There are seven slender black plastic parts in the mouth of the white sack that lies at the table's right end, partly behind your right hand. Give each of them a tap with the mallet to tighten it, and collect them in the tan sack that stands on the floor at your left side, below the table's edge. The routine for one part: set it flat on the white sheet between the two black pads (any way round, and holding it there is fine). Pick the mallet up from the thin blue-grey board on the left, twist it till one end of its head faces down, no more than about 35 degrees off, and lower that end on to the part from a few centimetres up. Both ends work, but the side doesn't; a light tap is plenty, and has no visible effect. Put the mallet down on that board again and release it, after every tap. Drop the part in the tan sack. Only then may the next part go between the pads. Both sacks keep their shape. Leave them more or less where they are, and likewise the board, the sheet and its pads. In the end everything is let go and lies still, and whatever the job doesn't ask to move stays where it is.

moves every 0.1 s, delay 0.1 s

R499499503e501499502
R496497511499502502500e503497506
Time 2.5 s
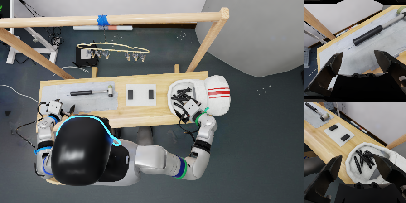C579 R535703290451562561573492568080e537661224 L387719295516563576593517466080e398671223

R493495521498505503500e506494513
R489493529496508504500e508490519
R487496530493510504500e510487523
R487501526488512502500e510483526
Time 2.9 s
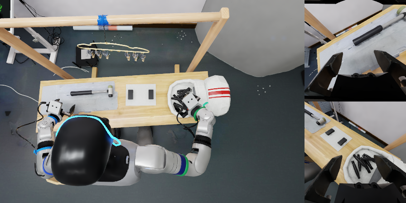C579 R533701297453562563577495563080e539659228 L387719295516563576593517466080e398671223

R491508517483513498500e509480526
R496513506479514494500e508478525
R503516494477513491500e506477521
R509517484477513488500e504477517
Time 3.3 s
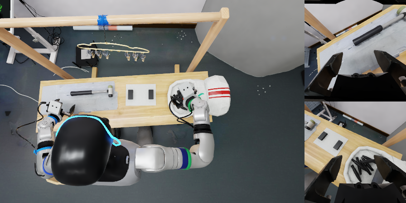C579 R532702304465575557586501551080e543652237 L387719295516563576593517466080e398671223

R513515479478511487500e503480513
R513511478482508488500e502484510
R511507483488506492500e501489506
R506503491494503496500e501494502
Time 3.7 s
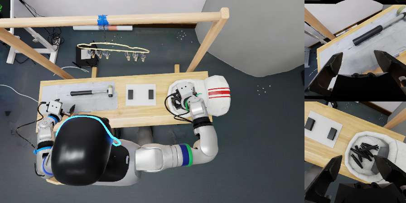C579 R535706298482590540591500541080e544646242 L387719295516563576593517466080e398671223

R502500498
R501498502
R502498503
R502498503
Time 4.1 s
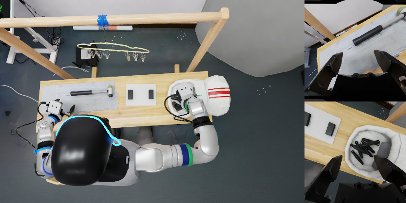C579 R536707296484592537592501540080e544645242 L387719295516563576593517466080e398671223

R502498503
R503498503
R502497503
R503497503
R502497503
R502498503
R502497503
R502497503
R502497503
R502498503500493497460
R501498503499485495460
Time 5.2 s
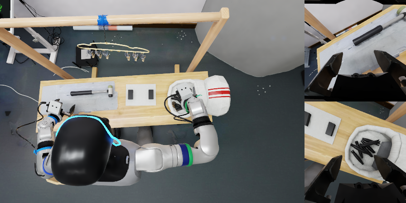C579 R535707296483592536592501540074e544645243 L387719295516563576593517466080e398671223

R503499503498479493463
R504500502498478492482
R505501501498478492493
R505501501498478492500
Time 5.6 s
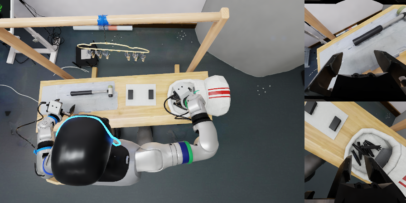C579 R534707297480593530580498561031e544644246 L387719295516563576593517466080e398671223

R505500501498478492500
R504500502497477492500
R503500502497477493500
R504501502497477493500
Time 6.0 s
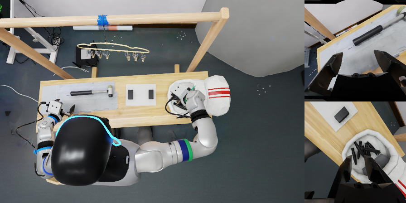C579 R534707297479595521560495580031e543643248 L387719295516563576593517466080e398671223

R504504502498478493500
R504506504498478493500
R504508505498479493500
R504508506498482494500
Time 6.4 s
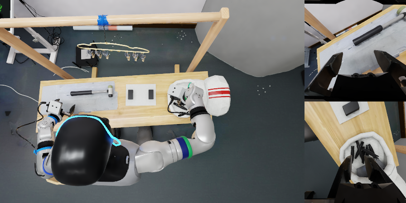C579 R534708297480597513540496592031e542644251 L387719295516563576593517466080e398671223

R505508505499485494500
R505507505499486495500
R504506506499487495500
R503506506499487496500
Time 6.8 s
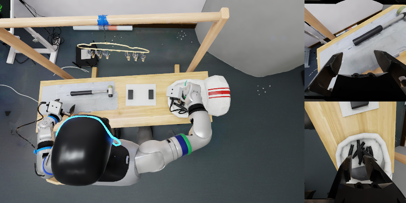C579 R534712298483598507518497598031e540647255 L387719295516563576593517466080e398671223

R504504505500490496500
R504501504500494497500
R503499504501497498500
R502498504
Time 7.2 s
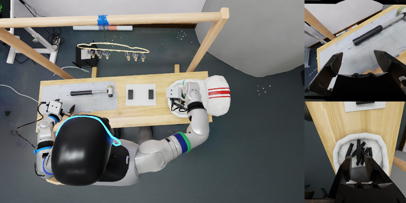C579 R535714299485599504508497600031e539648257 L387719295516563576593517466080e398671223

R501498504
R502498504
R502498504
R502498504
R501498503
R501498504
R502498504
R502498503
R502498503
R501498504
R502498503
R501507504
R499516506502501499500
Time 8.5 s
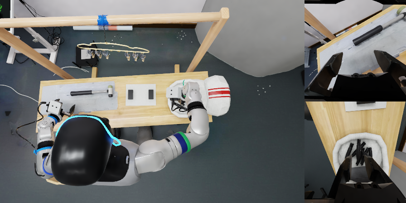C579 R535714299485599503507498600031e539649257 L387719295516563576593517466080e398671223

R500521506503501498500
R502520506503501498500
R502518505
R501517504
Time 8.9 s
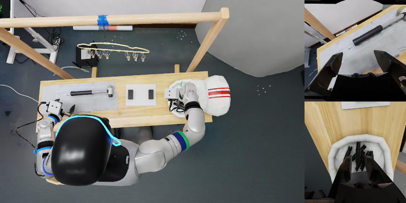C579 R533721300485599505508496600031e537653259 L387719295516563576593517466080e398671223

R502513504
R502509504
R503504504
R503500505
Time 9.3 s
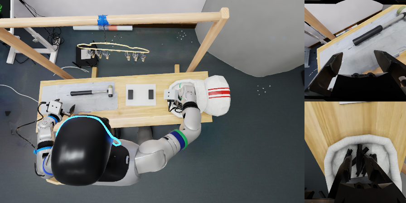C579 R533726300486599505508496600031e534656260 L387719295516563576593517466080e398671223

R502498505501500499469
R501498505501500499469
R501498504501499499483
R500498504501499499486
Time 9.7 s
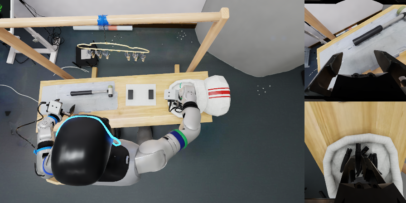C579 R534726300486599505508496600015e534656260 L387719295516563576593517466080e398671223

R500498504501499499486
R501498504501500499486
R501498504
R501498504
R501485504
R501472503
R497457502
R493452501
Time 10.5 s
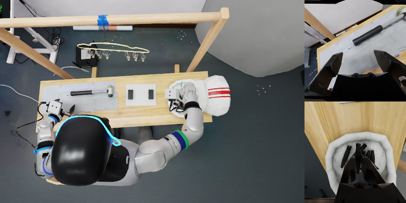C579 R535723300487599506508495600015e536654259 L387719295516563576593517466080e398671223

R492466502
R494483504
R496494505
R499495506
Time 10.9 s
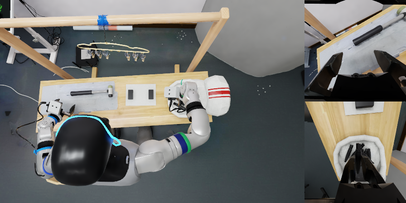C579 R533712299487599505508496600015e540647256 L387719295516563576593517466080e398671223

R499495506
R500495505
R500496505
R500496506
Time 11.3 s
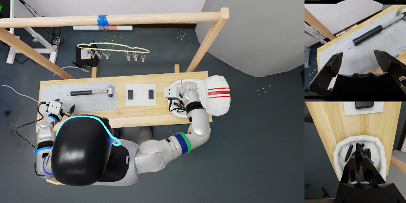C579 R533712299487599505508496600015e540647256 L387719295516563576593517466080e398671223

R501496506
R501496506
R501496506
R501496505
R500495505
R500495506
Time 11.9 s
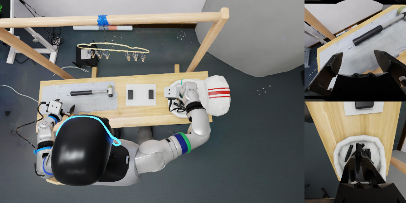C579 R533712299487599505508496600015e540647256 L387719295516563576593517466080e398671223

R488498504502492500490 L506496503496505504462
R476501503502484499490 L512492505492511508462
R465502502503476499490 L517489506488515511475
R463503502503474499490 L519490505487515512493
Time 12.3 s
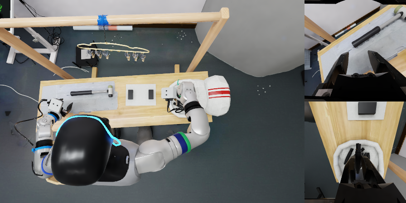C579 R528712299486599504497496600015e539648257 L390717297518567572589520458046e396669225

R462501504504475498490 L519490506487515512500
R461501506504475496490 L519491506487515512500
R461500507504476495490 L517494505487515511500
R462500507504476494490 L515496505488515510500
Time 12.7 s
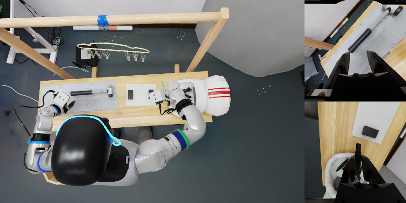C579 R516713300485599502471493596015e537650260 L395713299520578560577525442043e392665229

R461502507503476497490 L513501506490517508500
R461504508501477499490 L511504507491519507500
R461506508500477500490 L510508507492521506500
R463506509500478500490 L509508508492522505500
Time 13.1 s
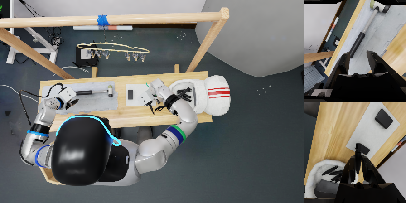C579 R499715302486599500443492582015e529653268 L402712302524586544558524422043e389662239

R466509508500483500490 L508509507493521505500
R471510507501488499490 L507507506493518505500
R478509507501493499490 L504506504495514504500
R485509508502496499490 L503505505496512504500
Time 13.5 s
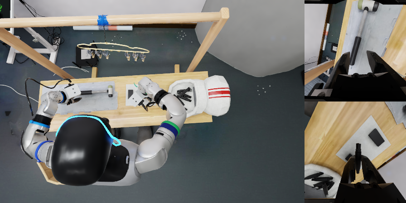C579 R488719303486599495429493570015e521656273 L405714305529590532539520410043e389661247

R489510508 L502504505496511504500
R492510507 L503503506497510503500
R493508507 L502502505497509503500
R494505506 L501502504498507502500
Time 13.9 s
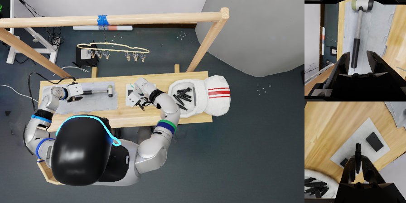C579 R483723304486599495427494568015e516659275 L407715306530593523524516404043e391661252

R495502506 L502501506498508503500
R497499506 L503502506498509503500
R498497505 L504501508498511503500
R497496505 L503502506497511503500
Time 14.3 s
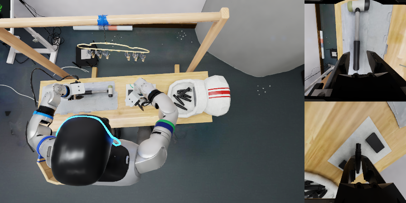C579 R483725304487599495428494569015e514660275 L409716308530594517514514402043e392661256

R497496505 L501501505498507502500
R498497505 L499500503499503502500
R498497505 L498499503
R497496505 L500497504
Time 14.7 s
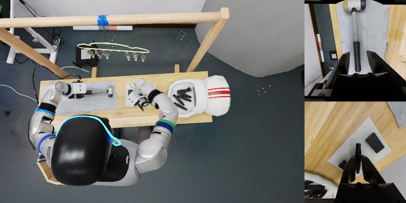C579 R483725304486599495427494568015e514660275 L409717308530595512506511401043e394661258

R497496505 L500497504
R498496505 L500497505
R498497505 L499497504
R498497505 L499497504
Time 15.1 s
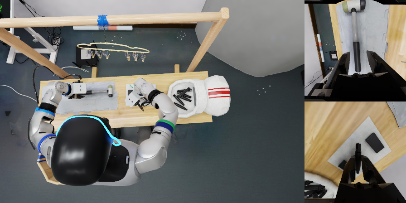C579 R483725304486599495427494568015e514660275 L410717308530595512505511401043e394661258

R498497505 L499497504
R497496505 L499497504
R498496505 L499497504
R498497504 L499497504
R498497504 L499498503
R498498504 L499499502
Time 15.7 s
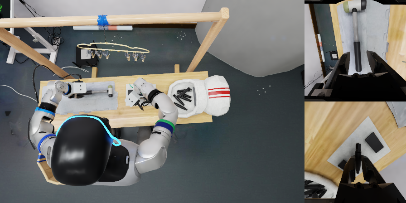C579 R483725304487599495427493568015e514659275 L410717309529595513505512401043e394661259

R498497504
R498497504
R498497504
R498497504
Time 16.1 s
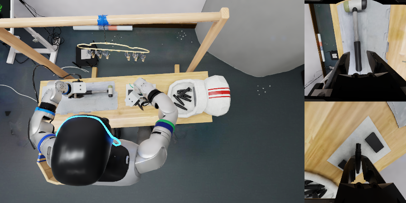C579 R483725304487599495427493568015e514659275 L409717309529595513506512401043e394661259

R498497504
R498497504
R498497504
R499498502
R499498502
R499499502
R499499502
R499499502
R499498502
R499498502
R499498502
R499498502
R499499502
R499499502
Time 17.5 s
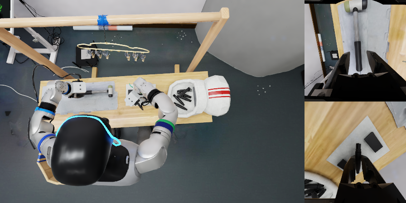C579 R482725305487599496427493568015e513659275 L409717309529595513506512401043e394661259

hold
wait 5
R498507501499502501490 L504512502
R497515503498504502490 L509525504
R499517503498504502490 L509531503
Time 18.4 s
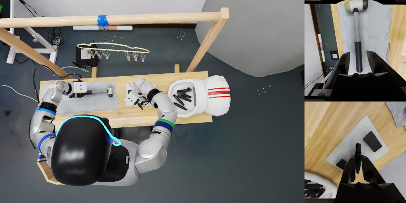C579 R481726306486599496427492568015e512660275 L411718310530595513506512401043e395662260

R502515502498503501490 L505529502
R503509501 L502523501
R502505499 L503518500
R502501500500501500516 L500511499
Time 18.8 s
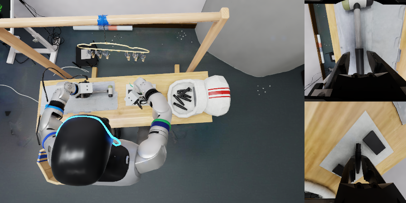C579 R481730306485599495429492570015e508661276 L414727311530594514506512401043e400666262

R500500499500500500516 L500506499
R500500499500500500513 L499502499
L500502498
R502501499
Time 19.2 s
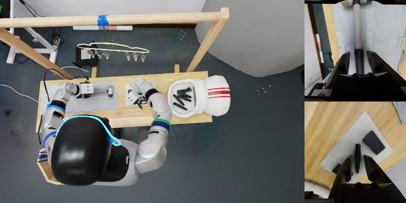C579 R481730306484599495429492570029e508661276 L413729311529595513506512401043e401666263

R502501499
R502501500
R502501499 L500501499500500500460
R502501499 L500501499500500500460
L500501499500500500471
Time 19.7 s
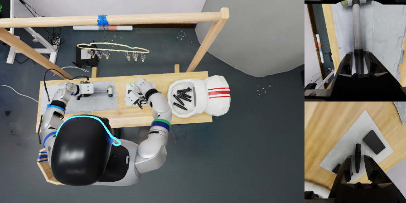C579 R481730307484599496429492570029e508661276 L413729311529595513506512401028e401666263

R502501499 L500500500500500500474
R502501499 L500500499500500500474
R502501499 L500500499500500500474
R509488499499504500500
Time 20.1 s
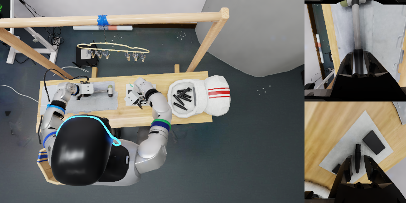C579 R481730306484599496429492570029e509661276 L413729311529595513506512401027e401666263

R516474498499508501500
R519464497498511502500
R507473494498507503500
R509482494497509503500 L506487500504501501490
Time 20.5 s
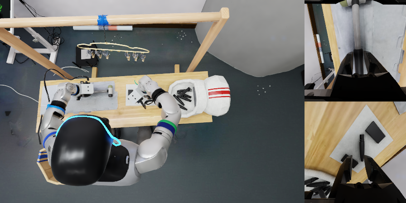C579 R488722307485599497435492576029e517658274 L413729311529595514506512401027e400666262

R517489494497513503500 L512473500509501502490
R523490496497515503500 L517464503513501502490
R526488496497517504500 L526467509519502501490
R529486496497520504500 L529474510523502502490
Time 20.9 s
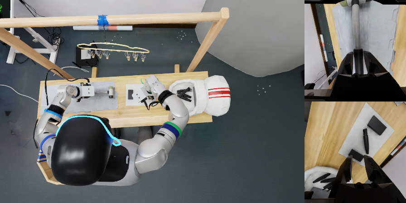C579 R494718305482598497446493584029e525655271 L417723309527594520504520402027e396666257

R535484495497523504500 L530479509526503504490
R534484495497522505500 L528478510528503505490
R534484495497523504540 L529478510528503505490
R535485496498523503540 L530479508527503505490
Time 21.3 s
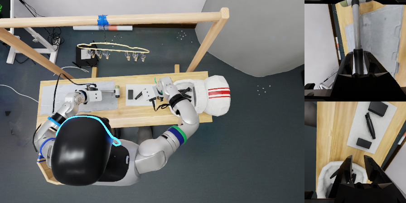C579 R507714303479598498470495595036e533652265 L426718309525587543499545410027e396668251

R536487495498524501537 L530479508527503505490
R537488495498524500518 L529479507527503505490
R538489494498524499507 L529479506528503505490
R540489494499525498500 L530479505528503505490
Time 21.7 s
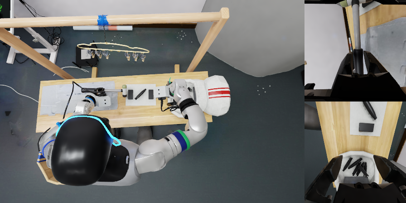C579 R521710300480598501497498600078e538648259 L437713310523573565494567426027e399673247

R540489494499525497500 L530479505528504505490
R537490495499523497500 L528479504526504505490
R526492497499517499500 L520484503519503504490
R516496499500510500500 L519485502518502503490
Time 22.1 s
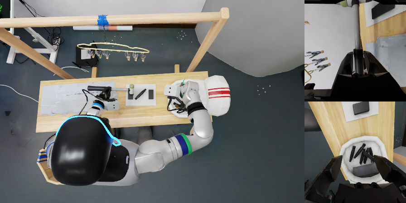C579 R532707297484599504520500598079e541644255 L445709310524555580488583446027e404677245

R508497500500505500500 L519485501518502503490
R505498499 L521485501518502503490
R504499499 L515488501513502502490
R504499499 L512489501511502501490
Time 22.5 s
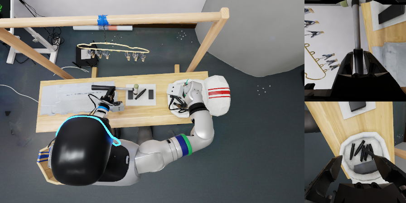C579 R535706297484599505527500596079e541644254 L452706311524541588484591462027e409680244

R504499499 L512488501511502501490
R504498499 L514488500511502501490
R504499499 L513488500511502501490
R504499499 L512488500511502500490
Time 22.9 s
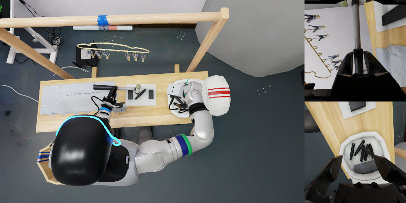C579 R535706297484599505527500596079e541644254 L454705311525533591482594471027e411681243

R504499499 L513488500510502500490
R504498499 L513489499509502500490
R504498499 L510490499507501500490
R503499500 L507490500506501499490
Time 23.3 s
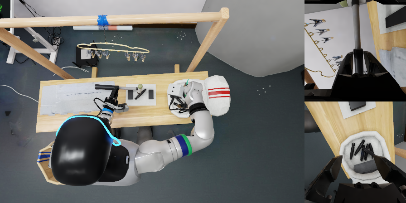C579 R535706297484599505528500596079e541644254 L456704311525527593480595477027e413682243

R503499500 L506491500505501499490
R502499500 L506491500504501499490
R502499500 L506492500503501499490
R502499500 L506491499503501499490
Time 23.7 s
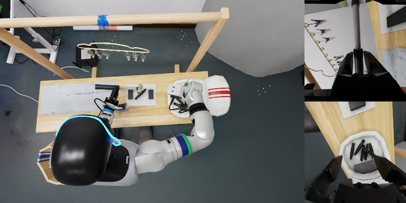C579 R535706297484599505528500596079e541644254 L457704311525526593480596479027e413682243

R502499500 L507491499504502498490
R502499500 L507490500504502498490
R502499500 L507491500504502498490
R502499500 L506492500503501498490
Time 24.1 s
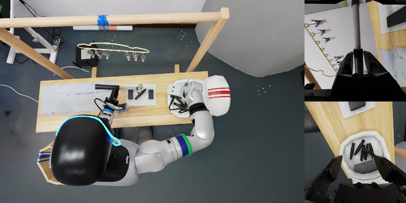C579 R535706297484599505528500596079e541644254 L457704311525526593479596479027e413682243

R502499500 L506492500503501498490
R502499500 L506492500503501498490
R502499500 L506492500503501498490
R502499500 L506506500503501498490
R502499500 L507520500503501498490
R502499499 L505534500
R502499499 L503540500
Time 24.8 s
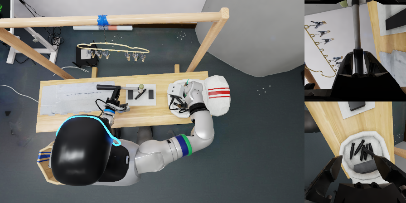C579 R535706297484599505528500596079e541644254 L458706311526524594481596481027e415683242

L502525500
L502512499
L503489498496501499490
L502474497492500499490
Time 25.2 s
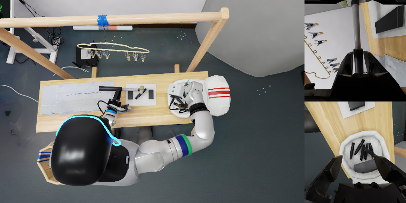C579 R535706297484599505528500596079e541643254 L458714312526522594482597483027e419684242

L504462496491500498490
L497471498489499495490
L486488499485499494490
L474502500480498494490
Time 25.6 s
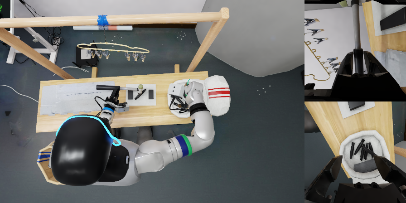C579 R536706297485599505529500596079e542643254 L455707311524537590482593467027e412682244

L473506500479498493490
L475506500479498492490
L475506501479497492490
L473506501478497493490
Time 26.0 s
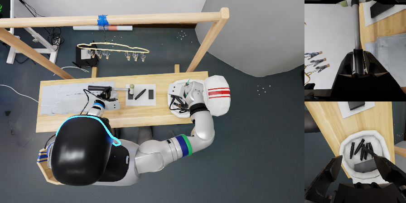C579 R536706297485599505529500596079e542643254 L444711311523559578488581443027e404677245

L473505502478497493490
L472505503478497493490
L471506503478497493490
L469508503478497493490
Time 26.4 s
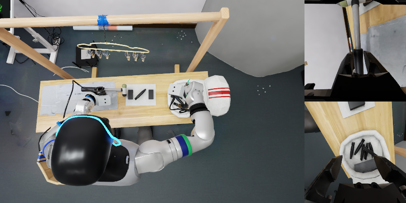C579 R536706297485599505529500596079e542643254 L435714311523575562494565424027e399672248

L469508502478497493490
L469508502478496493490
L467507502478496494490
L467508502477496494490
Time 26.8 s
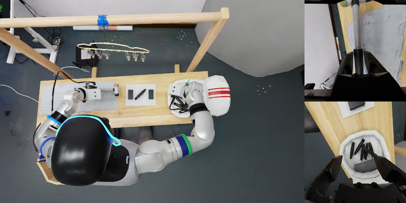C579 R536706297485599505529500596079e542643254 L423718311526589537500538408027e396667253

L466508501477496494490
L477515500482497495490
L489522497488498496490
L497523497494499497490
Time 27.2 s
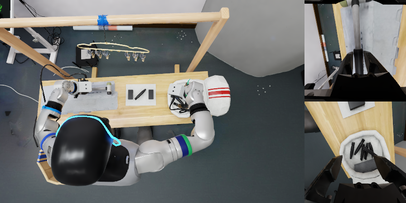C579 R536706297485599505529500596079e542643254 L414722312528595516504515401027e398664261

L497518500
L496508502
L497502503
L498497503501499500516
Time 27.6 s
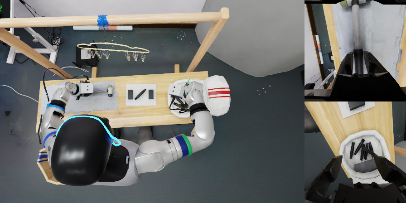C579 R536706297485599505529500596079e542643254 L414728311530595512505511401027e401666263

L498497503501499500516
L499497503501499500514
L498498502
L498498502
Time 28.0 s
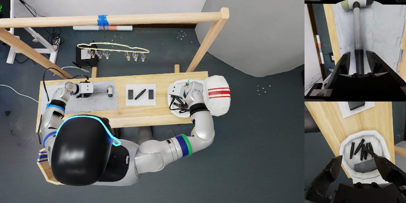C579 R536706297485599505529500596079e542643254 L414728311530595513505512401041e401666264

L498498502
L498498502
L507486502
L515474503
L522464503
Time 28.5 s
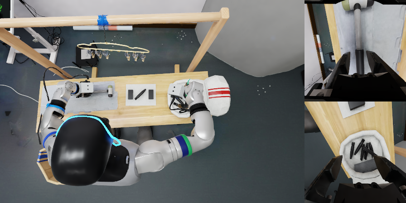C579 R536706297485599505529500596079e542643254 L415726312529595513505512401041e401666263

L519472503
R501508494501503499460 L525484499498494496491
R502516488502507498460 L532494497496490494491
R502519486502508497461 L539497497495487492494
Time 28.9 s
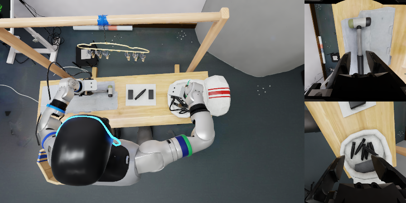C579 R536707295485599505531500595057e542644253 L423718312530594513507511401036e400665263

R501519488503509498480 L539498497495486492500
R503520489504510498492 L538498497495486493500
R504520488504510498500 L538498498495487494500
R502512495503506498500 L538498497495487494500
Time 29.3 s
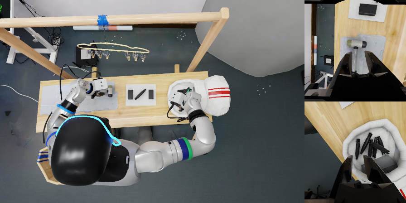C579 R537714290489599508540497592028e543645249 L436718310537592512521504402033e405669264

R499505499 L538499497495486494500
R497502501 L537499497495486494500
R497501501 L538499498495486494500
R498501500 L537500498495486494500
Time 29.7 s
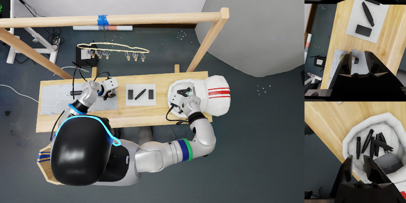C579 R538717289492599511545494589028e543646248 L452718308543590512537494407033e415674265

R497501500 L536501498496487494500
R497501500 L521501500497491497500
R498501500 L517501500498493498500
R498501501 L517501500498494498500
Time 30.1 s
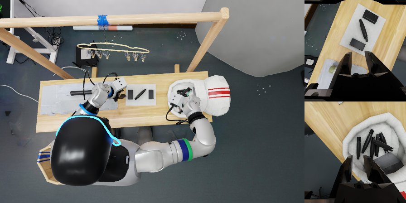C579 R538717289492599511545494589028e543646248 L463718306546588514549488414033e424676265

R498501501 L521500498497494496500
R498501500 L516501499498495497500
R498501500 L513500500499496498500
R498501501 L512500499499497498500
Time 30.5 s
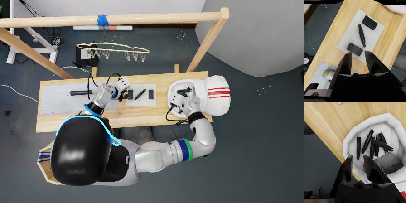C579 R538717289492599511545494589028e543646248 L469719306548586515555484418033e429677265

R499501501 L511501498498498499500
L510501499499498499500
R498501501 L510501498499498499500
R498501501 L511499499499498498500
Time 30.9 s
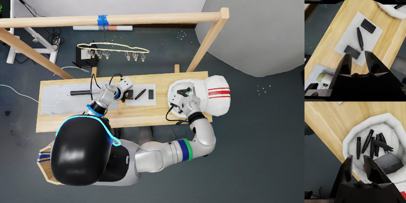C579 R538717289492599511545494589028e543646248 L472719306549586516557482420033e432677264

R498501501 L508500498
R498501501 L505500498
R498501501 L504499499
R498501501 L504499499
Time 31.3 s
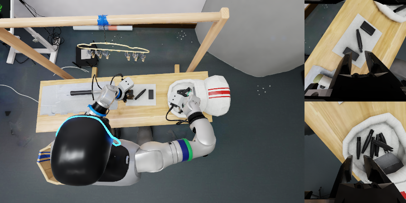C579 R538717289492599511545494589028e543646248 L474719306549585516559480422033e433677264

R498501501 L504499499
R498501501 L504499499
R498501501 L504498499
L505498499
L505498499
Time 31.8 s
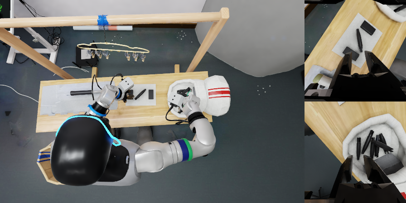C579 R538717289491599511545494589028e543646248 L473719306549586516560480422033e433677264

L505498499
L505498499
L505498499
L503499499
L502500499
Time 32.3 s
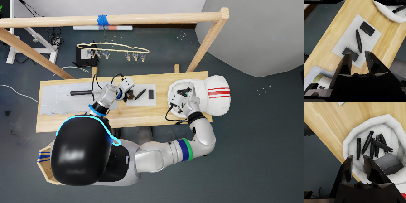C579 R537717289491599511545494589028e543646248 L474719306550585516559480422033e433677264

hold
hold
R500510501 L509511500495497501500
R499519502501501499500 L517522500490492502500
R500524503 L518528501490492502500
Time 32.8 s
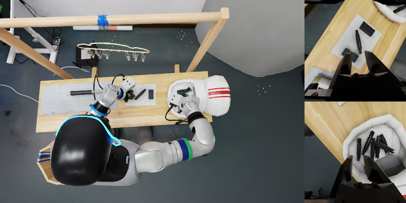C579 R537718289491599511545495589028e543647248 L475720306549586515559480422033e434677265

R502523503 L511529501493494502500
R502521503 L507523501496498500500
R502519503 L508517500
R502515502 L505509500
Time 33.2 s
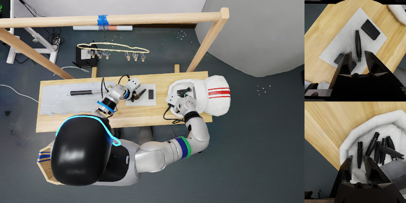C579 R536727290491599512546494589028e540653250 L480729306546588511565475429033e443673267

R503512501 L504504499
R503506500 L502500499500500499467
R502503500 L502500499500500500467
L502499499500500500481
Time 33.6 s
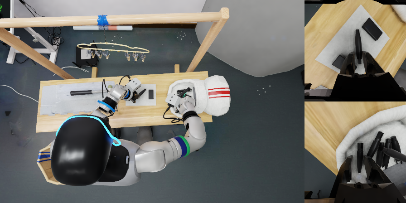C579 R536730291492599512546493588028e538656251 L481731306546588511565474429017e444672268

L501500499500500500487
L501500499500500499487
L502499500500500499487
R500500500500499499472
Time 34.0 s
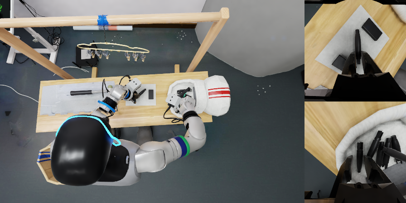C579 R537730291492599512546493589028e538656251 L481731306546588511566475429014e444672268

R500500500500500500472
R500500499500500500486
R499500500500500500486
R499500499500500500486
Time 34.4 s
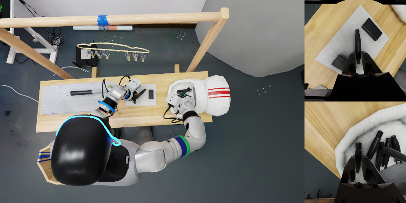C579 R537731291493599512545493589015e538656252 L481731306546588511566474429014e443672268

L497485498501502498490
L493471496502504497490
L491465496503504497490
R501487499 L476463491505509494490
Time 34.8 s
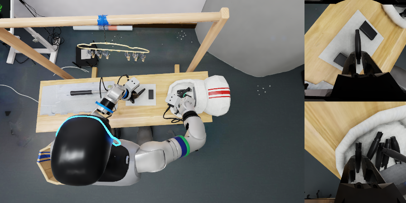C579 R536730291492599512545492589015e539656251 L480725306549586510564472428014e439674266

R501474498 L461463484507513489490
R497459497 L450460480509516486490
R491453496 L458455476509518483490
R490468497 L477467485506512487490
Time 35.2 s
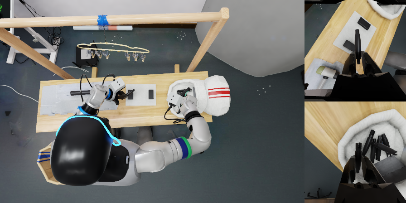C579 R538721290495599513545491589015e541650250 L464714301559580509550472418014e423678263

R492486499 L492481495504506492490
R495498500 L502492500501501496490
R498499500 L497498501
R498499501 L497499501
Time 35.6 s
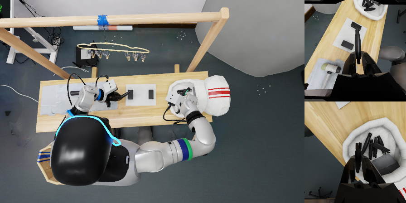C579 R536715290494599512545492589015e543646249 L461707299567574506540471413014e414677260

R498499501 L496499501
R499499501 L496500501
R499499501 L496500502
R499499501 L496500502
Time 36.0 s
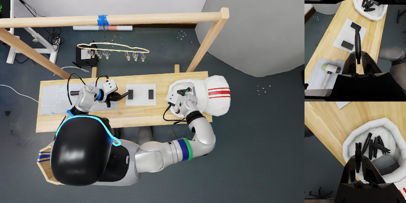C579 R536715290494599512545492589015e543646249 L461707299567574506540471413014e414677260

R499499501 L496500502
L496500502
L496500502
L496500502
L497500501
L497501500
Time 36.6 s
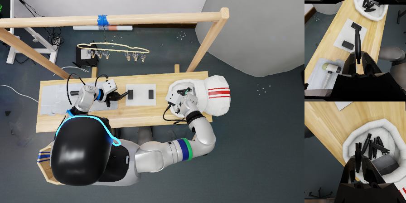C579 R536715290493599512545492589015e543646249 L461707299567574507540471413014e414677260

L498501499
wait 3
L485504495500500504490
L471508490501500508490
L464510487502500511490
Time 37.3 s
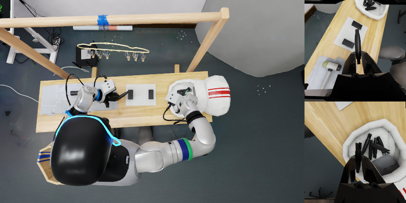C579 R535715290493599512545492589015e543646249 L457708298565576507542472414014e412677259

L465509487502500510490
L464508488503500511490
L463508489503500511490
L462508489503500511490
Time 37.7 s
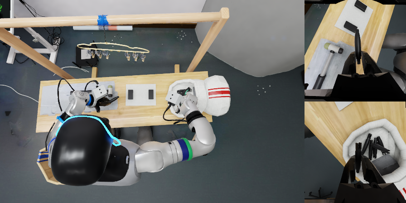C579 R535715290493599512545492589015e543646249 L444712293554584507545478414014e404675253

L461509490503500511490
L462509490503499511490
L461508491504499511490
L460508490504499512490
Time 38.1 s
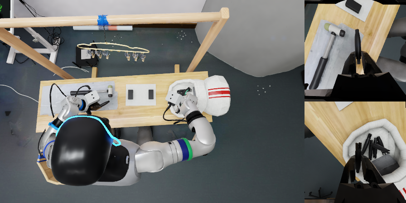C579 R535715290493599512545492589015e543646249 L431716288544590509548485413014e398672246

L459508491504500512490
L462505486502500511490
L463502481499501511490
L465500479498500510490
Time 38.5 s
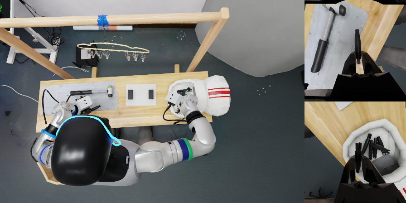C579 R535715290493599512545492589015e543646249 L418718283532594509549492413014e393668238

L468498477497501509490
L469497473496501509490
L470496473495501509490
L470495472495501508490
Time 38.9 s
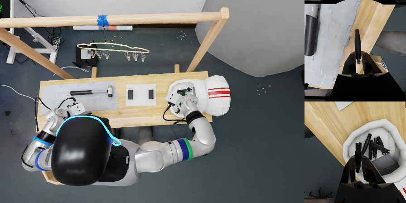C579 R535715290493599512545492589015e543646249 L407718273522597504549492413014e390662231

L470496472495501508490
L469495471494501508490
L469496473494501509490
L469496472494501509490
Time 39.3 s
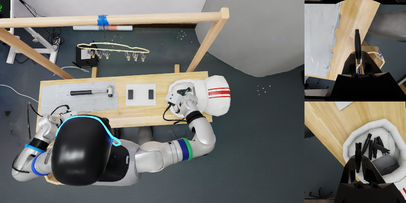C579 R535715290493599512545492589015e543646249 L397717262513599496548490413014e388656225

L468497470494500509490
L468502470497499509490
L469507470500499509490
L470511470502498508490
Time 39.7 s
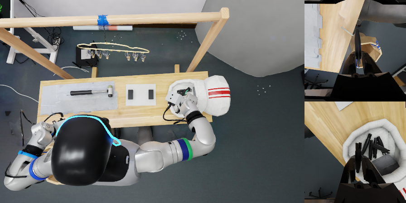C579 R535715290493599512545492589015e543646249 L388717252505599490549489414014e388650219

L470513469502498509490
L470513468502498509490
L471514465501498509490
L471514463500498508490
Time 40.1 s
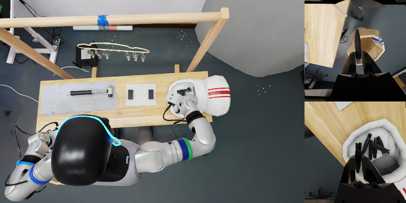C579 R535715290493599512545492589015e543646249 L380722242498600493552495415014e391649212

L471514462499497508490
L472514460499497508490
L474516458498500508490
L475519456497503508490
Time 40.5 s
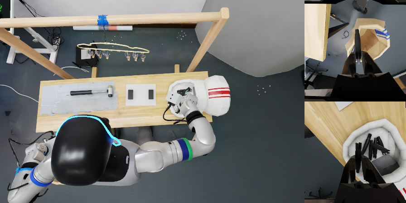C579 R535715290493599512545492589015e543646249 L372728233490599497555503416014e393650208

L477519457496505508490
L481523458495510508490
L484526458493515508490
R493499504500492500490 L490518466493511505529
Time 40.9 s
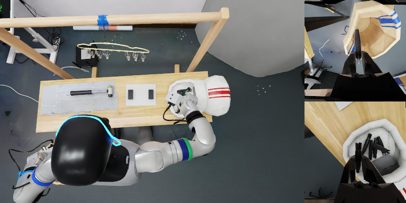C579 R535715290493599512545492589015e543646249 L365736225482598500547509412014e394653208

R485497508500484499490 L494507471493505503529
R484497509500481498490 L501490491497501497523
R486498506500482498490 L506481507500501492505
R487499505500484498490 L510475519502501488500
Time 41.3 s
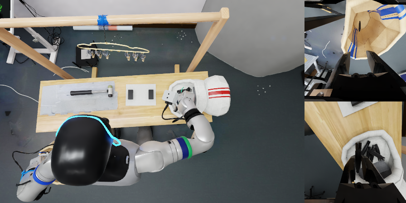C579 R531714293491599511532492594015e542646251 L364738222482598499539507408041e394655209

R490499504500489499490 L507481514502500491500
R490499505500489499490 L508481514502499491500
R490499505500487499490 L508479516502498491500
R488498508500485498490 L509475523503499489500
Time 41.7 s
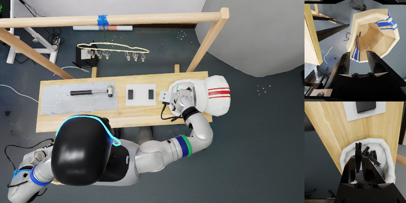C579 R527714295490599510518492598015e541647253 L368731230494600503539505408041e392650210

R493499505500489498490 L507481516503499492500
R492499505500489498490 L507481516503499491500
R490499505500488498490 L508479519503499490500
R486498507500485498490 L509475526504499488500
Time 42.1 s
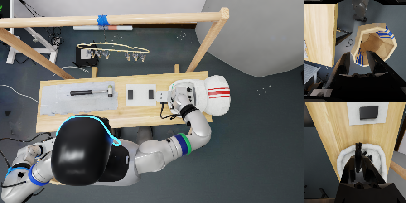C579 R524713297489599508504492600015e540647255 L373725239506599508539505408041e390646211

R491499505500489499490 L506481518502499491500
R485501505500486499490 L508488519501498495500
R476502506500482500490 L511494523
R471502506501480500490 L514496531
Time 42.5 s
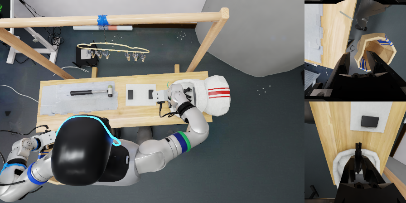C579 R520713298489599507492492599015e539648258 L376719247517598511539504408041e388644213

R476502504501482500490 L514498531497497501500
R478502504500484499490 L514500528496497501500
R477503505500483500490 L514501527496497502500
R476504505500483499490 L515502526496497502500
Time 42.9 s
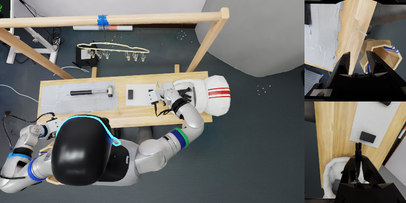C579 R509714301486599504469492595015e535651263 L384718263517598513539506408041e386647220

R478504504501484499490 L514502525495497502500
R477504504501484499490 L514503525495497501500
R478504504501484499490 L513503524495497501500
R477504504500484499490 L513504523495497502500
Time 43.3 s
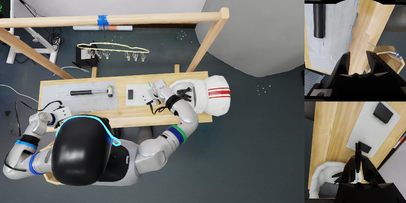C579 R501716302485599501452492587015e531653267 L391717275516598513540505408041e385651230

R477505504500484498490 L512503524497503501500
R476505504501483498490 L512502526499508500500
R477505504501483499490 L510502526501511499500
R478507505501488499490 L511502528502513499500
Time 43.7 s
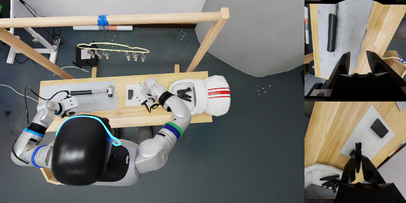C579 R493718303485599498436492577015e524655271 L399717287520597512535505406041e386656240

R478509506501492499490 L511501530502514499500
R479509507501494499490 L510501529502513499500
R487505507501496499490 L504502517501508500500
R492505506501497499490 L502503513501506501500
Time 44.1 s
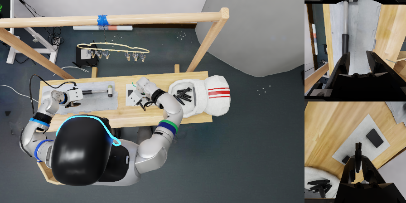C579 R485721304486599496430493571015e518657274 L406716298526596513519508402041e389659249

R495506505 L502501515502506501500
R493506504 L503499518503506500500
R495505504 L500500514502505500500
R495503504 L499500511501504500500
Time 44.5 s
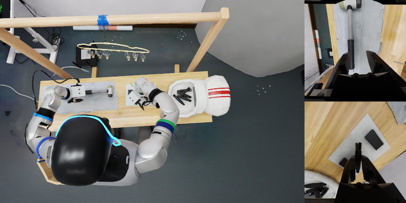C579 R484724305487599496429493570015e514658275 L408717303528595513511510401041e391661254

R496502504 L499500509
R496502504 L499499508501502501500
R496501504 L499499508501502501500
R495501504 L499499509501502500500
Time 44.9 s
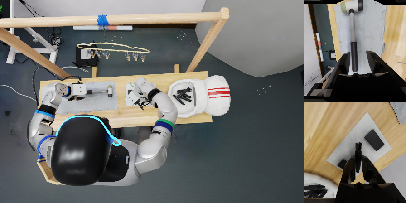C579 R483726306487599496429493570015e513659276 L410717306529595512507511401041e393661257

R495501504 L499499508501502500500
R496500503 L498499505
R497499503 L497499503
R498498503 L496499502
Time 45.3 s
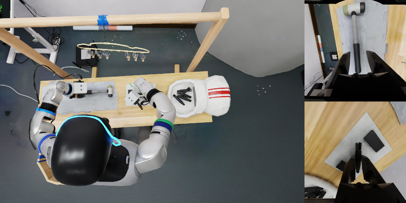C579 R482727306487599496429493570015e512660276 L411717308530595512504511401041e394662258

R498498503 L496499502
R497497503 L496499502
R497497503 L496499502
R497497503 L496499502
R497498502 L496499502
R497497502 L496498503
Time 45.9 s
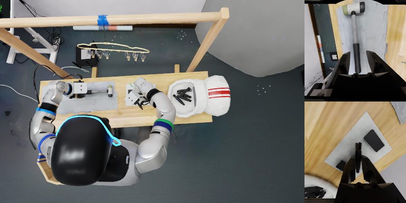C579 R482727306487599496429493570015e512660276 L411717308530595512504511401041e394662259

R497497503 L497498502
R497498502 L498498502
R498498503 L498499502
R498498503 L498499502
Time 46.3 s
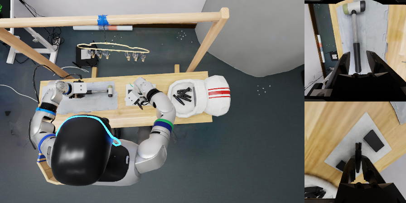C579 R482727306487599496429493570015e512660276 L410717308530595512504511401041e394662259

R498498503 L498499501
R497497502 L499499501
R496497502 L499498501
R496497502 L499499501
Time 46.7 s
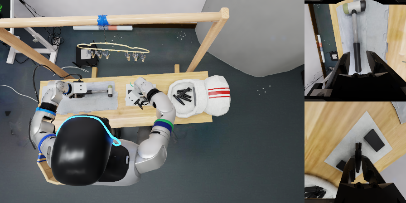C579 R483727306487599496429493570015e512660276 L410717308530595512504511401041e394662259

R498498503
R498498503 L498499501
R498498502 L498499501
R497497502 L498499501
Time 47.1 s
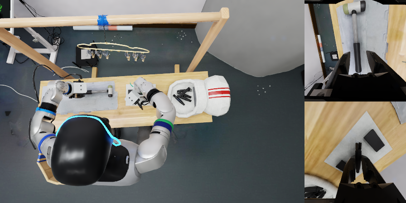C579 R483727306487599496429493570015e512660276 L410717309530595512504511401041e394662259

R497497502 L498499501
R497497503 L499499501
R498498503
R498498503
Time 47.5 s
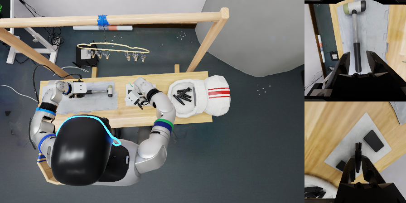C579 R482727306486599496429493570015e512660276 L410717309530595512504511401041e394662259

R497498502
R497497502
R497497502
R496502503 L502512503
R495507505 L505525505
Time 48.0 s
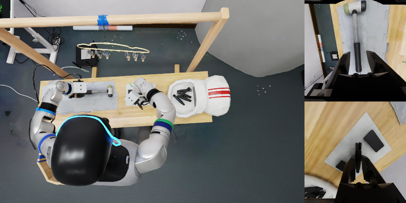C579 R482727306486599496429493570015e512660276 L410717309530595512504512401041e394662259

R496508505 L506531505
R499507504 L504530503
R500503504502498499490 L503523502
R498501503502498499490 L503519500
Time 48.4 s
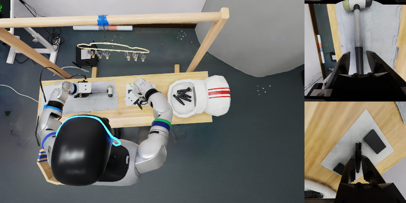C579 R482730307486599496429493570015e508661276 L413726311530594513505512401041e399665262

R498499502502498499516 L501511499
R498498502502498499516 L501506499
R498498502501498500513 L501502499
R499499502 L502501499
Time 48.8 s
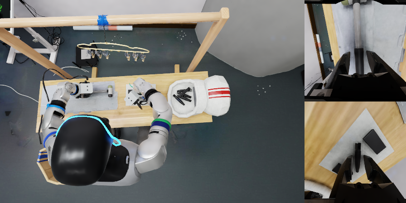C579 R481730307487599497429492570028e508661276 L413729311529595513505512401041e402666264

R499499502 L502501499
R498498502 L502501499
R497498502 L502501499
R497498502 L502501499500500500460
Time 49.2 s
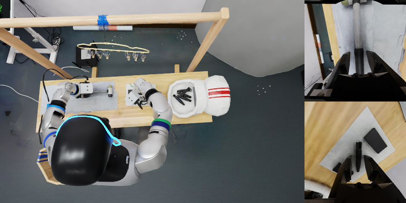C579 R482730307487599497429493570029e508661276 L413729311529595513505512401041e402666264

R497498502 L501501499500500500460
R497498502 L501501499500500500472
R497498502 L501501499500501500474
R498498501 L501501499500501500474
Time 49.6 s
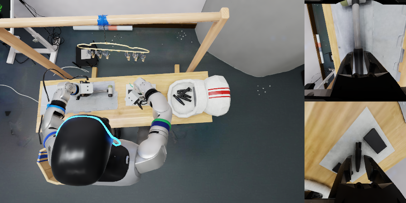C579 R482730307487599497429493570029e509661276 L413729311529595513505512401027e401666263

R498499501 L501501500500500500474
R505486500501502500500
R514473500500507500500
R518463498499510501500
R508471496498508502500
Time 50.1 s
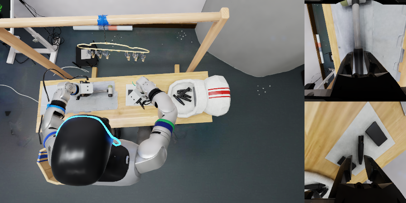C579 R487725307488599498433493573029e514659275 L413729311529595513505512401027e401666263

R510480495498510502500 L507487499505501501490
R516487495498513502500 L513474499510502502490
R522489497498515501500 L518465501512503502490
R525488497498517502500 L527467508518503501490
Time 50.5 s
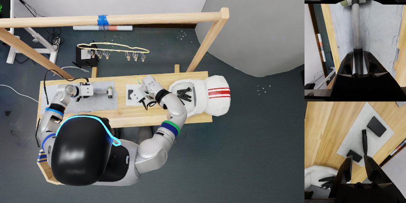C579 R493719306487599498443494582029e523655273 L414726309527595517504517401027e398667259

R529487496498519503500 L529474508522503502490
R535485496498522503500 L530479505525503504490
R533484496498523503500 L530478507526503505490
R533485496498523502540 L531478508527503505490
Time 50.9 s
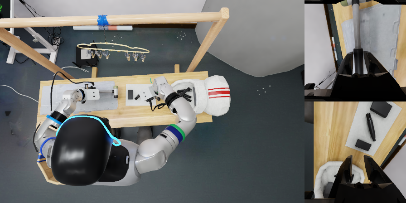C579 R505715303485599498465496594029e530652267 L424719309526589537500538408027e396668252

R534486495499523502540 L532480506527504505490
R535487495499522502537 L530480505527503505490
R536487496500522502518 L531480504526504505490
R536487496500523502507 L531480504526504505490
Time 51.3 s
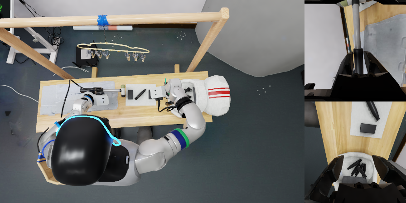C579 R518711300485599499491499600075e537648261 L434714310524576560495563422027e399673247

R537488496500523501500 L531480502526504505490
R538488496500524501500 L532480501527504505490
R537489497500522501500 L530481501525504505490
R526491498501516500500 L522485501519503504490
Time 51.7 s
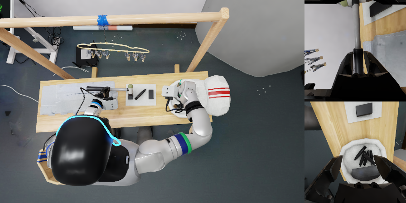C579 R531708297484599502518501598079e540645256 L445709310524557578490582443027e404677244

R513494501501508500500 L520487500517503504490
R505497501501503500500 L520487499517503503490
R502498501 L522487499517503503490
R502498501 L516489498512502502490
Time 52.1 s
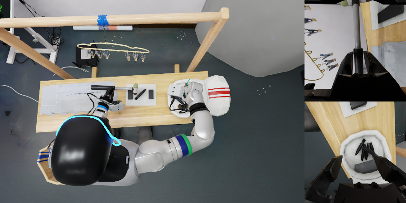C579 R536707297484599504528501596079e541643254 L451706311524542587485591460027e409680243

R502498501 L513490498510502502490
R502498501 L513490498510502501490
R502498501 L514490498510502501490
R502498501 L514491498509502501490
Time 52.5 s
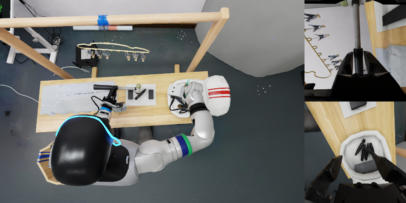C579 R535706297484599504528501596079e541643254 L454705311524534591482594470027e412682242

R502498501 L513491498508502501490
R502498501 L513491498509503500490
R502498501 L513490498509503500490
R502498501 L511491498507502500490
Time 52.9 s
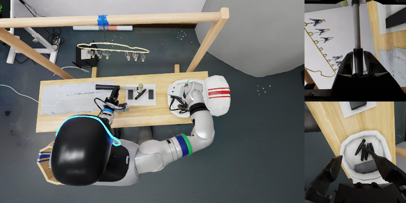C579 R535706297484599504528501596079e541643254 L457704311524527593481595477027e414682242

R503498501 L509493498504502499490
R502499501 L507493498503502499490
L506493498503502499490
L506493498502502499490
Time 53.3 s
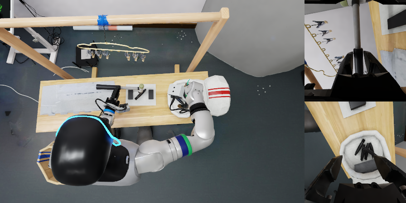C579 R536706297484599504528500596079e542643254 L458703311524525594480596480027e415683242

L507493498502502499490
L507493498503502499490
L507492498503502498490
L507492498503502498490
L507493498503502498490
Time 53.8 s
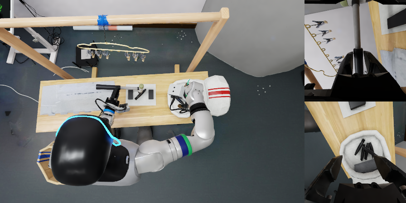C579 R536706297484599505528500596079e542643254 L458703311524525594480596480027e415683242

L507493498503502498490
L507493498502502498490
L507494498
L506495498
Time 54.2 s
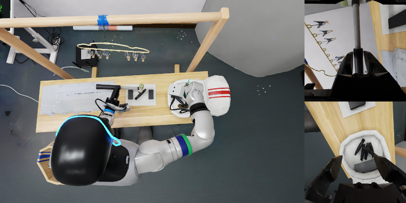C579 R536706297484599505528500596079e542643254 L458703311525525594480596480027e415683242

L507494498
L507494498502502499490
L506508498502501499490
L506523498502501499490
L505535497
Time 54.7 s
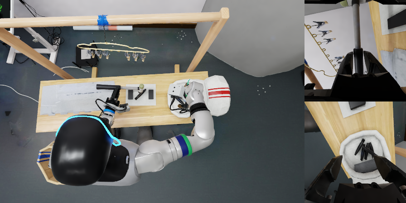C579 R536706297484599505528500596079e542643254 L458705311525524594480596481027e415683242

L504540496
L505525497
L506511497
L506491495495502498490
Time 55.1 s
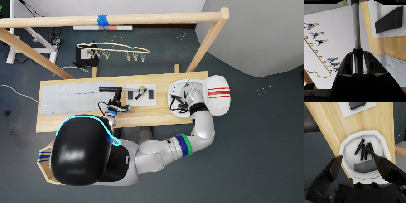C579 R536706297484599505528500596079e542643254 L458714311524521595481597483027e420684241

L505476494491501498490
L506464493490501497490
L499472495488500495490
L489487497485500493490
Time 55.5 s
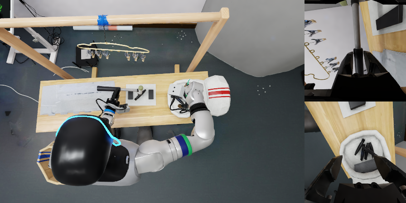C579 R536706297484599505528500596079e542643254 L456710310523533591481594471027e415683242

R501501501502508501460 L478500499481499493490
R502502502504516502460 L476504499479498492490
R501502503505523503466 L477505499478499491490
R499502504505523504486 L477505499478499491490
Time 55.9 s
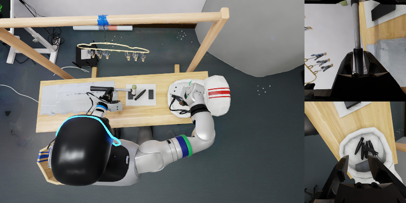C579 R537707297485598509539498592042e542643253 L447711310522553582486585448027e407679243

R499502505505523504495 L476505500478498492490
R500502504506523504500 L475505500478498492490
R500502504506524504500 L475506501478498492490
R500501504506524504500 L473506501478498492490
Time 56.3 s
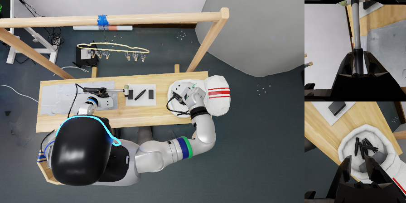C579 R538708298486597519563494577033e543644251 L436714310523573564494567426027e400674246

R500501506506524504500 L473507501478498493490
R498502505505523504500 L472507501478498493490
R498502504505523505500 L472508500478498493490
R499502504505523504500 L470508500477497493490
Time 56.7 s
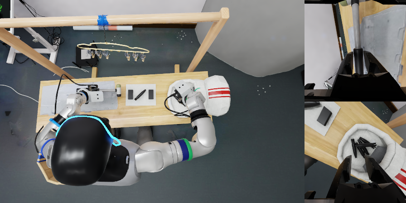C579 R539709299490595530583491555033e543646248 L426717310525587543499545411027e396669251

R499502504506523504500 L470508499477497493490
R498501505506523504500 L469508499477497493490
R498501505506522505500 L480515498483498495490
R498500506506522505500 L490522498488499496490
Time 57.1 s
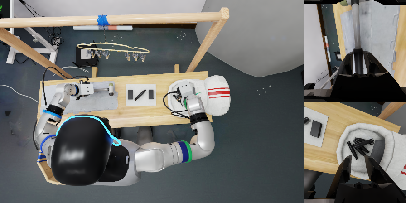C579 R540711299497593538595491529033e543650245 L415720311529594520505520402027e397666258

R499501505505522505500 L500523496494500497490
R500501505504523505500 L499519498
R501502505503523506500 L498509500
R501502504502523506500 L500503501
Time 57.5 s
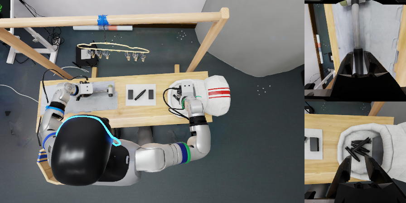C579 R540711301504590543600495502033e541656244 L414728310531594513507511401027e400667262

R501503504502523506500 L500499502500501500516
R501503504503523506500 L500499502500501500516
R501503503502520505500 L509486502500501500514
R501501503502517504500 L518475500
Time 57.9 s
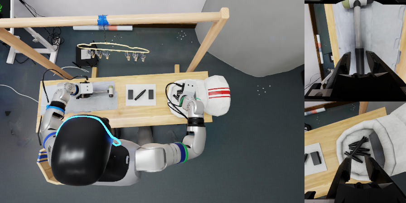C579 R542713302511589544597501474033e538662243 L414728311531594513507512401040e400667262

R500501503502514504500 L525466501
R497500504503510503500 L520473501
R498501504503510503500 L526485499498495497490
R498502503502512504500 L534494497496491495490
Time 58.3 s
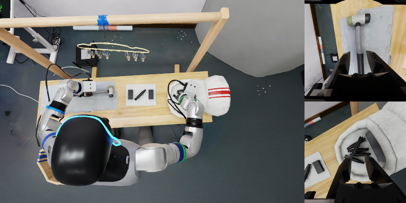C579 R543713303515589543591504459033e536665243 L420719311531594513506512401041e399666261

R497502504502514505500 L539497496495489493494
R498502504502515504500 L540497496495488494500
R497501505503515504500 L539498497495487494500
R498500505503514504500 L540498497495487494500
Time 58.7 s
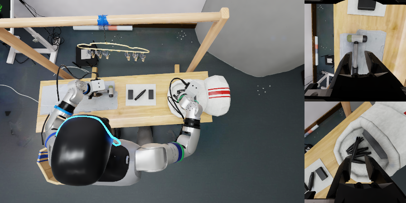C579 R544715303521589541582508443033e533668243 L435718309537592512520504402032e404670262

R497499505503509503500 L538498497496488494500
R496499504502503502500 L539498496496488495500
R495499503 L539498496496488495500
R494499502 L540499496495488495500
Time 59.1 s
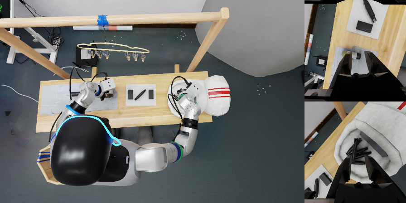C579 R544715304523588540574510434033e531670243 L447718308542590512533498406032e411673264

R494499502 L540501497495488494500
R494499503 L537502497495488494500
R494499503 L522502498497492497500
R494499502 L518500499498493498500
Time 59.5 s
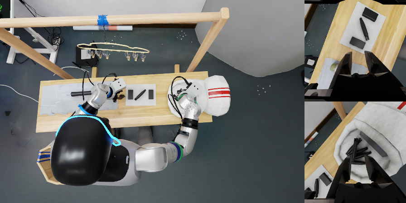C579 R544715304523588540574511434033e531670243 L463718306547587513548488413032e423677265

R494499502 L519500499498495498500
R494499503 L523499498498495497500
R494499503 L518500499499496498500
R494499502 L515500499499497498500
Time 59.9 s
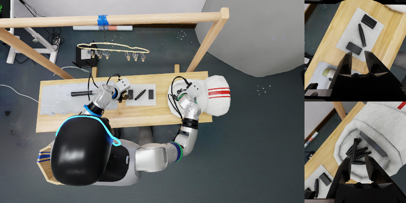C579 R544715304523589540574511434033e531670243 L468719305547587514554484417032e428677264

R494499502 L514499499499498498500
R494499503e495504501 L512499499500498498500
R494499503e495504501 L512498499500499498500
R494499502 L512499499500499499500
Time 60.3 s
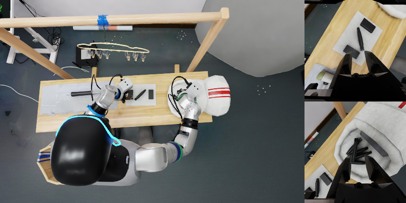C579 R544715304523589540574511434033e531670244 L472719305548586516558482421032e432678264

R496498502 L512500498499499499500
R494499502 L510499499
R494499502 L507498499
R494499502 L505497499
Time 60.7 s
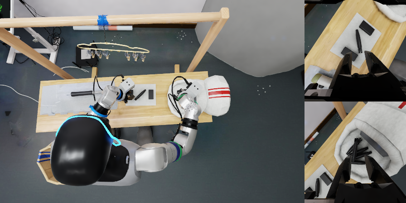C579 R544715304523589541574512434033e530671244 L474719305549586516560480423032e434678263

R494499502 L506497499
R494499502 L506497499
R494499502 L506497499
R494499502 L506497499
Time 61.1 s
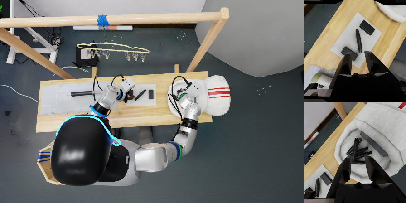C579 R544715304523589541574512434033e530671244 L474720305548586516560480423032e434678263

R495500502 L506497499
R497500501 L506497499
R498500500 L506497499
R498500501 L505497500
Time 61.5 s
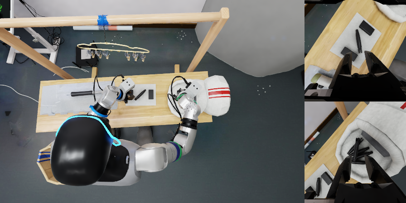C579 R543715305522588541575512434033e530671244 L475719305549586516560480423032e435678263

L503498500
L502499500
hold
hold
hold
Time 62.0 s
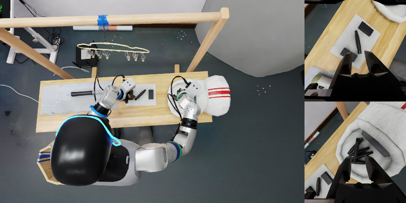C579 R543715305522588541575512435033e530671244 L475719305549586516559480422032e435677264

hold
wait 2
R501509504 L507511501495496500500
R501517508499499501500 L514522503490492501500
R503522510 L515528503490492501500
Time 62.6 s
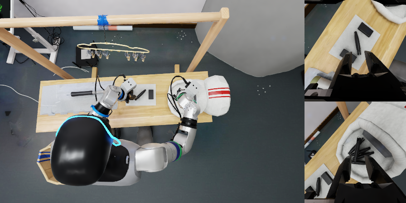C579 R543716306521588542575512436033e530671245 L477720305549586515560479423032e437677264

R504523508498499501500 L510530501492494502500
R506521506 L506524500496497501500
R506520506 L507517500497499500500
R507515504 L503510500
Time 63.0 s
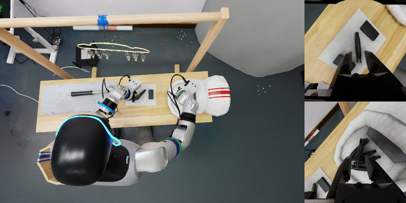C579 R543723309519589541576513436033e529670250 L481729306546588512566476429032e444673267

R506512504 L503505499
R504507502 L501502498499499499468
R502504501 L501500499500499499468
L501499499500500499481
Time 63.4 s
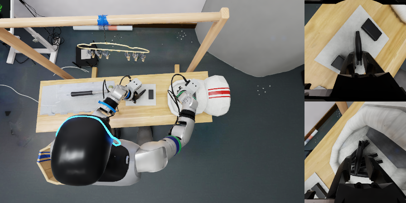C579 R545726310520589540576512436033e529669253 L482731306546588511566475429019e444672268

L501500499499500500487
L501501498499500500487
L500501498499500500487
R500500500500500500467
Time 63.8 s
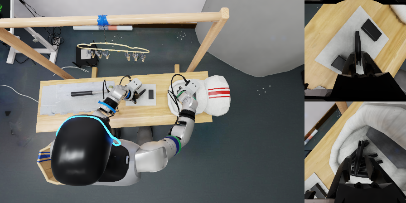C579 R545727310520589540576512436033e528669253 L482730306546588511566475429014e444672268

R500500500500500500467
R500500500500500500481
R500500500500500500485
R500500500500500500485
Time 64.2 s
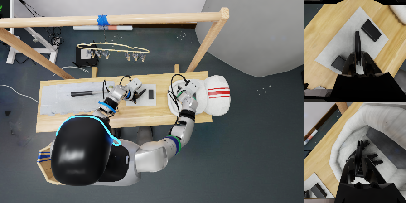C579 R545727310520589541576512436016e528669253 L482730306546588512566475429014e444672267

R500500500500500500485
L496486498500501498490
L492471497502503497490
L491464498503504497490
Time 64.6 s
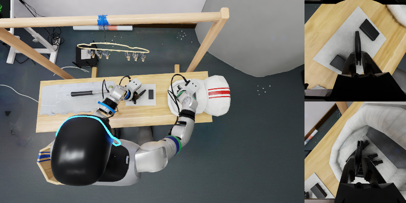C579 R545727310520589540576512436016e528669253 L482730305547587510565473429014e444673267

R500487500 L477461493506509493490
R500474499 L462462486507513489490
R494459499 L451459482510515486490
R490451500 L459453479509518483490
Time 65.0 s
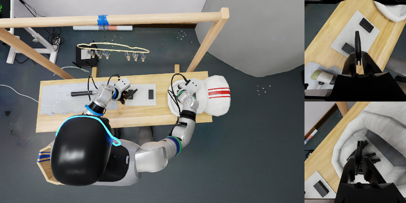C579 R545722310521590540576511436016e529669252 L468717303555583510556472422014e429678263

R490464501 L478466487507513487490
R495481501 L492480497505506493490
R499495500 L504492501502501496490
L498497503
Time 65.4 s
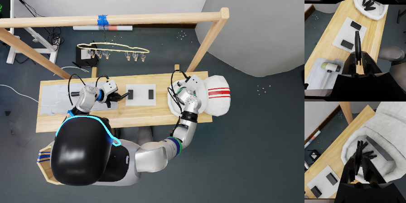C579 R542712310520589540576512436016e530669251 L461708298566575506541471413014e415677260

L497499503
L497499503
L497499503
L497499503
L497499503
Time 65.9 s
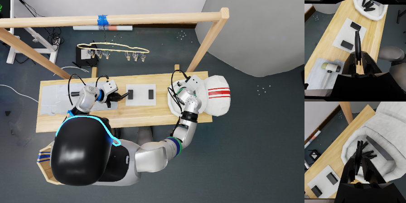C579 R542712310520589540576512436016e530669250 L462707298567574506540471413014e415678260

L497499503
L497499503
L497500502
L498500501
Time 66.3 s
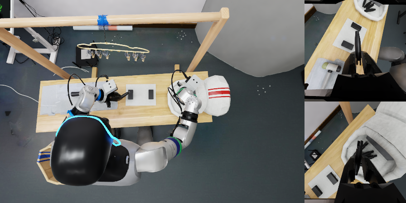C579 R542712310520589540576512436016e530669250 L461707299567574507541471414014e415678260

hold
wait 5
L485503496501500504490
L471506490503500508490
L463507487504501511490
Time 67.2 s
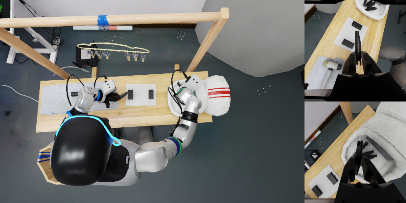C579 R542712310520589541576512436016e530669250 L458708298565576507543472414014e413677258

L465505487505501510490
L464504488505501511490
L464505488505501510490
L463504489506501511490
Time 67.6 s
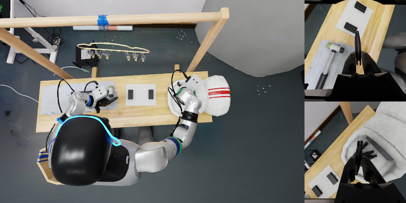C579 R542712310520589541576512436016e530669251 L444711293554583510545481413014e404676251

L462505489506501511490
L461504490506500512490
L461504491506500511490
L460504491506500511490
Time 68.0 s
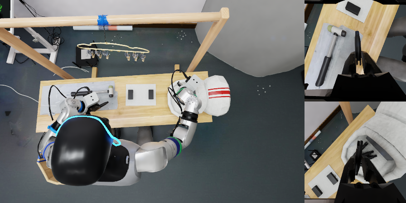C579 R542712310520589541576512436016e530669251 L431713287543589513546491412014e398672243

L459505490506501512490
L461503486503500512490
L463501482500499511490
L465499480498498510490
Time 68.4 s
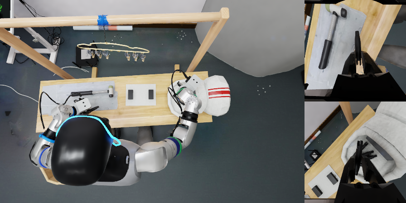C579 R542712310520589541576512436016e530669251 L418715282532594515546499411014e393668234

L465499478496498510490
L466499476495498510490
L466499475495497510490
L466499474495497510490
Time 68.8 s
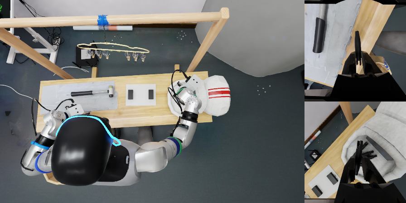C579 R542712310520589541576512436016e530669251 L408716274522597511548499412014e390663228

L465499474495497511490
L465499475495498511490
L465501474495498511490
L464502473495498511490
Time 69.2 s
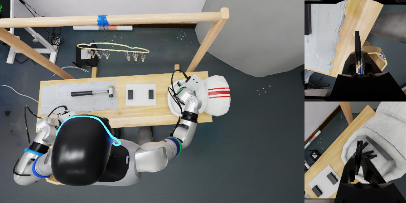C579 R542712310520589541576512436016e530669251 L396716263510599504551498414014e389657221

L465503472495498510490
L468506470496498509490
L471510468497498509490
L473513466497499508490
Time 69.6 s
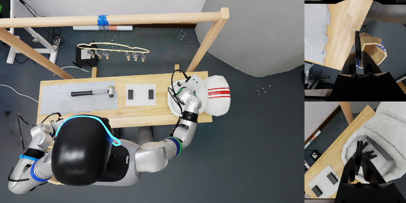C579 R542712310520589541576512436016e530669251 L386718254501600499553499415014e390652216

L473513465497499508490
L472513464497499508490
L473513462496499508490
L472513461496499507490
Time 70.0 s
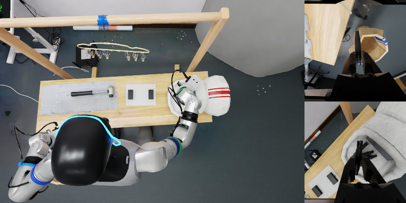C579 R542712310520589541576512436016e530669251 L380722245494600497554501416014e392651211

L473514459495499507490
L474515457495499507490
L475515456495499507490
L476515454494499507490
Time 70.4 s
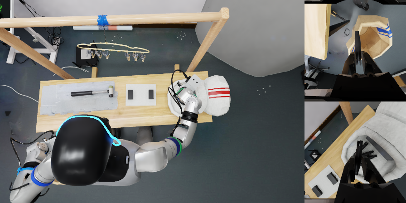C579 R542712310520589541576512436016e530669251 L371727235487599496554504416014e393650208

L479520456495500505490
L482525459496501504490
L485528459496501502490
L490517465495501501529
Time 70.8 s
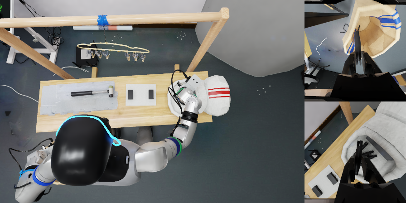C579 R542712310520589541576512436016e530669251 L364736225482598497553507415014e395654208

L494506471494500501529
L497498479495500501523
L497497484496499501505
L497497484496499501500
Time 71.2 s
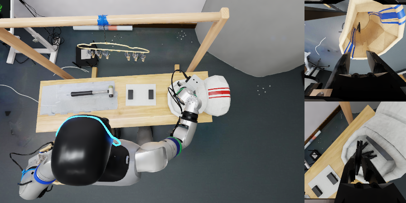C579 R542712310520589541576512436016e530669251 L363739221481598496552506415041e395657210

L497497484496499501500
L497497484496499501500
L502489496498500497500
L507481508500502493500
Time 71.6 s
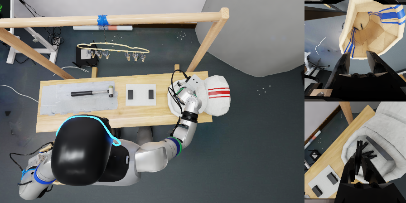C579 R542712310520589541576512436016e530669251 L363739221482598496552506415041e395657210

L511475519503503490500
L507481515503502492500
R491501497500498500490 L508481515503501492500
R482501495500496500490 L508479517503501491500
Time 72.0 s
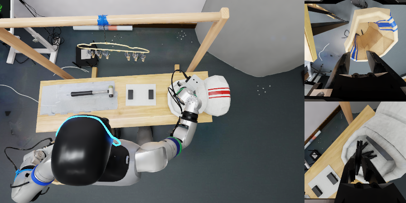C579 R542712310520589541576512436016e530669250 L367733229492600500548504412041e393652209

R474501493501495500490 L510475523504502489500
R480501495501496500490 L506482516503501492500
R480501495501496500490 L507482517503501492500
R478502494500495501490 L508479518503502491500
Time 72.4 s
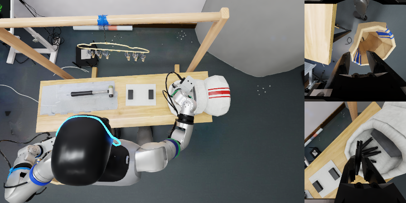C579 R536711309519589542579512440016e528672248 L371726237503600506546503411041e391648211

R472503492500494501490 L510475525504503489500
R479502494500495501490 L507481518503501492500
R478503494500495501490 L508487520502500495500
R476503493500495501490e486511495 L511491524502500497500
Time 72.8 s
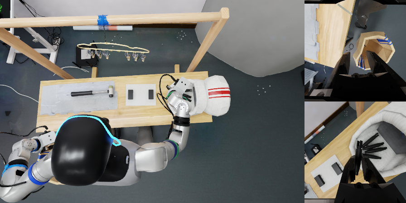C579 R529711308516588544582513445016e525674246 L376720246515598510542503409041e389646213

R470504492500494501490e483512494 L513491531
R467505495501492498490 L514493531501500499500
R466507497502492494490 L515494530
R462509499502491494490 L515496529499499499500
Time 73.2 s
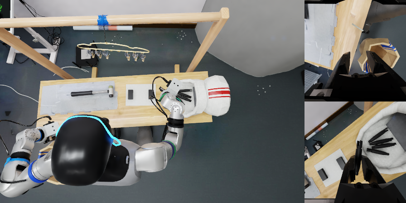C579 R519712307513588546586513451016e520677245 L382717258518597514540505408041e387647217

R467509500502492494490 L515496529499499499500
R471508501502492494490 L514497527499499499500
R469508502499493496490 L515498527499500499500
R467507503496493497490 L515499529499501499500
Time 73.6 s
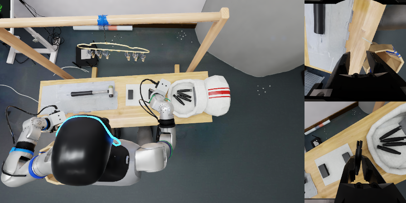C579 R509715307515586550591508459016e515680245 L389715271520597515538506408041e386650224

R468509501494494498490 L514500527498502499500
R470511499492494497490 L513502526498504500500
R469511498492494497490 L512504527499507500500
R469511499492494497490 L511506527499508501500
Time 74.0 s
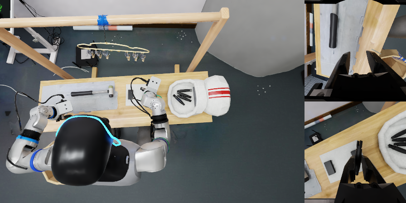C579 R499716310514588546593504464016e510680250 L397714284524596516533508406041e385653234

R471513497494495498490 L509507527499509501500
R472514497496496498490 L510507527499510501500
R473514497497497499490 L509507527500510501500
R479509499 L504506516499506502500
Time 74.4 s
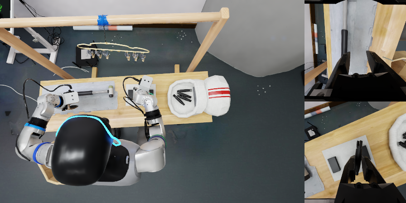C579 R491720310515590541595499467015e505680254 L403714296528595516521510403041e388658245

R484509499 L502505513499505502500
R487509498 L501503514500504501500
R488509498 L503502518501505500500
R488508499 L501502514500504501500
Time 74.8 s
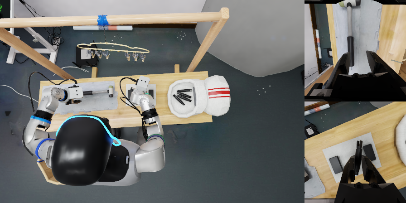C579 R488723310515590540595498468015e503680255 L407716302529595514513511401041e390660251

R489507498 L500502512500503501500
R490506499 L499502509500502501500
R489504499 L498501508501502501500
R489504498 L498500508
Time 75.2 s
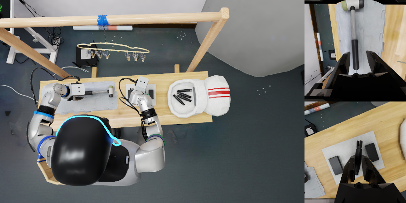C579 R487725310516591540595498467015e502680255 L409716306530595513508511401041e393662256

R489503498 L499499509501501501500
R490503499 L500500509501501501500
R491503499 L498500507
R491502499 L497500504
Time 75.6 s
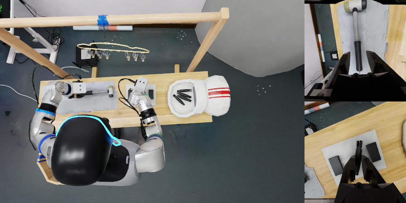C579 R487726310516591539595498467015e502680255 L410717309530595513505512401041e394662258

R491501499 L496499502
R491500499 L497498502
R491500499 L497498502
R491500499 L497498502
R491500499 L497498502
R491500499 L497498502
R492500499 L497498502
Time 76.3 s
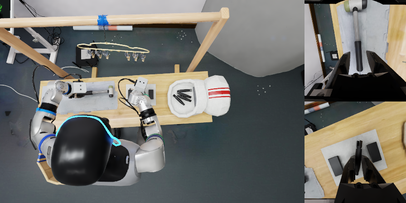C579 R486727310516591540595498467015e502680255 L410717309530595513505512401041e394662258

R494500499 L497498502
R495499499 L497498502
R495499499 L497498502
R495499499 L497498502
R495500499 L497498502
R495500499 L497499502
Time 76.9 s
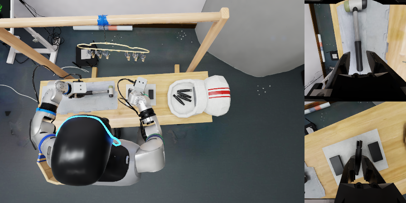C579 R485727310515591540595498468015e501680255 L410717309529595513505512401041e394662258

R496500499 L498499501
R497500499
R497499500
R497499500
R497500499
R497500499
R497500500
R497500499
R497500499
R497500499
R497505497502500500490 L505513501
R496510495503500499490 L511525501500499500500
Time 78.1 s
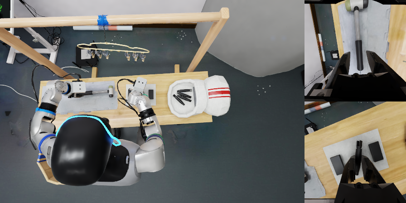C579 R485727310515590540595498468015e501680255 L409717309529595514506512401041e395662259

R496511496 L513531501
R496510499 L511529502
R498508498 L507522503
R498505498 L505518501
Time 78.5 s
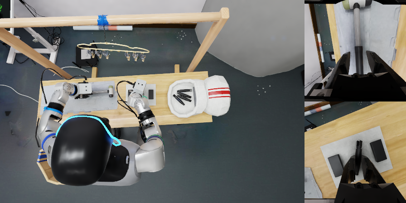C579 R485730309516589542595498468015e501680253 L413726310529595514508513401041e399666260

R497501499500500500516 L502511500
R498501498500500500516 L502506500
R498501498500500500513 L502502500
R498501499 L503501500
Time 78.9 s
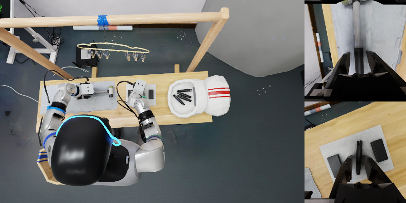C579 R485730309516589542595498468028e501680253 L413729310529595514508512401041e401667262

R498501499 L504501500
R498501498 L504501500
R498501498 L504500500
R498501498 L503500500499501499460
R498501498 L503500500499501499460
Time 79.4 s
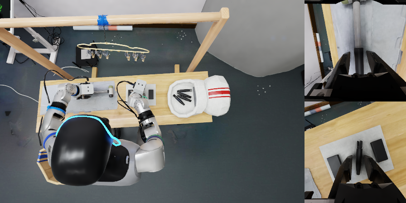C579 R485730309516589542595498467030e501680253 L413729310529595514508512401035e401667262

R498501498 L503501500499501499472
R498501498 L503501500500501500474
R498501499 L503501500500500500474
L503501500500500500474
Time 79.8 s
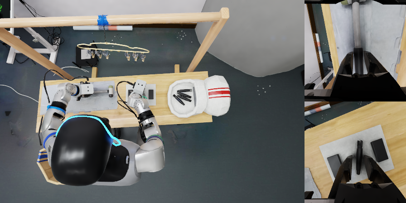C579 R484730309516589542595498468030e501680253 L413729310529595513507512401027e401667262

R506487497500496500500 L503501500
R513474495501492500500 L503501500
R515465493501489502500 L503501500
R520473497502487502500 L509487500505502501490
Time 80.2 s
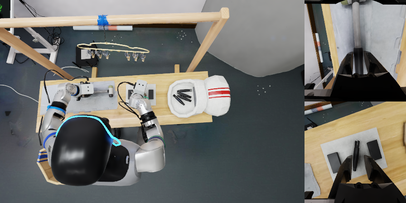C579 R487726308514589544596498473030e504681252 L413729310529595513508512401027e400667261

R523483499502485502500 L515473500510502502490
R524491500501486502500 L519465501513503502490
R526492500501483503500 L526467508519503502490
R531492501502481503500 L529475508523504503490
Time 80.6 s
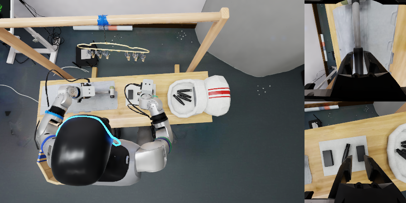C579 R496720307506588548599499490030e515678250 L417723308527594521506521402027e397667256

R538491500502480502540 L531480506525504504490
R537490500502480502540 L531480507526504505490
R537488496500483501537 L532480507526504505490
R537486493498487500518 L532480506526504505490
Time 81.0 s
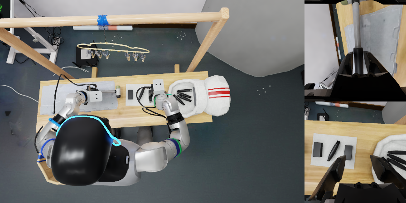C579 R509717306493587549599500514067e529670249 L427718309525586544501545411027e397670249

R536484491497490499507 L531481505527504505490
R538483491497491499500 L531481504527504505490
R539483491497492498500 L532481503527504505490
R539482492497492498500 L533480502526505505490
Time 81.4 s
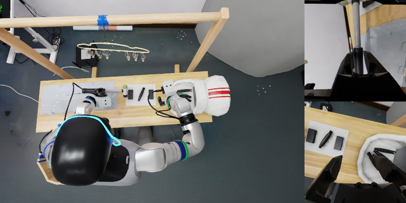C579 R521712302487589543596500529079e539659246 L437713309523572566495568427027e400674245

R540482492497492498500 L533480501526505505490
R539483493498493498500 L531480501525505505490
R530487496500496498500 L523485500518504504490
R518491501 L522487500517503504490
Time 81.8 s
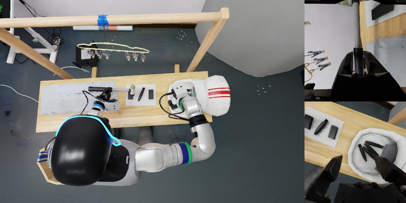C579 R532708297484592536592501539079e543649244 L447708310523553582488585448027e406679242

R510493504 L522487499517503503490
R509494505 L524487499517504502490
R509494505502502498500 L517489498512504502490
R509494505501502498500 L514490498510503501490
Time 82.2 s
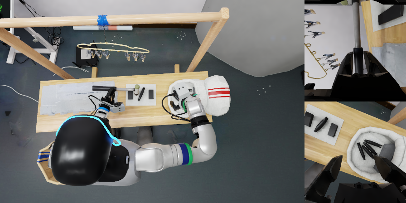C579 R533707296483592536591501541079e544647243 L452706310524540589484592463027e410681241

R509494505501503498500 L515490498510502501490
R510494505502503499500 L517490498510502500490
R510494504502503499500 L516491498510503501490
R509494505502503499500 L515490498509503501490
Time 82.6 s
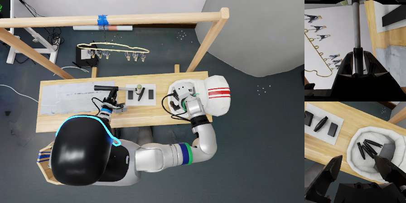C579 R533707296483592535591501541079e544647243 L454705310524533591482594470027e412682241

R509493506502503498500 L515490498509503501490
R509493506502503498500 L515489498509503500490
R509493506503503498500 L512491498507503499490
R508493506503502499500 L510492498505502499490
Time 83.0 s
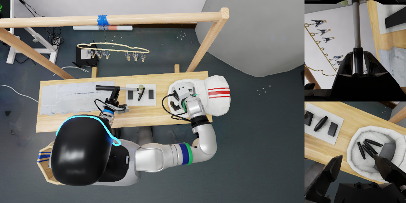C579 R533708296483592535591502541079e544647243 L457704310524526593480596478027e414683240

R508493506503502499500 L509492498503502498490
R508493507503502499500 L509493498503502499490
R509493506502503499500 L509493498503502499490
R509493506502503498500 L509493498503502499490
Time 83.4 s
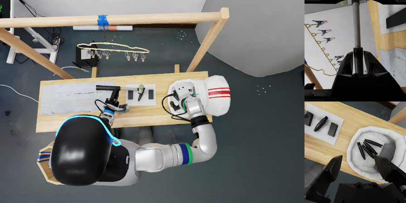C579 R533708296482592535591501541079e544647243 L457703310524525594480596479027e414683240

R509493506502503498500 L509493498503502498490
R509493506502502498500 L509493498503502498490
R508493506502502499500 L509493498503502498490
R508494506503502499500 L508493498502502498490
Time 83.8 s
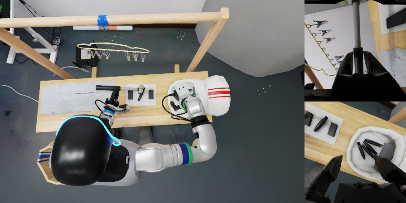C579 R533707296483592535591502541079e544647243 L457703310524525594480596480027e415683240

R509494505503503498500 L508493498502502498490
R509493506503503498500 L508493498502502498490
R508493506502503498500 L508493498503502498490
R508493506502502499500 L508493498503502498490
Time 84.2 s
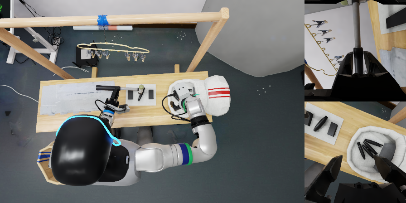C579 R533708296483592535591501541079e544647243 L457703310524525594480596479027e415683240

R508493506502502499500 L508493498503503498490
R508493506503502499500 L508493498502502498490
R509494506502503498500 L509494498502502498490
R509493506503503498500 L509494498502502498490
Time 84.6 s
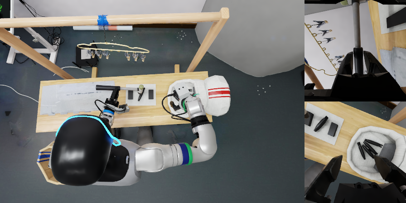C579 R533708296482592535591502541079e544647243 L457703310524525594479596480027e414683240

R509493506502503498500 L508493498502502498490
R508494505502503499500 L508493498502502498490
R508493506502502499500 L508493498502502498490
R509494505502502499500 L508493498503502498490
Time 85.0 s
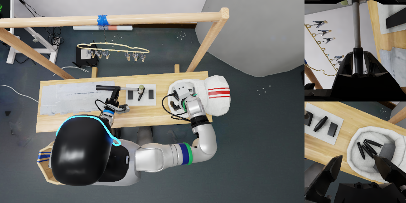C579 R533708296483592535591501541079e544647243 L457703310524525594480596479027e414683240

R509494505502503499500 L508493498503502498490
R509493506503503498500 L508493498503502498490
R509493506503503498500 L508494498502502498490
R509493506502503498500 L508494498502502498490
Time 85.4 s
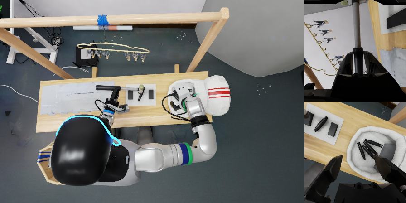C579 R533708296482592535591502541079e544647243 L457703310524525594480596480027e414683240

R508493506502502499500 L507494498
R508493505502502499500 L507495498
R509494505502503499500 L507495498
R509494505502503498500 L506495498
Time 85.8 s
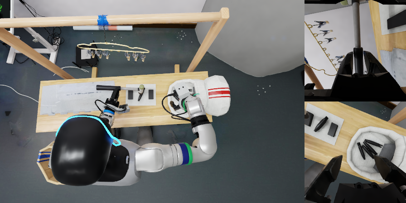C579 R533707296482592535591502541079e544647243 L458703310525524594480596480027e415683240

R509494505502503498500 L506495498
R509494505502503498500 L507510499
R508494505502502499500 L507524499
R508494505502502499500 L506538500
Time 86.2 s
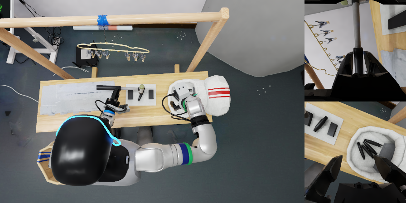C579 R533707296483592535591501541079e544647243 L458704310525523594481596482027e416683240

R508494505503502499500 L505542499
R509494506503503498500 L505527499
R509493506502503498500 L505512499
R508492507502503498500 L504491497495501499490
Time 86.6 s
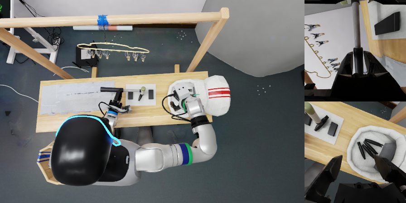C579 R533708296482592535591502541079e544647243 L459714310525521594482597484027e420684240

R508493506502502499500 L503476496491500499490
R508494505502502499500 L505463495490501498490
R508494505503503499500 L498472497488500495490
R509494505502503498500 L487488498484500494490
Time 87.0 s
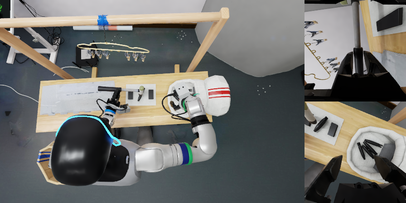C579 R533707296482592535591502541079e544647243 L457709310524532592481594472027e415683241

R509493506503503499500 L476503499480498493490
R508492507503502499500 L474507499478498492490
R508493506503502499500 L475507499477498492490
R508493506502503498500 L474508499477499492490
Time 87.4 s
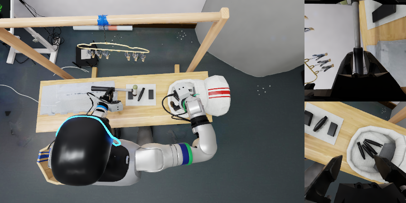C579 R533708296483592535591501541079e544647243 L449710310522550584486587452027e408680242

R508493506502503498500 L473507500478498492490
R509493505502503499500 L473507501478498492490
R508493506503502499500 L473506501478498492490
R508493506503502499500 L472507501477498492490
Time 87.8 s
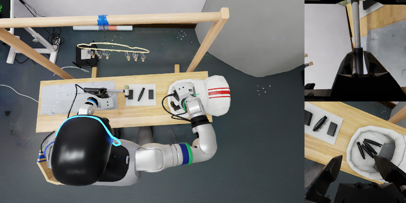C579 R533708296483592535591501541079e544647243 L438714309523570567493570429027e401675244

R508493506502503499500 L470508501477497493490
R508493506502503499500 L470508501477497493490
R508493505502503499500 L469509501477497493490
R508494505502503499500 L468509500477497493490
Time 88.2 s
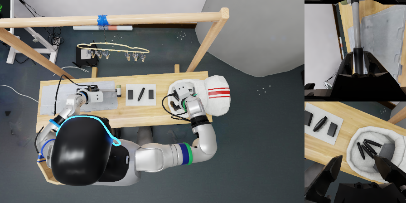C579 R533708296483592535591501541079e544647243 L425717310525586543499545411027e396669250

R508493506502503499500 L468509500477497493490
R508493506502502499500 L468508499477497493490
R508493505502502499500 L479515499482497494490
R508494505502503499500 L489522497487498496490
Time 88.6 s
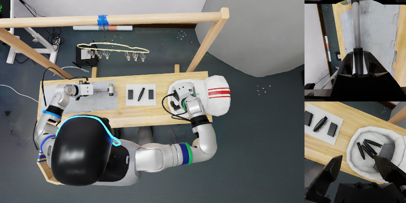C579 R533707296483592535591501541079e544647243 L415721311529593521505520402027e397666257

R509494506503503498500 L498523496493499497490
R509494505503503498500 L498518498497500499490
R508494505502502499500 L497508501
R507493506503502499500 L499502503
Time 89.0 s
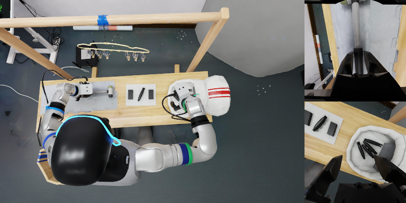C579 R533708296483592535591501541079e544647243 L413728309531594512506511401027e400667261

R508493507503503499500 L499499503501500499516
R508493506502503499500 L500498502501500499516
R508493506502503499500 L500497502501500499514
R508493506502503499500 L500498501
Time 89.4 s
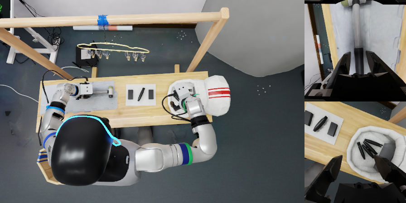C579 R533708296483592535591501541079e544647243 L413729310531594513506512401040e401667262

R509494505502503498500 L499498500
R509494505502503498500
R508493506502502499500
R508495504502500496460 L507487500
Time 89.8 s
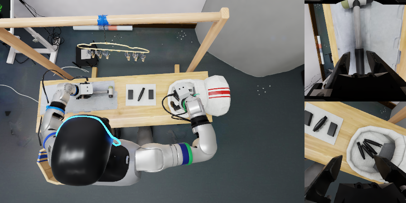C579 R533708296483592535591501541079e544647243 L414728310532594514505513401041e400667262

R510497502502497492460 L515475501
R511499500502495489465 L524465503
R512498501501496491484 L520472502
R512500499501494489494 L526484500498495497495
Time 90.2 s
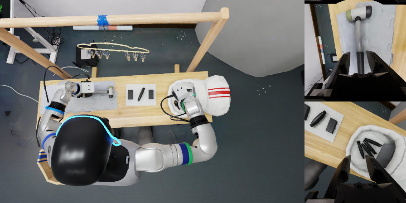C579 R533709295486593534589496546035e544647243 L419721311531594514505513401041e399666261

R513501498501492485500 L532494498496490495495
R513505497501489482500 L540497498495487493500
R513509497500489481500 L540497498495487494500
R514512498501492482500 L540497499495487494500
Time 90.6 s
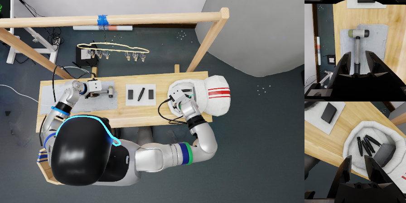C579 R535711293496595531581485557032e544647244 L431718310536592513517507402037e402669261

R512515499501494484500 L540498498495487494500
R512515500501495485500 L538498498495487495500
R512507502502498490500 L539498498495487495500
R512501503502500494500 L540498499496487495500
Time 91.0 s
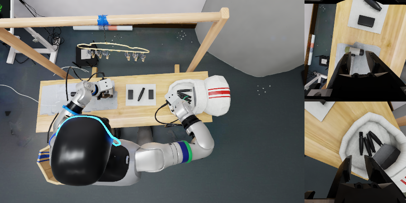C579 R535717291507595530571474566032e543650245 L445718308541590513532499405037e410673263

R511496504502502497500 L539499499496488495500
R509495505502502497500 L538500499496488495500
R509495505502502497500 L539501499495488495500
R509495505502502497500 L537501499495488495500
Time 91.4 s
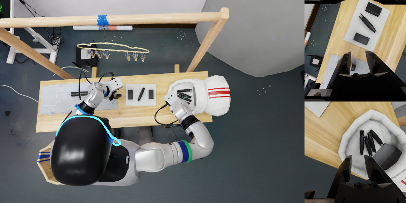C579 R536718291509595530570473566032e542651245 L458718307544588514544493410037e419676265

R508495505502502498500 L522501500497492498500
R508495506502502498500 L518501500498494498500
R508495506502502498500 L519500500499495498500
R508495506502502498500 L524499499498495497500
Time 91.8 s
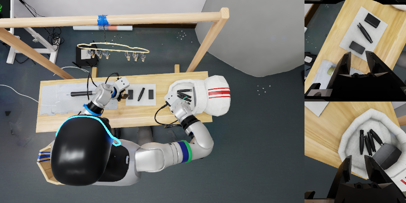C579 R536718291510595530570472566032e542651245 L468719307546587516555486418037e428677265

R509495505502502498500 L519499500499495498500
R509495505502502498500 L516499500499497498500
R509495505502502498500 L514499499500498498500
R509495505502502498500 L513499499500499499500
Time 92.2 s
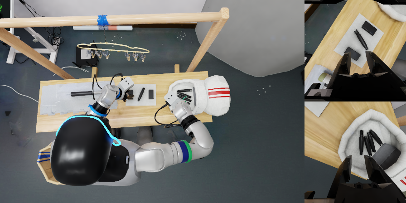C579 R536718291510595530569472566032e542651245 L473719307547586517560483422037e434677264

R509495505502502498500 L513498499500499499500
R507496504502502499500 L513499498499499499500
R505497503 L513498499
R503499502 L511498500500500499500
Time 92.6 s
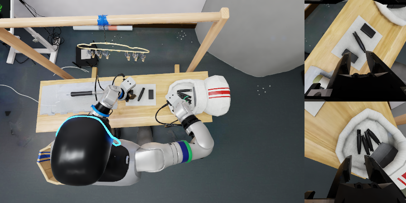C579 R537717292511595531570471565032e543650245 L476719306548586518563481425037e437677264

R502499501 L508498500
R502499500 L507498499
L507497499502503499500
L507496499502503499500
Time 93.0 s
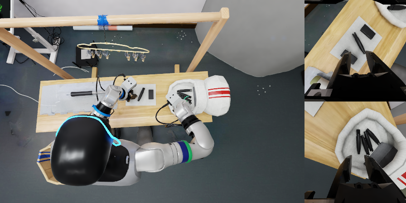C579 R538717292511594531570471565032e543650245 L477720306548586518564480426037e438677264

L506497499502503499500
L506497499
L506497498
L507497498
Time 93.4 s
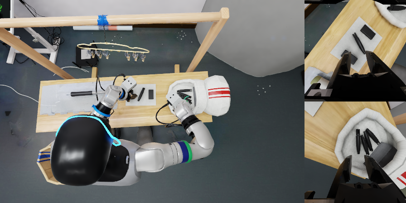C579 R538717292511594531570470565032e543650245 L477719306548586519564480426037e438677263

L507497498
L506498498
L506498498
L506498498
L507498498
L506498498
L505498498
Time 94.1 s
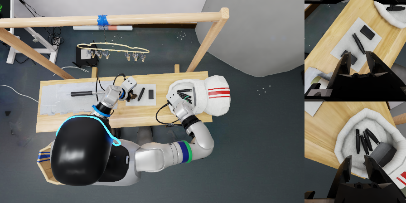C579 R538717292511594531570470565032e543650245 L477719306548586519564480425037e438677263

L505498499
L505498499
L505498499
L505498499
L505498499
L505498499
L505498499
L504498499
L502499500
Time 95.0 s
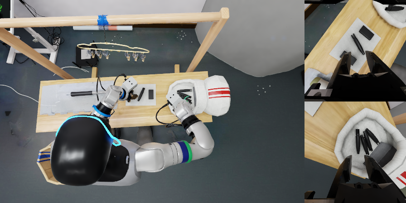C579 R538717292511594531570470565032e543650245 L478719306549585518563480425037e438677263

hold
hold
hold
hold
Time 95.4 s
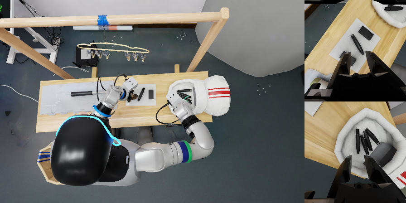C579 R538717292511594531570470565032e543650245 L478719306549585518562481424037e438677264

Le500499501
L501499501e499499502
L502499501e497498504
L503500501500501499500e494498505
L503501499500502499500e492498506
L504501499e491497506
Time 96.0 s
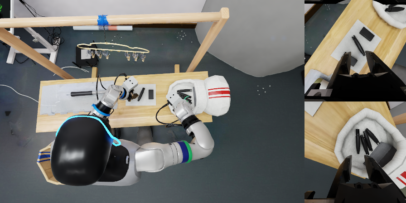C579 R538717292511594531570470565032e543650245 L478719307548585520562482424037e437676265

L505500499e490496507
L505499498e490496507
L503500497e489496506
L502500496e489496506
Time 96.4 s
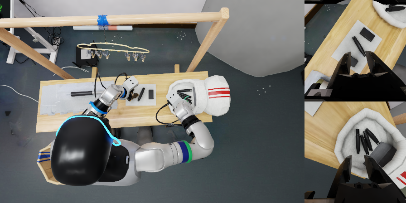C579 R538717292511594531570470565032e543650245 L479719308548585520561483423037e434675268

L501500496e489496505
L501499496498499499500e491496505
L501499496498498499500e493496504
L500498497497498499500e494497504
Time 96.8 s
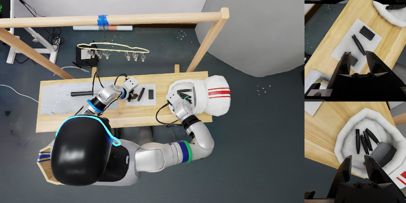C579 R538717292511594531570470565032e543650245 L478719307548586519561483423037e431674269

L500499497498499498500e496498502
Le497499501
hold
hold
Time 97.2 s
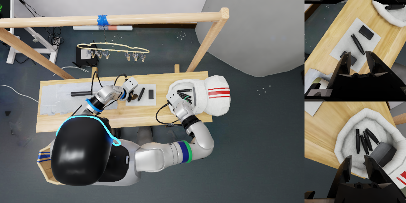C579 R538717292511594531570470565032e543650245 L478719306548586519562482423037e429673270

hold
hold
hold
hold
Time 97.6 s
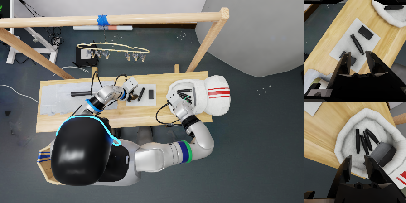C579 R538717292511594531570470565032e543650245 L478719306548586518562482424037e429673270

hold
hold
hold
R501508505501501500500 L507512502502492502495
R502517509502502501500 L514524503504485505495
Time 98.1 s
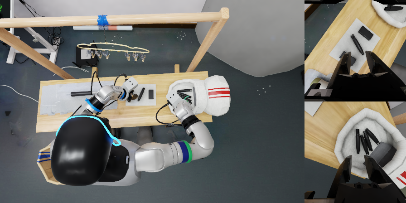C579 R538717292511594531570470564032e542651245 L479719306548585519563481425036e430673270

R504523511502502501500 L515529505504486505500
R505524510502501500500 L507527510504490505500
R504521509 L502521510503495504500
R503520508 L505516507502499502500
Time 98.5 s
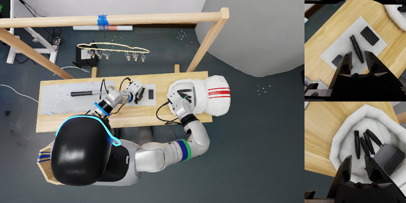C579 R539724295511594533573470562032e540655247 L484728307542586528574485434033e437675266

R503515506 L503509504
R502513505 L502505501
R501507503 L501501500501501501467
R499504502 L501500500501501502467
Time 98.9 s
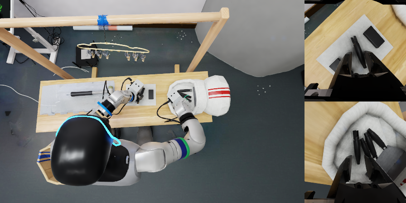C579 R540729297512594533573469561032e538658249 L484731308541586529575486435026e439674267

L501499500501501501481
R499501501 L501500500501501501486
R498501501 L501500500501502501486
R498501501 L500500500501501501486
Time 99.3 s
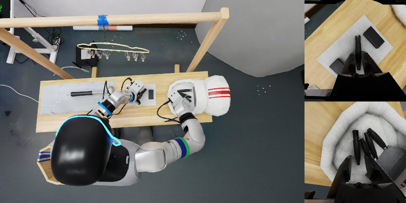C579 R540729297512594533573469561032e538659249 L484731308541586530575487435015e439674267

R498501501500499500468
R498501501500499500468
R498501501500499500482
R498501501500499500486
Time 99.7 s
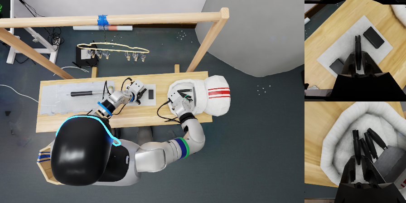C579 R540730297512594533573469561015e538659249 L484731308541586530575487435015e439674267

R498501501500499500486
R498501501500499500486
R498501500 L497486497501503500490
R498501500 L493471496503504498490
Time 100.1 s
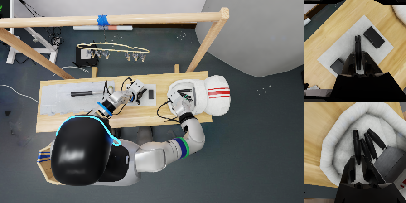C579 R540730297512593534572469562015e538659249 L484730308541586530574488434015e438675267

L493465495503504496490
R498488497 L480462489506507492490
R497475494 L464460484510511489490
R493460492 L452456481514514487490
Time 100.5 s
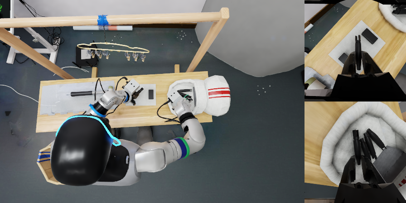C579 R540728297512593533571468562015e539657249 L477721307546583532570489430015e429677264

R490453492 L459451479514516484490
R490467495 L480464487510511487490
R493485497 L497477496506505492490
R498497499 L508489501502502495490
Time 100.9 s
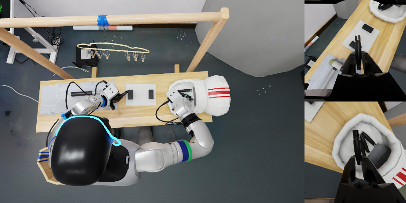C579 R538715295512594533572469563015e542650246 L462709301560573534558491419015e407675257

R500498500 L500496502
R501498500 L498498503
R501498500 L497499502
R501498500 L497499502
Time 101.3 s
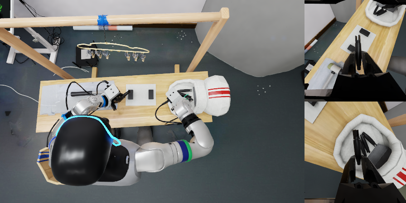C579 R537715294511594533572469563015e542650246 L464708301562571534556490418015e407675257

R501498500 L497499502
R501498501 L498499502
R501498500 L497499502
L498499502
L498499502
R501498500 L499499502
R502498500 L499499502
R501499500 L498499502
L498499502
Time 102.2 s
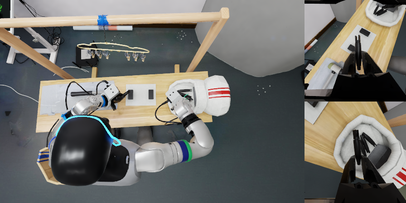C579 R537715295511594534572469562015e542650246 L464708301562571534556490418015e407675256

L498499502
L498499502
L485501496499498501490
L471502489498498504490
L464502485497498505490
L465499485497499505490
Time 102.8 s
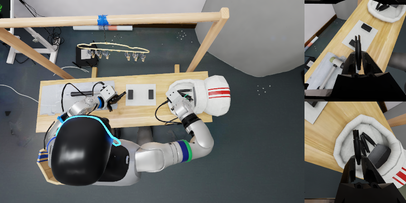C579 R537715295511594534572469562015e542650246 L457709299559573534558491419015e403674254

L464500484497499505490
L463501485498499505490
L464500485498499505490
L464499487499499505490
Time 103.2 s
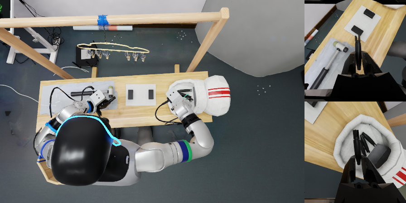C579 R537715295511593534572469562015e542650246 L444710292553579531560491420015e395668247

L465499487499498505490
L464499488499498505490
L463499488499498505490
L462499489499499506490
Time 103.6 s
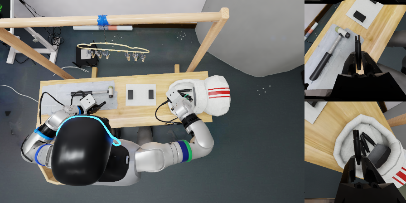C579 R537715295511593534572469562015e542650246 L431711286547584528561492421015e389661240

L462500487500498506490
L462501486500498507490
L463501484500498507490
L464501484501498507490
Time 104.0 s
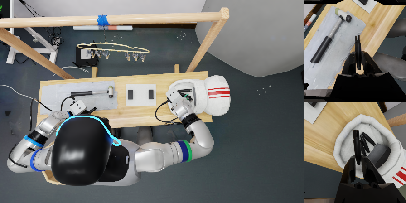C579 R537715295511593534572469562015e542650246 L419712279541588525563493422015e385653232

L465501481501498507490
L466501480502499508490
L465501480502499508490
L465502478501499508490
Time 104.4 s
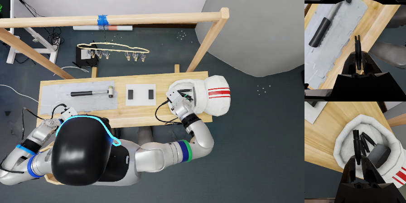C579 R537715295511593534572469562015e542650246 L408713270535590524565496424015e385646224

L465503477501498508490
L464504475500499509490
L464504474499499509490
L464504473498499509490
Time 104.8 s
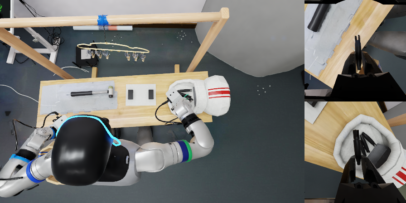C579 R537715295511593534572469562015e542650246 L398715262528593525566501425015e387642217

L465507470497499509490
L466510467495500509490
L468511465494501509490
L470513462491501509490
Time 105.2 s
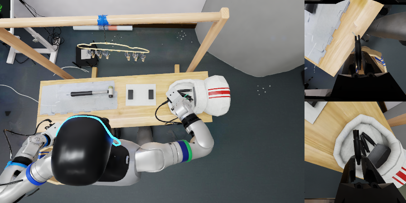C579 R537715295511593534572469562015e542650246 L388717254520595524566505425015e388640213

L471515460490502509490
L472516459489502509490
L471516458489502510490
L471516457489501510490
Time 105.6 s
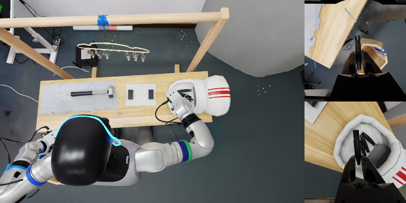C579 R537715295511593534572469562015e542650246 L379722244512598515563504423015e389641212

L472515457489501510490
L472516455488501510490
L472516454488502510490
L472516453488502510490
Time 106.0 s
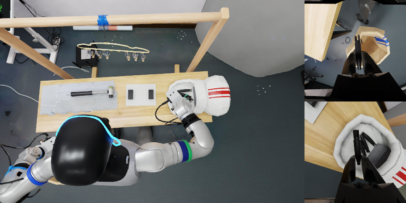C579 R537715295511593534572469562015e543650246 L372728234502600507561504421015e389645212

R496499502499494500490 L476520453489498511490
R492499503499488500490 L479524454491494512490
R490499504499484500490 L482526454491492513490
R487500505498481500490 L485515462492495509528
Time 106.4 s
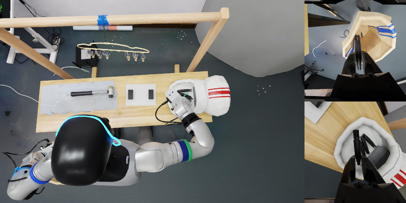C579 R537714295510594533569470566015e543649247 L366735227493600503561506421015e391651212

R484499506497478499490 L489503470492498506528
R485500505497479499490 L497488490496501502523
R489501502497481498490 L504479506498502501506
R490501502498483499490 L507473518500502500500
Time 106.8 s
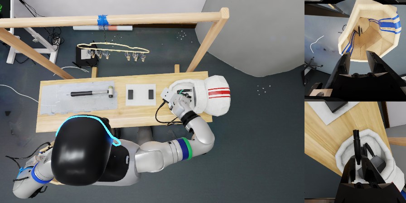C579 R531714297501595532550472582015e542647249 L364738222487599499563508423041e392654212

R494501502499488499490 L504481515
R494500503499489499490 L504481515501500500500
R493500504498487499490 L505479516501500500500
R491499505498485499490 L507474522502501500500
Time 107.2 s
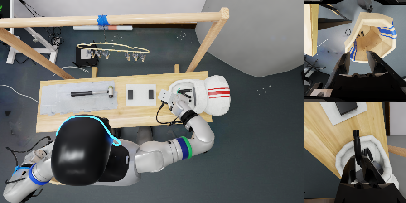C579 R528714298496595530537473589015e542646251 L368731230489599503561509421042e390647211

R494500503498489499490 L504482516
R492501502498488500490 L504482516501500500500
R490501503498487500490 L505480518501500500500
R488500504499484500490 L507475524502501500500
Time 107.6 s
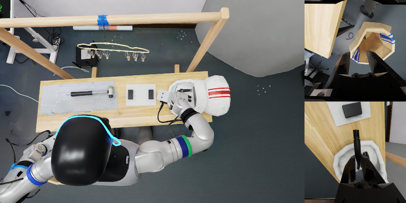C579 R526713300492596528524475594015e542646252 L372725239491599508559511420042e389643212

R491500503499488500490 L504482516
R489501503499488499490 L506489519501502500500
R486501504498486499490 L508495523501503500500
R483501505498484500490 L511496529502505500500
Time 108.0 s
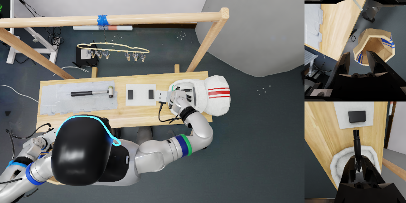C579 R522713301488596525509476597015e541646254 L376719249493599512557514419042e388641214

R482501505498483500490 L513499528502505500500
R479502505498483499490 L513501527501506500500
R478502505499483499490 L513502525501506500500
R479503505499483499490 L512502524500506500500
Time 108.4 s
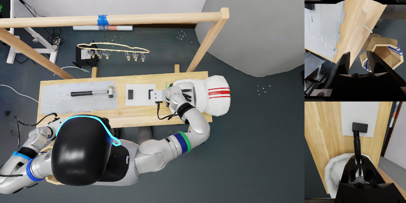C579 R516713303483596521491478597015e539647258 L383718263496598519550519415042e386644221

R479503505498483499490 L513503525500506500500
R479503505498483499490 L512503525500506500500
R479504505498483499490 L512504524500506500500
R479505504498483499490 L511505525500506501500
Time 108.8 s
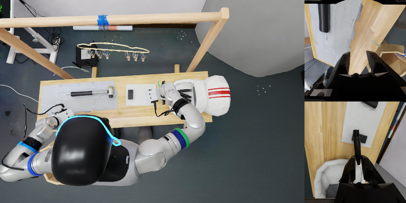C579 R508714305480597516472479594015e536649262 L390718275501597524542521412042e384648229

R478506504498483499490 L509505525500506501500
R478506503498483498490 L509504525498508500500
R478506503499483498490 L510502525496510497500
R479506504499483498490 L510500526496512496500
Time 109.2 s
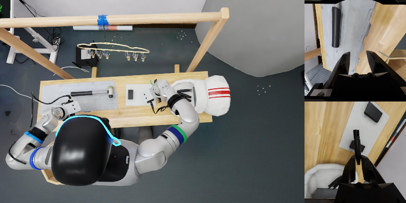C579 R500716306478597509454481587015e531652267 L397718287507596526534522409042e385653237

R478508505499485499490 L510501526496513495500
R476510506499487499490 L510500526496513495500
R477510505499489498490 L509500526496512496500
R486506504499493498490 L503501515496507498500
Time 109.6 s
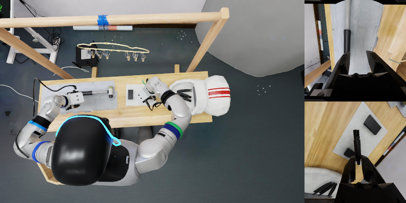C579 R492719308476597504441482579015e525654272 L404717298519596521520518404042e387656247

R491507504500496498490 L501502512497506499500
R493508504 L500500512498505499500
R491508504 L501499516499505498500
R493506505 L499499512499504499500
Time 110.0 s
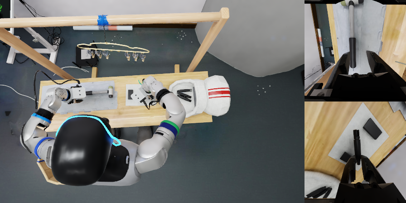C579 R489723308478597502438484577015e520656274 L408717304525595517511514402042e390658253

R494504505 L498499510499503499500
R493503504 L497499508499502500500
R494502504 L497499508499502500500
R494502504 L498499508499502500500
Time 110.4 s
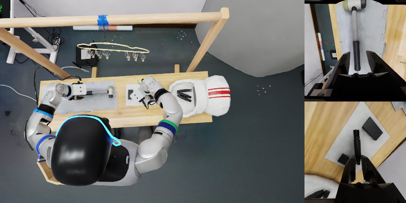C579 R488725309478598502438484577015e518657274 L410717307528595514507512401042e392659257

R494502504 L498498508
R494502503 L497498507500501500500
R495501503 L495499505
R496499503 L495499503
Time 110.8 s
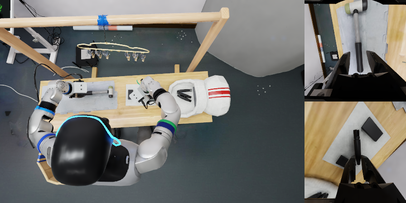C579 R487726309478598502438484577015e516658275 L411717309530595512504511401042e394660260

R497498503 L495499502
R497498502 L495498502
R496498502 L495498502
R496498502 L495498502
R496498502 L495498502
R496498502 L495498502
R496498502 L495498502
R496498502 L495498502
R496498502 L496498502
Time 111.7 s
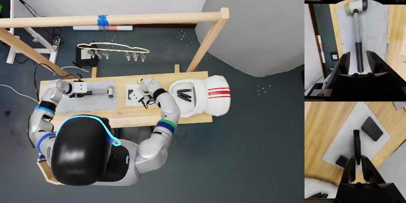C579 R487726310478598502438484577015e516658275 L410717309530595512503511401042e394660260

R498498502 L497499502
R499499501 L498499502
L498499501
hold
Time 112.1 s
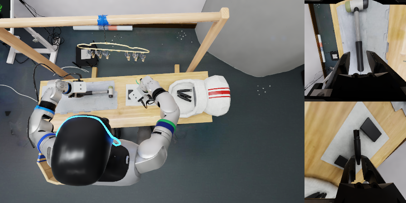C579 R486726310478598503437484576015e515658275 L410717309529595512504511401042e394660260

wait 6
R501505502 L504512500
R502510504501501499490 L509525499500498500500
R503511503 L510531499
R504510502 L508530500
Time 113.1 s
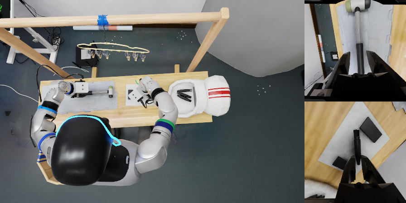C579 R486727311478598503436483575015e514659276 L411719310530594513505512401042e395661260

R503506500 L504524500
R503504499 L504518501
R503503499499500500516 L502510500
R503502499499500500516 L502505500
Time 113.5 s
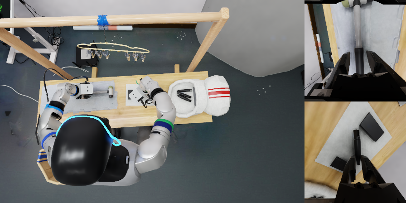C579 R486729311479598504437483576015e512659276 L414728310529595514507512401042e399665262

R502502499500500500514 L501502500
R502501499 L502502500
R502501499 L502502499
R503502499 L502501499
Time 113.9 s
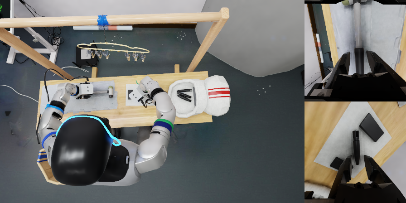C579 R486729312478597504436482575030e512660276 L413729310529595514507512401042e400665263

R503502498 L502501499
R504502498 L502501499500501500460
R503502498 L502501499500501500460
R504502498 L502501499500501500472
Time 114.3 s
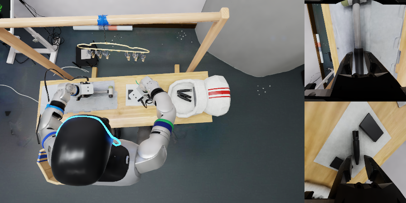C579 R486729312478597505436482575030e512659276 L414729310529595513506512401028e400665263

R504502498 L502501500500501500475
R503502498 L501501500500501500475
R503503498 L501501500500501500475
R508488497498503499500
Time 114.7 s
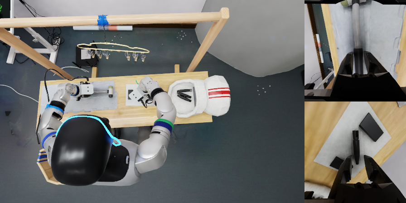C579 R486729312478597505436482575030e513659276 L413729310529595513506512401026e400665263

R513474496498504498500 L502501500
R511470495498505499500 L502501500
R509477494498508500500 L508488500504501501490
R515483493497513500500 L514474500509501502490
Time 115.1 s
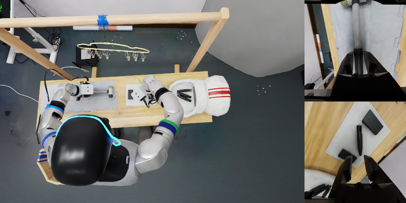C579 R491722311482598504439485578030e519656274 L413729310529595514506513401026e399665262

R520487494497515499500 L519465501512502502490
R525488492496518498500 L528468507519503501490
R530487491496521498500 L532476508522503502490
R536486490495524497500 L533481506525503503490
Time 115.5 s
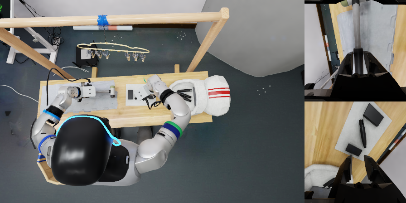C579 R498717309485599505453489587030e526652272 L419721309527593526503526403026e394664256

R536485489495524498500 L531481508526503505490
R535486489496523499540 L533481507526504505490
R536487489496524500540 L533481506526504505490
R536488489497523502537 L532481505527503505490
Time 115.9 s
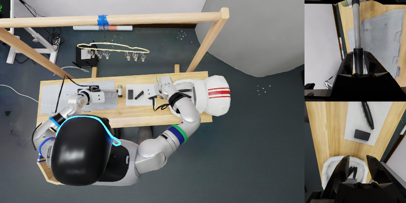C579 R510713305490599504475494597043e532649267 L429717309525585546499548412026e395666252

R537489489497523504518 L532481504527503505490
R538489489498523505507 L532481504527504505490
R537489490499523505500 L531481504526504505490
R538489491499524505500 L532481503526504505490
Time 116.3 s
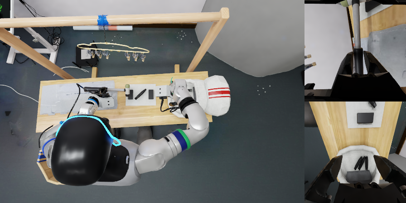C579 R525709300488599502505498600079e538644260 L440712310523567570492573432026e399672250

R535489492499522505500 L531481502525504504490
R525492496500516504500 L522485501519503503490
R513495498500508502500 L520485501518503503490
R506498499500504501500 L521486501517502503490
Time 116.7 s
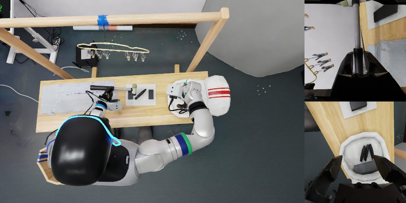C579 R534706297485599505526500597079e541641255 L449708311523550583486586452026e405677249

R505499499 L523485500518503502490
R505499499 L517487500513503501490
R505499499 L513488500512502501490
R504499498 L514489499510502501490
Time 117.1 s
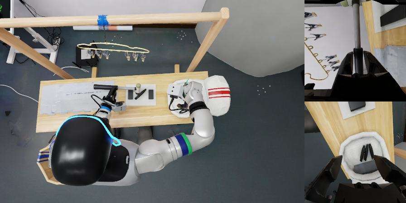C579 R535706297484599505527500596079e541641255 L454706311524538589483592465026e409679248

R504499498 L516488499511502500490
R503499498 L515489499510503500490
R504499498 L514489499510502500490
R504499498 L514489499509502500490
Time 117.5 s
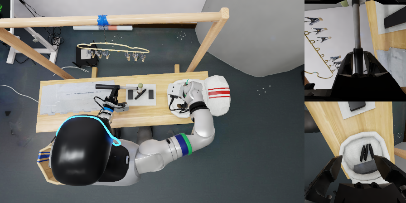C579 R535706297484599505527500596079e541641255 L456705311524531592481594473026e412681248

R504499499 L515488499510502500490
R504499499 L511489499508502500490
R504499498 L509490498506502499490
R504499498 L507491498504502499490
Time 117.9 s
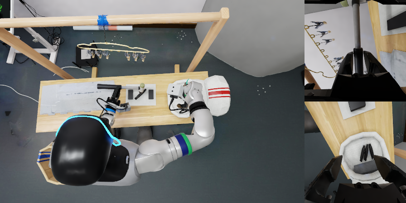C579 R535706297484599505527500596079e541641255 L459704311524526593480595478026e414681248

R504499498 L507491499504502498490
R504499499 L507492499503502498490
R504499499 L508491499503502498490
R505499498 L508492498503502498490
R504499498 L507492498503502498490
R504499498 L507492498503502498490
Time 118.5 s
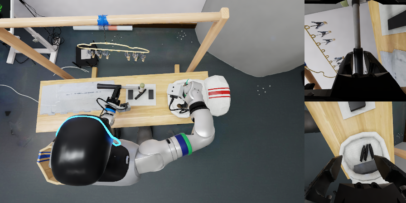C579 R535706297484599505527500596079e541641255 L458704311524526594479596479026e414681248

R504499498 L508492498503502498490
R504499499 L508492498503502498490
R505499498 L508492498503502498490
R505499498 L508492498503502498490
R504499498 L507506497503502498490
R504499498 L506519496503502498490
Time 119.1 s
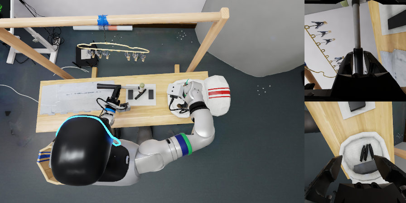C579 R535706297484599505527500596079e541641255 L459703311524525594479596480026e414682248

R504499498 L502534496
R504499498 L500539496
R504499499 L501525497
R504499498 L502512498
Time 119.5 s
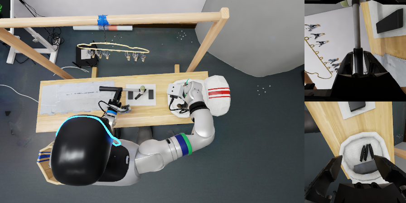C579 R535706297484599505527500596079e541641255 L459713311525523594480596482026e417683246

R505499498 L503490496495501498490
R504499498 L503475496491500498490
R505499498 L504463495491500497490
R505499499 L498472497488499495490
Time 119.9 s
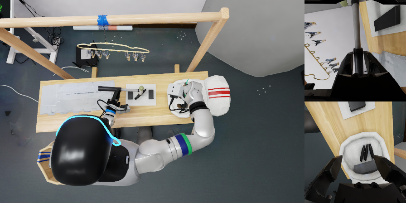C579 R535706297484599505527500596079e541641255 L457713311524529593480595476026e415682246

R504499499 L486490497483499493490
R504499498 L475505498479498494490
R504499498 L474508499477497492490
R504499498 L477508499477498492490
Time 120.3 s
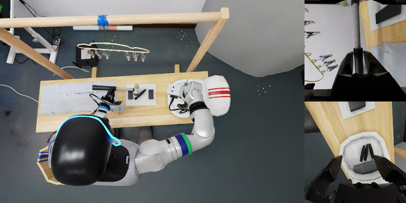C579 R535706297484599505527500596079e541641255 L450709310522548585484588455026e406677250

R504499499 L476508500477498491490
R504499498 L476507501478498492490
R504499498 L476507502478497492490
R504499498 L476507502478497492490
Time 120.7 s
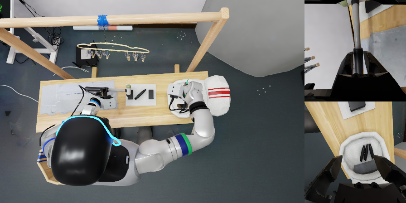C579 R535706297484599505527500596079e541641255 L440712310522567571490574434026e399672251

R505499499 L474507502478497492490
R505499499 L471508502478497493490
R504499498 L472508502478497493490
R504499498 L471508502477496493490
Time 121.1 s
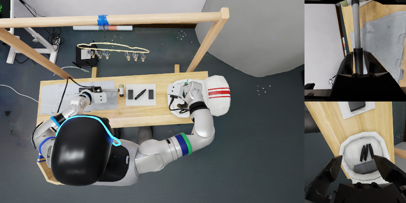C579 R535706297484599505527500596079e541641255 L429716310524584549498551414026e395665253

R504499498 L470508502477496492490
R504499499 L469508501477496493490
R504499499 L469509501477496493490
R504499498 L479515500483497495490
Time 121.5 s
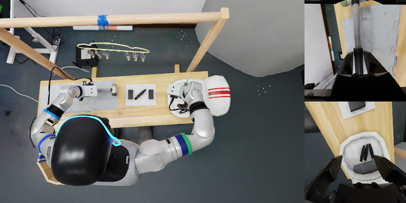C579 R535706297484599505527500596079e541641255 L419719311527593525503525403026e395662258

R504499498 L490523498488498495490
R504499499 L497522497494499497490
R504499499 L497517500497499498490
R504499499 L497508502
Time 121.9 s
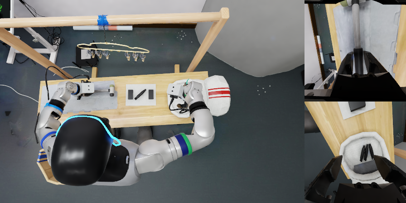C579 R535706297484599505527500596079e541641255 L416727311531594513506511401026e399663263

R504499498 L499502502
R504499498 L499499502501500500517
R504499498 L499498502501500500517
R505499498 L499498502501499500514
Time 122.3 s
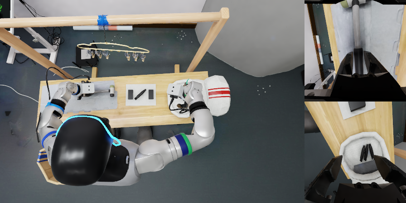C579 R535706297484599505527500596079e541641255 L416728311531594513506511401033e400664264

R504499498 L499499501
R504499499
R505499498 L498500500
R505499498 L498499499
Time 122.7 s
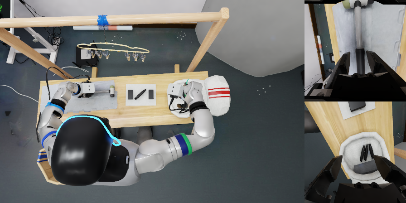C579 R535706297484599505527500596079e541641255 L416728312531594514506512401041e400664264

R504499498 L506487500
R504499499 L515475501
R505499499 L523467501
R505499499 L520474500
R508502504503498493460 L525485498498494495489
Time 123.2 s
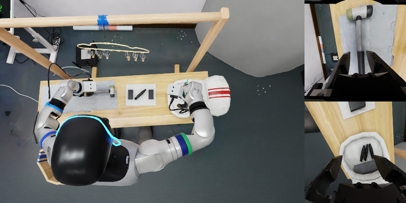C579 R535706297484599505527500596079e541641255 L419722312529595514505513401041e398662264

R511505509507494488460 L532493497497489491489
R514508513510490483461 L540496496497485489493
R514509513510489482480 L540498495496484488500
R515511515510490481492 L539498495496484489500
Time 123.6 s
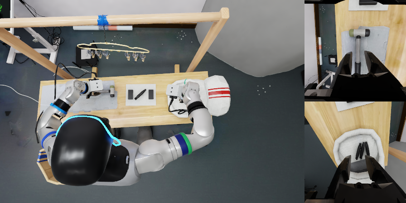C579 R537708300496599511519490598032e541642256 L432718310536592515517509402031e400664264

R516513516511491481500 L539498496496484489500
R517519518511492481500 L539498495496485489500
R518523520512493481500 L539498495496485489500
R516517512508496486500 L539499494496484489500
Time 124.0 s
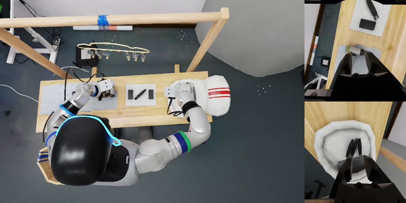C579 R540714307513596524502475597028e539646258 L446718309544588519535503406031e406670264

R515507504504499491500 L541500494496484488500
R512501499501501496500 L534501495496486490500
R509501498 L533502496497487491500
R507501497 L531503496497488492500
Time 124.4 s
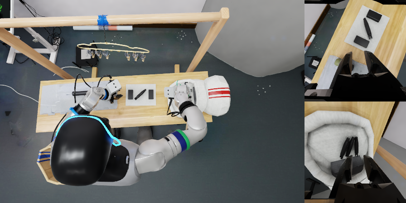C579 R542716310520593530497470595028e538649260 L460718307551583525551494414031e415676262

R505501497 L527503495497491492500
R505501497 L521503496497492494500
R506501497 L519503496498494495500
R506501497 L520503495498495495500
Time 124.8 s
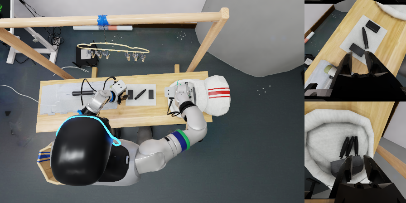C579 R542717310521593530497470595028e538649260 L468719306554579529561488421031e422680259

R506501497 L516503495498496496500
R505501497 L515502496498497496500
R505501497 L514501496499498496500
R505500498 L513501495499498496500
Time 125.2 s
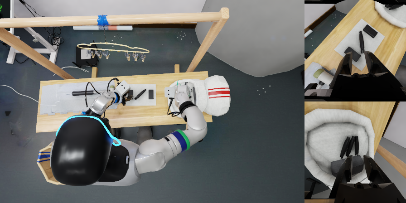C579 R542717309521593530497470595028e538649259 L472720306554578531565485426031e426681257

R505500498 L513501495499499496500
R505500498 L514500496499499496500
R504500498 L512500496
R505500499 L509500496
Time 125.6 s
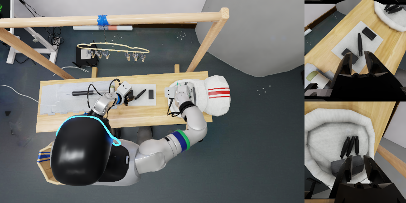C579 R542717309521593530497470595028e538649259 L475720305556576533567482428031e428682256

R505500499 L506500496
R505500499 L506499496
R504500499 L507499496
R504500499 L507499496
R504500499 L507499495
R503500499 L507499496
R503500499 L507499496
R503500499 L507499496
R504500499 L507499496
R504500499 L507498496
R503500499 L507498496
R503500499 L507498496
R505509502 L515508497494503499500
R506517506502501500500 L523518498488504500500
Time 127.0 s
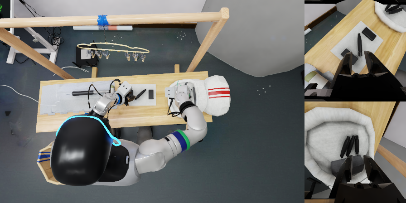C579 R543717309521593530497470595028e537650260 L476721305555577533568481429031e430681257

R508523507 L524524499489503500500
R510523506502500500500 L519525498492502500500
R510520505 L514519498496501499500
R510518505 L512512501
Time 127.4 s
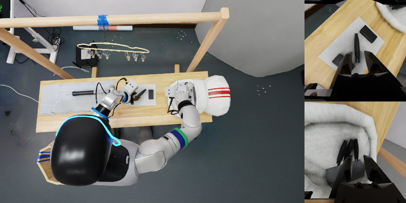C579 R543724312520593532497467595028e534654262 L482728306555580524567476430031e435679262

R509514503 L508506500
R508511502 L506502499
R506507500 L505499498500501499469
R505504498 L505498498500501499469
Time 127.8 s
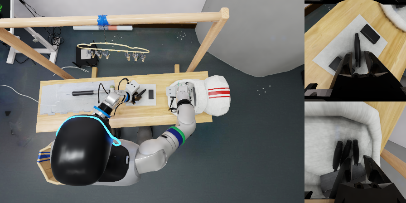C579 R545729314520592533498466594028e530658264 L483730307555580523567475430031e437677263

R504501498 L505498498500501499482
R503500499 L506498497500502499487
R503500499 L506498497500502498487
R503500499 L506498497500502498487
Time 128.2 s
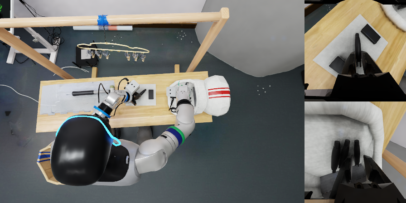C579 R546730314520592533497467594028e529659264 L483731307554581524567475430014e437677263

R502500499499500499472 L506498497
R502500499499500499472 L505499497
R502500499499500499485 L505499497
R502500499499500499486 L504499498
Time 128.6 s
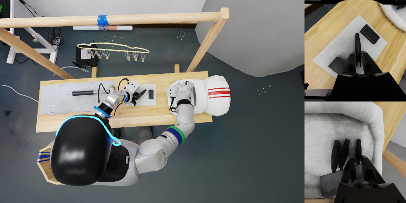C579 R546730314520592533498467594014e529659265 L483730306555580523566475429014e437678263

R502500499499500499486 L504499498
R502500499500500499486 L504499498
R502500499 L500484497501501498490
R502500499 L495470495502501497490
R503500498 L495463494503501496490
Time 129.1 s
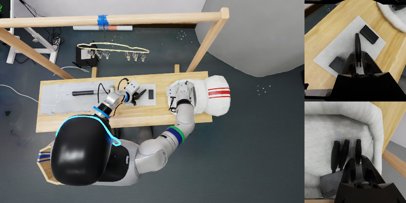C579 R545730314520592533497467594014e529659265 L483730306555580524566475429014e437678262

R503487498 L481461489506502493490
R503474498 L465461484509502491490
R498461496 L453457482512502489490
R487456497 L458451481513502486490
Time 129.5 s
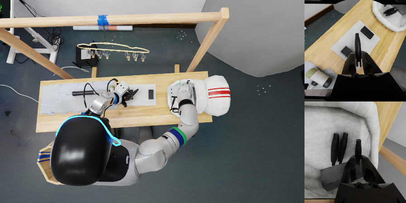C579 R547724314522592533497467594014e533655263 L471717303560575530565476428014e425681256

R487469499 L476464489509502489490
R491486500 L492479496505501493490
R496498500 L503491501502501496490
R500497501 L502497500
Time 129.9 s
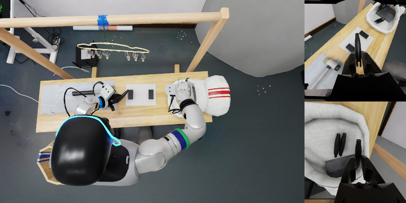C579 R544715313521592532496468595014e537649261 L462707300567565535562476425014e414682249

R500497501 L502499499
R500498501 L501499499
R501498501
R501498501 L501499499
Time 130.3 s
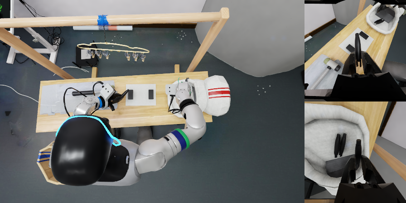C579 R543715313521592532496468595014e537649261 L462707300568565535562476425014e414682249

R501498501 L501500499
R501498501
R501497501
R501498501
R501498501
R501498501
R501498501
R501498501
R501498501
R501498500 L486502494499502504490
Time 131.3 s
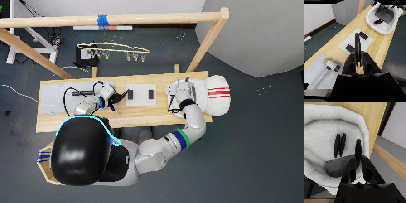C579 R543715313521592532496468595014e537649261 L463707300568564535561476425014e413681248

R501498500 L472504489499504508490
L464504487499505511490
L464503486499505510490
L463503486499504510490
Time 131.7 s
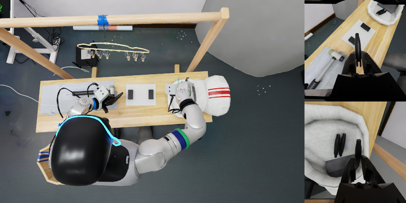C579 R543715313521592532497468595014e537649261 L453709296563571531560481422014e407678247

L463503487499504510490
L464502489500504510490
L462503489500505510490
L462503489500505510490
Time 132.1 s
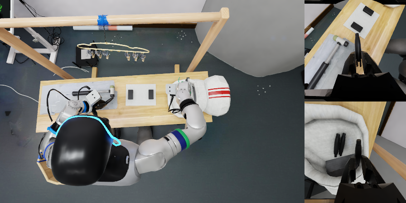C579 R544714313521592532497467595014e537648261 L439711291555579526557486419014e398673243

L461503490501504511490
L459503491501504511490
L458503492501504512490
L459502489500501513490
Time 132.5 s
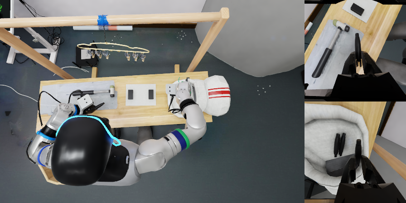C579 R544714313521592532497467595014e537648261 L428712286549585521554490416014e392666238

L461502484499499513490
L462501481499498513490
L463500481500497514490
L464499480500496515490
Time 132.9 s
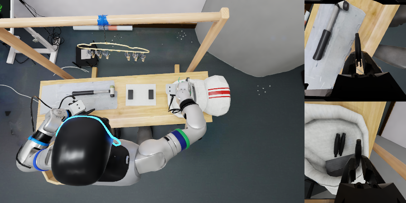C579 R544714313521592532497467595014e537648261 L414714278536592516554494416014e388659232

L465499480500496515490
L464499479499495515490
L463500478499495516490
L463499478499496516490
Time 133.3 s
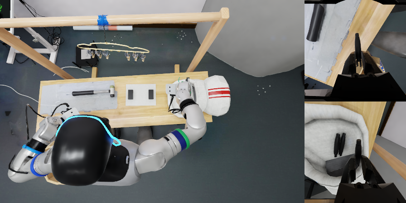C579 R544714313521592532497467595014e537648261 L404715268521597514558499419014e387653224

L463500477498497515490
L464502476498497514490
L465503476498497513490
L467507473497498511490
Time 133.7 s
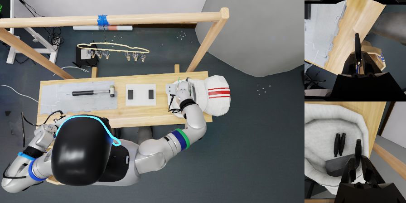C579 R544714313521592532497467595014e537648261 L394716259507599511561505421014e387648218

L469509471495500509490
L470511469494501508490
L470512467494501508490
L471513465494501507490
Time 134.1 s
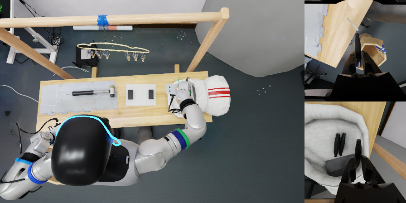C579 R544714313521592532497467595014e537648261 L385720250498600506561506421014e388645214

L472513464493501507490
L472513463493501507490
L472513461492500507490
L472512460492500506490
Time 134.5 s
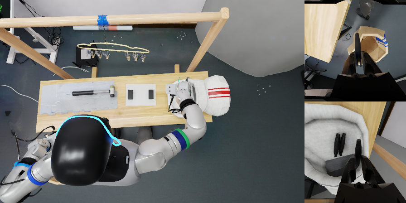C579 R544714313521592532497467595014e537648261 L377724240493600500560505420014e389645212

L472512459491501507490
L472513458491501507490
L473513459491501506490
L476519460495501505490
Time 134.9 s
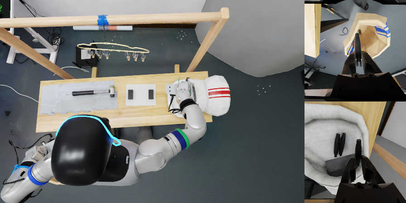C579 R544714313521592532497467595014e537648261 L369729229488599494559503419014e390647211

L479524460498501504490
L482526460499501503490
L486515467497501502529
L490504474496501502529
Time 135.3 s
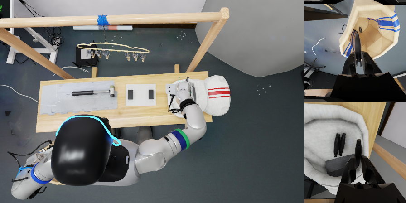C579 R544714313521592532497467595014e537648261 L364739222486599497559506419017e392654212

L493497482496501502523
L494496486496500502505
L494496486496500503500
L494496486496500503500
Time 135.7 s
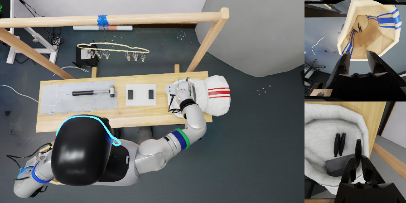C579 R544714313521592532497467595014e537648261 L364740220486599497558506419041e392655213

L494496486496500503500
L499488498498500499500
L504480509499501496500
L507474521502501494500
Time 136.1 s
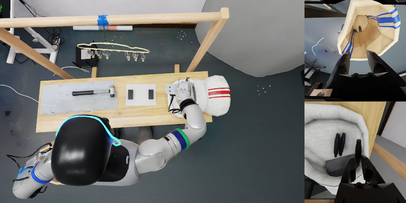C579 R544714313521592532497467595014e537648261 L364738221487599497557505418041e392654212

L504480518502501496500
R491501497497496499490 L504480519503501496500
R483501494496491498490 L506479520503501495500
R476501492494487497490 L507475525503501493500
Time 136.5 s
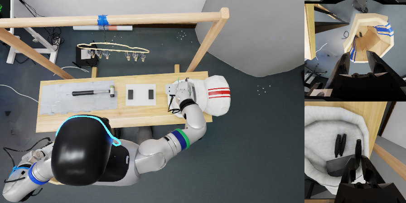C579 R542715313520593531496469595014e537648261 L368731229495600502555504417041e390647212

R481500494496489497490 L504481519502500495500
R482499495496490497490 L504481520503500496500
R480500493496489497490 L506479522503500495500
R476499493495487496490 L507475528504501494500
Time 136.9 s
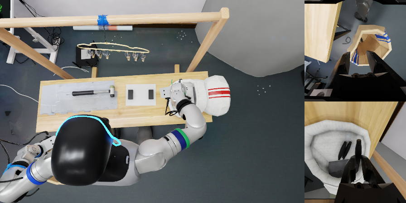C579 R535715310519594528483475595014e537648262 L372724238504600506554503416041e388642214

R480500494496489497490 L503481521503500496500
R479501494496489497490 L506488522503500498500
R476501493495487497490 L511493526503501500500
R471501493494485497490 L515494531504502501500
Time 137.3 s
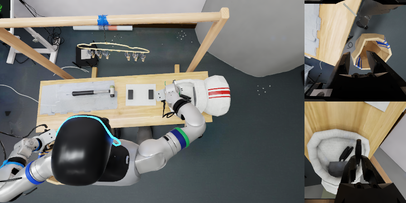C579 R529715308518595525471481594014e536648263 L377719247511599511552504415041e387640216

R471500495496487497490 L516495532504502501500
R470501496498488497490 L516496532504501502500
R470500497500490497490 L516497531504501502500
R470500499501490498490 L517498529503501502500
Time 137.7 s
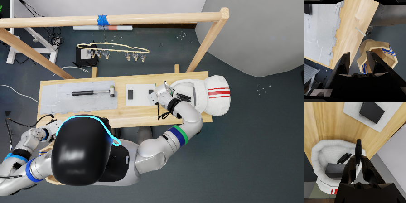C579 R519715306518596523457486589014e533649266 L385717260513598517549509413041e386641220

R470500500502490498490 L516498529503501502500
R471500501501490498490 L516499528503501502500
R470501502500490498490 L516500528503501502500
R471503503499489498490 L516500528502502502500
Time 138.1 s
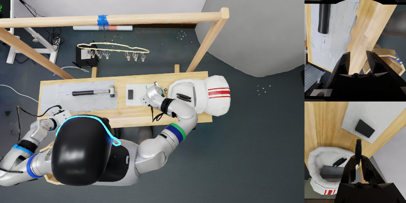C579 R509715307517595525448487584014e529651269 L393716273514596524546515412041e384645226

R472505504499489498490 L515500527502502502500
R473506504498489497490 L513502527500506501500
R472506504498489498490 L511503529498510500500
R472507504498489498490 L507504530497512500500
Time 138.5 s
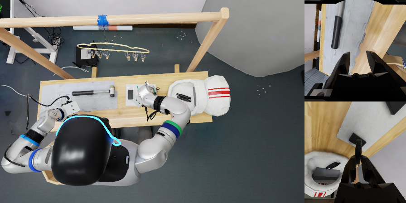C579 R501716308515596525440489579014e524652273 L401715283517595527542518411041e384650234

R474509503498491498490 L505505530496514501500
R473510502499492498490 L505506529496515501500
R476510502500494498490 L503505527496514501500
R484506502500496499490 L498505516497509502500
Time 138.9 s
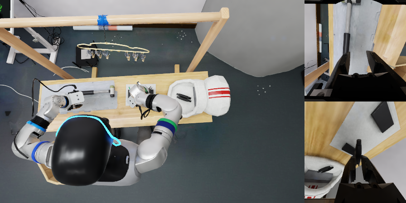C579 R490720309514596524431492572014e516655276 L408715297526594521524515404041e387655247

R490506502 L496503514498507502500
R492507502 L496501516499506502500
R490508501 L498499519500506501500
R492508500 L496500515500504502500
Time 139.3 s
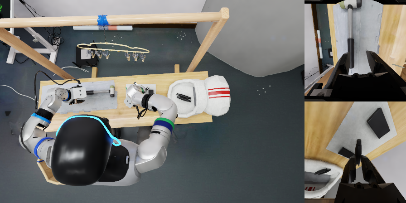C579 R487722309515596524430493571014e512657277 L410716303529595516513512402041e390658253

R493507499 L496499512500503502500
R493506498 L496499512501503502500
R494505498 L496498512501502501500
R494505498 L496498512501502501500
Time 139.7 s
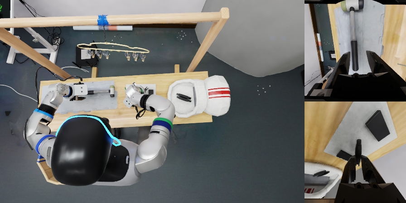C579 R486724309515596524430493571014e510658277 L411717306530595513508511401041e392659257

R494505499 L496497512501502501500
R494505499 L495497510
R495503499 L494498507
R495502498 L494497505
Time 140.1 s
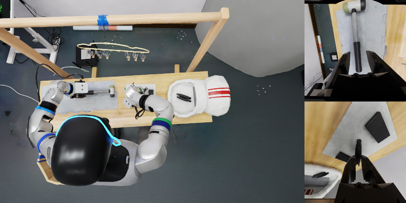C579 R486726310515596524430492571014e509659277 L412717308531595511504511401041e394659260

R496501498 L495497505
R495501498 L495496505
R496501498 L495496505
R496501498 L495496506
R496501498 L495496506
R496501498 L495496505
R496501498 L495496505
R496501498 L495496505
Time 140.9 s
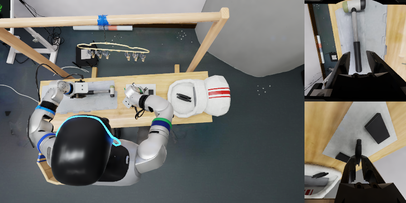C579 R485726309515596524430493571014e509659277 L412717308531595511504510401041e394659260

R497500499 L495496505
L495496505
L495496505
L495496505
L495496505
R499505500501500499490 L499508508
R499511500502499498490 L504520510
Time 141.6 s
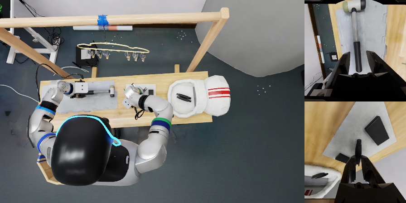C579 R484726309514596524429493570014e508659277 L412717309530595511504511401041e394660260

R501513500 L506526508
R503511502 L503525505
R503506502 L500519504
R502503502 L501516503
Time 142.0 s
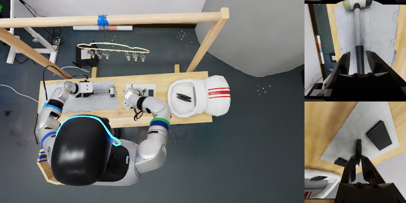C579 R484730309515595525429493570014e506661276 L415725311530594513505512401041e399663263

R501503500501500500517 L499509502
R501503500501500500517 L499504501
R502502500500500499513 L498500501
hold
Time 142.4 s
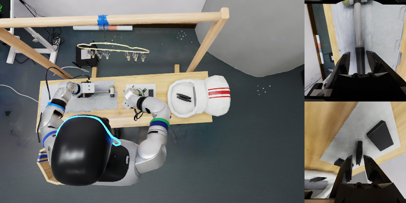C579 R484730309515595526429492570029e506662276 L415728312530595513505512401041e401665264

hold
hold
hold
L499500501500499500460
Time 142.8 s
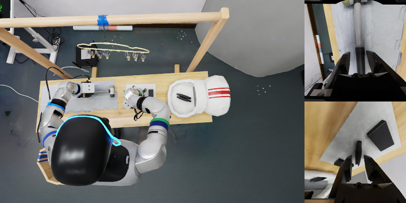C579 R484731309516595526429493570029e506662276 L415728312530595513505512401041e401665264

L499500501500499500460
L499499502501499500472
L499499502501499500475
L499499502501499500475
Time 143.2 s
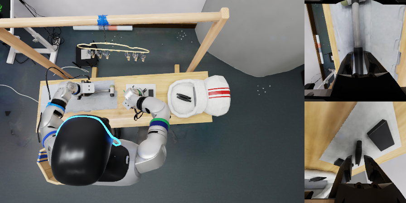C579 R484731309516595526429493570029e506662276 L415729311529595512505511401026e401665264

L499499502501499500475
R506486497500504502500
R512473494499508504500
R516463491498512506500
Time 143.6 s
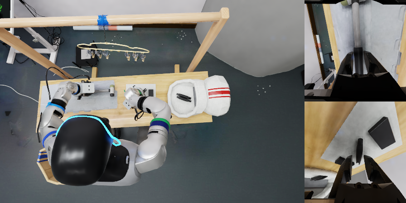C579 R485730309516595526429493570029e507661276 L415729311529595513505512401026e401665264

R507471491497509506500
R510481491497511506500 L506486501505500501490
R515488492497513507500 L512472501510501502490
R521489494497515507500 L517465501512502502490
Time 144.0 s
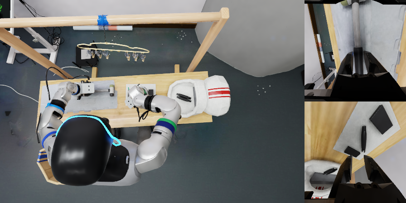C579 R492719306515596522440491579029e517655276 L414727311527595515506514401026e399664263

R524488492496517509500 L527470505517503501490
R527487491495519510500 L530478505521503502490
R532485491495522511500 L531482504524503503490
R530484492496522512500 L530481506526503504490
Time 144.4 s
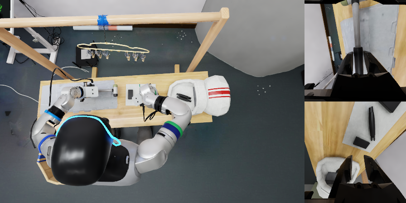C579 R502715304511598515459491591029e526652271 L423719310526591531502532405026e395664256

R530485493496522512540 L529481506527503505490
R530487495496522512540 L531482505526504505490
R532489496496522512537 L530482504526504505490
R534489498497522512518 L530482504526503505490
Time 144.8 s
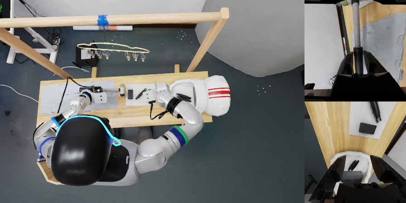C579 R515711300503600508486492599067e535648264 L432715311524580555497557418026e396667252

R536489498497522512507 L530483502526503505490
R535489499497522513500 L530483502526504505490
R536489499498523512500 L530482501527504505490
R535490500498521511500 L529483501525504505490
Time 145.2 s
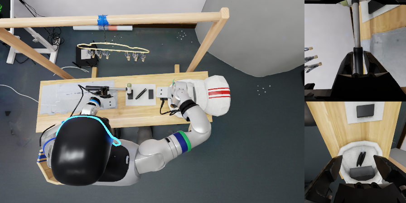C579 R527708298492600504512496599079e540644258 L442710311523563575491578438026e400673250

R525492500499515508500 L521487500518503503490
R513495501500508505500 L518488500517502503490
R505496500500504502500 L519487500517502503490
R503497499500503501500 L522487499517503503490
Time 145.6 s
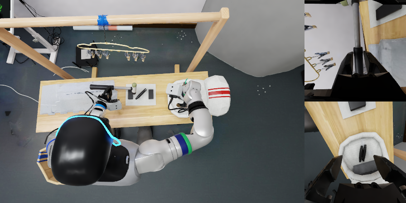C579 R534707298485599505526499596079e541643256 L449707311523547585486589456026e405677249

R503498499 L515490498512503502490
R503497500 L512490499511502501490
R504498500 L513490499510502501490
R503498500 L514491498510502501490
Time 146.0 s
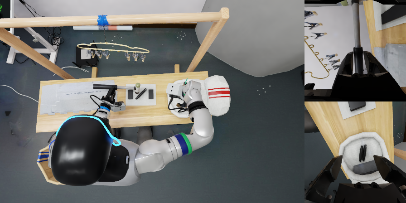C579 R534707298485599505527500596079e541643256 L453705311524536590483593467026e408679249

R503498500 L514491498510503501490
R503498500 L513490499510502500490
R503498500 L514490498509502500490
R502498500 L513491498508502500490
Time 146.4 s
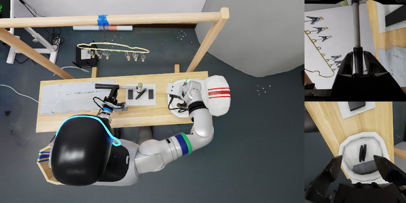C579 R535707298485599505527500596079e541643256 L455704311524530592481595474026e411680249

R502498500 L510492498506502500490
R502498500 L508493498505502499490
R502498500 L507493498504502499490
R502497500 L507493498503502499490
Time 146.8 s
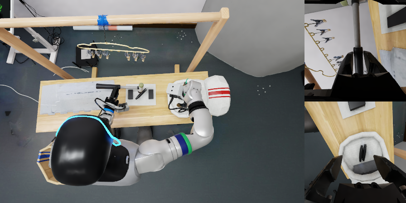C579 R535707298485599505527500596079e541643256 L457703311524526594480596479026e412681248

R502498500 L507494498503502499490
R502498500 L507494498503502498490
R502497500 L507493498503502498490
R502498500 L507494498502502498490
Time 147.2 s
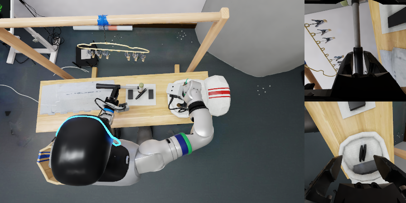C579 R535707298485599504527500596079e541643256 L457703311525525594480596480026e412681248

R502498500 L507495498
R502498500 L507495498
R502498500 L507495498502501498490
R503498500 L507494498502501498490
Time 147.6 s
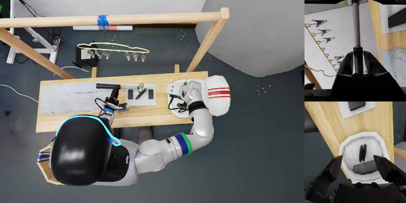C579 R535707298485599504527500596079e541643256 L457703311525525594480596480026e412681248

R503498500 L506495498
R502498500 L506495498
R502498500 L506494498503502499490
R502498500 L507494498502502499490
R502498500 L506509497502502499490
R502498500 L506523497502502498490
R502498500 L505536496
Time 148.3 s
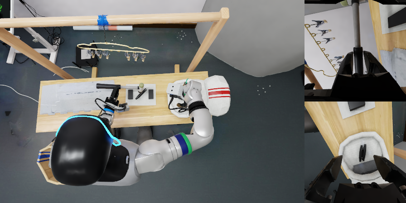C579 R535706298485599505527499596079e541643256 L457705311525524594480596481026e413681248

R502499499 L504539496
L505525497
L505511497
L506492495495501499490
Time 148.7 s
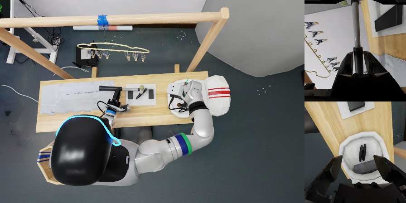C579 R535706298485599505528500596079e541642255 L457714312525521595482597484026e416683246

L506477493491500499490
L507464493490501498490
L499472495488500495490
L490488496484500492490
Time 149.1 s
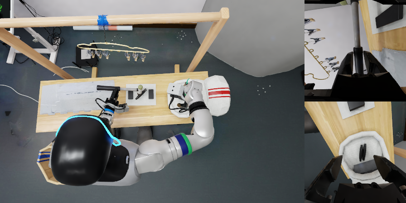C579 R535706298485599505529499596079e541642255 L455709311523533592480594471026e412680248

L479503496480499492490
L477506498479498492490
L479506498478499491490
L478507498478499491490
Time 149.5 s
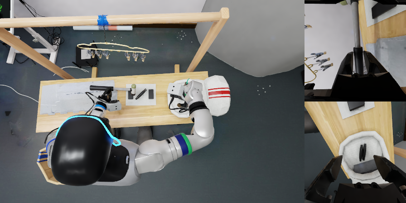C579 R535706298485599505529499596079e541642255 L445711310522553582486585449026e403675250

L477506499478498491490
L477506499478498491490
L477507499478498492490
L476506501478498492490
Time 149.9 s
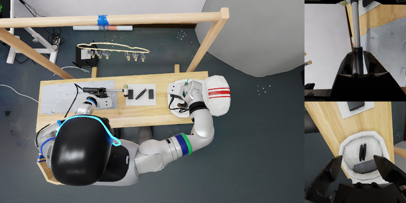C579 R535706298485599505529499596079e541642255 L435714310523573564493567426026e396668251

L474507502478498492490
L473507501478498492490
L472508501478498492490
L472508501477497493490
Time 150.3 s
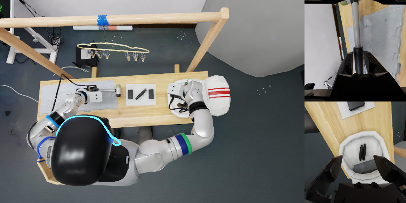C579 R535706298485599505529499596079e541642255 L425717310526587543499545411026e393662254

L471508500477497493490
L470509499477497493490
L481517498482498494490
L492524497488499496490
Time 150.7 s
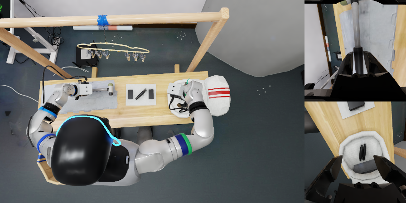C579 R535706298485599505529499596079e541642255 L415720311529593520504520402026e394660260

L498523496494499498490
L497519498
L497510501
L499504502
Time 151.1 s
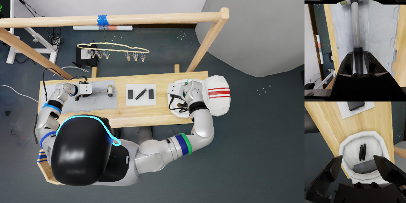C579 R535706298485599505529499596079e541642255 L413727310532594513506512401026e398663263

R501503500505503496460 L500500501500501500517
R503506499510506492460 L501500501500501500517
R502506499512507491471 L510487501500501500514
R500504501511506493491 L518477500
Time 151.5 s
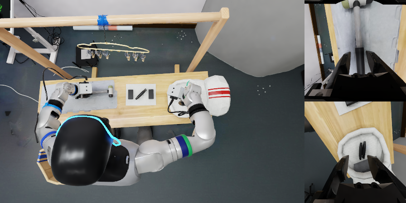C579 R537707297490599510532494595047e542642253 L413727311532594514506512401039e399663264

R500503502510505494500 L525468500
R500502502508504495500 L522475500
R501503501509504494500 L528486498498494495489
R502505501510505493500 L536495497497489491489
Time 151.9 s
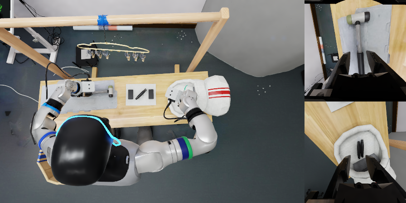C579 R537709297500597522538479590038e543642250 L420719311531594513505512401039e396661263

R502505499510505493500 L537499496497487490493
R503506500510506493500 L538500495497486490500
R502509499511506494500 L539499495497485490500
R502509499510506494500 L538499495497486490500
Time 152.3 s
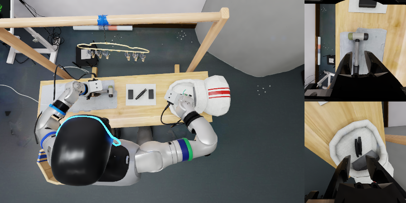C579 R539711296511594533541466584038e543643248 L433718309539591516521508403031e399664263

R503511498510506494500 L538499495496486490500
R504512497511507494500 L539500495496486490500
R505513496510507495500 L537500494496487491500
R502507499507504497500 L536501494497486491500
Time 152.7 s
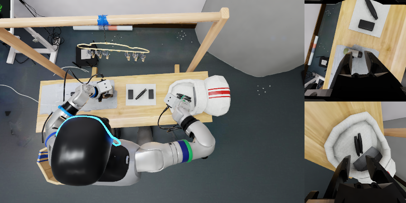C579 R541716294521589541546454576038e543648246 L446718308546587520537501407031e405670263

R500501502504501499500 L539502494497486490500
L538502494497487490500
R498501500 L535502495497487491500
R498501500 L533503495497488492500
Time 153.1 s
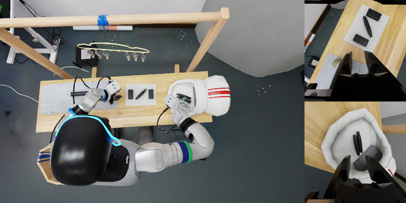C579 R541717294524586544547450572038e543650245 L459719306551582525552494415031e413676261

R498501499 L528503495497491493500
R498501499 L522503496498493495500
R498501499 L520503496498494495500
R498501500 L522503494498495495500
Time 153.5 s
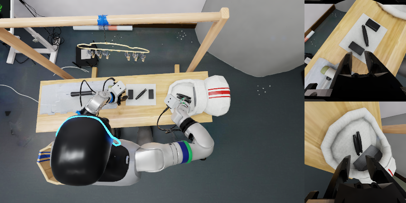C579 R541717294524586545547449572038e543650245 L467720305553579530562488422031e421680258

R498501500 L518502495498496496500
R498501499 L516502495499498497500
R498501499 L514502495499498497500
R498501499 L514501495499499497500
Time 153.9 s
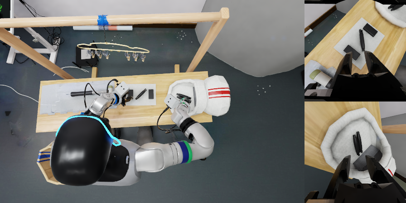C579 R541717294524586545547449572038e543650245 L472720304554578532566484427031e425681257

R498501500 L515500496499499496500
R498501500 L515500496499499497500
R498501500 L514500495
R498501500 L510500495
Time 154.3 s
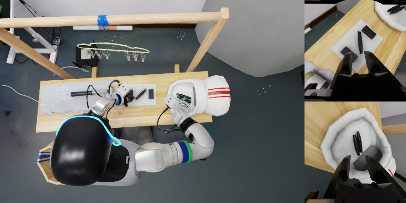C579 R541717294524586545547449572038e543650245 L474721304555577533568482429031e427682256

R498501500 L507500495
R498501500 L507500495
L508500495
L508500496
L508499496
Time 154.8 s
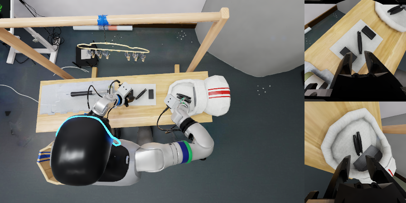C579 R541717294524586545547449572038e543650245 L475721304555577533569482430031e428682256

L508498496
L508498496501502498500
L508498496501502498500
L509497496501502498500
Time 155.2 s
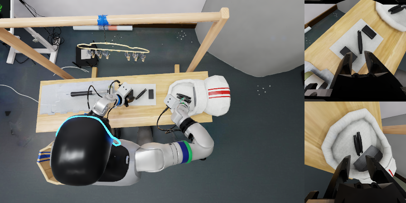C579 R541717294524586545547449573038e543650245 L475721304554577533569482430031e428682256

L508497496
L508498496
L508498495
L508498495
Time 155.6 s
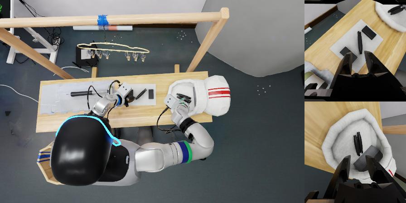C579 R541717294524586545547450573038e542651245 L475721304555577534569482430031e429682256

R502508505501498498500 L518507499495506499500
R504515510503496497500 L528517502489509500500
R507520513503495497500 L531523502489509500500
R510520513503496496500 L527525497491507499500
R509518512502498497500 L520520495495504499500
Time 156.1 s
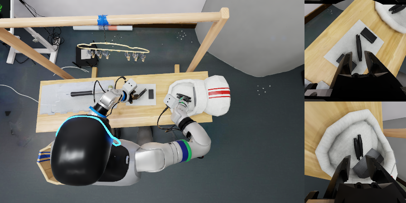C579 R541722298524584548542446573038e541654246 L481726307555580525565477428031e433678263

R508518510 L517514496498503499500
R508513507 L513507496
R507511505 L510502498501503499500
R506506502 L507500496500503499469
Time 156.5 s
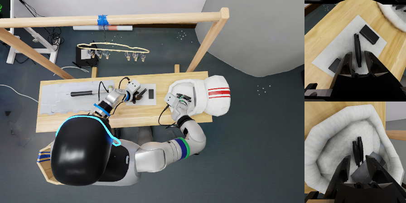C579 R543727301524583550540444573038e539658248 L484730307556580522565474428031e437676265

R503503501 L506500495500502499469
R502502499 L507499495500503499482
R501502498 L508498495500503499487
R501502498 L508499495500503499487
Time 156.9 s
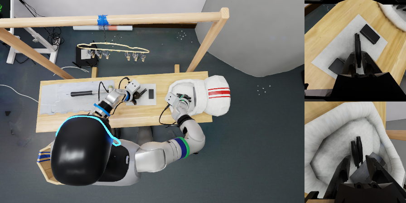C579 R544728302525583551540444573038e538659249 L484731307556580522565474428014e437676265

R501502498 L508499496500503499487
R501502498499500500462 L508499496
R501502498499500500462 L507499495
R501501499499500500476 L507498495
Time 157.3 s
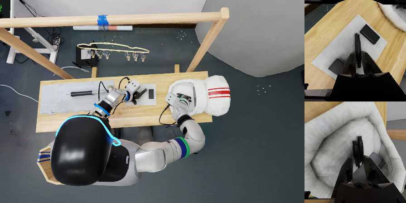C579 R544728302525583550540444573019e538659249 L484731307556580521564474428014e437676265

R501501499499500500487 L507498495
R502501498499500500487 L507498495
R502501498499501500488 L508499496
R502501498 L504484494501504498490
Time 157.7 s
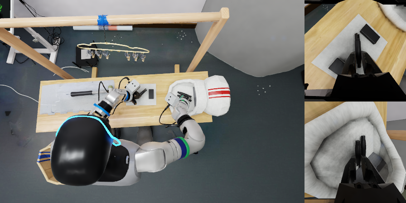C579 R544728302524583550539444573013e538659249 L483731307556580521564474428014e436676265

R501501499 L500470492501505497490
R501501499 L500462491501506496490
R501488498 L488460484500509492490
R501475498 L471460478500512489490
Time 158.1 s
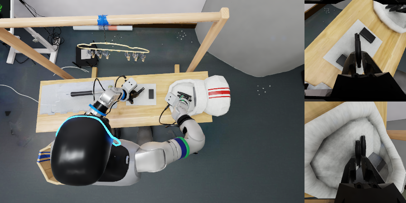C579 R544728302525583550539444573013e538658249 L480723307558579521562474426014e430677264

R494460498 L459457475500515487490
R489455498 L464454474500516485490
R489469498 L483468481500512488490
R493485499 L500482488500507492490
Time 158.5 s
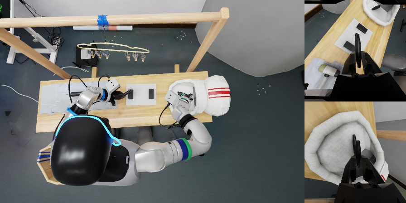C579 R543716301525583550539444573013e542651248 L462711302567573513550468420014e414676262

R498497500 L511492493500504495490
R501497501 L507497496500502497490
R502498501 L506498496499502498490
R502498501 L505499496
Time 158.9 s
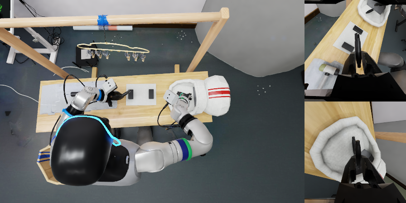C579 R541714301524584549540445574013e542650248 L463708300571570511546467418014e411675261

R502498501 L505499496
R502498501 L505499496
R502498501 L505499496
R503498501 L505499496
R502498501 L505499496
R502498501 L505499496
R502498501 L504499497
R502498501 L503499498
R502498501 L502500498
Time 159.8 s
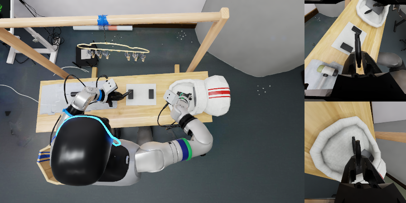C579 R541714301524584549540445574013e542650248 L463707300572569510545465418014e411675261

R502498501
R502498501
R502498501
R502498501
R502498501
R502498501
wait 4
L486502495501500503490
L472503490501500507490
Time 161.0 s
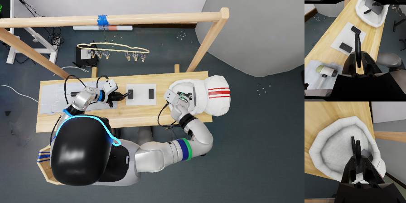C579 R541714301524584549540445573013e542649248 L463708299572569509545465418014e410675260

L462503488501500509490
L462502488501500509490
L462503487501500509490
L463502488502500508490
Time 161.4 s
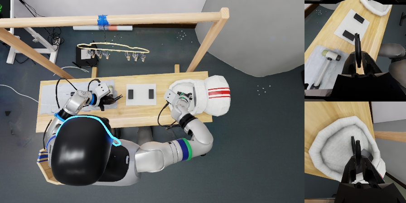C579 R541713302524584549540445573013e542649248 L451710294563577509548470417014e402672256

L462501489503500508490
L461501490503500509490
L461501490503500509490
L461502491503500509490
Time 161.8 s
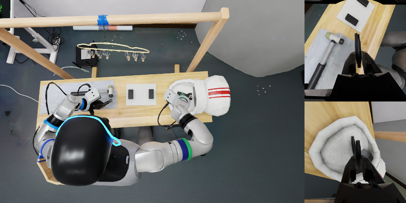C579 R541713302524584549540445573013e542649248 L437711289555583510550477417014e395668249

L460502491503500510490
L459502492503500510490
L459502490503499511490
L459502487502499512490
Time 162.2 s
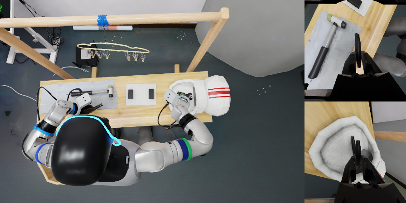C579 R541713302524584549540445573013e542649248 L424713284546588510552482416014e389662242

L460501487502499512490
L462501485502499513490
L463501482501498514490
L464501480501498515490
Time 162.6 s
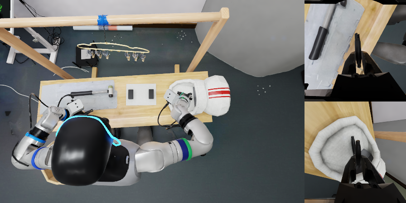C579 R541713302524584549540445573013e542649248 L412715277535593509554488417014e386655235

L463500479500498515490
L463501479500498515490
L463501480500498515490
L463502479500498515490
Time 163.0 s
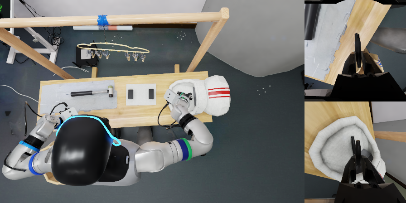C579 R541713302524584549540445573013e542649248 L401716267520598507558494419014e385650228

L463502477499498515490
L464502477499499515490
L467506474498500512490
L469509471497500509490
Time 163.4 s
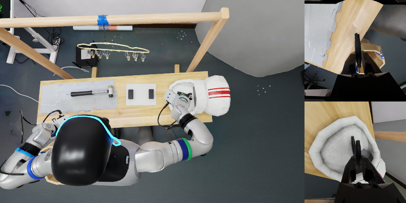C579 R541713302524584549540445573013e542649248 L391717258506600506560501420014e385646222

L470511468496500507490
L471512467496501507490
L471513465495501507490
L472513463494501507490
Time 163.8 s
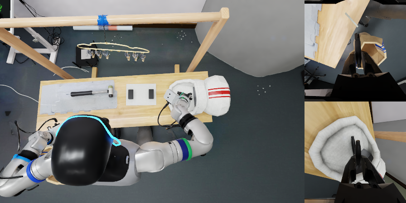C579 R541713302524584549540445573013e542649248 L383721249500600503560502420014e387644217

L472513460493500507490
L472513459493500507490
L472513458492501507490
L472514456492501506490
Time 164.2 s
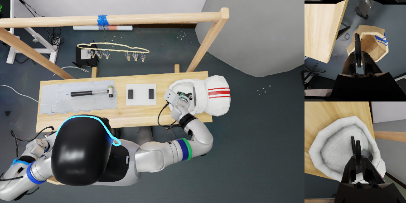C579 R541713302524584549540445573013e542649248 L375726239494600498560502420014e388644214

L472514455492501506490
L473514455492500506490
L476518456493501507490
L480524457496502507490
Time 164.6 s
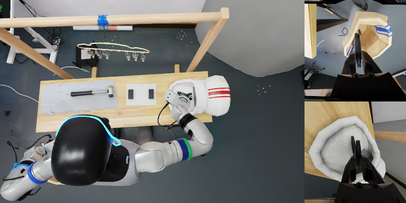C579 R541713302524584549540445573013e542649248 L368732229489599495559502419014e389648213

L482526456497503507490
R491500499497492499490 L486515463495503505529
R482499499494485498490 L489503471494502504529
R478499498493481498490 L497488492496502500523
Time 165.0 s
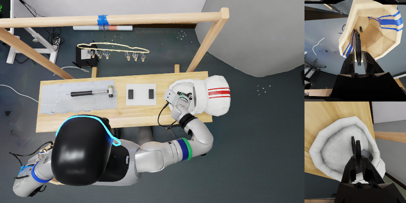C579 R540713302523584549537446575013e542649249 L364740222485599497557506418028e392654213

R479502496492483498490 L503480507500502497505
R482502495493485498490 L507474518502502494500
R487502497495489499490 L504481514502500496500
R487502496495489499490 L505481516502500496500
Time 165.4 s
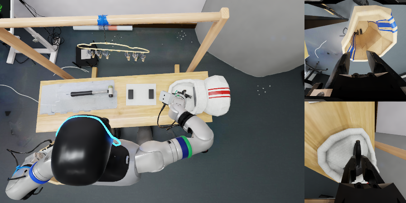C579 R534712302516587546522451585013e542647251 L367735226490600500554506416041e390649213

R486501497495488499490 L506479517502500495500
R483501497494486498490 L507474523503501494500
R487502497495489499490 L504481516503500496500
R486502497495489499490 L504481517503500496500
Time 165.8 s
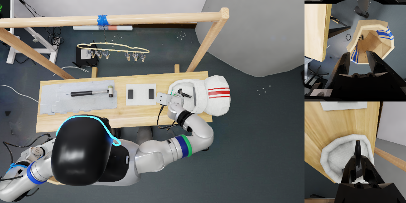C579 R530712302511590543510456589013e542645253 L371728235498600505553506416041e388644214

R483503497495487499490 L505480519503500495500
R481501498494485498490 L508476526504501494500
R485503497495489499490 L505482519503500496500
R483504497495489500490 L507488521503501498500
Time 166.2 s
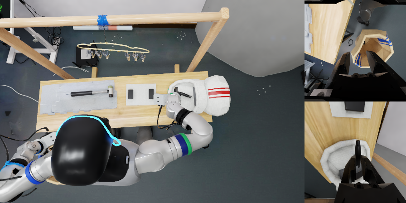C579 R525711302507592540497460592013e541645255 L375721244506599511553506415041e387640215

R479505498494488500490 L509493524503501500500
R475505501493485499490 L513494529504501500500
R475506501492485499490 L514496530504501501500
R475507501492485499490 L514497531504501501500
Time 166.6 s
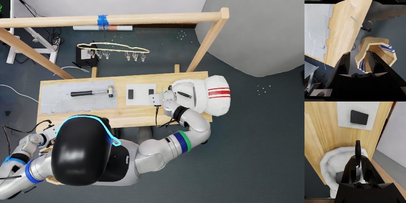C579 R519712303502594534484466593013e539645259 L381719254510598517551510414041e386640218

R475507501492485499490 L514498528503501501500
R475507501492485498490 L514499526502501501500
R475507501492485498490 L514500527502501502500
R476507501493485498490 L514501527502501502500
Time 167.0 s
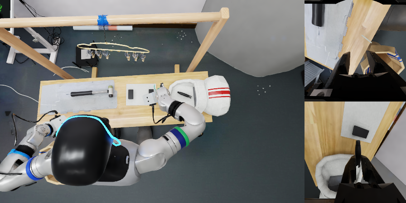C579 R510714305497597526469475591013e535647264 L388717267512596524548516414041e385643223

R476507501493485498490 L514501526502501502500
R475507500493485498490 L514502526502502501500
R475508500494485497490 L513502526502502502500
R475508500494485497490 L511502527499507501500
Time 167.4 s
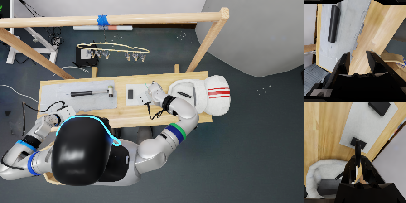C579 R501716306495598518453482586013e530649270 L396717280514594531546522414041e384648230

R474508501494484497490 L509503527496511500500
R476507501494485497490 L505504525494513501500
R477509501495488497490 L504504525494514501500
R477511501496492498490 L504504525494515501500
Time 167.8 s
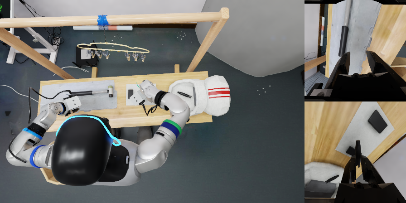C579 R492718307495599510439489578013e523651275 L403716292521594528534520408041e385653241

R478511502498494499490 L503504525494514501500
R486507502499496499490 L498505514495509502500
R491506502 L496504511496507502500
R493507501 L495502512497506502500
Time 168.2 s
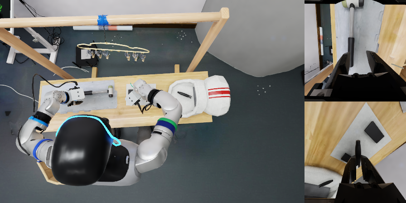C579 R486722307496600507435492575013e516653277 L408716301527594520519515403041e388657250

R492508501 L497499516499506501500
R493507501 L495500513499505502500
R494507499 L495500510499504502500
R495506499 L495500509499503502500
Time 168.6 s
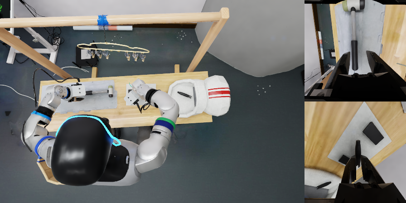C579 R485724308496600507434492575013e514655278 L409716305529594516511513401041e391658255

R495506499 L495499508499502502500
R494505499 L495499509500502501500
R495505498 L495499509500502501500
R495505498 L495499508
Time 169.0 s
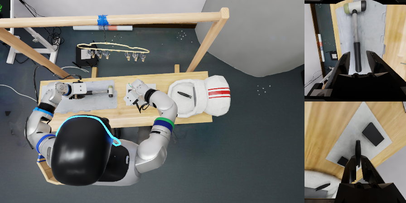C579 R484725308496600507434492575013e512656278 L410717308531594513507512401041e392659258

R496504498 L494498505
R496502499 L493498503
R497501498 L493498503
R496501498 L493498503
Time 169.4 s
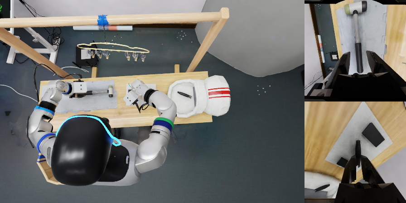C579 R484726308496600507434492575013e512656278 L411717309531594512505511401041e393659260

R496501498 L493498503
R496501498 L493497503
R496501498 L494498503
R496501498 L494497503
R496501498 L493497503
R496501498 L493497503
R497501499 L493497503
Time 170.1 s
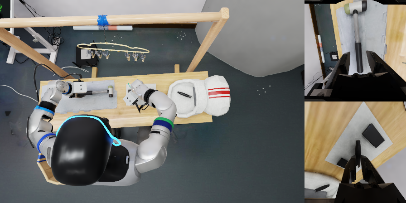C579 R483726308496600507434492575013e512656278 L411717309531594512505511401041e393659260

L493497503
L493497503
L495498503
L497498502
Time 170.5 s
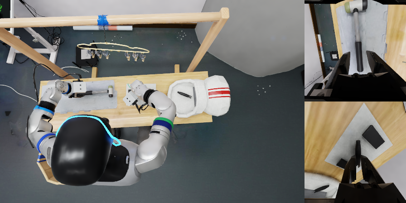C579 R483727308496600507433492574013e511656278 L410717309530595513505511401041e393659260

L498499501
L498499501
L498499501
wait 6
R501502501502501498490 L505512500
R502505503504502496490 L510525500500499500500
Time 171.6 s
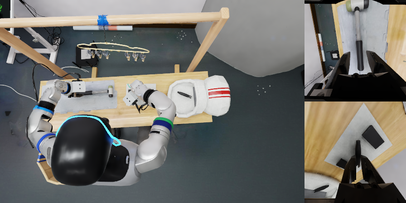C579 R483727308496600507433492574013e511656278 L409716310529595513506512401041e394659260

R502507502503502496490 L512531500
R502508501 L510530500
R503507499 L506523501
R503505499 L504519501
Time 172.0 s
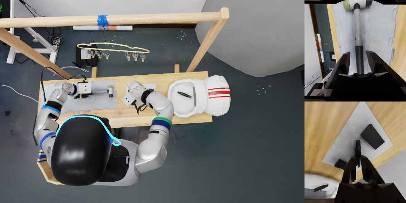C579 R483728309499599510434492574013e509657278 L413725310530594514507512401041e397663262

R502503498500500500518 L502511500
R502502497500500500518 L502507499
R502502497499500500514 L501503498
R502502497 L502502498
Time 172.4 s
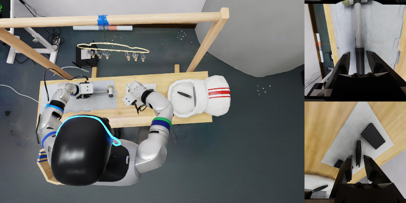C579 R483729309499599511434492574028e509658278 L413729311529595514508512401041e400665263

R503502498 L503502498
R502502498 L503502498
R501502497 L502502498
R501502497 L502502498499500500460
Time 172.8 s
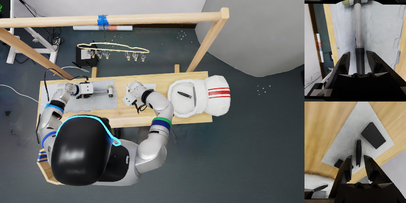C579 R483729309500599511434492574029e509657278 L413729311529595514507513401041e400665263

R501502497 L502502498499500500460
R501502497 L501502499500500500472
R501502497 L502502499500500500475
R501502497 L502502499500500500475
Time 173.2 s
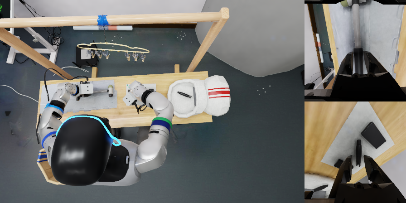C579 R483729309500599511434492574029e510657278 L413729311529595514507512401026e400665263

R501502497 L501502499500500500475
R504487496499503500500 L502502499
R507473494499504500500 L502502499
R506470494500504500500 L501502499
R507477493500508502500 L508488499504501501490
R513484493500513502500 L514475499509501502490
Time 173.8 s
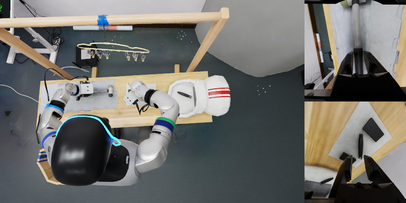C579 R486721308501599511436492577029e515653278 L413728311529595514507513401026e399664262

R518487495500516501500 L519466500512502502490
R521488492500519501500 L530470506518503501490
R526487491500521502500 L534477506522503502490
R531486491500524502500 L535482505524504503490
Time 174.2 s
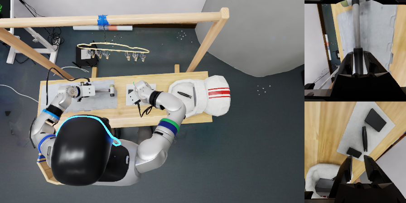C579 R493717306503599512452491587029e521651276 L419720310526593527505527404026e394663257

R530485491500524502500 L532482506526504505490
R530486491500524502500 L533482506526504505490
R531486492501524502500 L534483504526504504490
R532488493499522505540 L534482504526504504490
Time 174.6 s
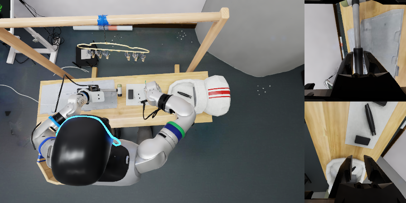C579 R505712302506599510478491597029e529648271 L429716310524583550499552414026e395666252

R533489495499519507540 L533482503526504505490
R535491496498517510537 L533482502526504505490
R535492497497516511518 L533482501526504505490
R536491498497516512508 L533482501526504505490
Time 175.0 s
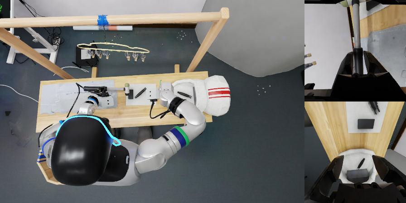C579 R516710300503600508499492600072e536645264 L438712311522569568494571430026e398671251

R535491499498515512500 L533481501526505505490
R524493500499510509500 L523486500518503503490
R521494500499509507500 L521486500516503503490
R520495499499509507500 L520486500516503502490
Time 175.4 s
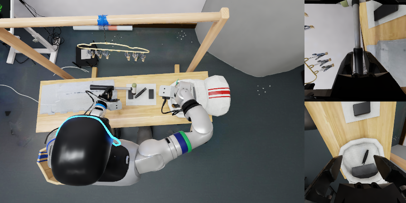C579 R528708298492600506517496598079e540641258 L448708311523551583487586450026e404676250

R525495497498510506500 L522486500516503502490
R519495498499508505500 L519488499513503501490
R512496499499505503500 L517489499512503501490
R507497499500503501500 L516488499512503500490
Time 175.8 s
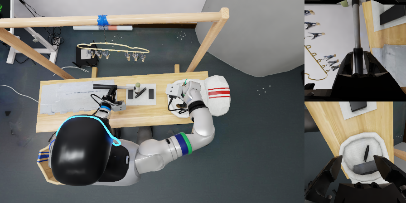C579 R534706298485599505526499597079e541641256 L453706311523539589483592464026e409679250

R504498499 L517488498511503500490
R502498499 L516488498510503500490
R503498499 L515489498510503500490
R504498499 L515489498510503500490
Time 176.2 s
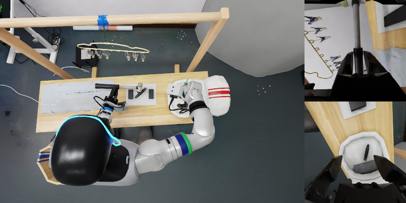C579 R535706298485599505527500596079e541640256 L456704312523532592481594473026e411680250

R504498499 L515489498509503499490
R504498499 L513490497507502499490
R504498499 L510491497505502498490
R504499499 L509491497504502498490
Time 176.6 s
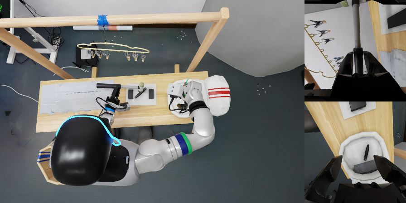C579 R535706298485599505527500596079e541640256 L458704312524526593479595478026e413681250

R504499499 L509492497504502498490
R502499500 L509492497503502498490
R502499500 L508492497503502498490
R502499500 L508492497503502498490
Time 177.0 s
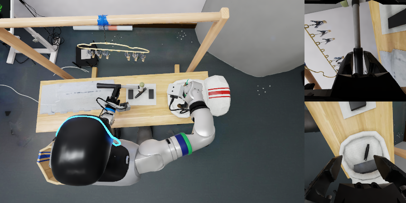C579 R535706297485599505527500596079e541640256 L458703312524526594479596479026e413681250

R502499500 L508492497503502498490
L509492497503502498490
R502499500 L509492497503503498490
R502499500 L508492497503503498490
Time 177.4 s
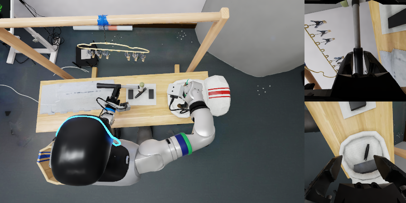C579 R535706297485599505527499596079e541640256 L458703312523526594479595479026e413681250

L509492497503503497490
L509492497503502497490
L509493497503502497490
L509493497503502497490
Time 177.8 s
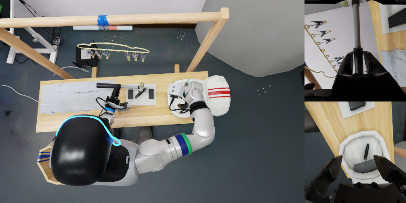C579 R536706297485599505528499596079e541640256 L458703312524526594479595479026e413681250

L508493497503502497490
L508494497502502497490
L508494497502502498490
L507508496502502498490
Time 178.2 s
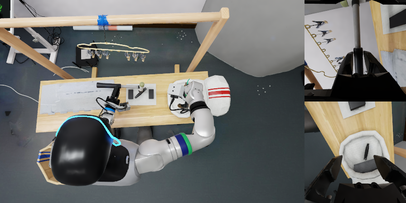C579 R536706297485599505528499596079e541640255 L458703312524525594479596480026e413681250

L506523496502502498490
L505534496501501497490
L504537497501501498490
L505522497502502498490
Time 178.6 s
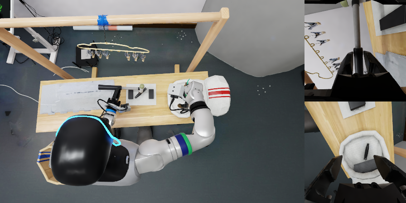C579 R536706297485599505528499596079e541640255 L457712312524524594479596480026e416682247

L506509496501502498490
L507490493495502498490
L508475493491501497490
L509463492491501497490
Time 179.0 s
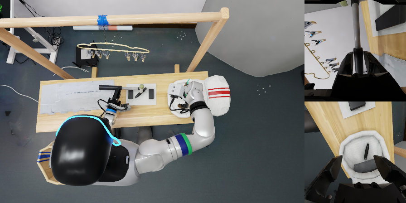C579 R536706297485599505528499596079e541640255 L456714312523526594480596478026e416682248

L502471494489501494490
L491488494484500492490
L479503494479499492490
L480506496479498490490
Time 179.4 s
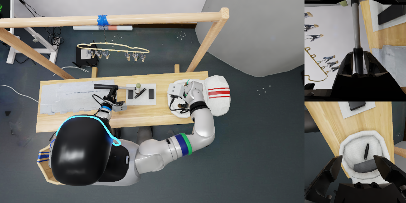C579 R536706297485599505528499596079e541640255 L452708312522542588482590461026e408678251

L481506496479499490490
L481507497478499490490
L479507497478499491490
L479507497478499491490
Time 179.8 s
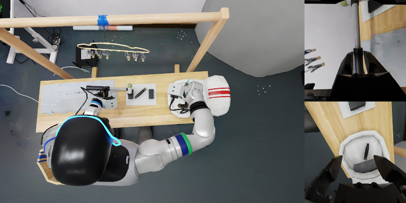C579 R536706297485599505528499596079e541640255 L441712311521564574490577437026e400672251

L479506498478498491490
L478507499478498491490
L477508500478498491490
L476508500478498492490
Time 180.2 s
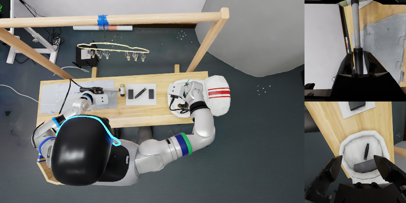C579 R536706297485599505528499596079e541640255 L431715310523581554497556417026e394666253

L475508500478498492490
L474509499477497492490
L473510498477497492490
L472510498477497493490
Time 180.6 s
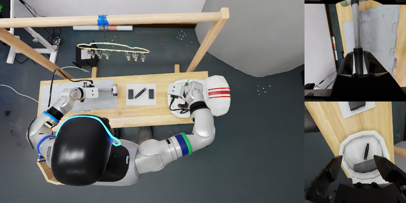C579 R536706297485599505528499596079e541640255 L420719311527591531503532405026e393661257

L483517498483498494490
L494524497488499496490
L501525496494500497490
L500520498
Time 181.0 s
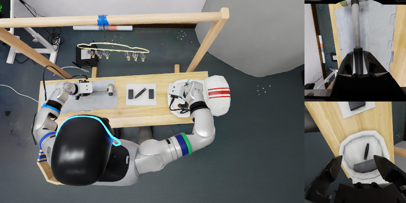C579 R536706297485599505528499596079e541640255 L415723311531594515507514401026e397662262

L499511500
L501504501
L501501500500501500517
L502500500500501500517
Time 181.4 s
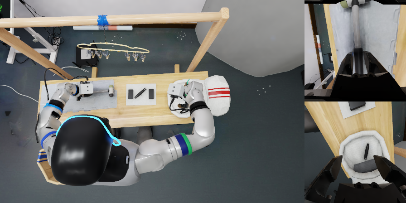C579 R536706297485599505528499596079e541640255 L414728310532594513507512401027e399664264

L502500500500501500514
hold
L502501499
L502501499
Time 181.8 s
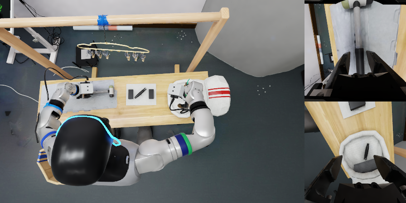C579 R536706297485599505528499596079e541640255 L415728311532594514507512401041e399663264

hold
L510489500
L519476500
L525467501
L522475500
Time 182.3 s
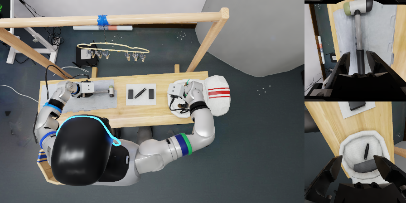C579 R536706297485599505528499596079e541640255 L418723311531594513505512401041e398662263

L527487498498494495489
L533495498498490492489
R505505506503503495460 L540497497497486489493
R510511513506506490460 L541499497497485489500
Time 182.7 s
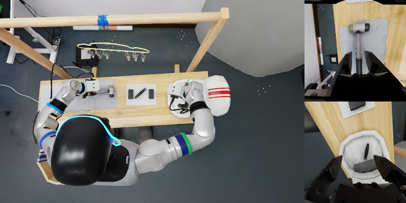C579 R536706297485599505529499596073e541641256 L427718310535593514513510401031e398662263

R514517517508507485463 L541499497497485489500
R515519516508507483482 L540499497497485490500
R515521516508506481493 L540498496496485490500
R514523515507506480500 L540498496496485490500
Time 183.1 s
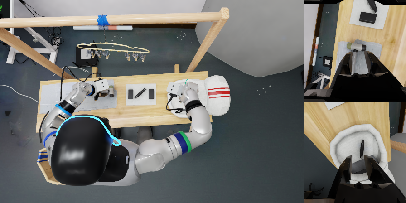C579 R539711301498599512534489593031e540643258 L440718309542589517528505404031e402667264

R510515510504503485500 L541500496496485489500
R508505506502502491500 L542501496497485489500
R506499503501500496500 L536501496497487490500
R501500503 L535502497497488491500
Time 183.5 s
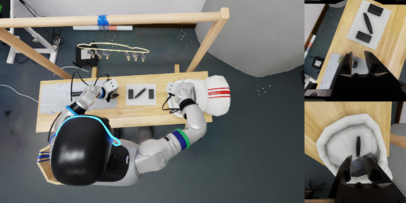C579 R542716304515598516537479591030e537648261 L456718308550584522547495412031e411674263

R500500503 L533503497497488492500
R500500503 L528503496497491493500
R499500503 L521503497498492495500
R498500502 L519503497498494495500
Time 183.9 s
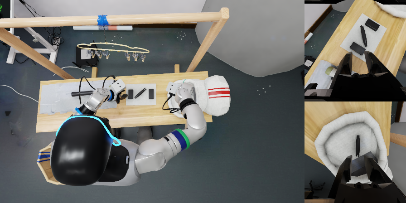C579 R543716304516597516537479590030e537648261 L466719307554580527558489419031e420678261

R498500502 L521503496498495495500
R498500503 L518502496499496496500
R498500503 L515501496499497496500
R498500502 L514501496499498496500
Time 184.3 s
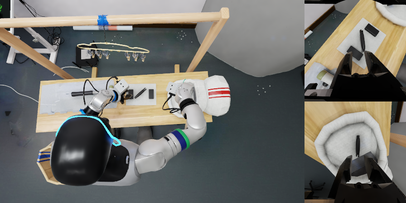C579 R543717304516597516537479590030e537648261 L471720307555578530563485424031e424680260

R498499502 L514501496499498497500
R499499503 L515500496500498497500
R499499503 L515500496500498497500
R500499502 L512500496
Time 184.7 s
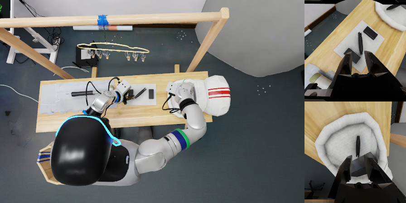C579 R542717304516597516537479591030e537648261 L474720307555577532566482427031e427680259

R499500502 L510499496
R499500502 L507499496
R500500502 L507499496
R500500502 L507499496
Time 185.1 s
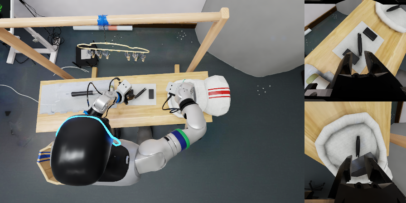C579 R542717304516597516537479591030e537648261 L475720307555577533567482428031e428681258

R499500502 L507499496
R499500502 L507499496
R499500502 L507499496
R499500502 L507499496
R499499502 L506499496
R500499502 L505499497
L503499499
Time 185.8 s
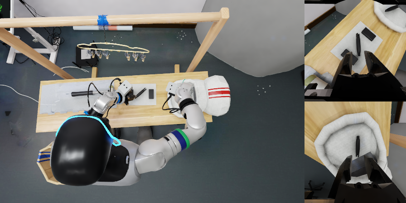C579 R543717305516597516536479591030e537648261 L476720306556576532566481428031e428681258

L502499500
L502499499
hold
L502499499
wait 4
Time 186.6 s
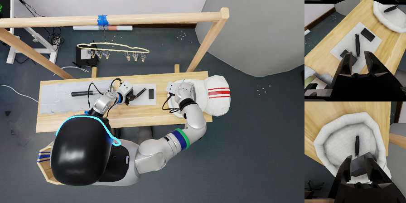C579 R543716305516597517536478591030e537649261 L476720306557576532566481427031e429681258

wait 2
R501509503 L506511503
R502519505499498500500 L513522507
R504524506 L516526509
R507523504 L513524510
R507520503 L509518508
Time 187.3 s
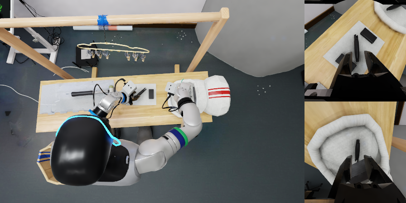C579 R542721307515597517534479592030e534652263 L480725307557576531566480427031e432680259

R507519502 L506514506
R507516501 L503508504
R507513500 L501503503
R505507499 L500500503500500500469
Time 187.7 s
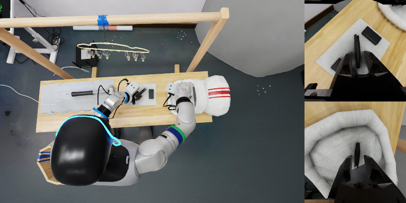C579 R543728308515597517534479592030e530657265 L483731308557576531566481427031e435679261

R503503499 L499500502500500500469
R502501499 L500500502500500500482
R502501499 L500499501501500500487
L500499501500500500487
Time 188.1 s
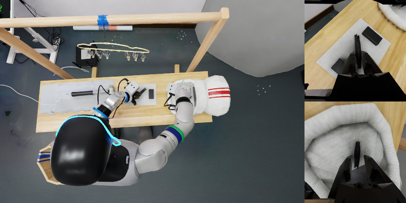C579 R544729308516597517534478591030e529658266 L483731309557576531566481427015e435679262

L500499501501500500487
R500501499499499499470
R500501499499499499470
R500500499500500500483
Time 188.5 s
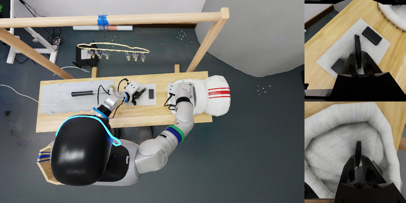C579 R544730308516597517534478592016e528658266 L483731309557576531566481427015e435679261

R500500498500500500486
R500500499500500500486
R501501498499501500486
R502501497 L496486499501501500490
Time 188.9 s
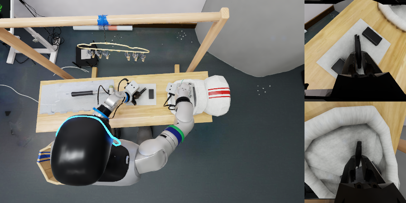C579 R544729309516597518533478592015e528658266 L483731309557576532566481427015e435679261

R501501497 L492471497502503500490
R500501498 L491465495502503500490
R501488498 L478463488505507500490
R500475498 L463463481507509499490
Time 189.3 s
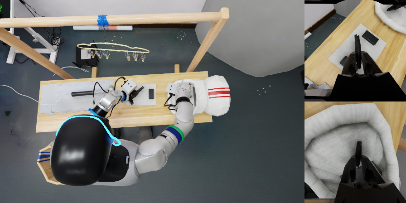C579 R544730308516597517533478592015e528658266 L480724309556576533565484426015e432680260

R495461496 L451460478510512500490
R486456495 L456456477511513498490
R486470495 L474468486507509497490
R489487497 L491482494503504497490
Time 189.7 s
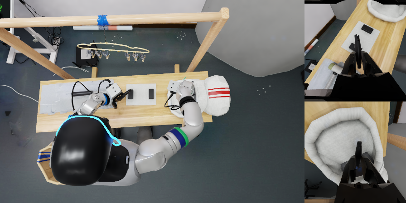C579 R545716308518597517533478592015e535649263 L462711303560573534554494416015e413679255

R494499498 L502493499
L498498501
L498499502
L497499502
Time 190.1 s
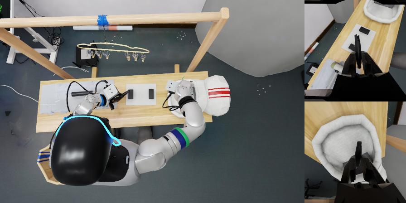C579 R542715307517597516533479592015e536648263 L462708301563571533551494414015e410678254

L497499502
L497499502
L497499502
L497499502
L498500502
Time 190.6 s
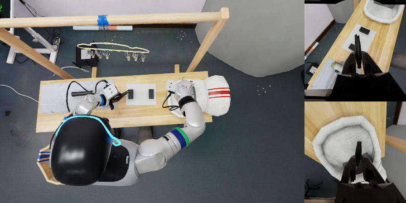C579 R542715307516597516533479592015e536648263 L462707301563570533551494414015e410678254

L498500501
hold
hold
L486502494499500503490
L473504487499500506490
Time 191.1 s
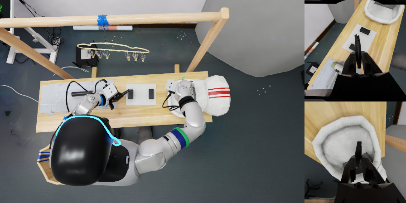C579 R542715307516597516533479592015e536648263 L461707302563571533552494415015e409678253

L464505482499501509490
L465504481498502508490
L464503482498502508490
L464503482499502507490
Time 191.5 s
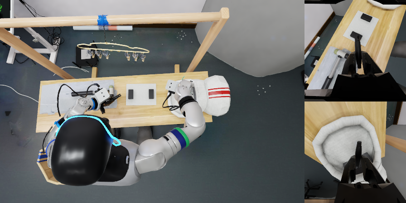C579 R542715307516597516533479592014e536648263 L450709297556577531551497414014e402675249

L464502482499502507490
L465502483500502508490
L465502484500502508490
L464502484500501508490
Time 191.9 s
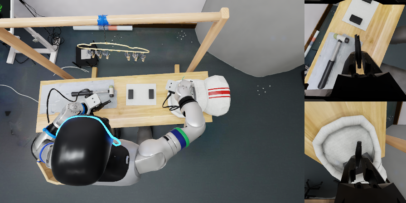C579 R542715307516597516533479592014e536648263 L437711290549583527549500413014e394669242

L462502485500501508490
L462502485500501508490
L462502485500501509490
L461502486500500509490
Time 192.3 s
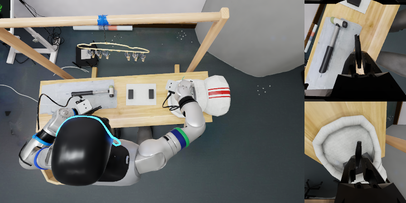C579 R542715307516597516533479592014e536648263 L423713282541588524547502412014e388661234

L461502483498498509490
L462503479496496509490
L463503478495495510490
L463502477495495510490
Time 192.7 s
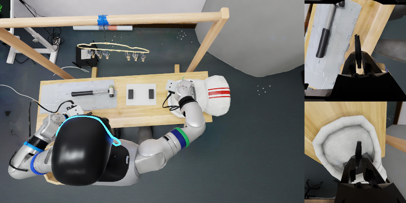C579 R542715307516597516533479592014e536648263 L411714274532593520549502413014e386654227

L462503476495494510490
L462503475495494510490
L462503475495494510490
L463503474494495510490
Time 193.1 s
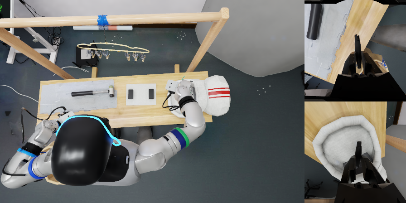C579 R542715307516597516533479592014e536648263 L400715265521597515554501416014e386648221

L463504473494494510490
L465507470495497510490
L468511467495499510490
L470512465496501509490
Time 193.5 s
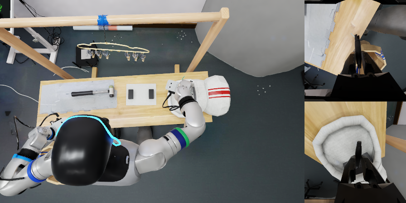C579 R542715307516597516533479592014e536648263 L390717256512599510558501419014e387645217

L471513464496502509490
L471514461495502509490
L472514461495503509490
L472514458494502509490
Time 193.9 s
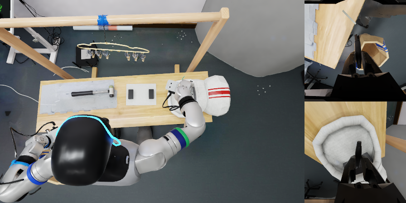C579 R542715307516597516533479592014e536648263 L381722246503600507556504417014e389644213

L472514456494502509490
L472514455493502509490
L473514453493502509490
L473514453493502509490
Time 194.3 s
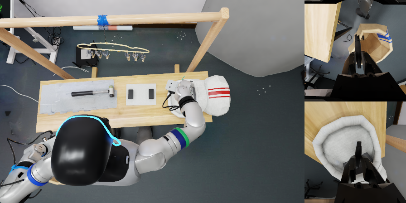C579 R542715307516597516533479592014e536648263 L373727236494600504554507416014e390644211

L474514453493502509490
L477519454490500507490
L481524454488497504490
L484527454486496503490
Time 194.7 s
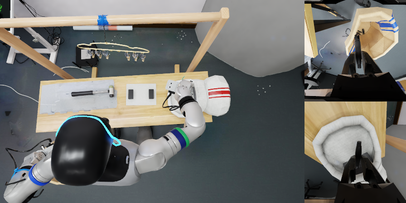C579 R542715307516597516533479592014e536648263 L366733227487599502552508415014e391649211

L488516459488497502529
L492504466490499502529
L494497475493500502522
L495496481495499502505
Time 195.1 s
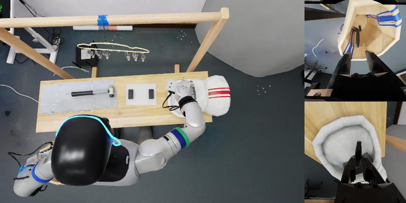C579 R542715307516597516533479592014e536648263 L364740221486599495554503416039e392655213

L495496482495499502500
L495496482495499502500
L495496482495499502500
R494499498499495499490 L500488494499498499500
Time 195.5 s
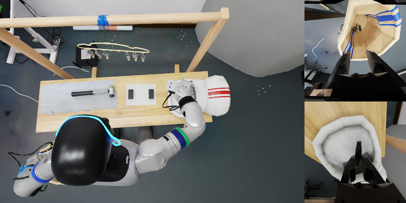C579 R542715307516597516533479592014e536648263 L363740221486599495554503416041e392655213

R487498496498490498490 L505480506503496496500
R482498494497486497490 L509474518506495494500
R486498497498489497490 L505480515505496496500
R486498497498489497490 L505480517506496495500
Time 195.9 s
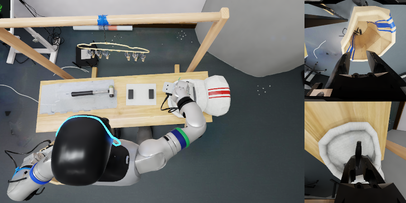C579 R539714306516598516526481595014e536647262 L366735224491600499556504417041e391651212

R485498496497488497490 L506479518506495495500
R481498495497485497490 L508474522507494494500
R487498497498489497490 L506481516506495496500
R486498497498489497490 L505481517506495496500
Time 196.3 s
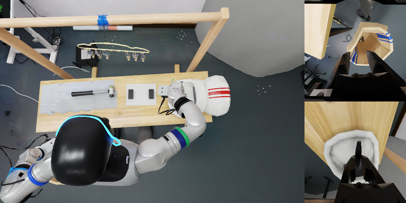C579 R532714304516598514510484598014e536646263 L371727235499600509560508420041e390645211

R485498496497488497490 L506479520507495495500
R480498495497485497490 L508475524508494493500
R484499496497488498490 L504481517506495495500
R483500497498488498490 L505488520503499499500
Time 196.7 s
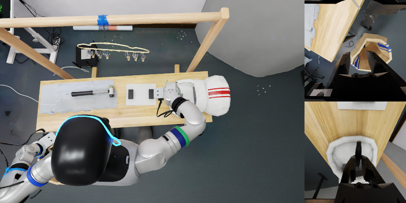C579 R528713303516598513497488599014e535645264 L375721244507598519564510424041e390642211

R480500499498486498490 L507493524500502501500
R475500499497483497490 L511495529499503502500
R474501501497483497490 L512496530499503503500
R473502502498483498490 L513498528499504503500
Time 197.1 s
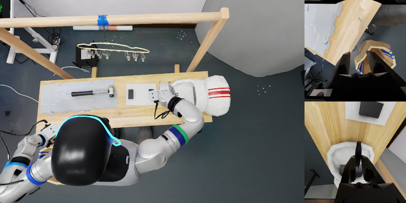C579 R522713302517598512484490598014e534645266 L379718254509597523562513422041e388642213

R473503503498483498490 L512499527498504503500
R473503504498483498490 L511500526498504503500
R472504505498482498490 L512500526498503503500
R475504506499483498490 L512501524497503503500
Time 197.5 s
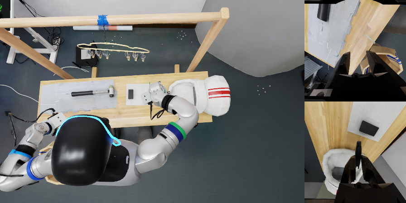C579 R511714304515598512463494593014e529647271 L386716269509596525555516418041e385645222

R475504506499483498490 L512502525497505502500
R474505506498483498490 L512503524497507501500
R473506506498484498490 L511504523496508501500
R473506506498483497490 L511505523496510500500
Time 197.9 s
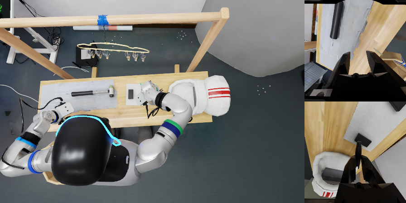C579 R502716305514598513446497584014e524648275 L394715282512596526548518414041e384648233

R473506506499483497490 L510505524496513500500
R475506505499484498490 L509506522496514500500
R475508504499488498490 L510506523496515499500
R476510504500491498490 L510505524497514499500
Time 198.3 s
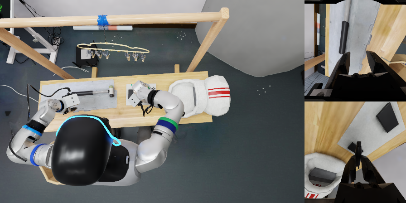C579 R493718307514598512432500574014e517650278 L401715293519596522533515407041e385653243

R477510505500493499490 L508505523497513499500
R486506505501495499490 L502505513498508501500
R491505504501497499490 L499504511498507501500
R492506503 L499502512499506501500
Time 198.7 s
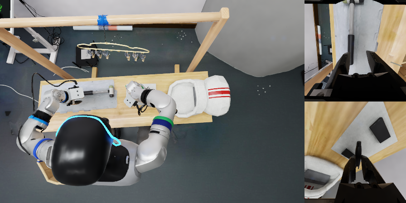C579 R487722307514598512428502569014e510653280 L407716301525595518519513403041e389657251

R491507503 L501501515500506500500
R493507502 L499502511499505501500
R495506501 L498501509499504501500
R496505501 L498501508500503501500
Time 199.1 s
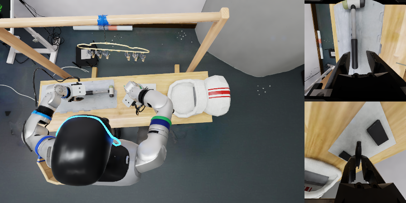C579 R485724308514598512428502569014e508654280 L409716305528595515511512401041e391658256

R495505500 L497500507500502501500
R495505500 L498500508500502500500
R495505500 L498500508500502500500
R495504501 L497500507500502501500
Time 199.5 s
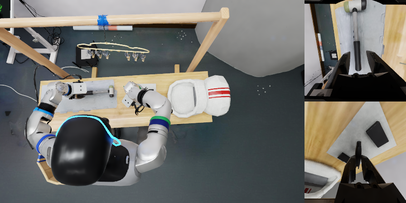C579 R484725308514598512428502569014e506655280 L411716308530595513507511401041e393659258

R496503500 L496500504
R497501500 L495500502
R498501500 L495499501
R498501500 L495499502
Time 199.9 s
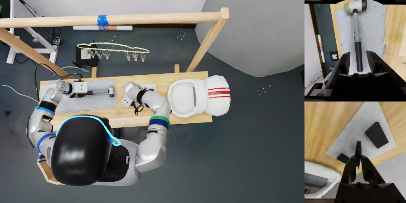C579 R484726308514598512428502569014e506656279 L411716309530595512505511401041e393659260

R498501500 L495499502
R498500500 L495499502
R497500500 L495499502
R498500500 L495499502
R498500500 L496499502
R498500500 L496499502
R498500500 L496498502
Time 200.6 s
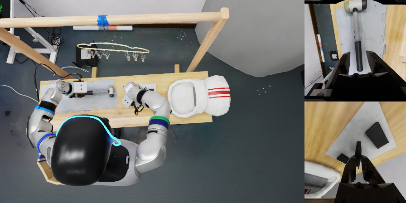C579 R484726308514598512428502569014e506656279 L411717309530595512505511401041e393659260

R498500500 L497498501
R498500501 L497498502
R498500501 L497499502
L496499501
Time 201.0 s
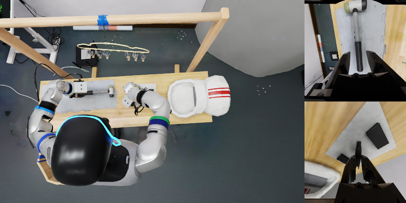C579 R484726308515598513427502568014e506656279 L411717309530595512505511401041e394659260

L496499501
L497499501
L496499501
L496499501
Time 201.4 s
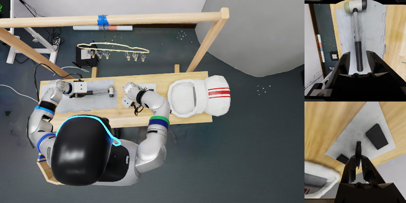C579 R484726308514598513427502568014e505656279 L411716309530595512505511401041e394660260

L496499501
R500505500 L501511502
R501510500 L505524503501498500500
R501512499 L506530503
R503511498 L503527504
R502507499 L500520504
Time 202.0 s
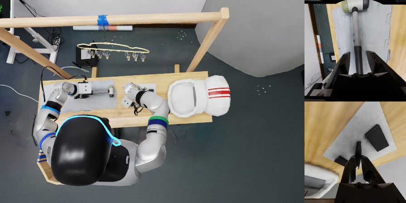C579 R483728309514598514426501568014e504657279 L414724310531594513506511401041e397663261

R502504499 L499517503
R502503498499500500517 L497510501
R502503497499500500517 L497505500
R502502497499500500514 L496501500
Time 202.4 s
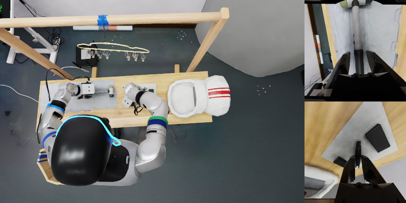C579 R483729309514598514426501567022e503658279 L415729310530594513506512401041e400665263

R502502497 L497500500
R503502498 L497500500
R502502498 L497500500
R502502498 L497500500
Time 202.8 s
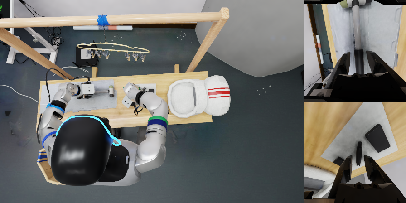C579 R483729309514598514426501567030e503658279 L415729310530594513506512401041e400665263

R502502498 L497500500500499501460
R502502497 L497500500500499501460
R502502497 L496501500500499501472
R502502498 L496500501500499501474
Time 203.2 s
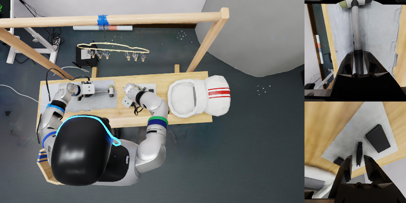C579 R483729309514598514426501567030e503658279 L415729310530594513506512401027e400665263

R502501498 L496500501500499501474
R502501499 L496500501500499501474
R506487496500504501500 L496500501
R510473494501508502500 L496500501
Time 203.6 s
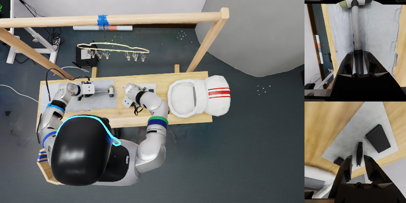C579 R484729309514598514426501567030e504657279 L415729310530594513506511401027e400665263

R510465493501510502500 L496500501
R507474491501512504500 L503487501505499502490
R512484491501514505500 L509473501510500503490
R515490493501515505500 L516465502513502503490
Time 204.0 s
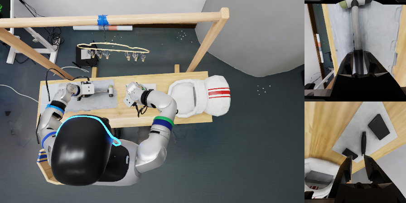C579 R489720307514598515434498575030e512652279 L414728309528595515507513401027e399665262

R519491493501518506500 L526468507519503502490
R522489492502521506500 L530476507523503502490
R527488492503524507500 L530480506525503504490
R525487492503524507500 L530479508526503504490
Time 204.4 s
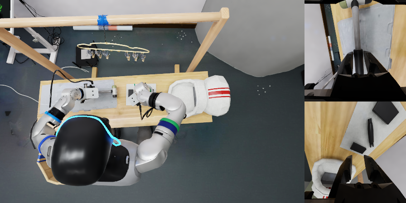C579 R496717305513598514450494586030e520651277 L421721309526592528503529404027e394664256

R526487493504524507500 L530479509527503505490
R526487494504523507500 L531481506526504505490
R530488494501522509540 L530481506527504505490
R533488495498520512540 L530481505527504505490
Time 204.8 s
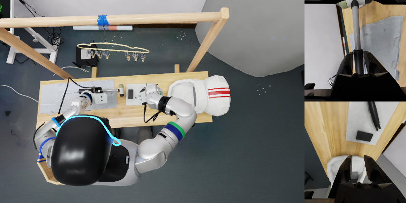C579 R508713302511598515480488597036e530648270 L433715310524580555498557418027e396668252

R534488496496518514537 L530481504527504505490
R533489497495517515518 L531480503527504505490
R533489499495517515507 L531480502527504505490
R533489499496517514500 L530480502526504505490
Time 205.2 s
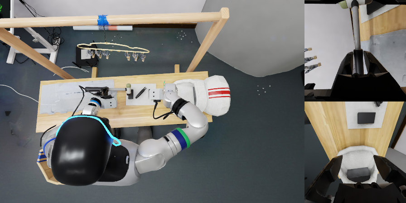C579 R520710299502600509501491600078e537644262 L441712310523565572492575435027e400673250

R522492500497512510500 L520485501519502504490
R519493499498510508500 L517486501516502503490
R519493498498510508500 L516486502516502502490
R522493497497511508500 L518486501516503502490
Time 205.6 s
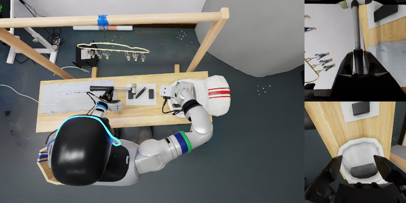C579 R530708298491599506519496598079e540641258 L450708311523547585486588455027e406677249

R518494499498509507500 L516487501514503502490
R511495500499506504500 L514488500512502502490
R506497499500503502500 L514488500512502501490
R503497499 L514487500511502501490
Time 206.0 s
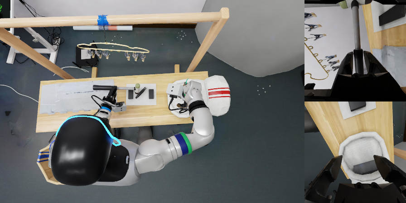C579 R535707298485599505527499596079e541641256 L454706311524537590483592466027e409679249

R502498499 L513488500511502500490
R503498500 L513488500510502500490
R502498499 L513489500510502500490
R502498499 L512490499509502500490
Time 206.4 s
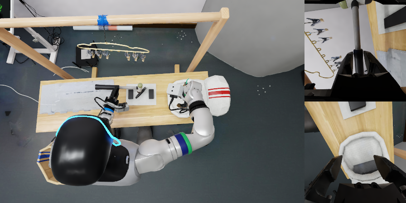C579 R535707298485599505527499596079e541641256 L457704311524530592481595475027e412681249

R502498499 L509490499507502500490
R502498499 L507491499505502499490
R502498499 L506491499504502499490
R502498499 L506492499504502499490
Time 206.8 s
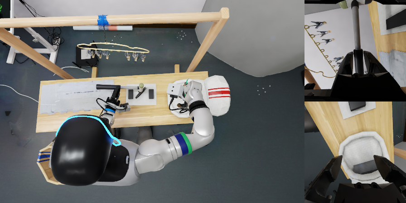C579 R535707298485599505527499596079e541641256 L458704311525526593480596479027e413681249

R502498499 L506492499504501499490
R502498499 L505492498503501498490
R502498500 L505492498503501498490
L506492498503502498490
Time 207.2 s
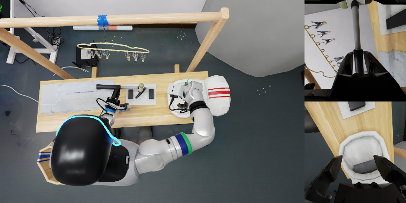C579 R535706298485599505528499596079e541641256 L458704311524526594479596479027e413681249

L506492499503502498490
L506492499503502498490
L506492498503502498490
L506492498503501498490
L506492499503501498490
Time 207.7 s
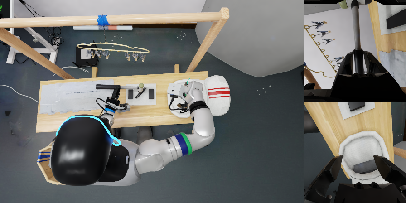C579 R535706298484599505528499596079e541640256 L458704311525526593479596479027e413681249

L506506499503501498490
L505520500503502498490
L504533500
L503537500
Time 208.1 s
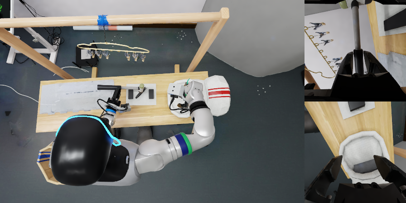C579 R535706298484599505528499596079e541640256 L458708311525524594480596481027e415682248

L504523499
L504509498
L504483496494501498490
L504461495488500498490
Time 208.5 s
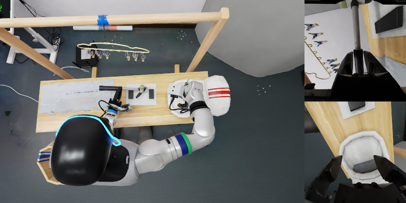C579 R535706298484599505528499596079e541640256 L458715312525523594481597482027e417683247

L495466494484499496490
L489480495483499492490
L480501495479499492490
L475505498478498492490
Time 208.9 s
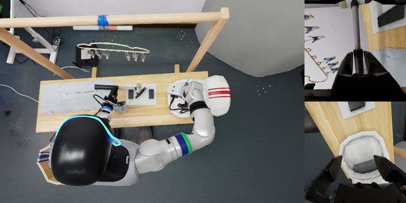C579 R535706298484599505528499596079e541640256 L455708312524539589482592464027e410679250

L477504499479498491490
L478504499479498491490
L477504500479498492490
L477504500479498492490
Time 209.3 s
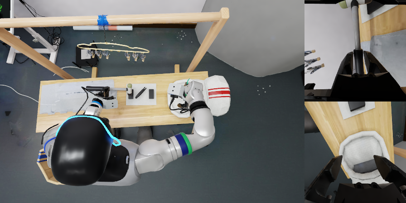C579 R535706298484599505528499596079e541640256 L441712311521565573489576436027e400672252

L477504501479498492490
L476504501479498492490
L474505502479498492490
L473505502479498492490
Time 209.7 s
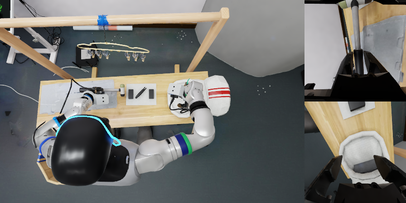C579 R535706298484599505528499596079e541640256 L433715310523580556495559419027e395667253

L473505502479498493490
L473505502479497493490
L471506501478497493490
L470507500477497493490
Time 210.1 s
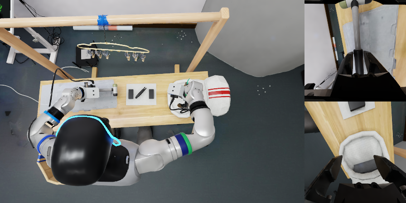C579 R535706298484599505528499596079e541640256 L421718311527591531501532405027e394662257

L479514500483498495490
L491522498489499496490
L499523497495500498490
L498518500
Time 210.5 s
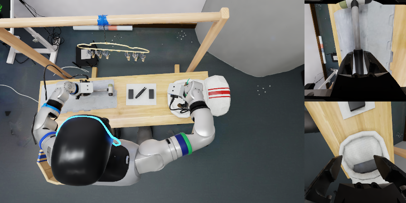C579 R535706298484599505528499596079e541640256 L416724311531594513505513401027e397662263

L498508503
L499502503
L499498503501500500516
L501497503501500499516
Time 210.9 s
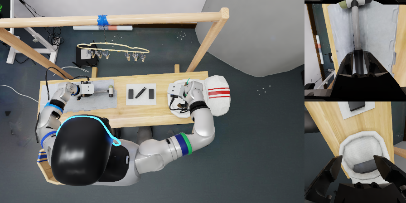C579 R535706298484599505528499596079e541640256 L415728310530595512505511401027e399663264

L501497503501500499514
hold
hold
hold
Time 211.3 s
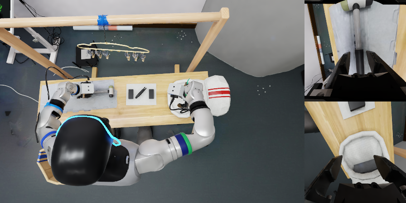C579 R535706298484599505528499596079e541640256 L415727311531594513505512401041e399663264

hold
L514480501
L528460502
L540465500499495496490
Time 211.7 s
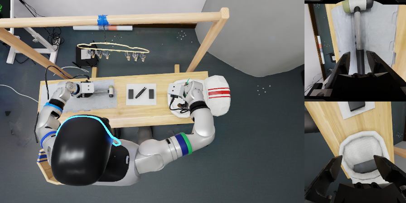C579 R535706298484599505528499596079e541640256 L417724311530594513505513401041e399663264

L545484497497491492490
L544497496496487489494
L541500496496486489500
L541501496496485489500
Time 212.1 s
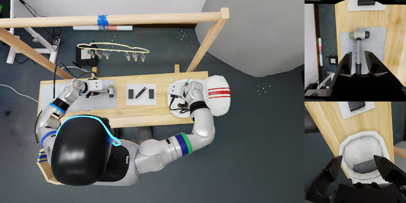C579 R535706298484599505528499596079e541640256 L432717311537592514515509402032e400663264

L542501496496485489500
L538500496496486491500
L537500496496487491500
L538501496496486490500
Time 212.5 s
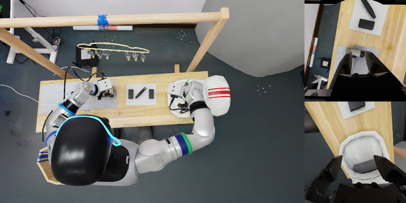C579 R535706298484599505528499596079e541640256 L445718309545588516530502405032e405668265

L537501495497487490500
L537502496497487491500
L536503497497488491500
L536504496496489491500
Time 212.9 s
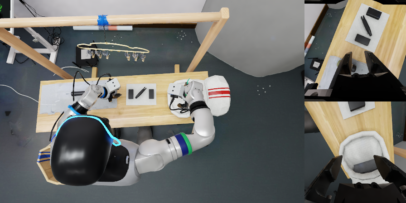C579 R535706298484599505528499596079e541640256 L459718308552583521546494412032e413674264

L521504497497492495500
L518503497498493496500
L518503496498494496500
L521503495498495495500
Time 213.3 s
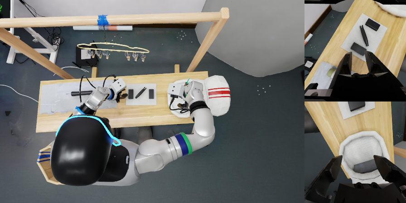C579 R535706298484599505528499596079e541640256 L467719308555580525556488418032e420677262

L517502496499496496500
L514502496499497497500
L514501495499498497500
L514501496499499497500
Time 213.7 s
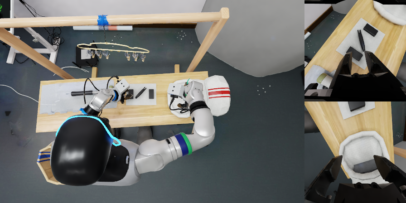C579 R535706298484599505528499596079e541640256 L472720307556578528560485422032e424679261

L514501495499499497500
L514501495499499497500
L513500496500499497500
L509500496
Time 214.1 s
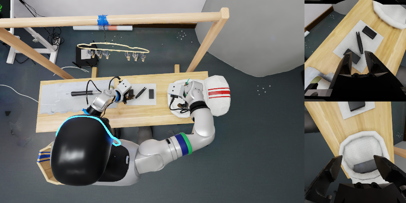C579 R535706298484599505528499596079e541640256 L474720307557577529562482424032e426680260

L507499496
L506499496
L507498496
L507498495
L507498495
L507498495
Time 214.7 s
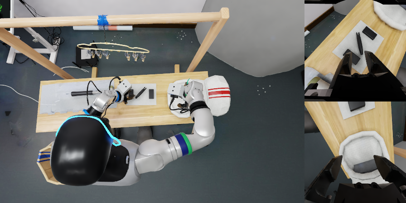C579 R535706298484599505528499596079e541640256 L475721307557577530563482425032e427680260

L507499495
L507499496
L506499496
L505499496
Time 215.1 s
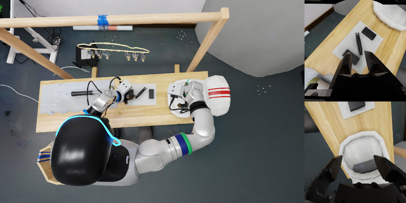C579 R535706298484599505528499596079e541640256 L475720307558576530563482425032e428680260

L505499497
L505499497
L505500496
L505500496
L505499497
L505499497
L505499497
L505499497
L514509499494500500500
L522520502489498501500
L522525503489498501500
L514527503493498501500
L509521503497499501500
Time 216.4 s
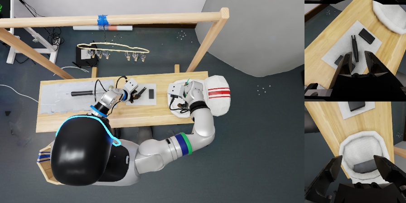C579 R535706298484599505528499596079e541640256 L482724307557579523564475427032e434678263

L509515503
L505508502
L502503501
L501501501501500500468
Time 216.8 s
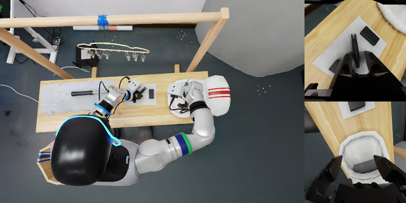C579 R535706298484599505528499596079e541640256 L484730308556580522565474429032e438675266

L500501500500500501468
L500500500500501500481
L500500500500501501486
L501500500501501501486
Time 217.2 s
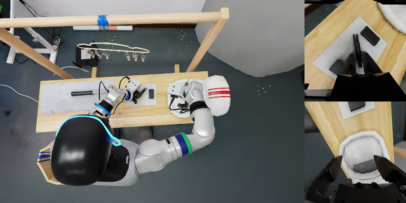C579 R535706298484599505528499596079e541640256 L484731308556580522565473429015e438675266

L501500500501501501486
hold
hold
L496481497501502499490
L490462495501504497490
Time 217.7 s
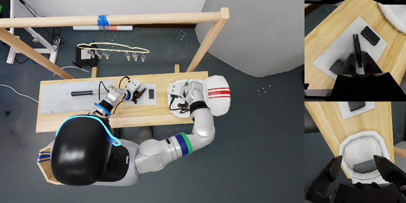C579 R535706298484599505528499596079e541640256 L484731308556580522565474429015e438675266

L474452488501508493490
L463453481500511490490
L455456477500513488490
L457454476500514486490
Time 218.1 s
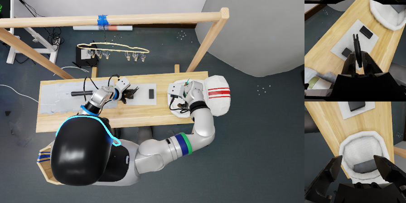C579 R535706298484599505528499596079e541640256 L471717305562576518558471424015e424677263

L475468484500509489490
L493482492501504493490
L505492498501501495490
L500497501
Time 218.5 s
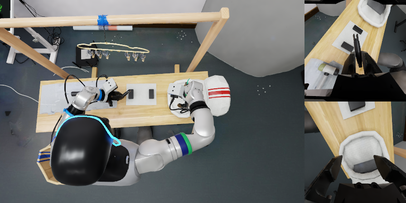C579 R535706298484599505528499596079e541640256 L463708300571570510546465419015e412675261

L499497502
L499498502
L499498501
L499498502
L499498502
L499499502
L499499502
L499499502
L499498501
L498498501
L485501496499499502490
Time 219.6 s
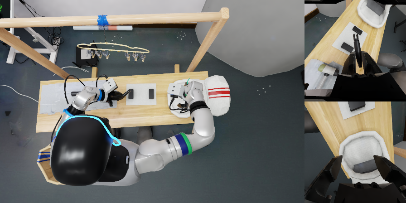C579 R535706298484599505528499596079e541640256 L464707300572569511546465419015e411675260

L471504490499499505490
L461506486499498507490
L462504485499499507490
L463503486500499507490
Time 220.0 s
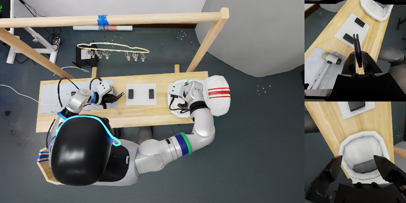C579 R535706298484599505528499596079e541640256 L454710297567574510549467420015e405674257

L463503487500499507490
L462503487500499506490
L461503487501499506490
L461503488501498507490
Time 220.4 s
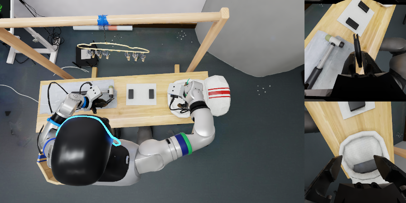C579 R535706298484599505528499596079e541640256 L440712291560580509553470420015e397670250

L462503488501498507490
L460503489501499507490
L459503489501499507490
L459503487501499508490
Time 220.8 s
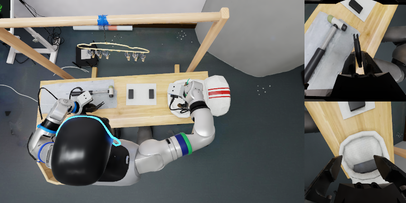C579 R535706298484599505528499596079e541640256 L427714286553584509555473421015e391665243

L460503484500499509490
L459502482500499509490
L468500488501499507490
L470499485500500508490
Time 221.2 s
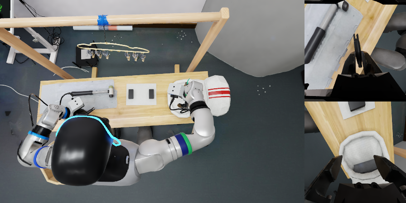C579 R535706298484599505528499596079e541640256 L415716279546588507558476422015e388659236

L470498480499500509490
L466498473497501510490
L467497474498501509490
L466497475498502509490
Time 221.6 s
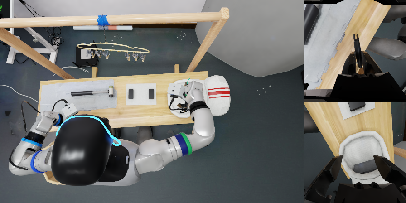C579 R535706298484599505528499596079e541640256 L406716270539592503559478422015e386654230

L467498475498502510490
L465498475498502510490
L465499473498501510490
L464499472497502511490
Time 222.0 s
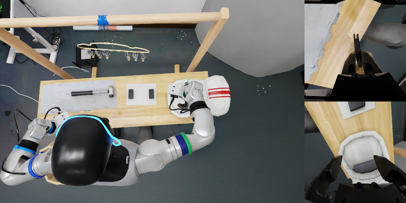C579 R535706298484599505528499596079e541640256 L396716260531595499559480422015e385648224

L466503472498501511490
L467507471499501512490
L468510470500500512490
L468512468499500513490
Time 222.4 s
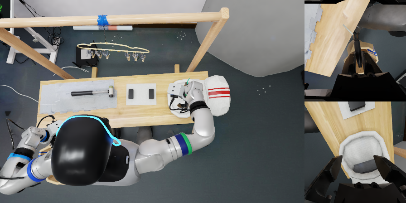C579 R535706298484599505528499596079e541640256 L387718250521598497560485422015e387645218

L468514466499500513490
L469515464498500513490
L469515461498500512490
L469515460497500513490
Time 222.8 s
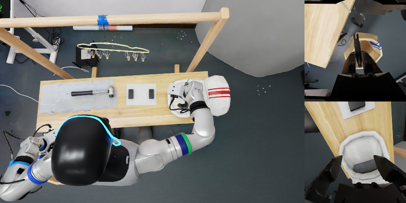C579 R535706298484599505528499596079e541640256 L379723242510599498561492422015e389645214

L469514459497500512490
L471516458496503513490
L472518458496505512490
L475519458495506512490
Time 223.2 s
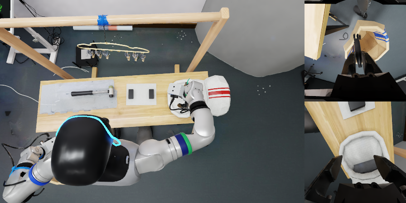C579 R535706298484599505528499596079e541640256 L370730232497600500561502420015e391648211

L478522457494510512490
L481525457492514512490
L486516465492511508528
L490504471492506504528
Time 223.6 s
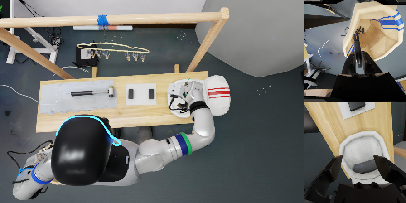C579 R535706298484599505528499596079e541640256 L364739224485599502550509414017e393654211

L493496478494501502522
L493495483495500502505
L493495484496500503500
L493495484496500503500
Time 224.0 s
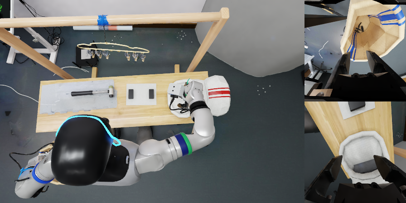C579 R535706298484599505528499596079e541640256 L364740222485599500547508412041e393656212

L493495484496500503500
L495483495499500495500
L497470505502500487500
L498461516505500481500
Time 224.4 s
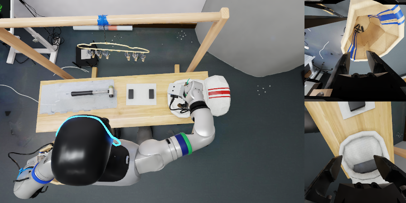C579 R535706298484599505528499596079e541640256 L364738223488599501546506411041e392654212

L500460522508500480500
L500459522508499480500
L500459521508499480500
L497471511505499488500
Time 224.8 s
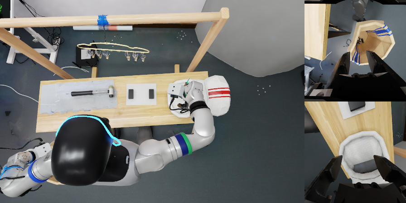C579 R535706298484599505528499596079e541640256 L365727231510599509546503411041e388648216

L494484500501498495500
L494493491
L493496491497498502500
L493496491497499502500
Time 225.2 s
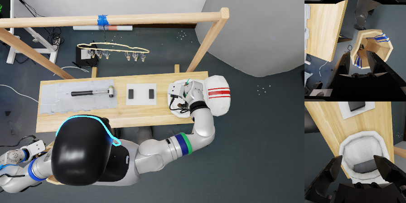C579 R535706298484599505528499596079e541640256 L366720236523596514546502411041e387648219

L493496491497499502500
L492496491497498503500
L493497490497498503500
L493497491497498502500
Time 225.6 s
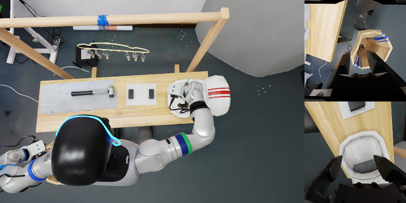C579 R535706298484599505528499596079e541640256 L367720236523596514546502411041e387648219

L492497492498499502500
L493497490497499502500
L494497489497498502500
L494497489496498502500
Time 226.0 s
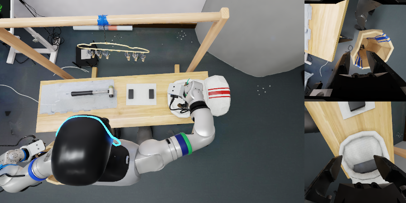C579 R535706298484599505528499596079e541640256 L366720237523596515546503411041e387649219

L493497489496498502500
L493497490497498502500
L493497490497498503500
L494497490497499502500
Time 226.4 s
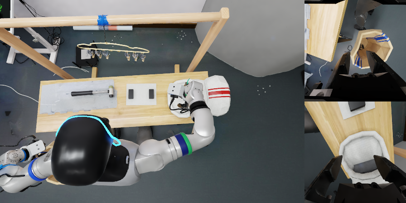C579 R535706298484599505528499596079e541640256 L366720236523596514546502411041e387648219

L494497491497499502500
L492497491497498502500
L493497489497498502500
L493497490497498502500
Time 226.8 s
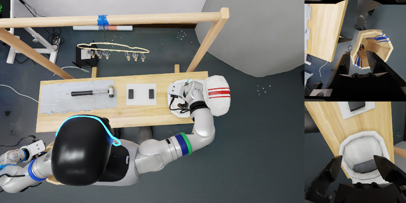C579 R535706298484599505528499596079e541640256 L366720236523596515546502411041e387648219

L494497490497498502500
L494497490497498502500
L494497490497498502500
L493497490497498502500
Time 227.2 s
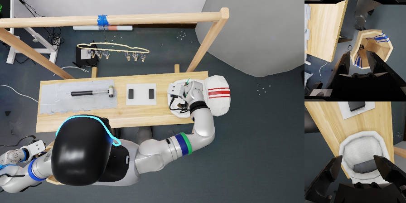C579 R535706298484599505528499596079e541640256 L367720236524596515546502411041e387648219

done
